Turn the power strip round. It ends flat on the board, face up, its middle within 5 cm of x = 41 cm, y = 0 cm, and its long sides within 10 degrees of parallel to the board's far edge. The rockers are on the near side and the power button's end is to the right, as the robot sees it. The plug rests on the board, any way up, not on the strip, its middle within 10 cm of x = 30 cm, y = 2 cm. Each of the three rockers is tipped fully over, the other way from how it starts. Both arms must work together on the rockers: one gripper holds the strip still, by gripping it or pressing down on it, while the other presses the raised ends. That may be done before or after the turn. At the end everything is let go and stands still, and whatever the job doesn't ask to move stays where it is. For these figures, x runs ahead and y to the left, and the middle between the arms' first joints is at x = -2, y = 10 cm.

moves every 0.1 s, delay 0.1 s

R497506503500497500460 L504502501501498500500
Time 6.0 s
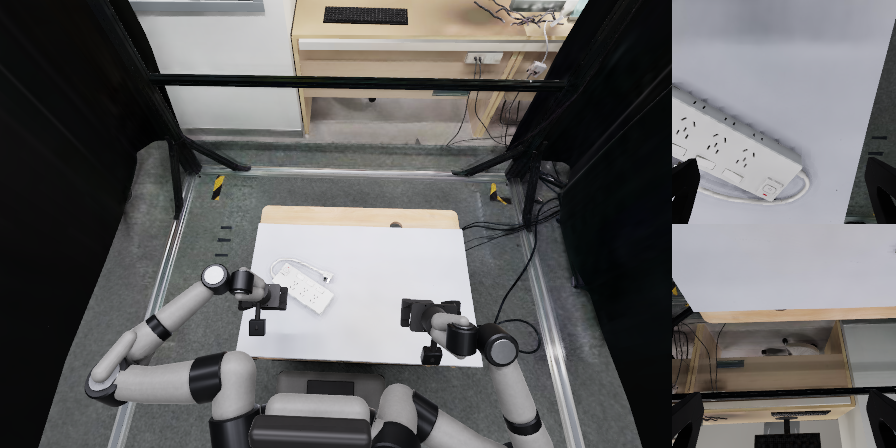C562 R553720312500582557400498503089e592717225 L446762322501600500400501500089e383698265

R495513506499495499460 L506503503502496501500
R492518509499492499460 L512505504503495501500
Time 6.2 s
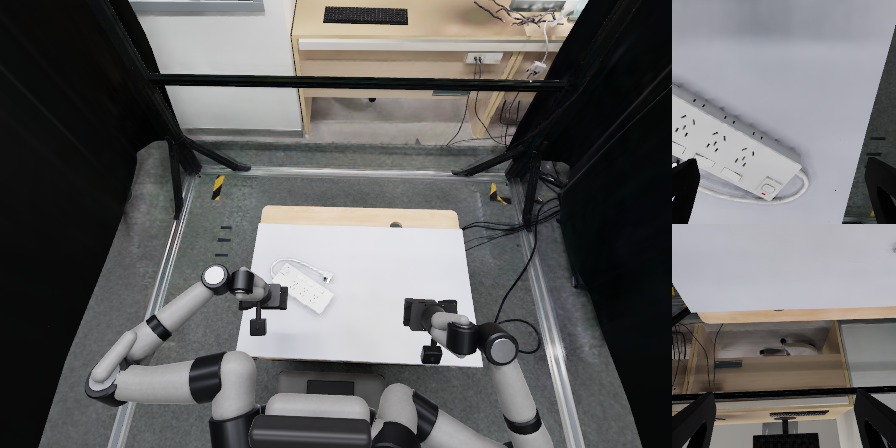C562 R553721313499582557400497502065e592717226 L447762322501600500400501498089e384699265

R489521510499490499460 L513506505503494501500e503502505
R487525512499488498461 L517509503503493501500e504501506
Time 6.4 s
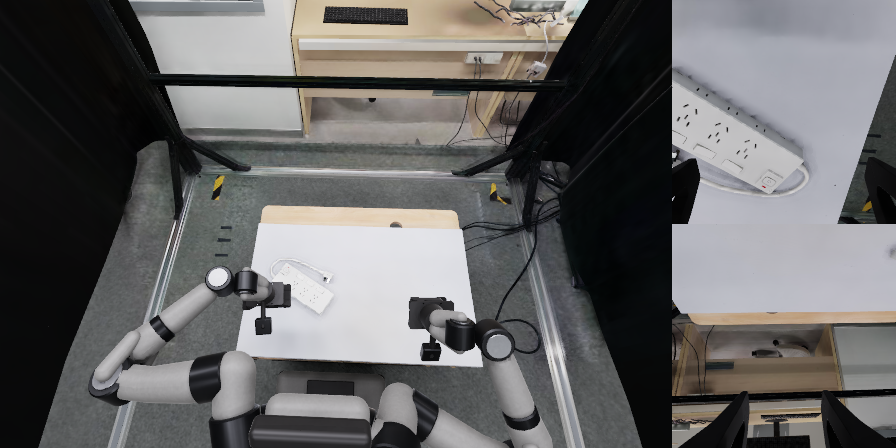C562 R552725315496583556400497497031e593717227 L449763323500600502400500493089e384701266

R485527513499486498476 L518505509506491501500
R484529513498484498500 L521503512507490501500
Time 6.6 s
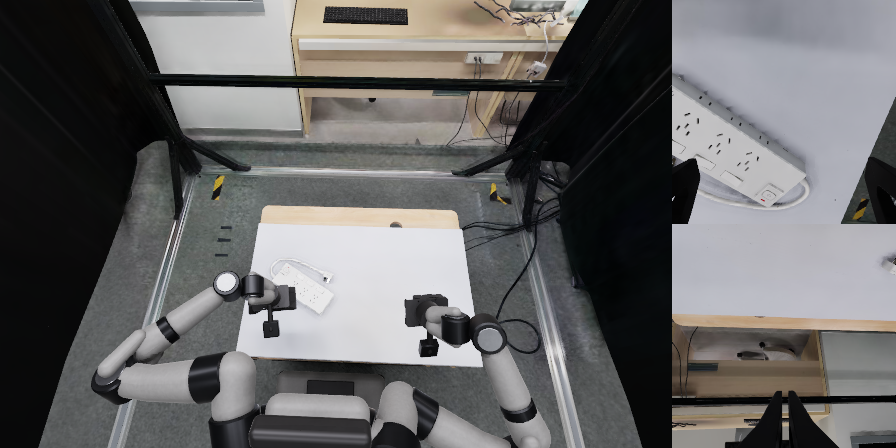C562 R550730318492583556401498489002e593716229 L453766323500600503401500486089e385702267

R485529513498484498500 L522509507505490501500
R485530514499483498500 L522513505504490500500e508515509
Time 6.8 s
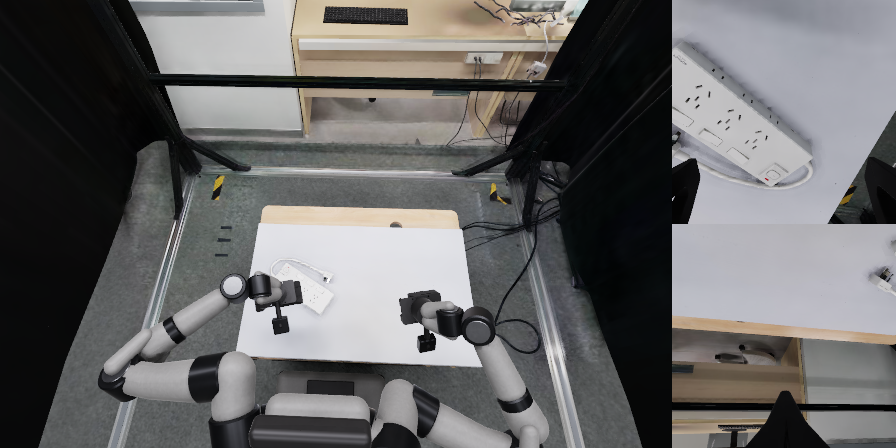C562 R547736321487583554402498479000e595715232 L457766326498600509402500478089e386706268

R485531514499482498500 L523512506505489500500e509511511
R485533513498482497500 L521507511507488501500
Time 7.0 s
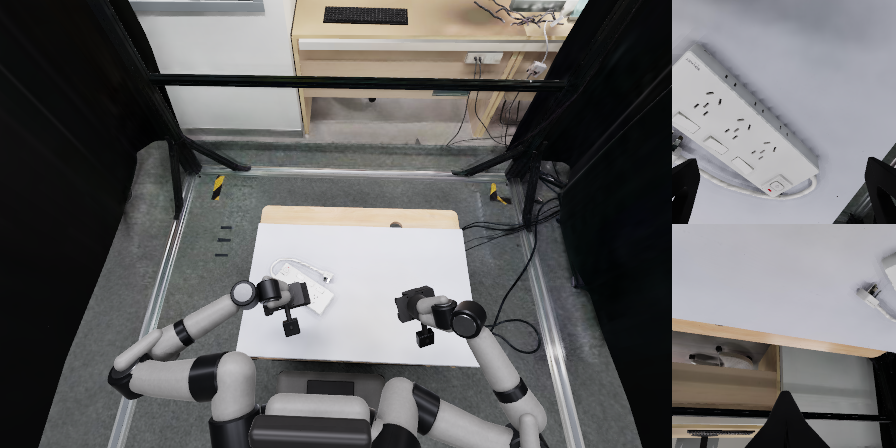C562 R544743324481584551406499467000e596714235 L462770325498600509404501471089e388710270

R484533513498481497500 L520507514508486502500
R484534510498481498500 L522512507506487501500
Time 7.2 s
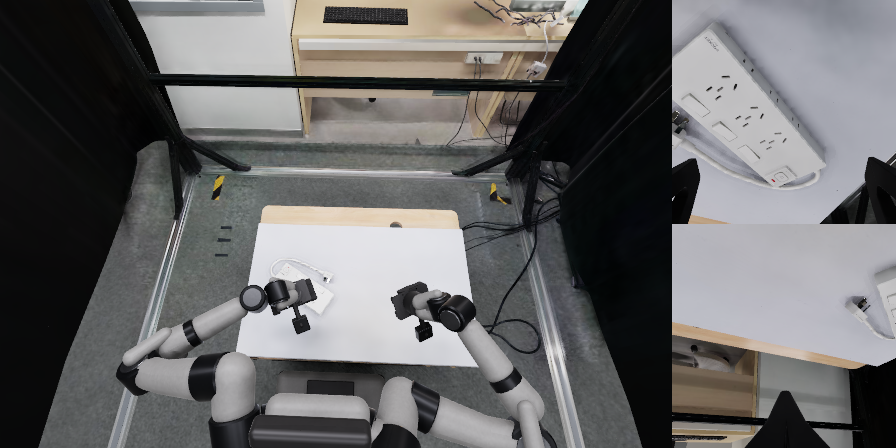C562 R542749328476584548410500456000e597710239 L465771329495599516408502461089e390714272

R486534508498481498500 L524514503505488500500e516517512
R488536506496481498500 L520513506506487500500e516509515
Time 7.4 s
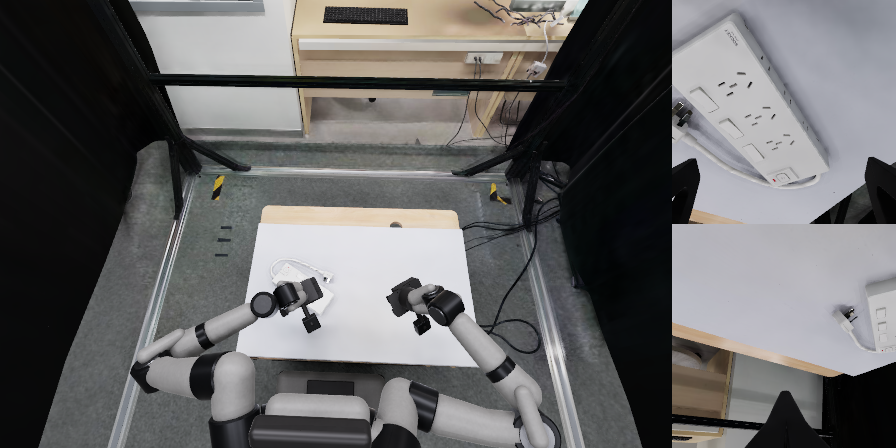C562 R538754331471584545417502444000e597706244 L470774329494598518412503452089e394720273

R490535508497481498500 L515510512508486502500
R490532506497482498500 L515509513508486502500
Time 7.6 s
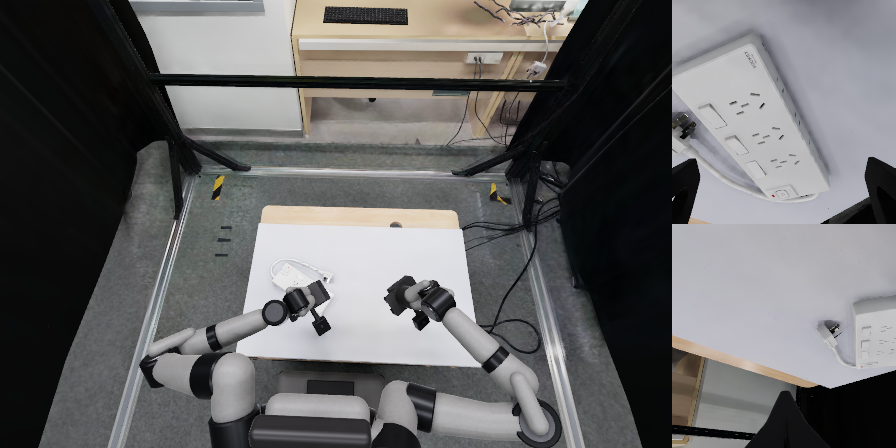C562 R536761333466585540425502433000e597703249 L474777330491597521418505444089e397723276

R490532503496482497500 L517513504505488501500e519511514
R492529502497483497500 L513515503504489501500e517504515
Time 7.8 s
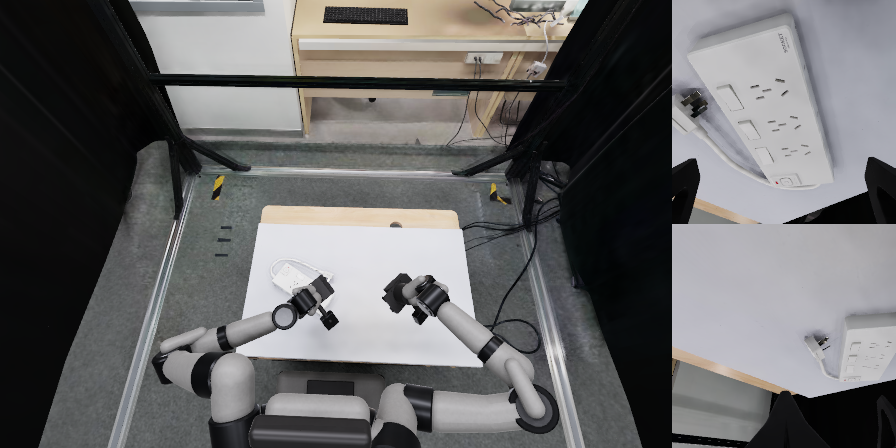C562 R535766335463586535434502425000e596700255 L478779332489596525424508436089e401727278

R493527502497484498500 L509510509506489502500
R494526500497485499500e487475532 L509506511507489501500
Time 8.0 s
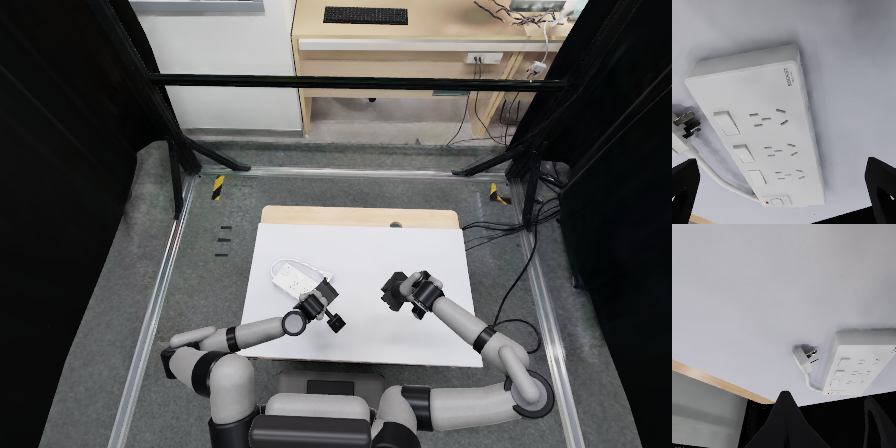C562 R533771337461587530443503418000e595698260 L480783332486596526429508430089e405729280

R495524500497486498500e479455541 L511510503505491501500e517499516
R496514502499487497500 L507511502504492502500e515492518
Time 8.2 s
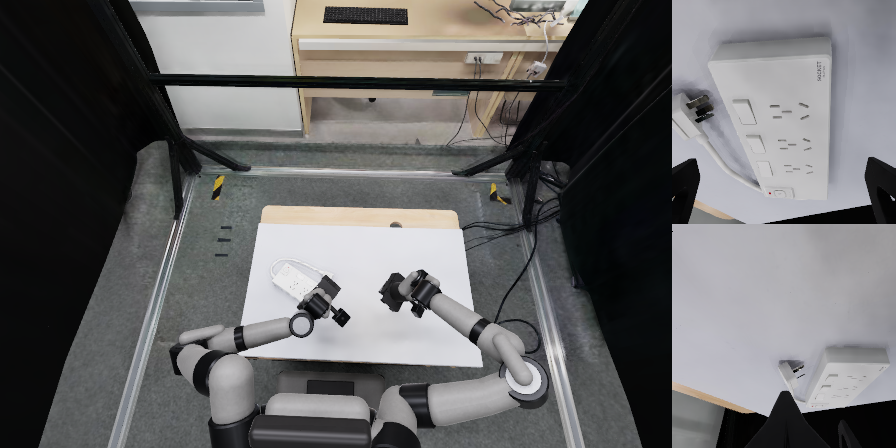C562 R533778336457587523450499413000e592693267 L482784333484595528435512424089e408730282

R494506506502487497500 L504504509506492502500
R499510502499490498500e469468532 L504501509505494501500
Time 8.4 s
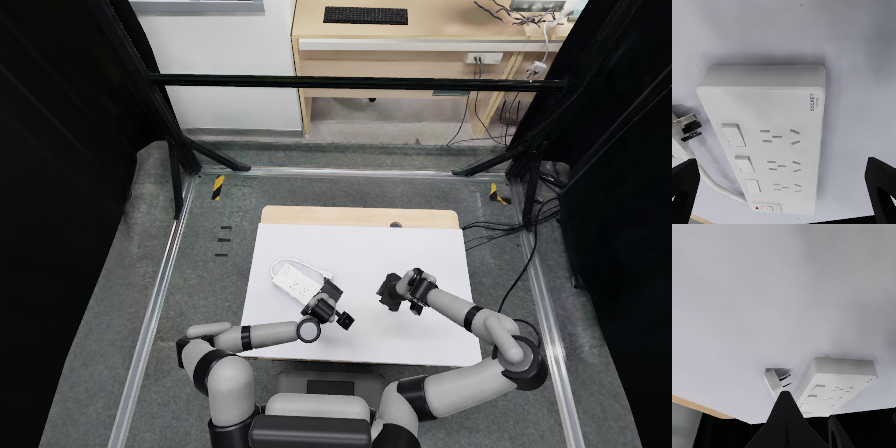C562 R531779337456588521459501409000e587684274 L483787333481594529440512421089e411729285

R500513497498492498500e468473529 L504504504503496501500
R500507498498495497500e482487516 L501504501
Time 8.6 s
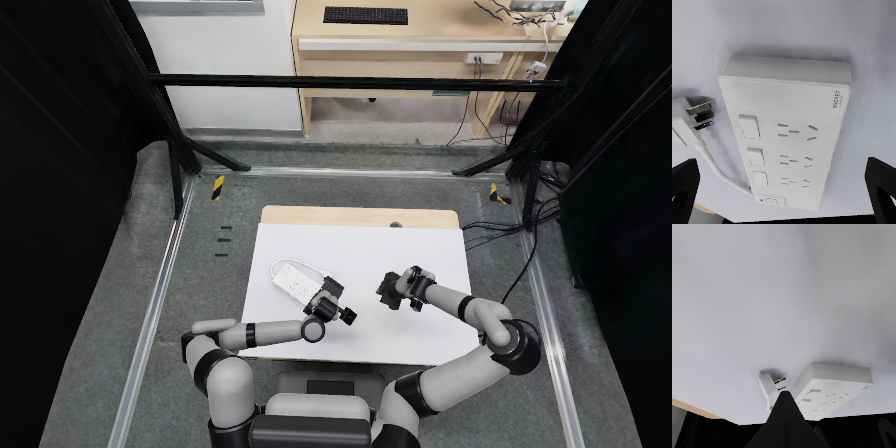C562 R531782337456588517465501407000e582679280 L485787335481593531444515419089e414729288

R498500501 L498501502e502494505
L498499502e500494504
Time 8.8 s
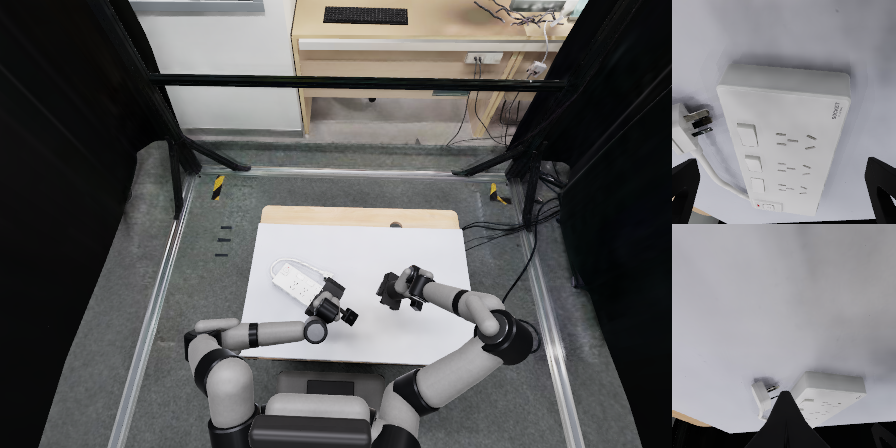C562 R531783337457589516467501406000e579676283 L485788334480593531445515418089e415728288

R500501498 L498500502
R500502498
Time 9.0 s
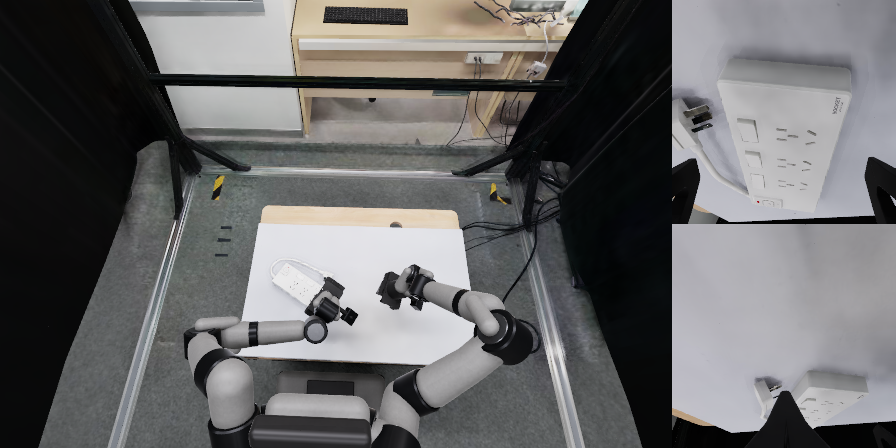C562 R531783338457589516467501406000e579676283 L485788335479593531445515418089e415727289

R499501498 L498501501
R500501499
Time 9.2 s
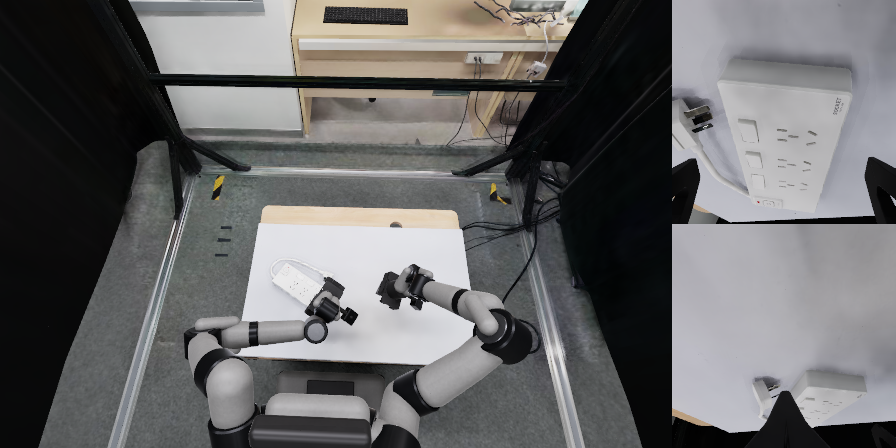C562 R531783337457589516467501405000e578675284 L485788335479593531445515418089e415727289

hold
Re503503498
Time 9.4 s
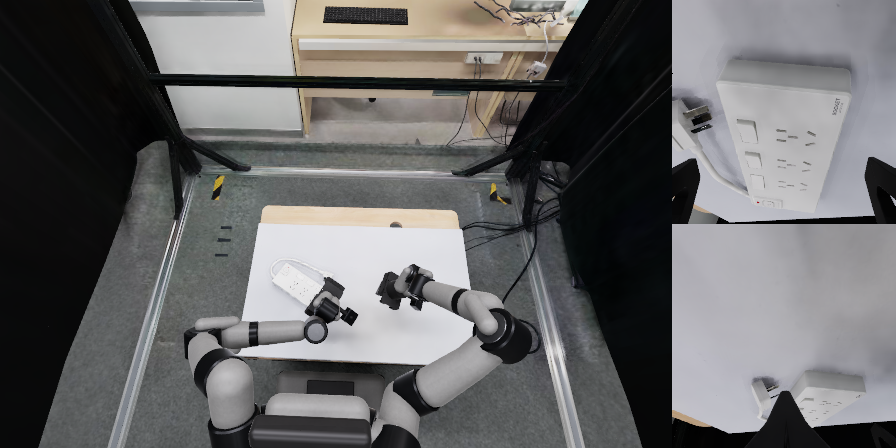C562 R531783337457589515468501405000e578675284 L485788335479593531445515418089e415727289

Re503503498
Re503503498
Re503503498
L500506500
L500511501
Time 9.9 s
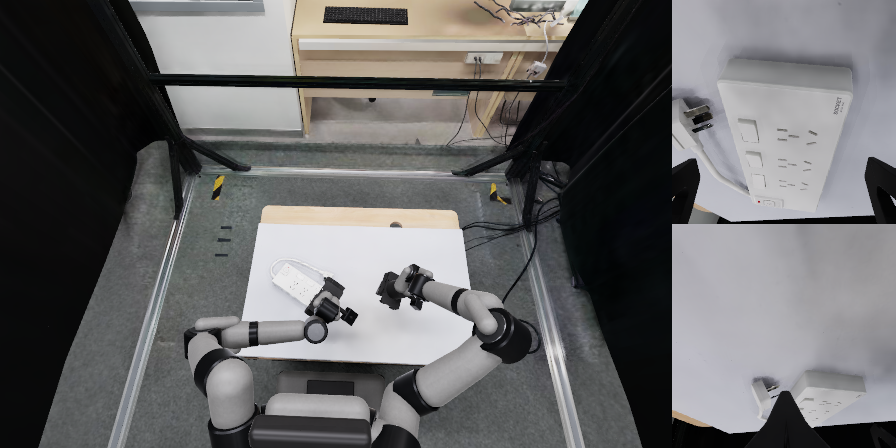C562 R531783337457589515468501405000e578675284 L485788335479593531445515418089e415727289

L499511500
L501511499e506491508
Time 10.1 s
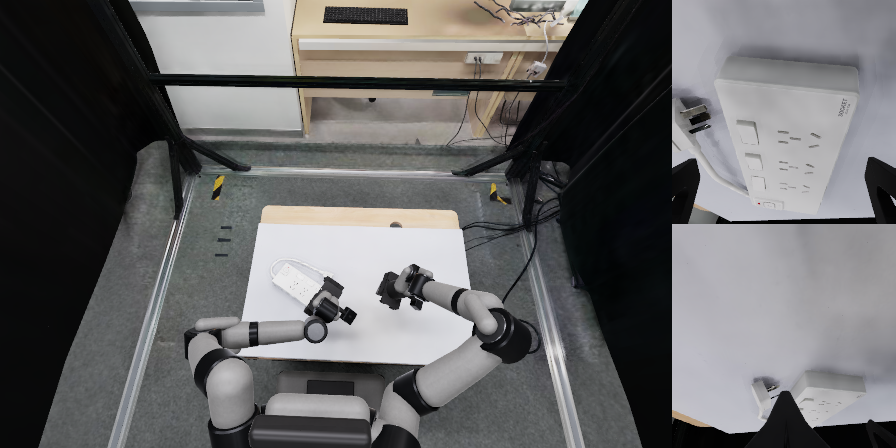C562 R531783337457589515467501405000e578675284 L484790336478592532445516418089e415727289

L502510499e507488511
L501507502
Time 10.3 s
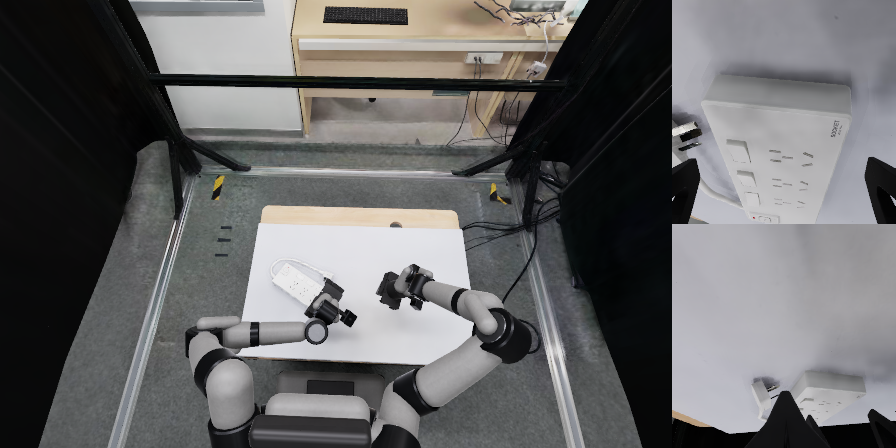C562 R531783337457589515467501405000e578675284 L484794334479593530444514418089e416727290

L503504504
L502507501
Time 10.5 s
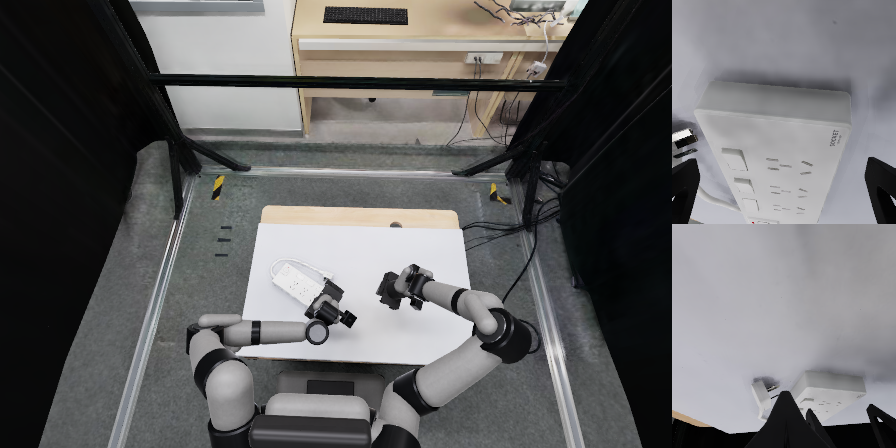C562 R531783337457589515467501405000e578675284 L484795335478592532444515419089e417726291

L502508500e506493507
L502508500e507491509
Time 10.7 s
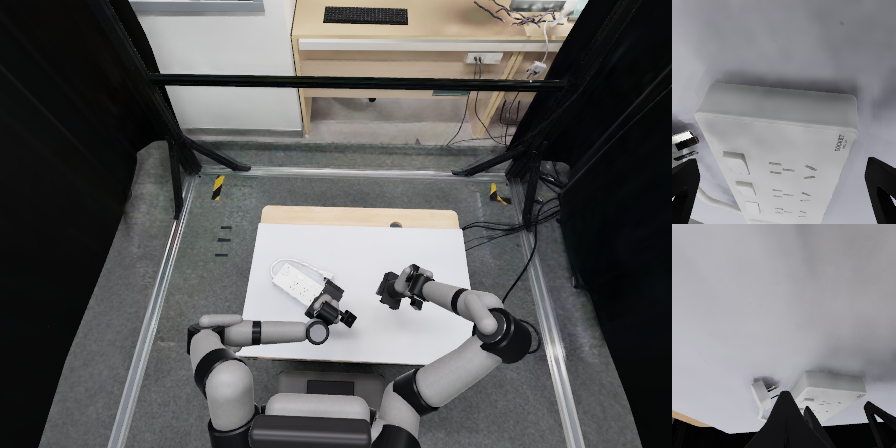C562 R531783337457589515467501405000e578675284 L484796335479592532444515418089e417725291

L502503503
L504501504
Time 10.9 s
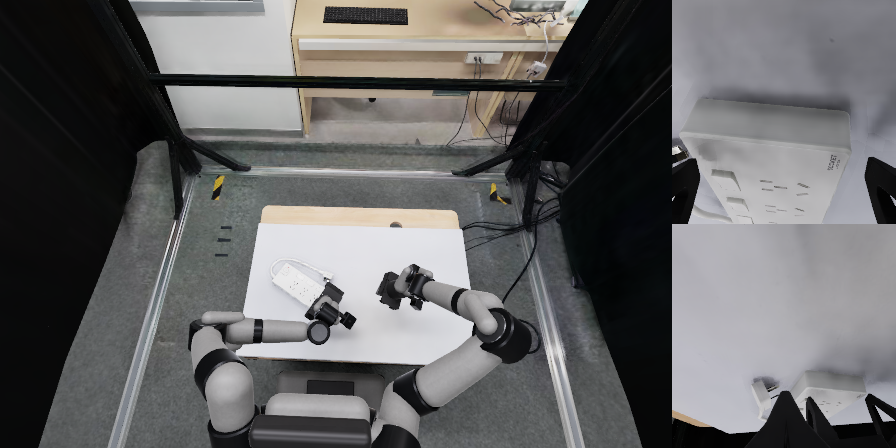C562 R531783337457589515467501405000e578675284 L484798334478593531444514418089e419724293

L504501504
L504501504e507494507
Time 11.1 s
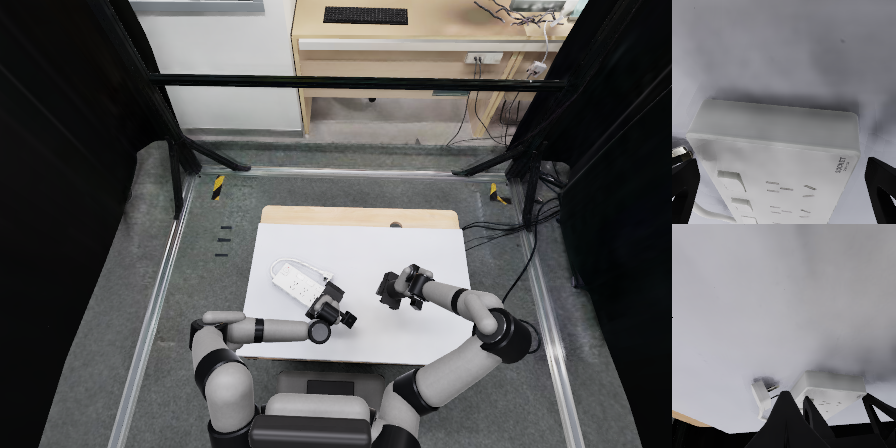C562 R531783337457589515467501405000e578675284 L484799335478592531444515419089e419724293

L504501505498498501500e510492510
L503500505496498503500
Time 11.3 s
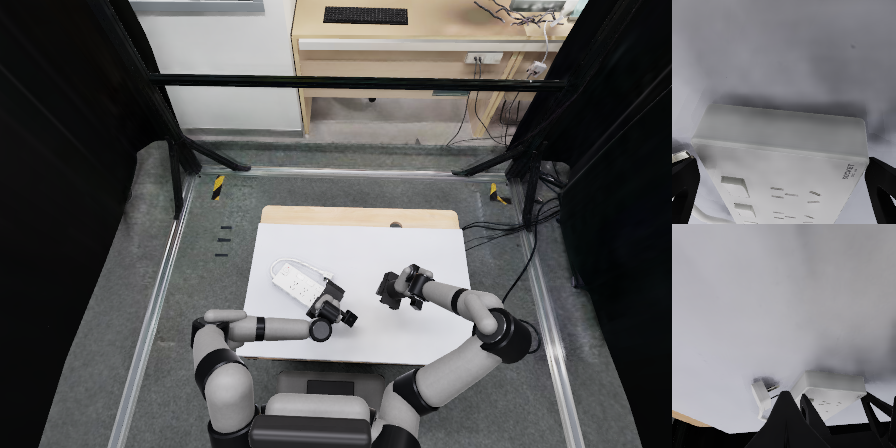C562 R531783337457589515467501405000e578675284 L485799336478593531445514418089e420723294

L504500502496499502500
L502502500495499502500
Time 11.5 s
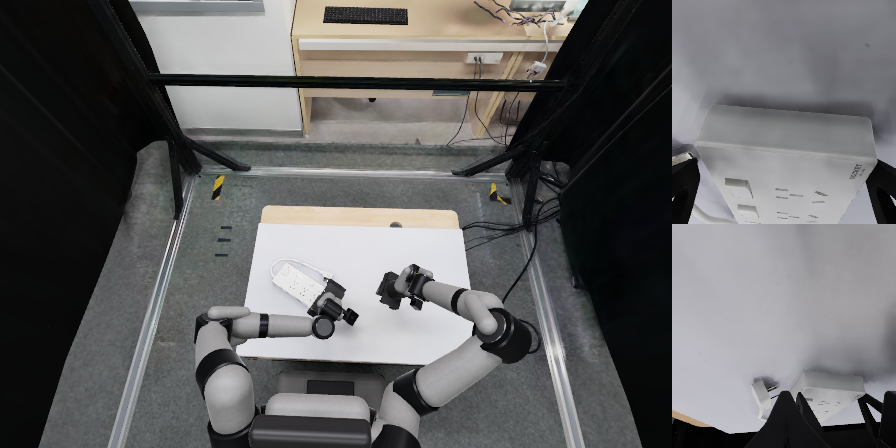C562 R531783337457589515467501405000e578675284 L485800337476593529445511417089e422722296

L501503501495499502500e509491509
L501502501495499502500e511488510
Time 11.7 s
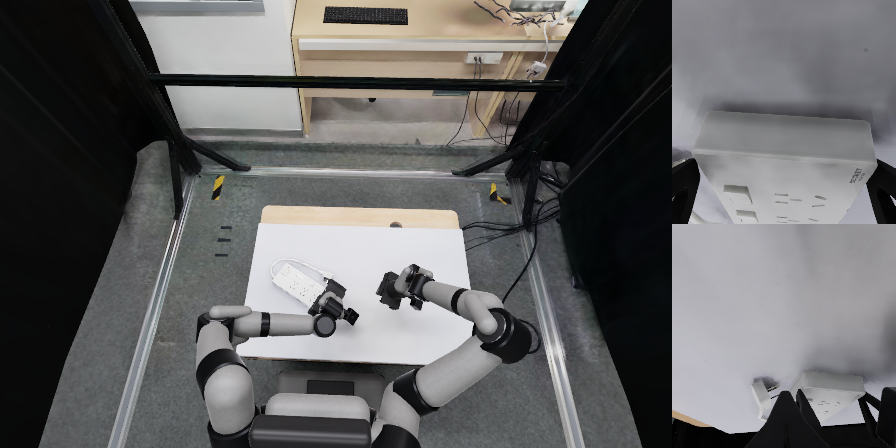C562 R531783337457589515467501405000e578675284 L485801337474593525446507416089e424722296

L503500503497500502500
L503503501496500502500
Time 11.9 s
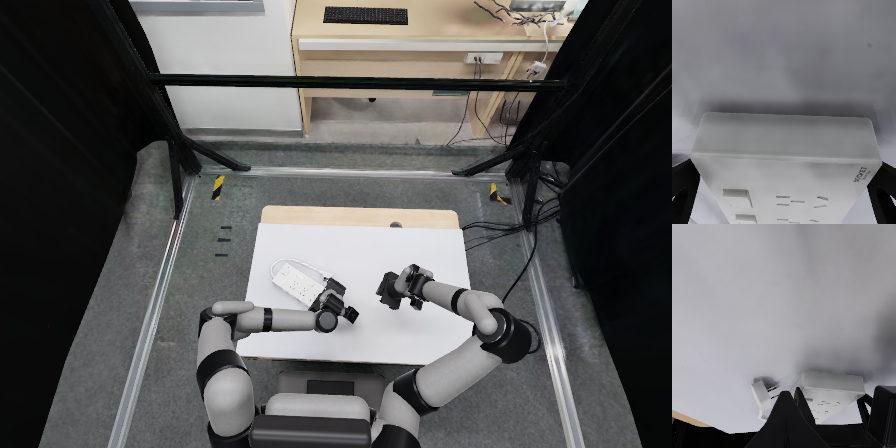C562 R531783337457589515467501405000e578675284 L485801338472593523446504416089e426719298

L502505499496500502500
L501503497497500501500
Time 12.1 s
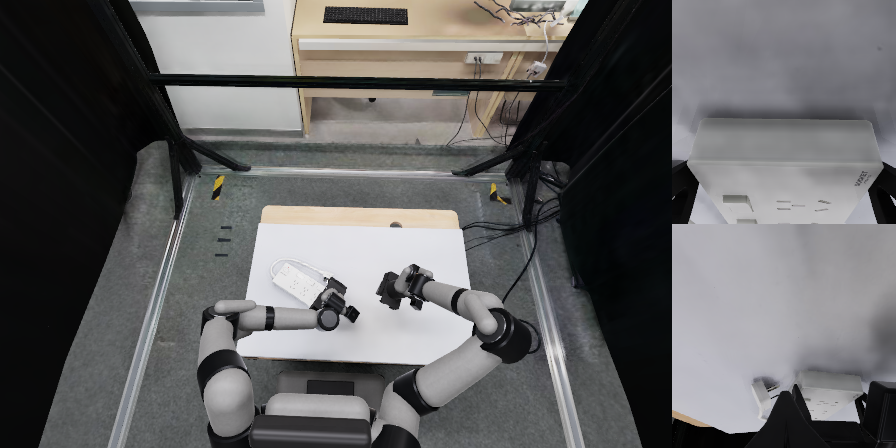C562 R531783337457589515467501405000e578675284 L485802338471593521445502416089e427719299

L502501497498500500495e505492505
L502500497498499500495e505492505
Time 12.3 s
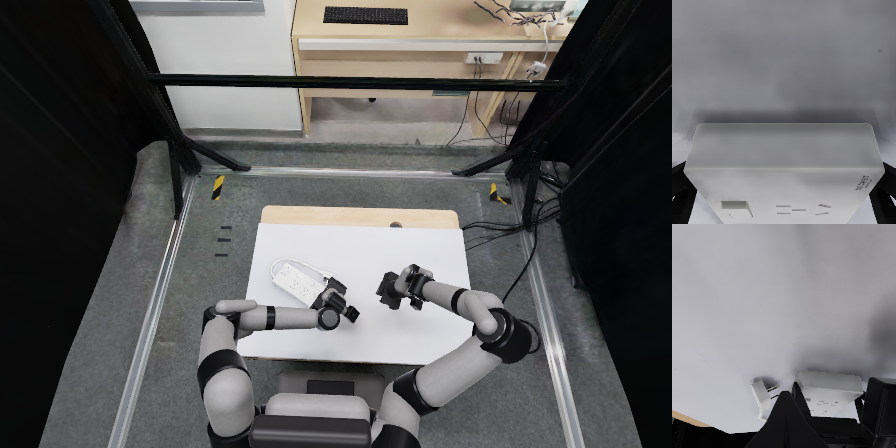C562 R531783337457589515467501405000e578675284 L485802337470593520445500416088e427719299

L502497502500500500492
L502498501500500500492
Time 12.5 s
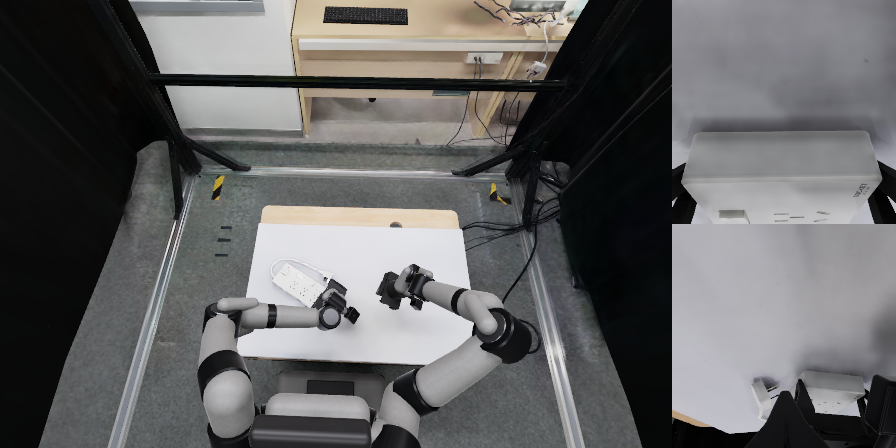C562 R531783337457589515467501405000e578675284 L485803337470594518445499416086e428718300

L501499500500500500495
L501499500500500500495
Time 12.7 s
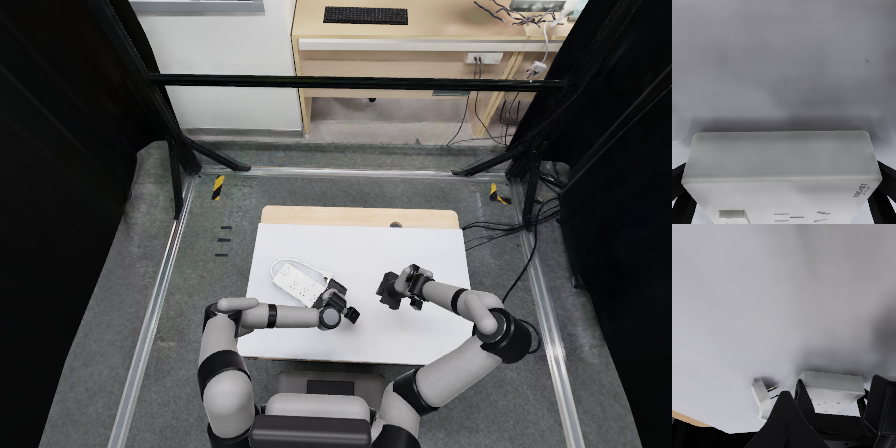C562 R531783337457589515467501405000e578675284 L486803337470594518445499416086e428718300

L502499501500500500506
hold
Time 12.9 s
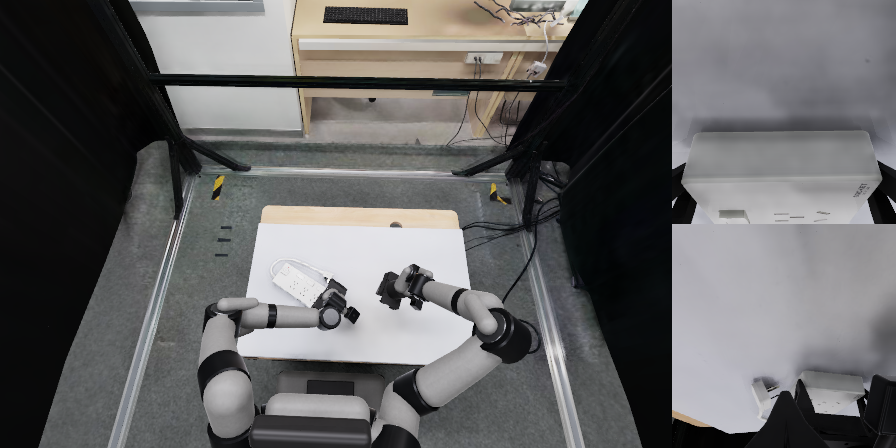C562 R531783337457589515467501405000e578675284 L486803337470594518445499416086e428718300

hold
hold
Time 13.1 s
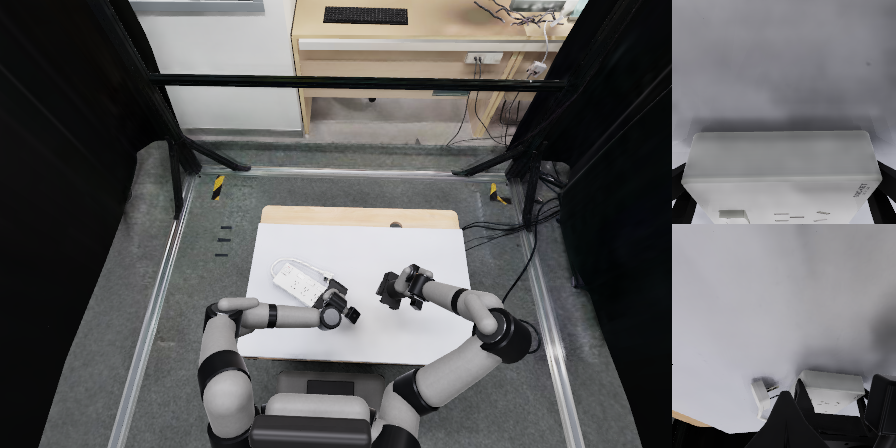C562 R531783337457589515467501405000e578675284 L486803337470594518445499416086e429718300

hold
L501498501500508500500
L502497501500516500500
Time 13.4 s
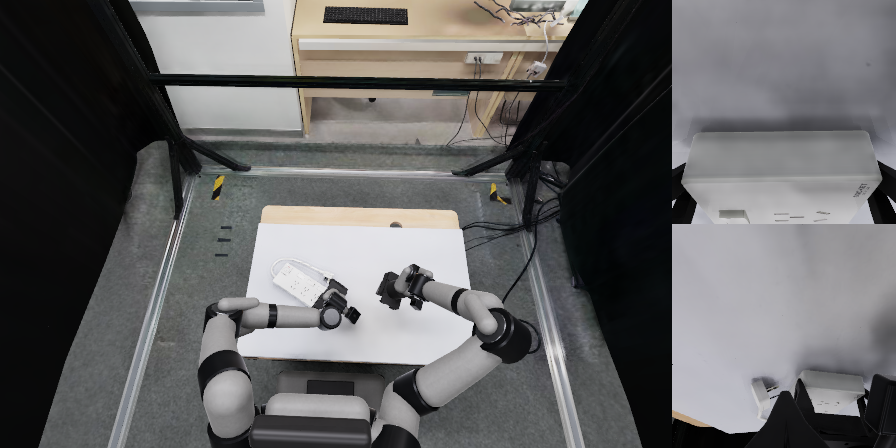C562 R531783337457589515467501405000e578675284 L486802337470594519444499417086e428717300

L503495501501520499500
L502496500501519499500
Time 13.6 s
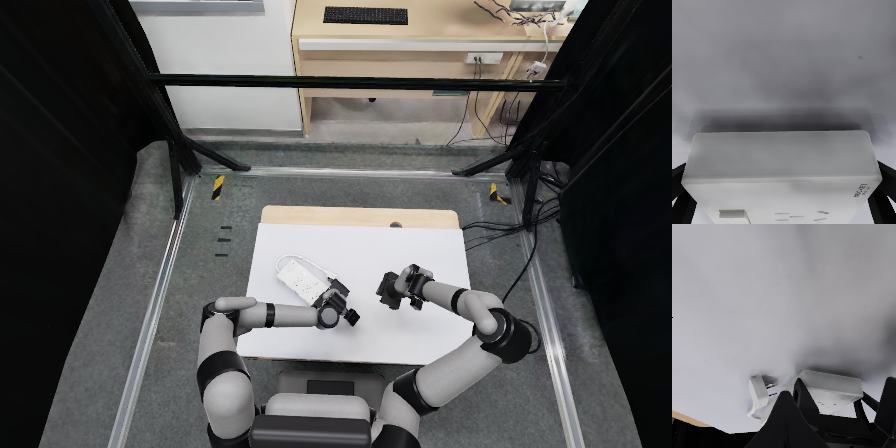C562 R531783337457589515467501405000e578675284 L487802337473594522434499425086e427716300

L503497500501519499500
L505497501501520499500
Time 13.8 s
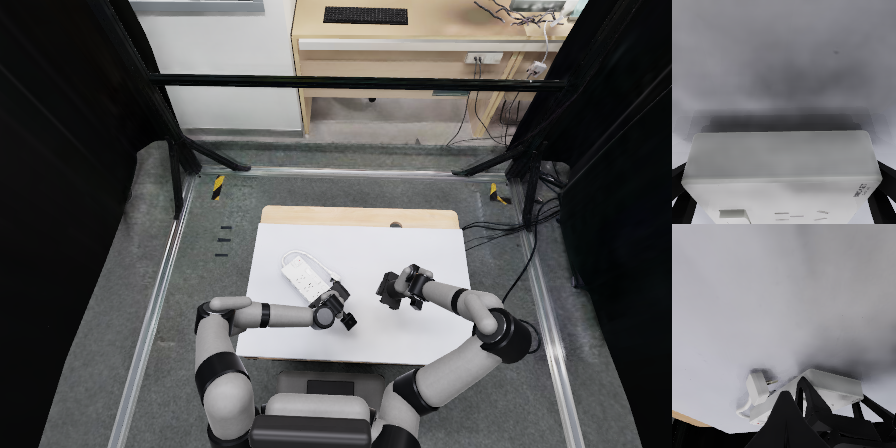C562 R531783337457589515467501405000e578675284 L487801337476594525425499434086e424714299

L506498499501520499500
L506498499501520499500
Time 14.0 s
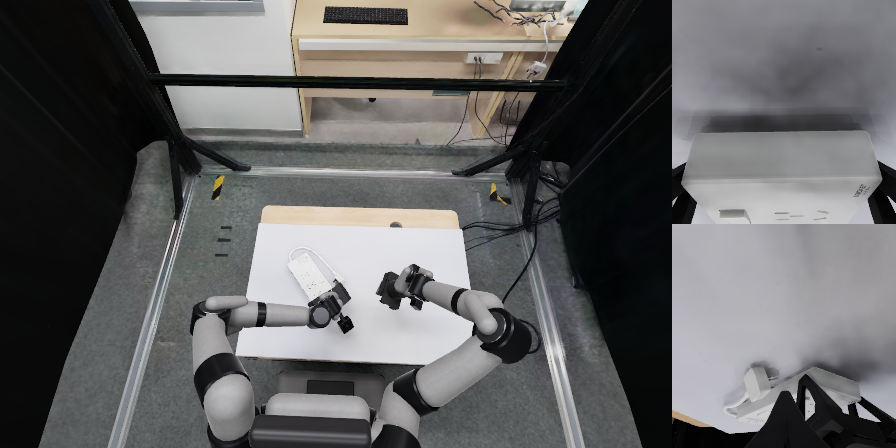C562 R531783337457589515467501405000e578675284 L488801337480594529416499445086e423711299

L506498497501520499500
L506497497501520499500
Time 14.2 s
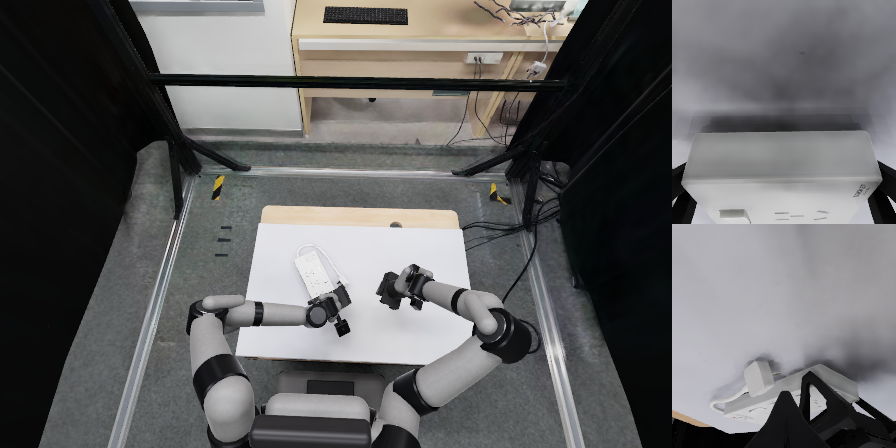C562 R531783337457589515467501405000e578675284 L489801336484594531409499458086e421709299

L506498496500520499500
L507497497500520498500
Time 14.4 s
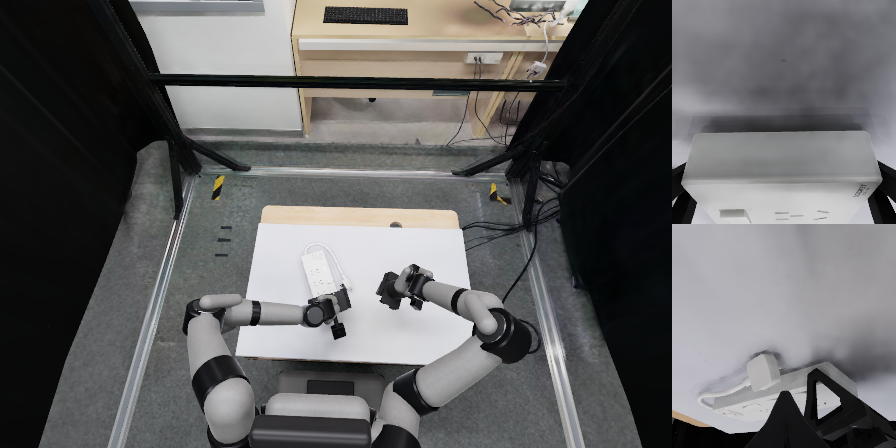C562 R531783337457589515467501405000e578675284 L490801336489594533404499471086e421707299

L506498497500519498500
L504499497501519499500
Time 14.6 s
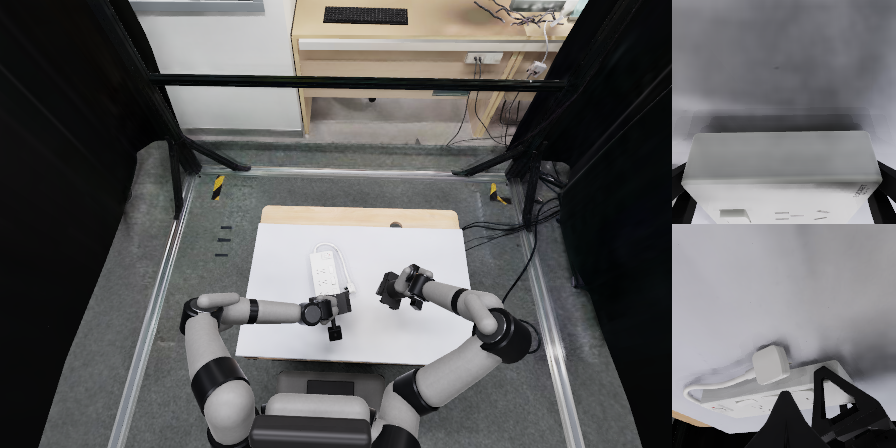C562 R531783337457589515467501405000e578675284 L491801335495594534401500486086e420704299

L504499497501519499500
L504499498500519499500
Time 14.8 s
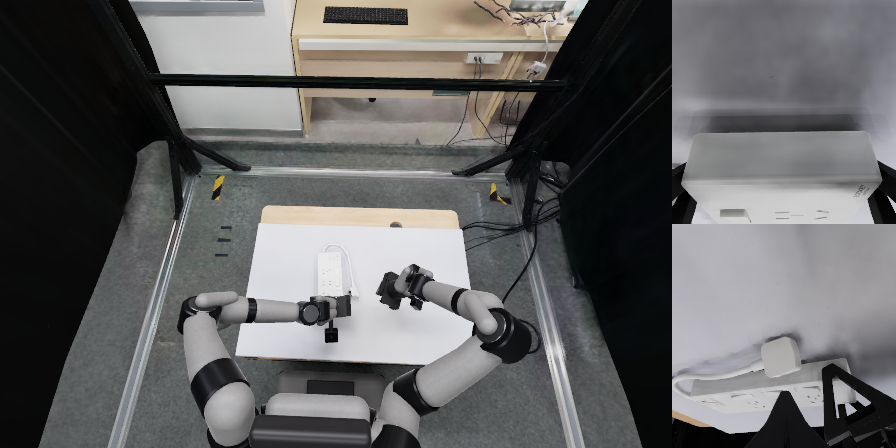C562 R531783337457589515467501405000e578675284 L493801334500594535400500500086e420702299

L504499499500519499500
L504499498500520500500
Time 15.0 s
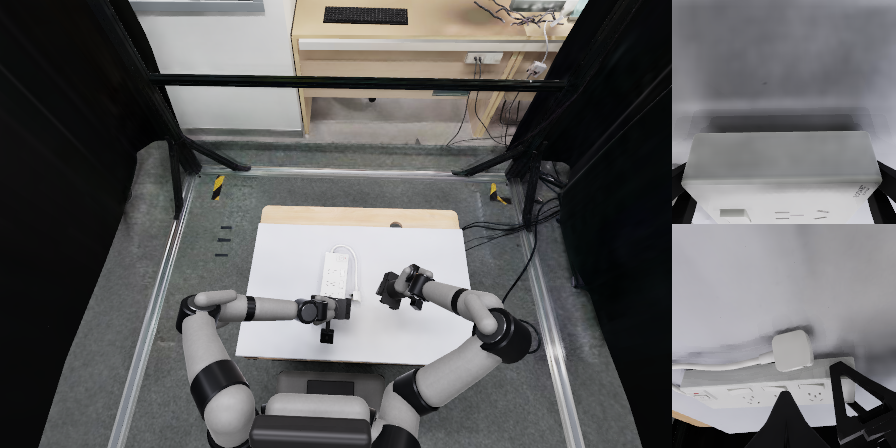C562 R531783337457589515467501405000e578675284 L493801333505593535401500513086e420700299

L504499498500520500500
L507499497500520499500
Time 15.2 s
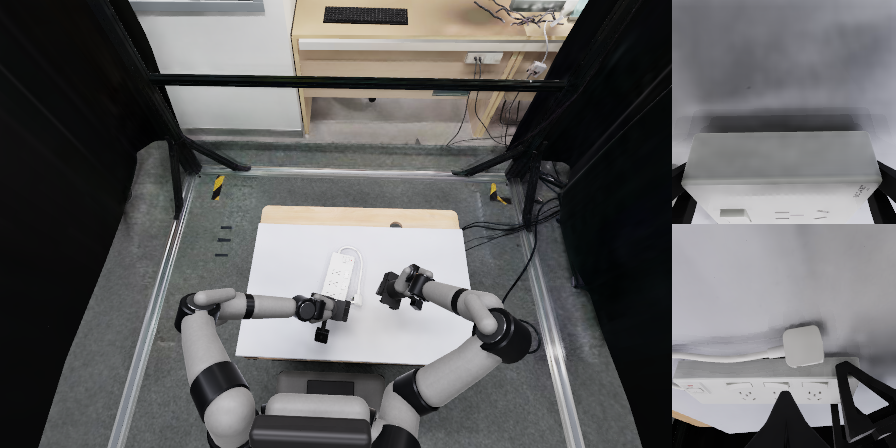C562 R531783337457589515467501405000e578675284 L493801333509593534404499527086e420698299

L508499497500520498500e502497501
L507499497499519499500e502498501
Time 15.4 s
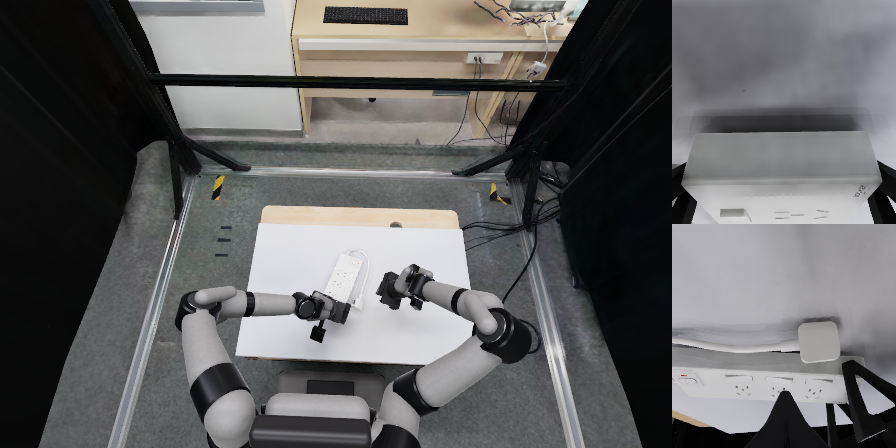C562 R531783337457589515467501405000e578675284 L494801333514593533409499541086e421697299

L506500498499519499500
L506499500499519499500
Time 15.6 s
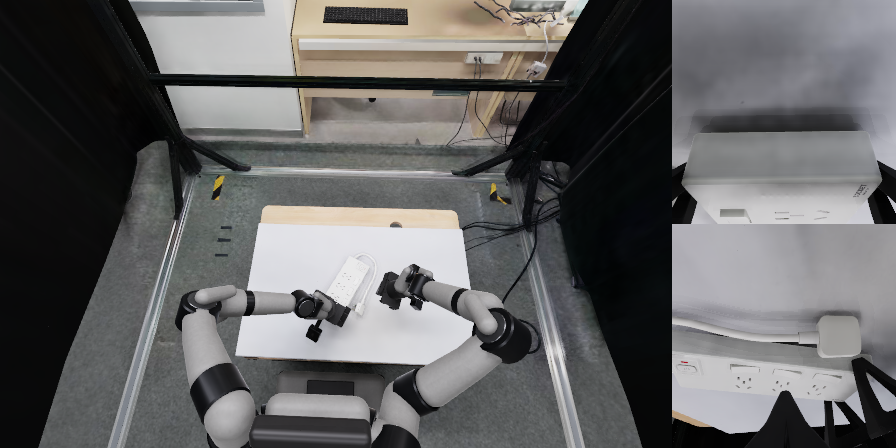C562 R531783337457589515467501405000e578675284 L495801332518593531415499553086e421696300

L507498500499520499500
L506498501500520499500
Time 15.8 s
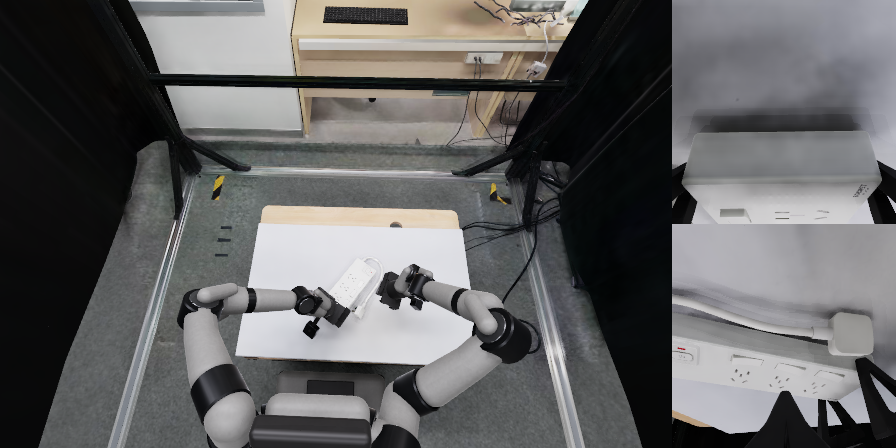C562 R531783337457589515467501405000e578675284 L496801332523593528423500564086e423695300

L506499502500520499500
L505499502499519499500
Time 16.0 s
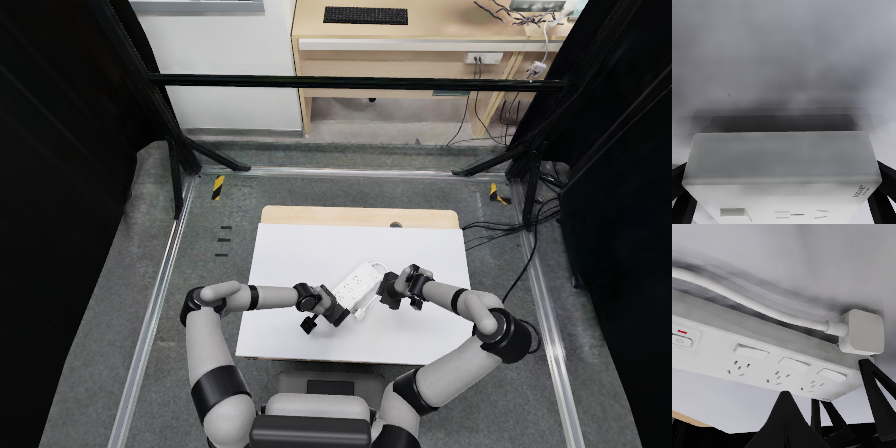C562 R531783337457589515467501405000e578675284 L497801333527593525434499575086e425694301

L505498503499519499500
L505499503499520499500
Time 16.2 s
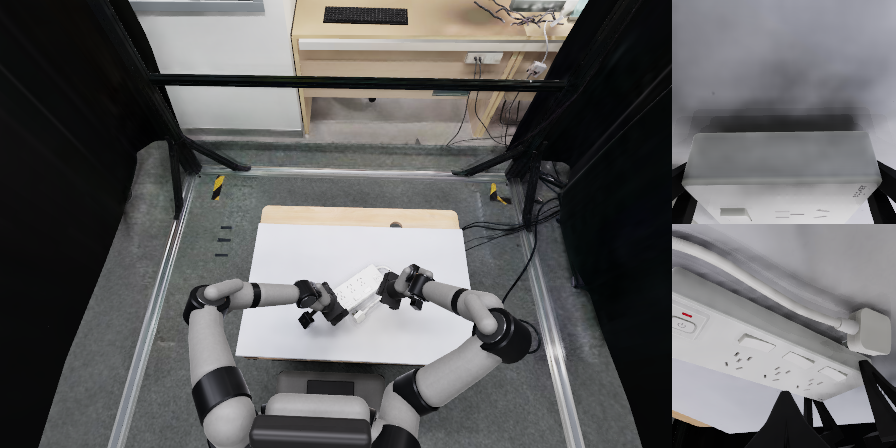C562 R531783337457589515467501405000e578675284 L497801334530593521444500583086e427693302

R499503499 L505500505499519500500
R499505499 L504500506499517500500
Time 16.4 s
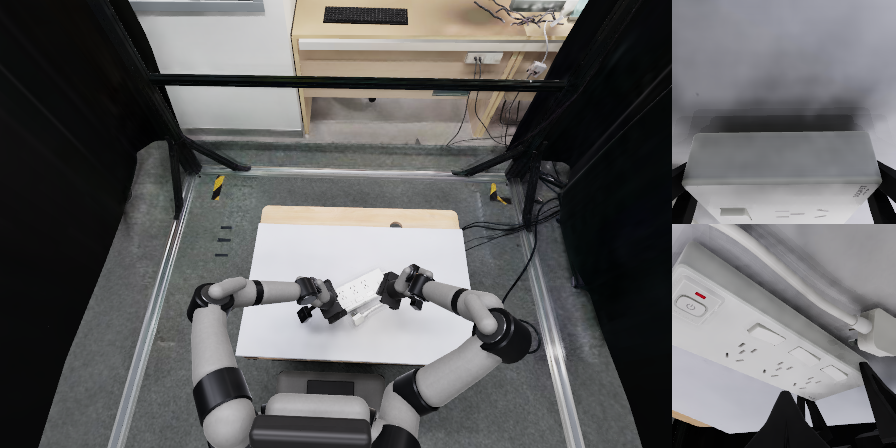C562 R531783337457589515467501405000e578675284 L498801335533593517457499590086e429693303

R499504500 L504500502499512500500
R499504499 L502502500498510500500
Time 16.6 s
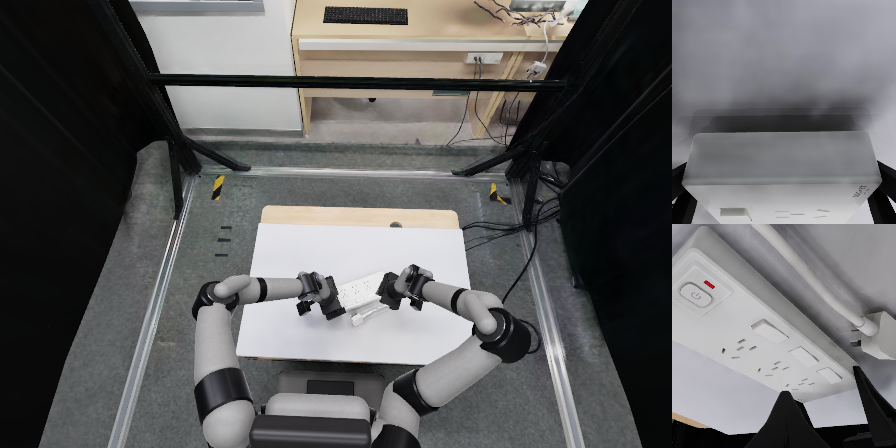C562 R531783337457589515468500405000e578676284 L498800337534593513466499594086e432693303

R499503500 L502502500498510499500e506504502
R499504500 L502502502498510499500
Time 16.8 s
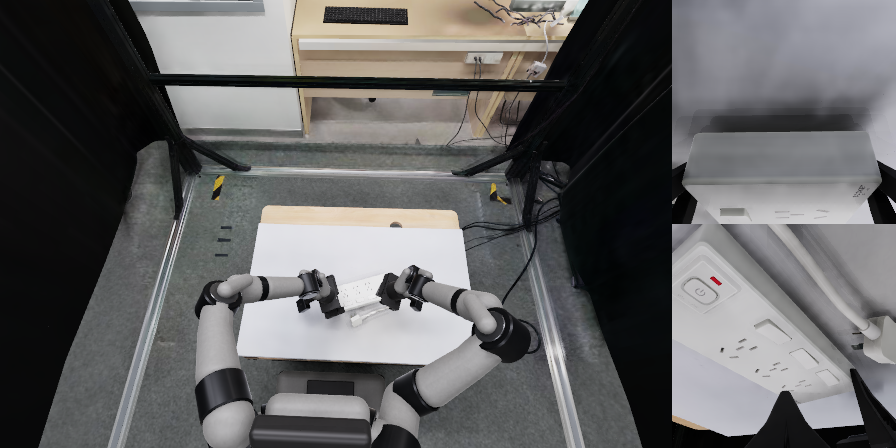C562 R531784337457589514468500405000e578676284 L498801338534593511473499596086e433693304

R499504500 L503502501498509499500
R499502501 L504502499499506499500
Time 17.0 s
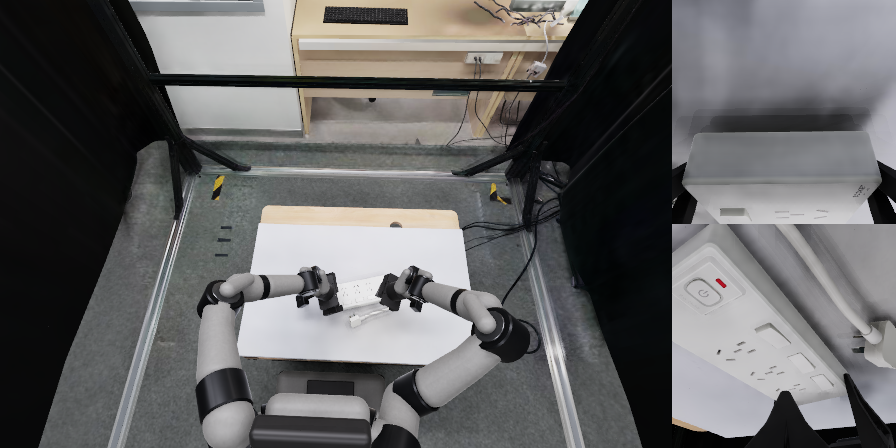C562 R531785336457589514468499405000e578676284 L498801340535593509479498598086e434693304

R499502502 L504502497498505499500e512496502
R499502502 L502502498498506499500e515494502
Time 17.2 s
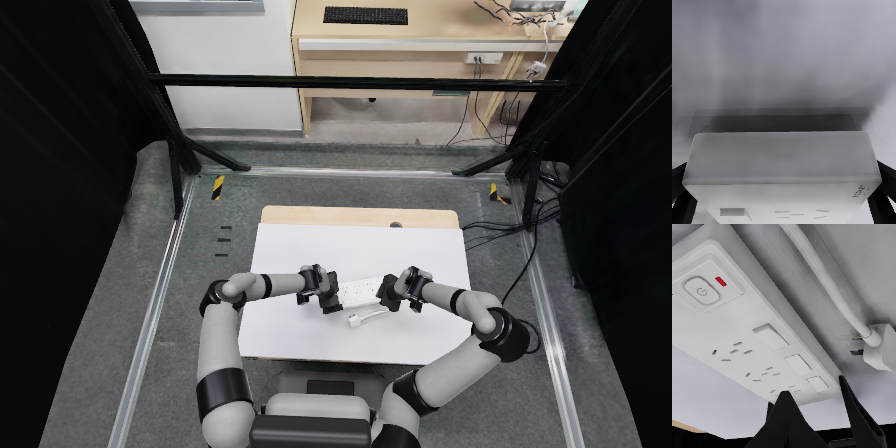C562 R531785336457589514468499405000e578677284 L499801340535593508483498599086e436693304

R499503502 L501500501498506500500
R499502503 L503498504499506500500
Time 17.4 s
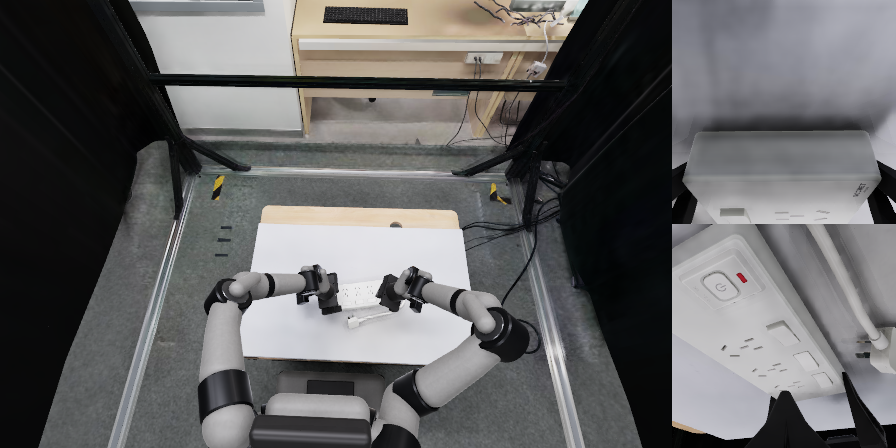C562 R531786336457589514467499405000e578677285 L498802340535593505488499599086e439693305

R499502503 L502500503499506499500
R499502502 L503500502499506499500
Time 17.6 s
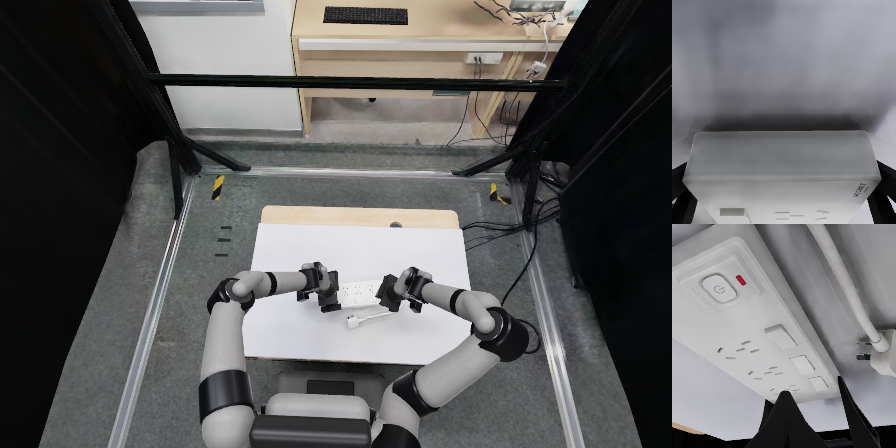C562 R531786336457589514467499405000e578677285 L499802341535593504491499600086e440692305

R499502502 L502501500498505499500e522490501
R499503502 L502501498498503500500e522490501
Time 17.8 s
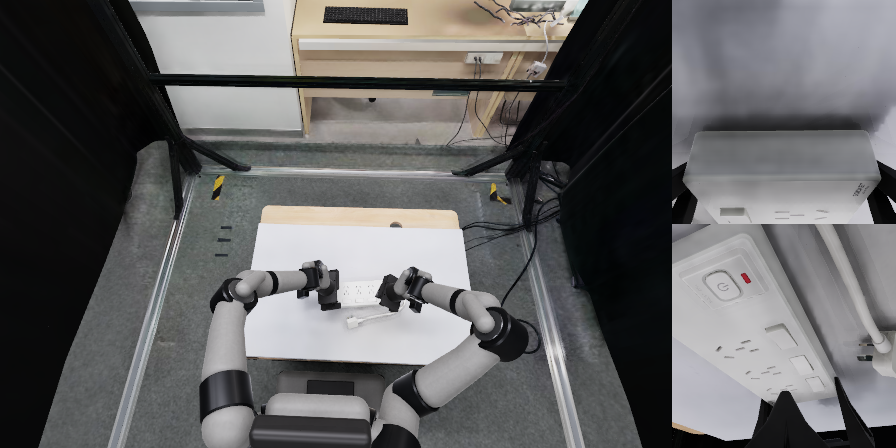C562 R531786336457589514467499405000e578677285 L499802342536593503495499600086e443692305

R499505503 L503500500
R499505502 L503500498
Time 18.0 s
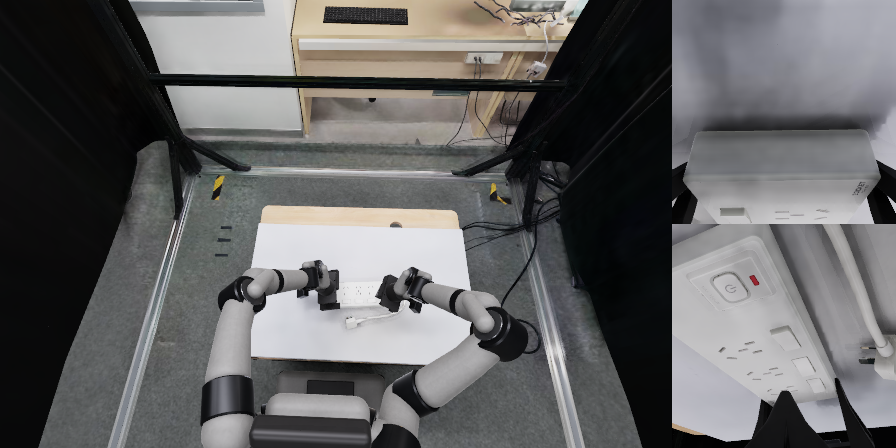C562 R531787336457589514467499406000e578678285 L499802342536593503497498600086e447690305

R499503502 L500501497
R499501502 L500501498
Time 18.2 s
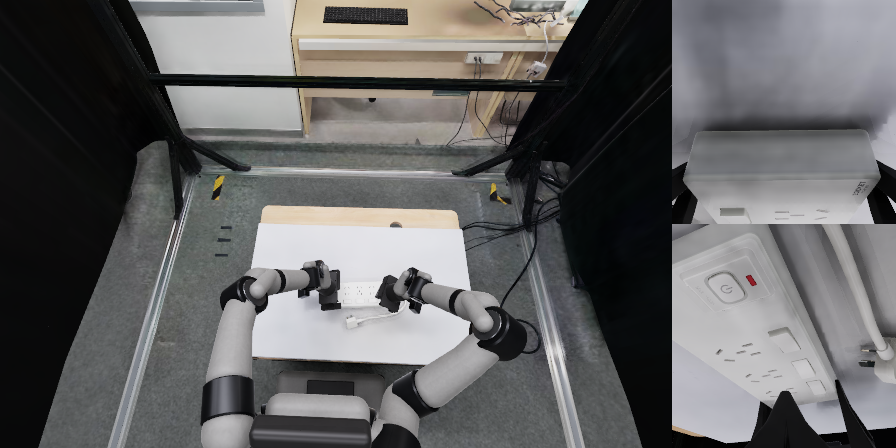C562 R531788336457589514467498406000e578678285 L499802342536593503497498600086e448690305

R499500503
R499500503 Le495503500
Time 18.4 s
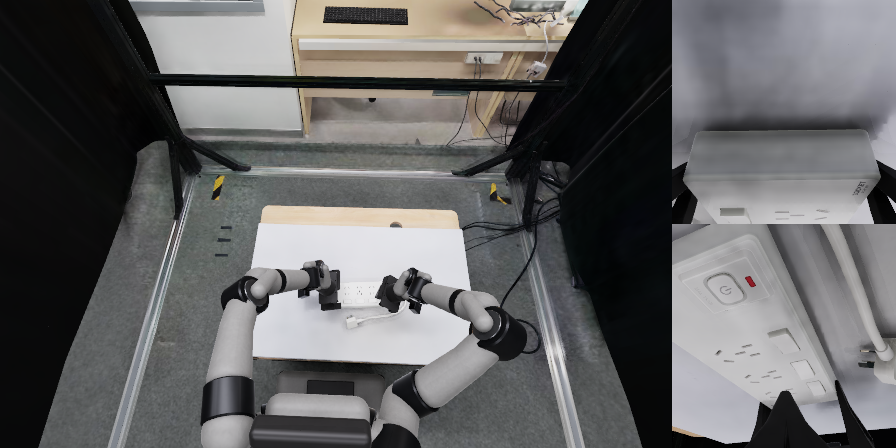C562 R531788336457589514467498406000e578678285 L499802342536593503497498600086e448689305

R499500503 Le495503500
Le495502500
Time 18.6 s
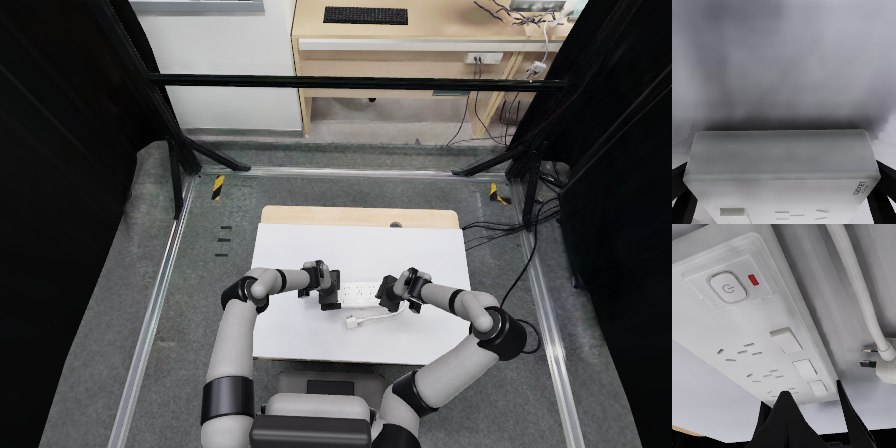C562 R531788336457589514467499406000e578679285 L499802342536593502497499600086e448689305

Le495502500
Le495502500
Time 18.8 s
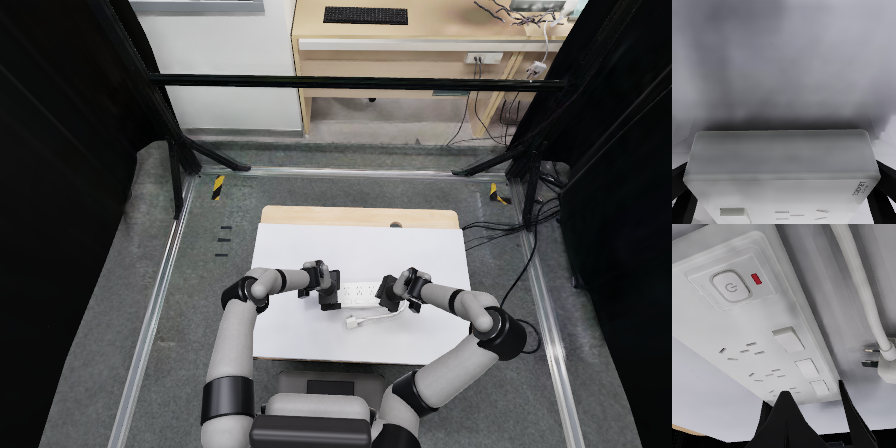C562 R530788336457589515467499406000e578679285 L499802342536593502497499600086e448689305

R498514500
R496527500
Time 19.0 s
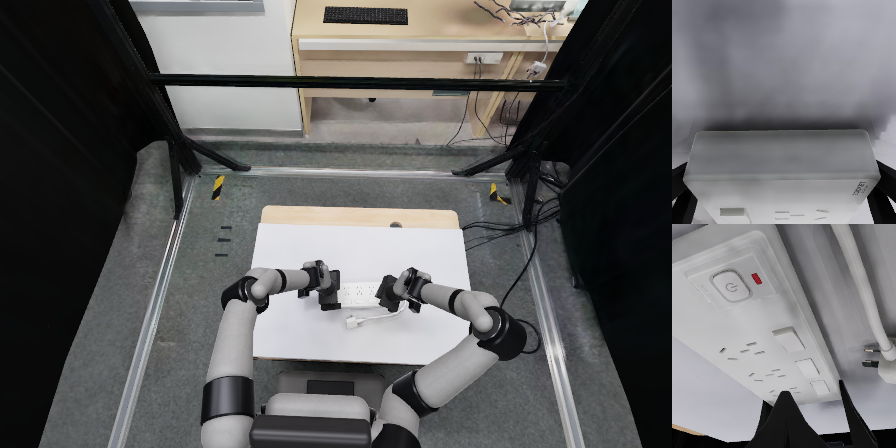C562 R530788337457589515467500406000e577679286 L499802342536593502497499600086e448689305

R498526496
R499515495
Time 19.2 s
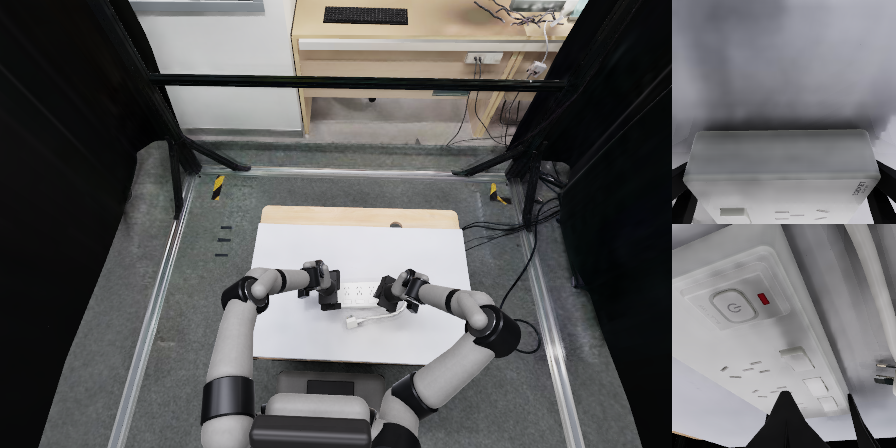C562 R530794337457589515467500406000e577683288 L499802342536593502497499600086e448689305

R500507499
R500504503
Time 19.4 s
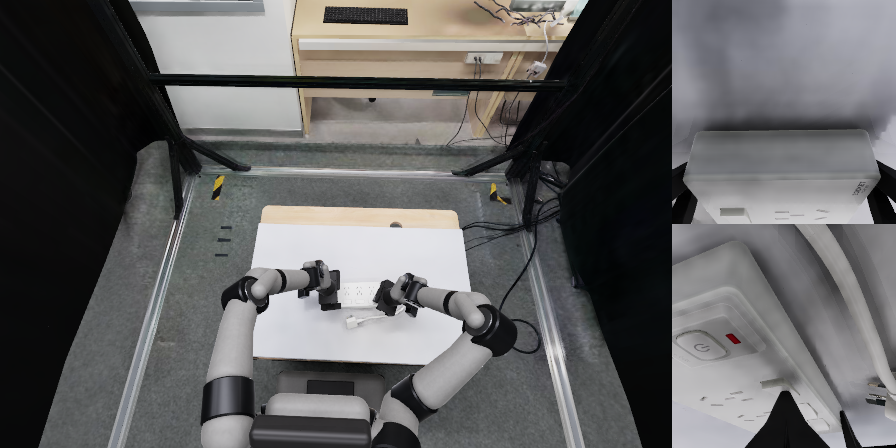C562 R529797336457589514467499406000e577685288 L499802342536593502497499600086e448689305

R500504501
R500505499
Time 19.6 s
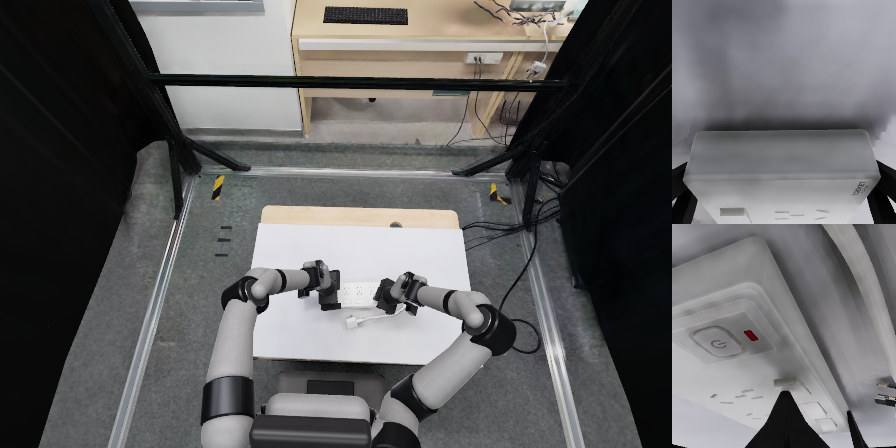C562 R530797337457589515467500406000e576685289 L499802342536593502497499600086e448689305

R501504499
R501505499
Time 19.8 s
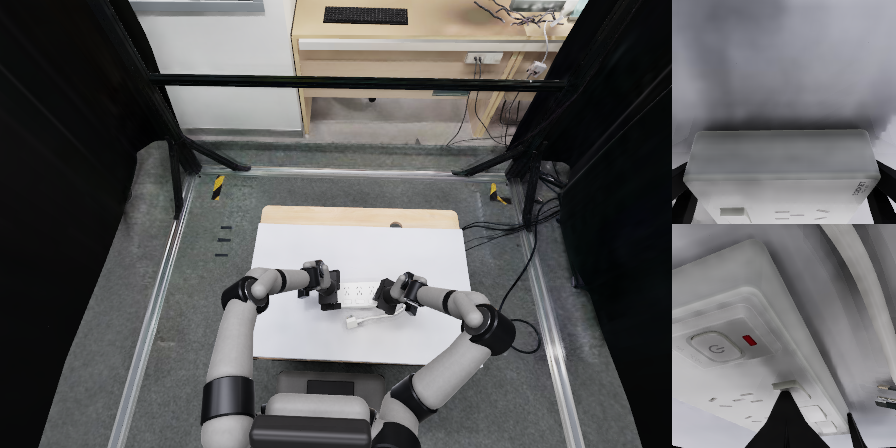C562 R529797337457589515467500406000e576686289 L499802342536593502497499600086e448690305

R498496498e496493502
R496487498e497486500
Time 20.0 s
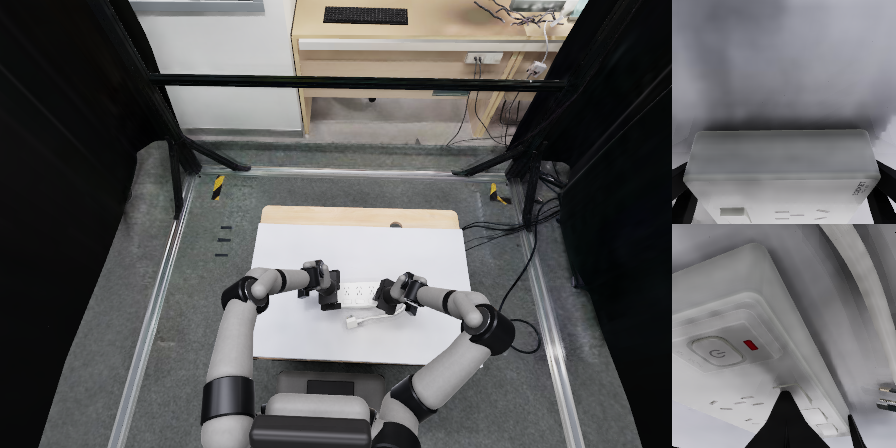C562 R529798337457589515467500406000e576686289 L499802342536593502497499600086e449690305

R482487497
R470490498
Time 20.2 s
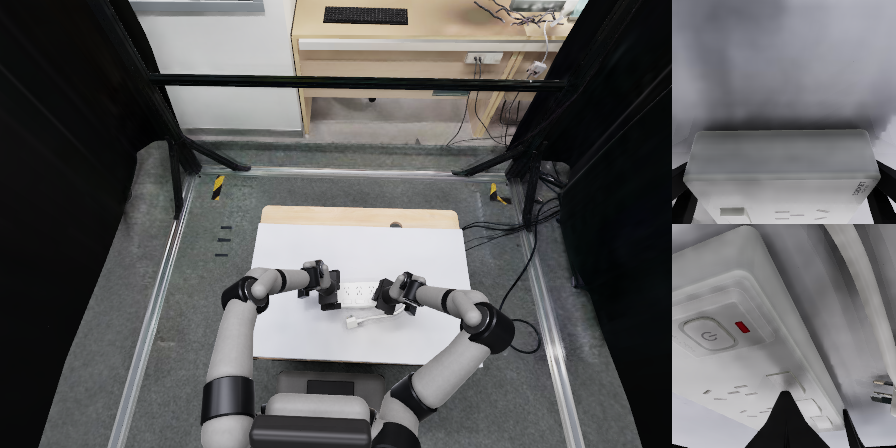C562 R528795337457589515467500406000e575684290 L499802342536593502497499600086e449690305

R472496496
R478502494
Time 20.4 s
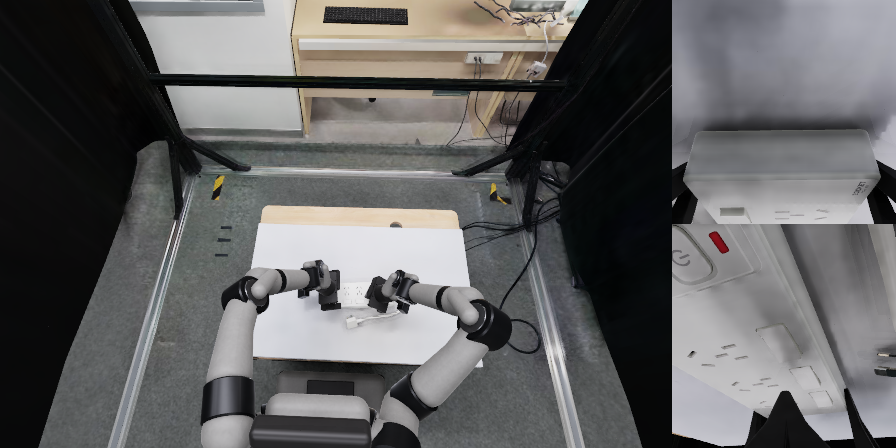C562 R521793338456588516468501405000e573683291 L499802342536593502497499600086e449690305

R479505496e496509504
R485507496e500512502
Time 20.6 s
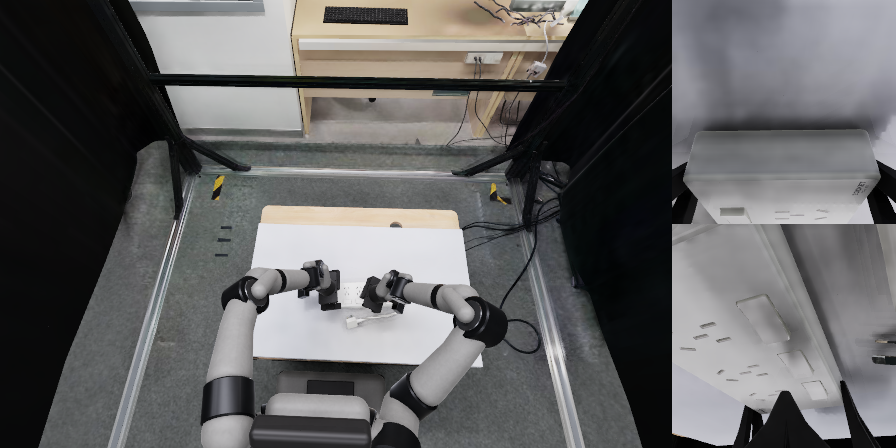C562 R516793337457589516468501405000e572683292 L499802342536593502497499600086e449690305

R498511496
R505511499
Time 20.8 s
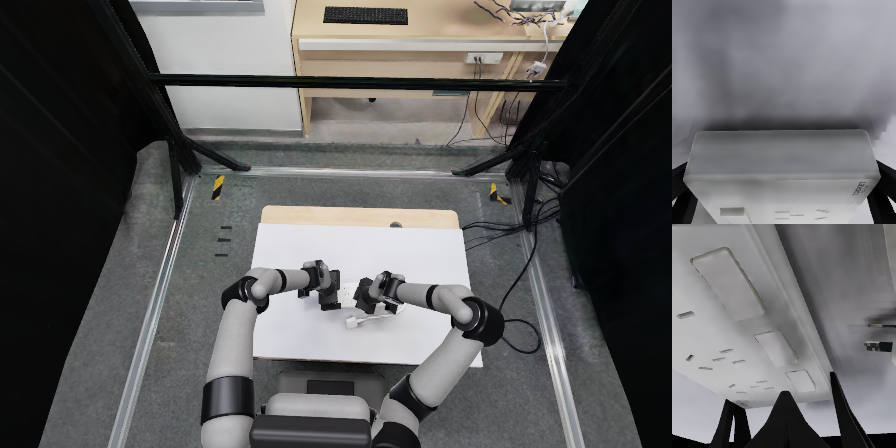C562 R513794336456588515469501405000e571685293 L499802342536593502497499600086e449690305

R502507500
R502505500
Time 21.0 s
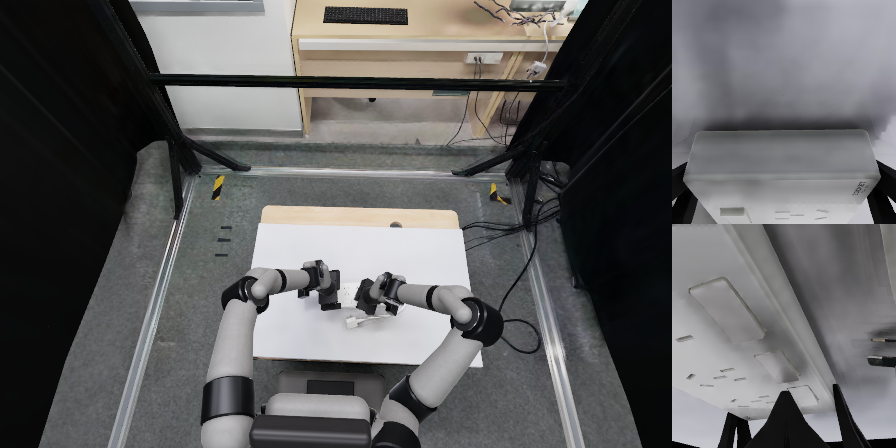C562 R513796336456589515468500405000e571686293 L499802342536593502497499600086e449690305

R502505499
R502505499
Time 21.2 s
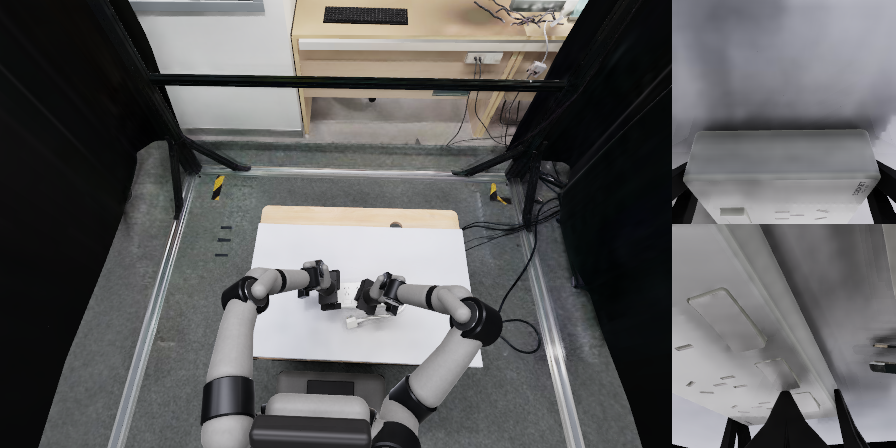C562 R514797337456589515467500405000e571687293 L499802342536593502497499600086e449690305

R502505499
R500496499
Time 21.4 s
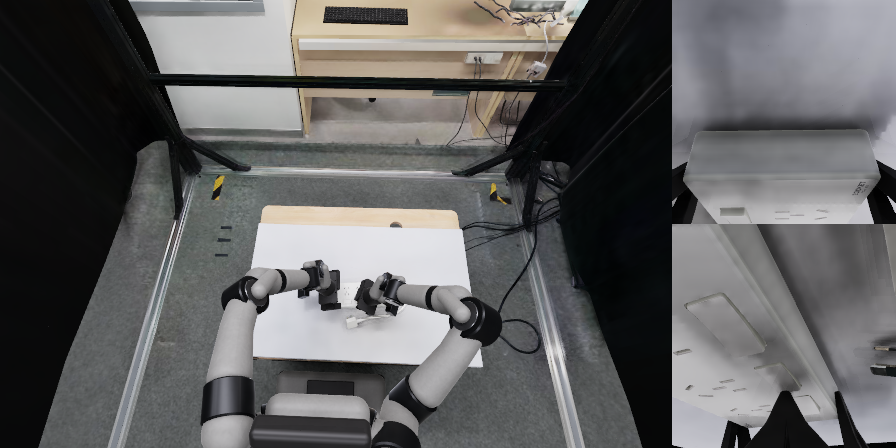C562 R513797337456589515467500406000e571687293 L499802342536593502497499600086e449690305

R498486498
R484488498
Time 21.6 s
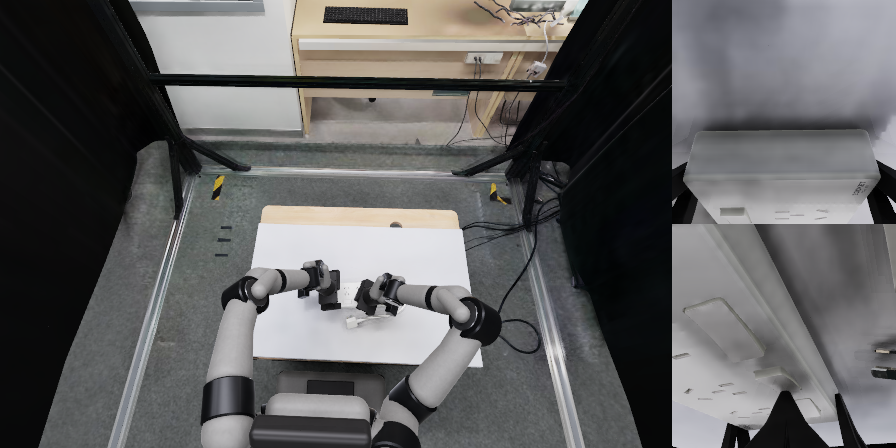C562 R513797336457589515468500405000e571687293 L499802342536593502497499600086e449690305

R470493499
R469499497
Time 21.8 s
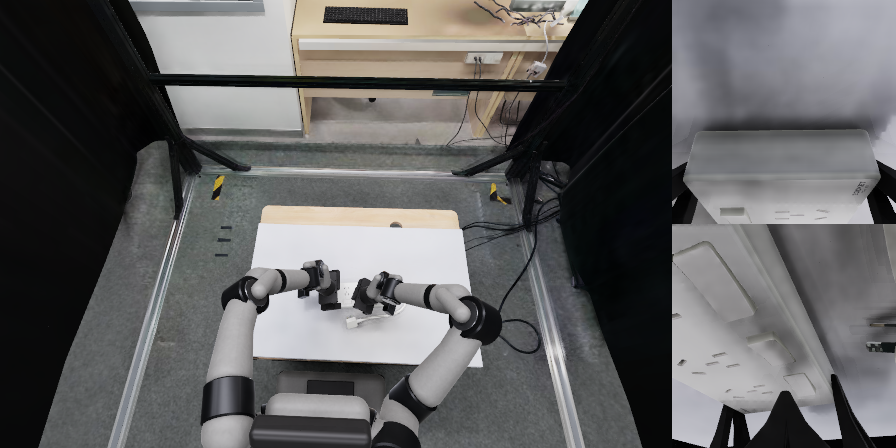C562 R509794337456589516467501405000e570685294 L499802342536593502497499600086e449690305

R485506495e496509504
R499510497e502511500
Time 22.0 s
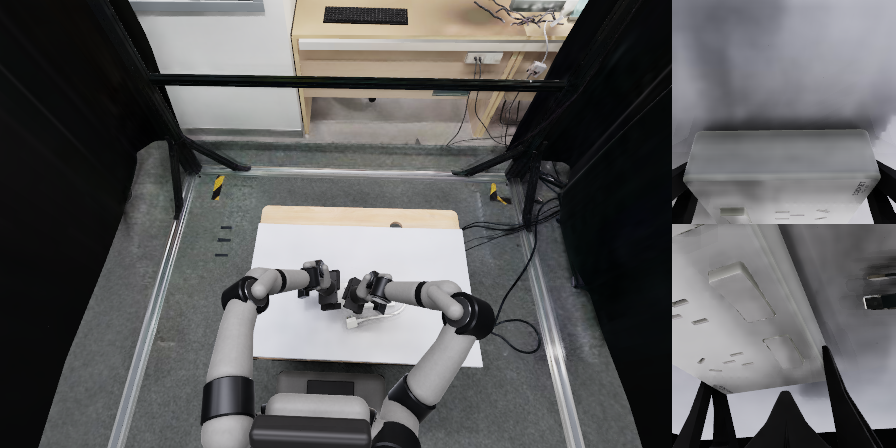C562 R502793336456588515468501405000e567686296 L499802342536593502497499600086e449690305

R504510498
R503507501
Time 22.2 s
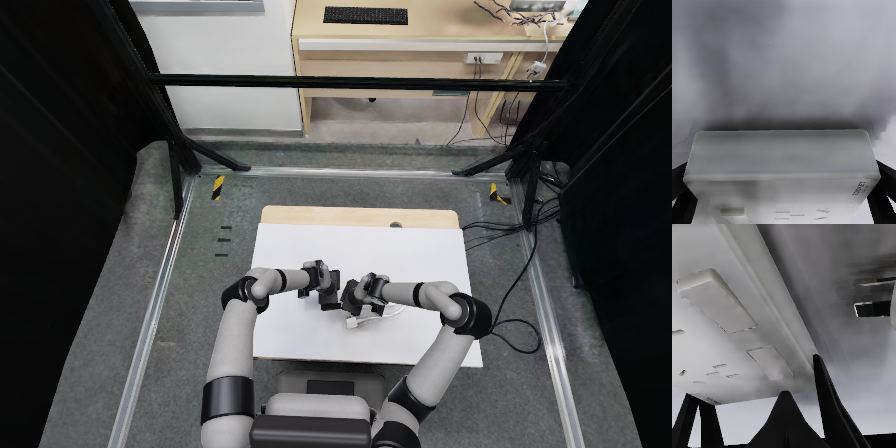C562 R502796335456589514468499405000e567688296 L499802342536593502497499600086e449690305

R503505502
R503505500
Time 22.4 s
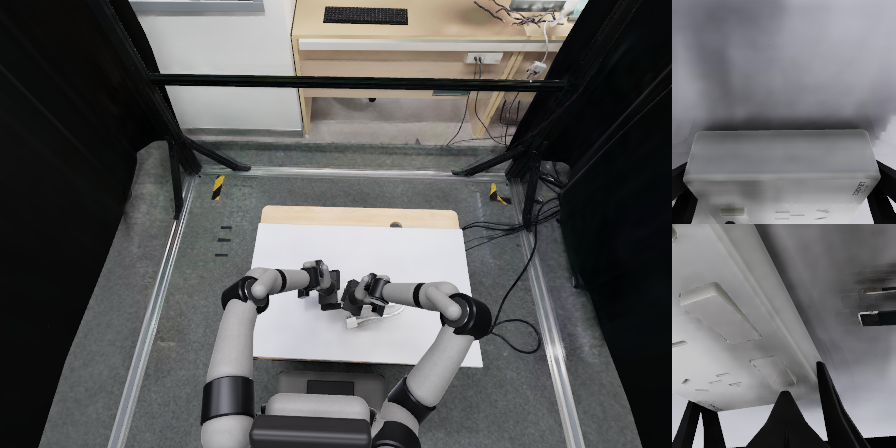C562 R502797336456589515467500405000e567689296 L499802342536593502497499600086e449690305

R502505499
R502506500
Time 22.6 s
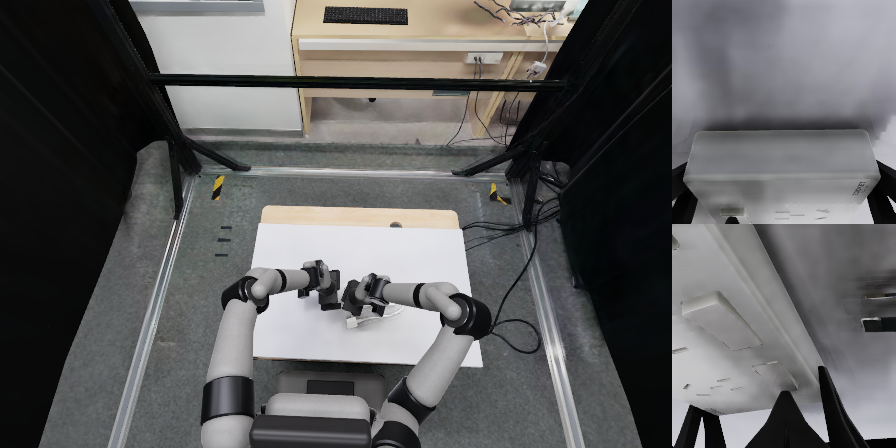C562 R502797336456589515467500406000e567689296 L499802342536593502497499600086e449690305

R504495500
R505483500
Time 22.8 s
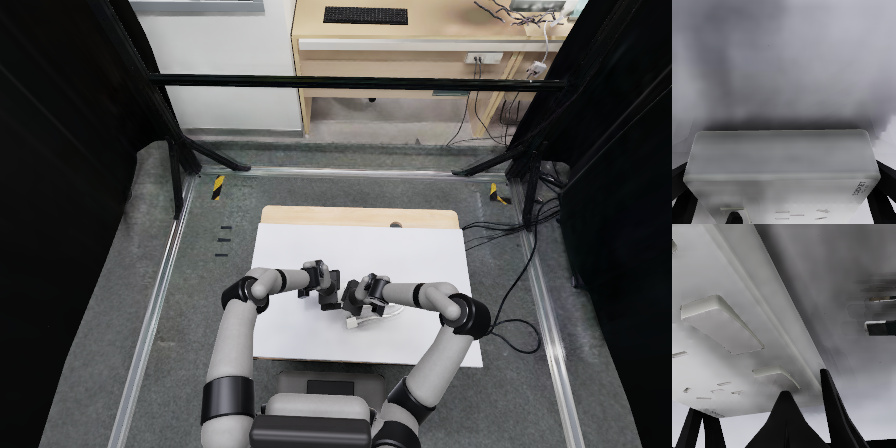C562 R502798336456589515467500406000e567689296 L499802342536593502497499600086e449690305

R518470500500502500500
R532462504500504500500
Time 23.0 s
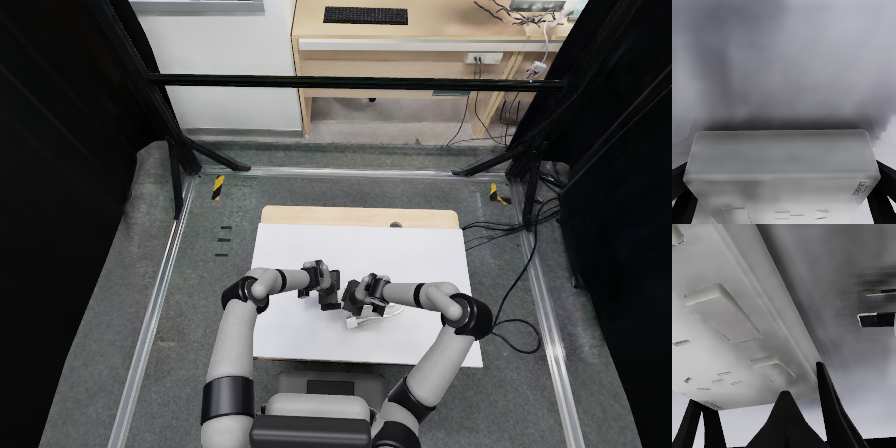C562 R503794336457589516468501405000e568687295 L499802342536593502497499600086e449690305

R539470504500505500500
R535480504
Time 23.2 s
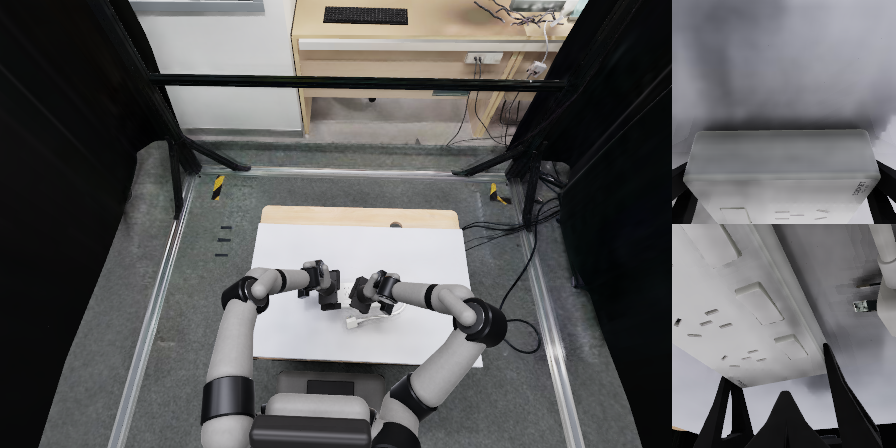C562 R511788337458589517464501407000e573682290 L499802342536593502497499600086e449690305

R531487500499502501500
R518491498
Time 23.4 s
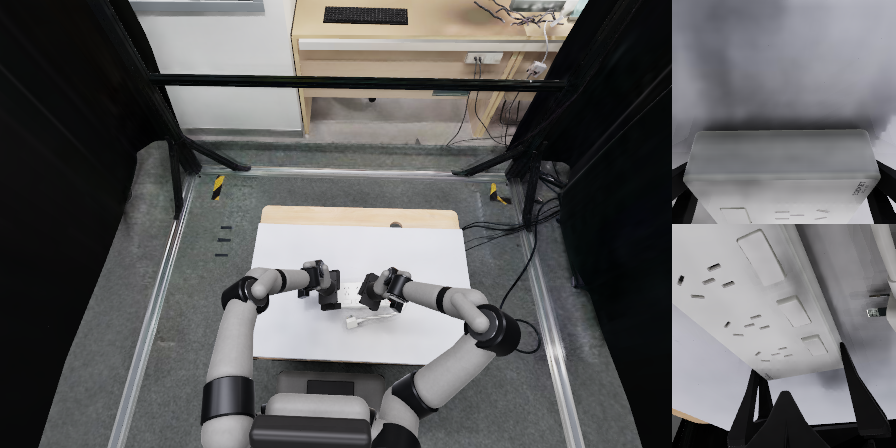C562 R518785338458589519462502408000e577680286 L499802342536593502497499600086e449690305

R514493498
R515494499
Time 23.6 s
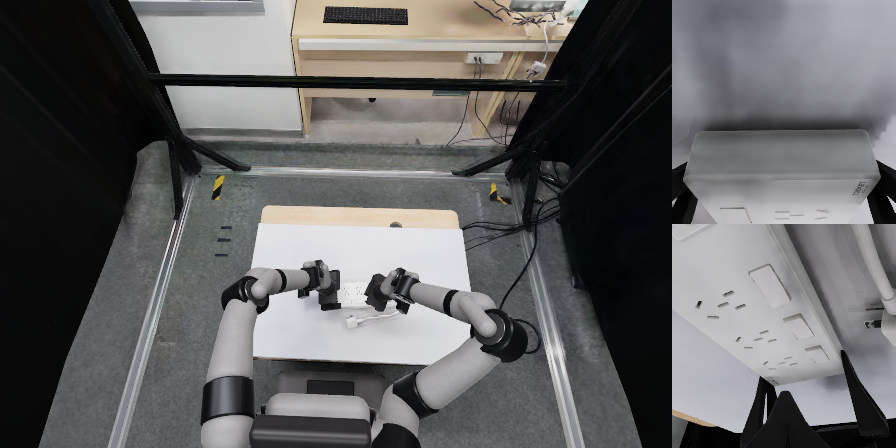C562 R522784337458589519461501408000e579679284 L499802342536593502497499600086e449690305

R517495498e503491495
R512495499e500490497
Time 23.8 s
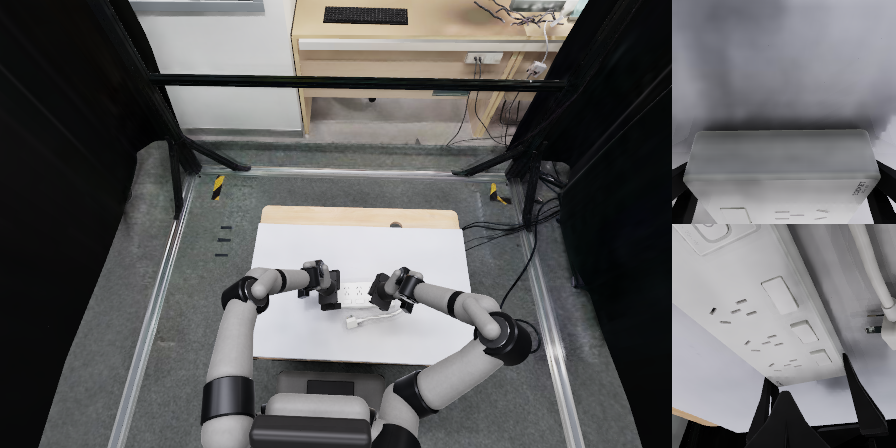C562 R525783337458589519461501408000e580679283 L499802342536593502497499600086e449690305

R509494499499500500500
R507496498
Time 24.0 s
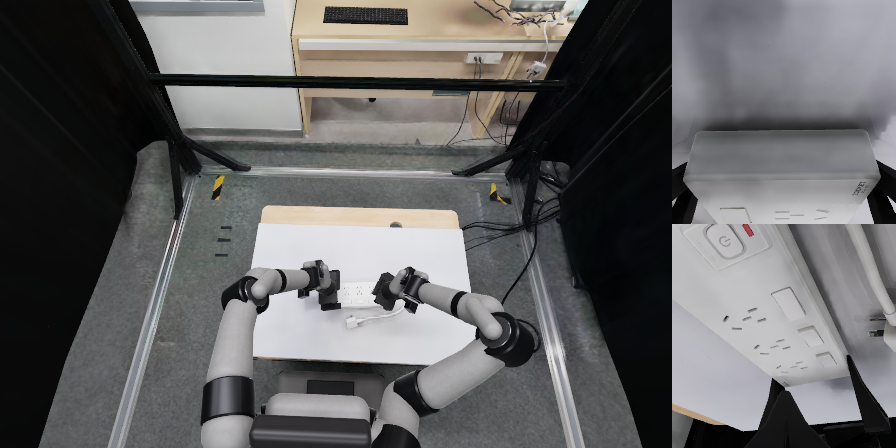C562 R528782338458589519460501408000e580677282 L499802342536593502497499600086e449690305

R507498497
R506498497
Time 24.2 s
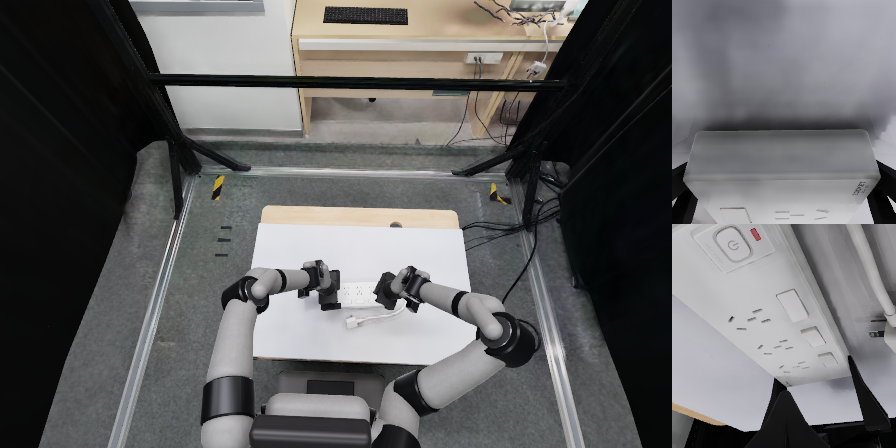C562 R529782338459589519460501408000e580676282 L499802342536593502497499600086e449690305

R506497498e498493499
R506497499e497491500
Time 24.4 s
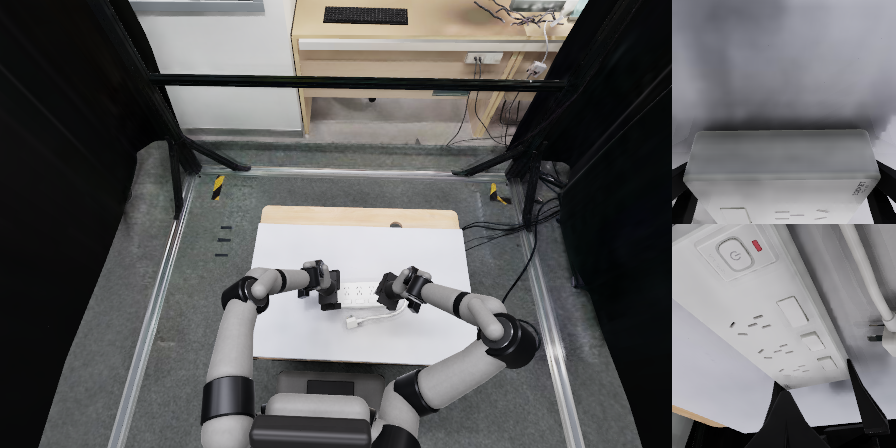C562 R530782338458589519460501408000e580676282 L499802342536593502497499600086e449690305

R505497498
R502498497
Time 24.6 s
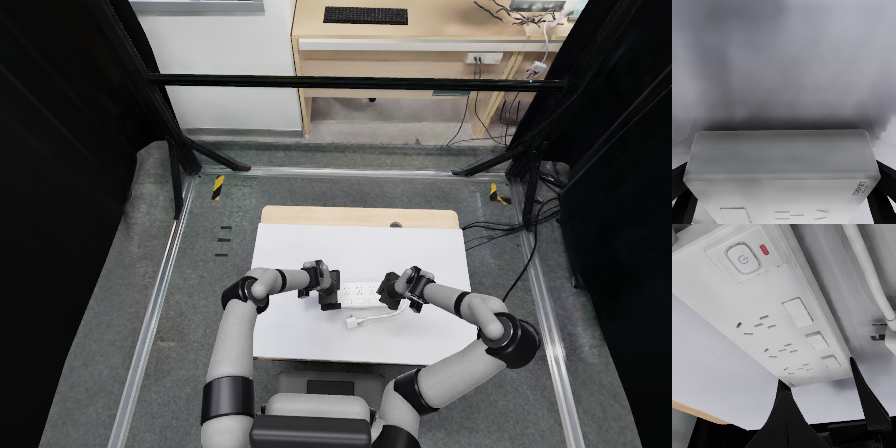C562 R531781338458589520459501409000e580675282 L499802342536593502497499600086e449690305

R501499497
R500499497
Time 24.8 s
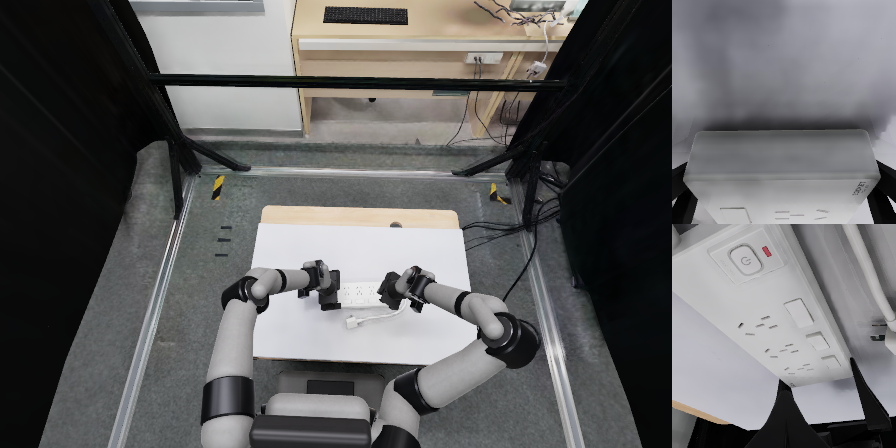C562 R532781338458589520459501409000e580675282 L499802342536593502497499600086e449690305

R500499497
R501499498
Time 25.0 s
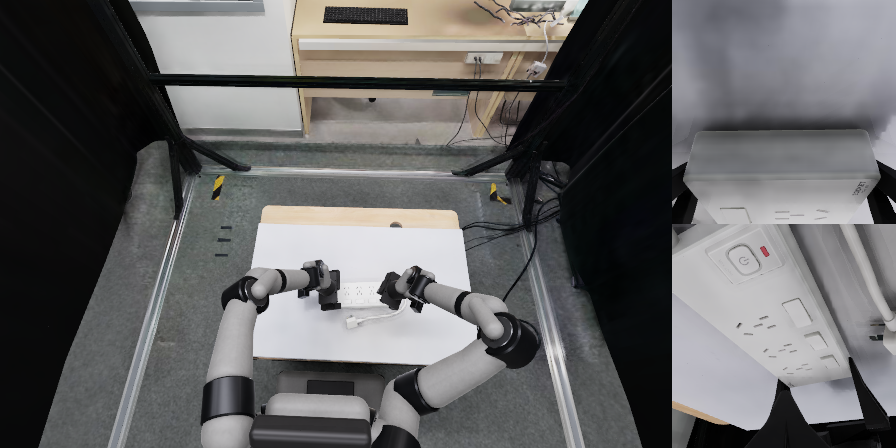C562 R532781338458589519460501408000e580675282 L499802342536593502497499600086e449690305

hold
hold
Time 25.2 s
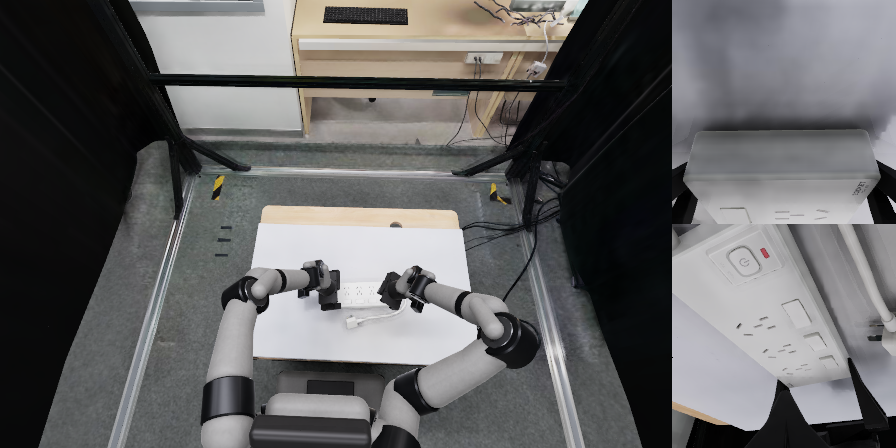C562 R532781337458589519460500408000e580674281 L499802342536593502497499600086e449690305

hold
hold
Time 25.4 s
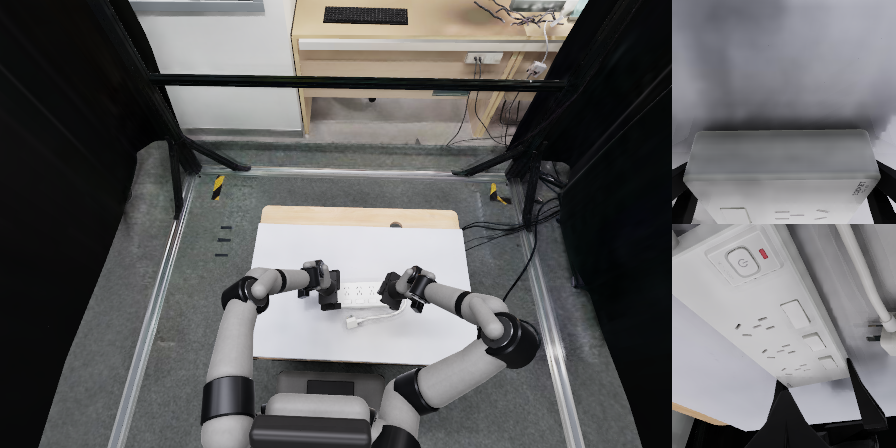C562 R532781337458589519460500408000e580674281 L499802342536593502497499600086e449690305

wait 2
L500500500500500500514
hold
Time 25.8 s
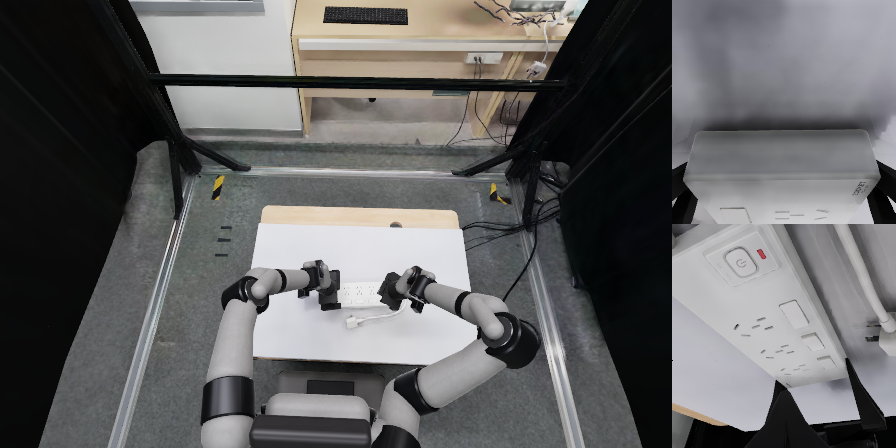C562 R532781337458589518460500408000e580674281 L499802342536593502497499600086e449690305

hold
hold
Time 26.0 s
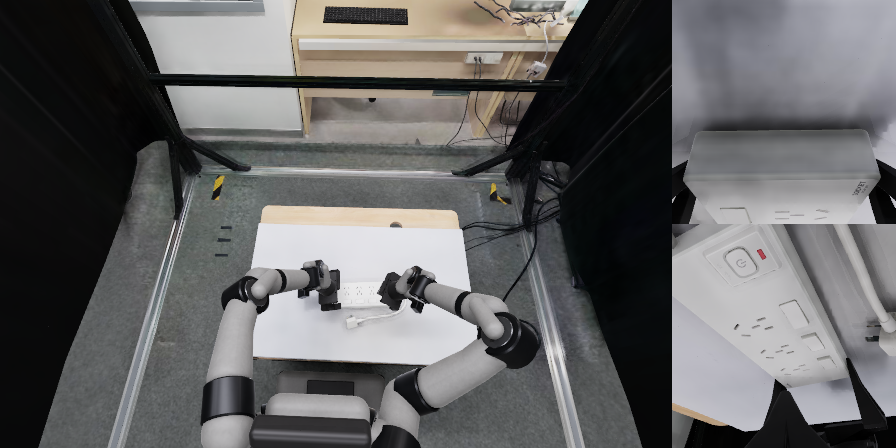C562 R532781337458589518460500408000e580674281 L499802342536593502497499600088e449689305

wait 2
L500496500
L500491501
L500486500
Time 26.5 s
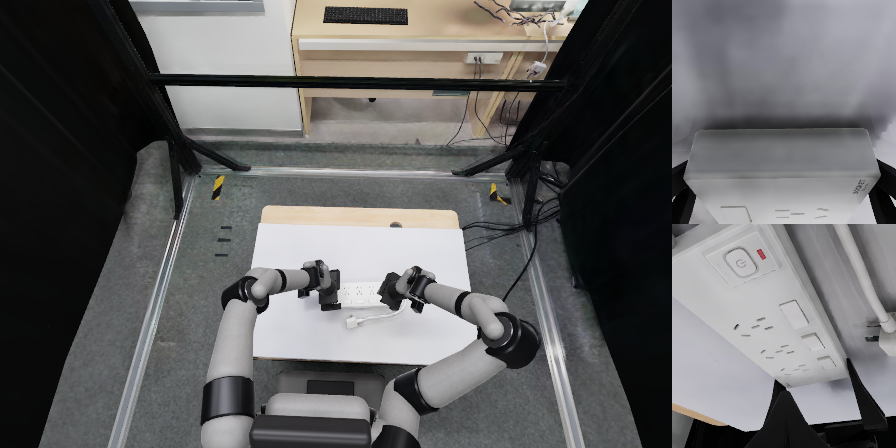C562 R532781337458589518460500408000e580674281 L500802342536593502497499600088e449689305

L499485500e490490498
L498487500e490492498
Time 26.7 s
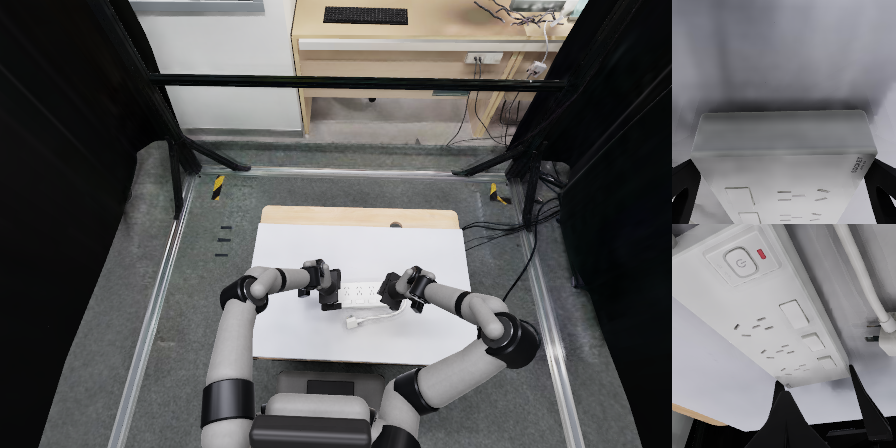C562 R532781337458589518460500408000e580674281 L500799341536593502497499600088e448687305

L496488501500499500500
L494487501499497500500
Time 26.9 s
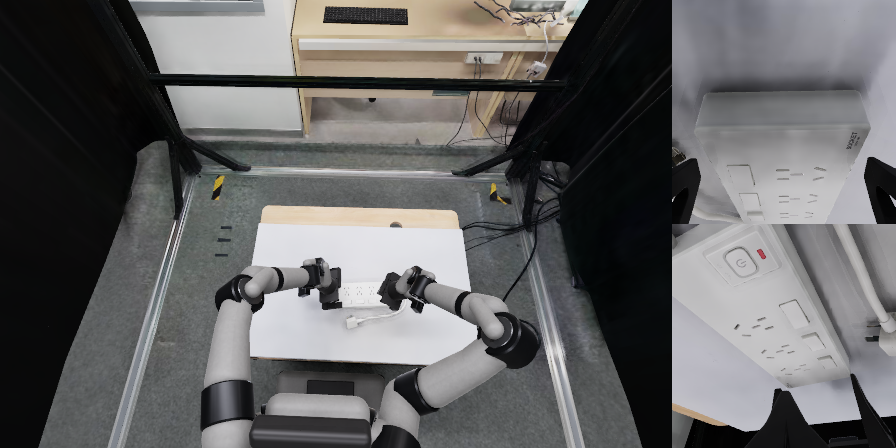C562 R532781337458589518460500408000e580674281 L500796341537593502497499600088e446685304

L493485501499496500500
L492485501500496500500
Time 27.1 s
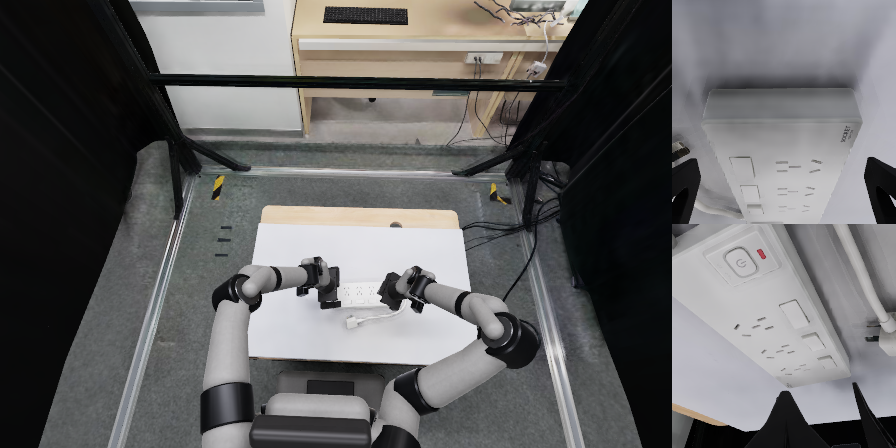C562 R532781337458589518460500408000e580674281 L499794341536593502495499600088e445683304

L494485501500495500500e485491496
L497490501500497500500e487497498
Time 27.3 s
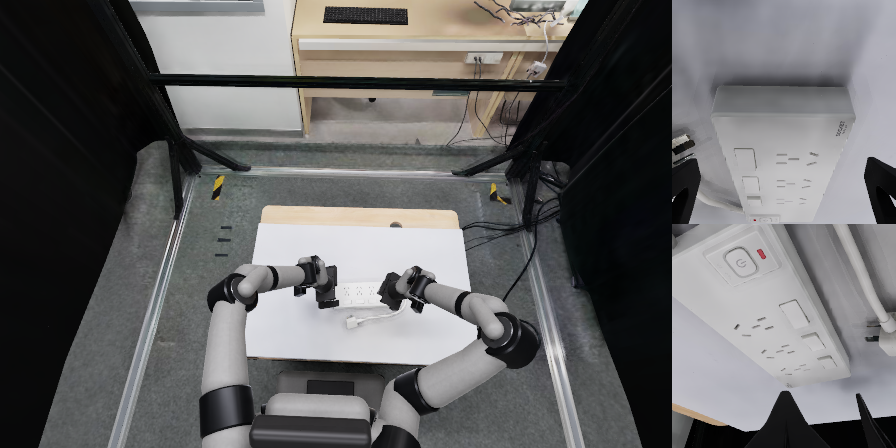C562 R532781337458589518460500408000e580674281 L497791341536593503492500600088e443681303

L494492501501497500500
L491492498500496501500
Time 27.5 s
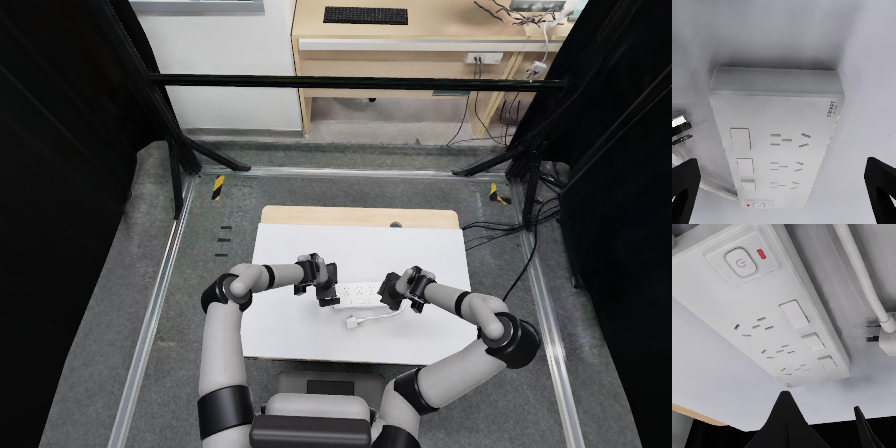C562 R532781337458589518460500408000e580674281 L497788342537593504490500600088e441680303

L490488498500494500500
L490486501501494500500
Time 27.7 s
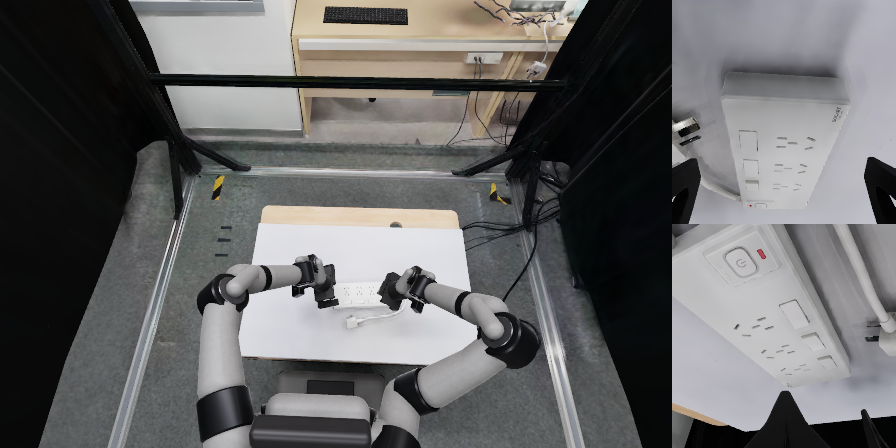C562 R532781337458589518460500408000e580674281 L496787341537593504488500599088e439678302

L489487500500494500500
L491489500500495500500
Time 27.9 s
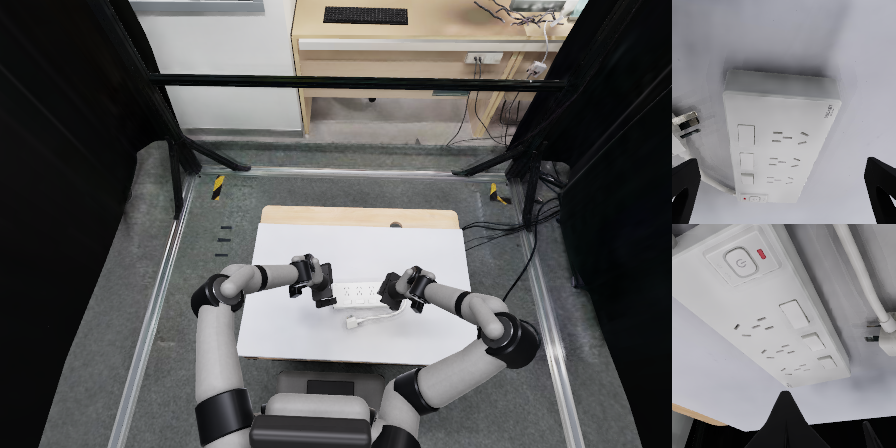C562 R532781337458589518460500408000e580674281 L494785341536593506484500599088e438676301

L494494500501497501500
L497498500e493501499
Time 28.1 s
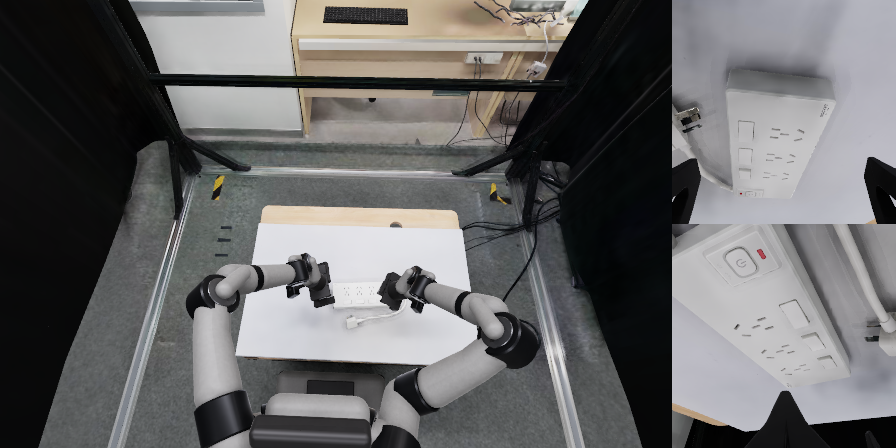C562 R532781337458589518460500408000e580674281 L492783341536593507481500598088e436674300

Le494503500
hold
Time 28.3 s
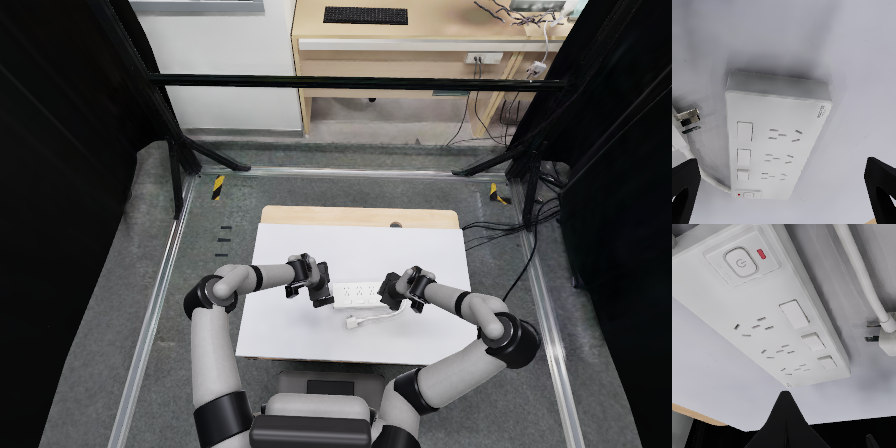C562 R532781337458589518460500408000e580674281 L492782341535593508480499598088e435674300

hold
hold
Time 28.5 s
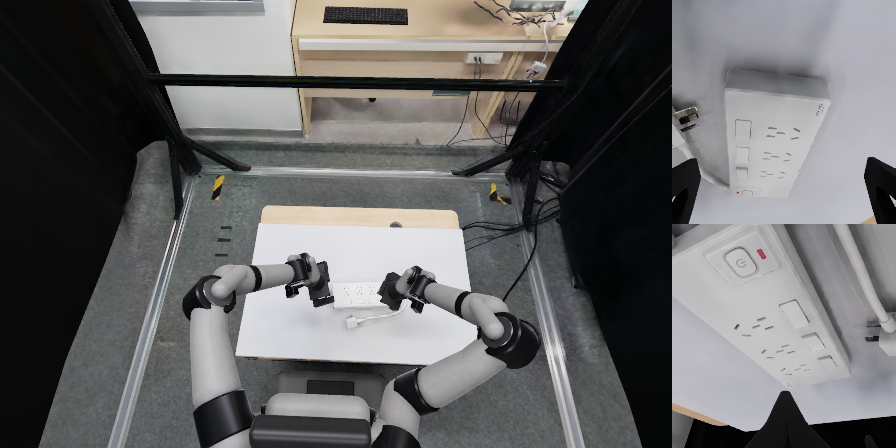C562 R532781337458589518460500408000e580674281 L492782341535593508480499598088e435674300

hold
hold
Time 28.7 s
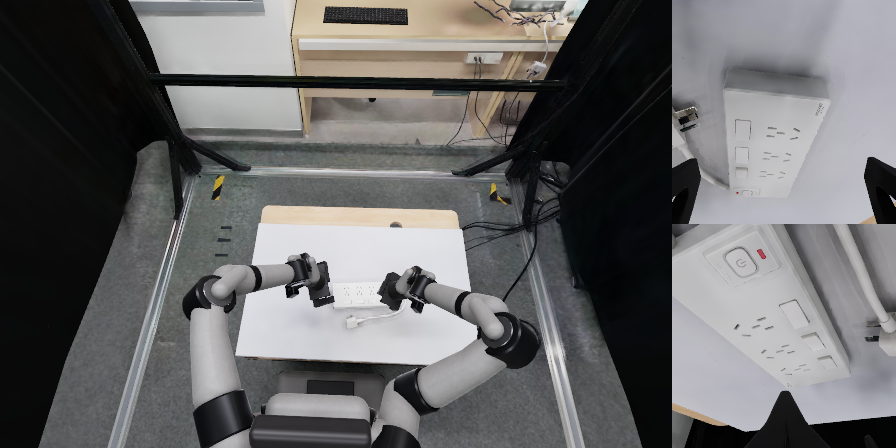C562 R532781337458589518460500408000e580674281 L492782341535593508480499598088e435674300

hold
hold
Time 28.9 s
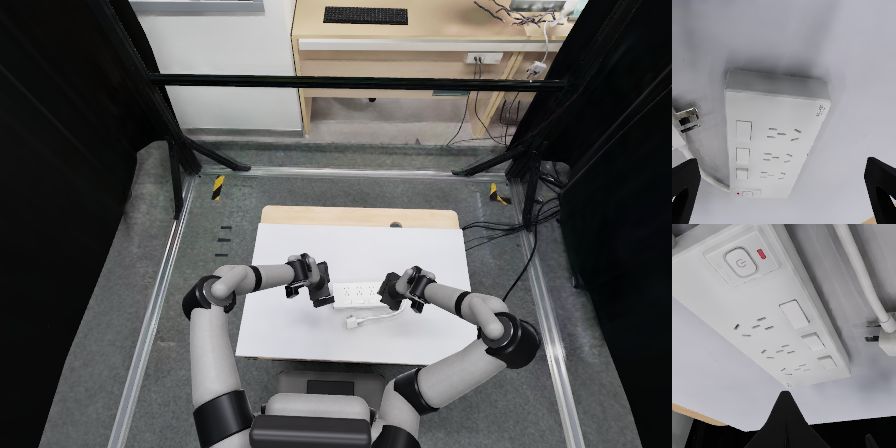C562 R532781337458589518460500408000e580674281 L492782341535593508480499598088e435674300

hold
hold
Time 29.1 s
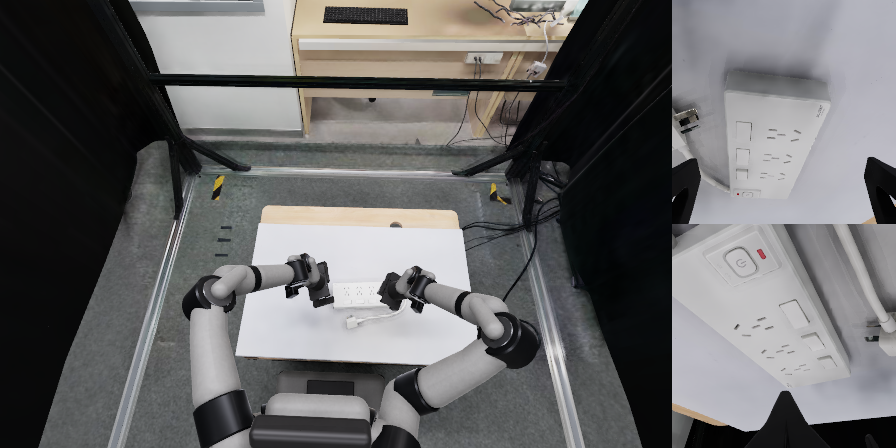C562 R532781337458589518460500408000e580674281 L492782341535593508480499598088e435674300

hold
hold
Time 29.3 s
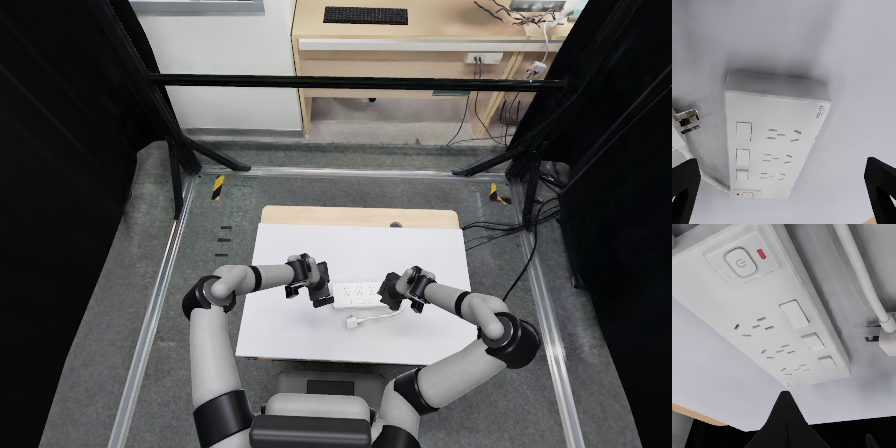C562 R532781337458589518460500408000e580674281 L491782341535593508480499598088e435674300

hold
hold
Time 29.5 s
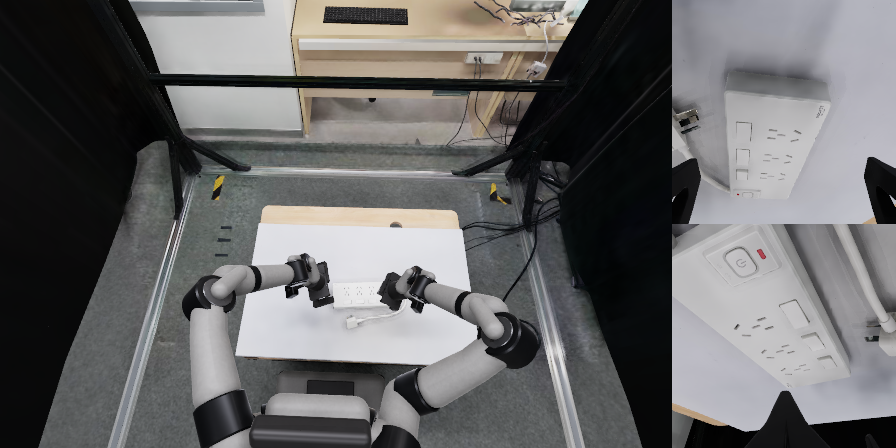C562 R532781337458589518460500408000e580674281 L491782341535593508480499598088e435674300

hold
hold
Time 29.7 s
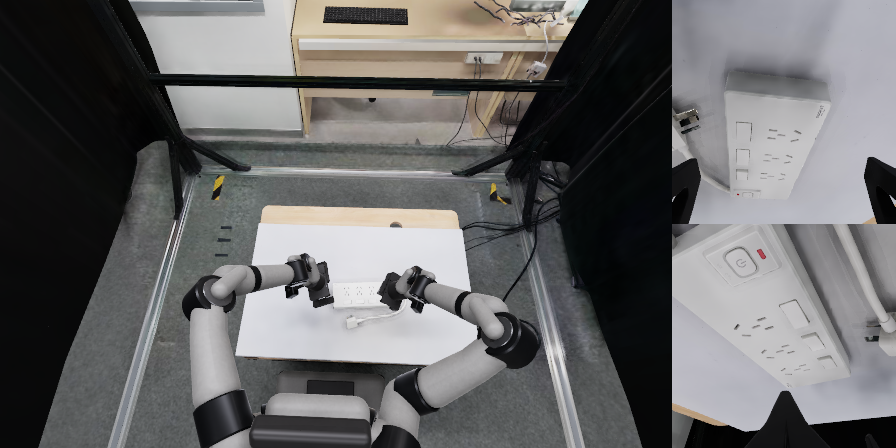C562 R532781337458589518460500408000e580674281 L491782341535593508480499598088e435674300

done
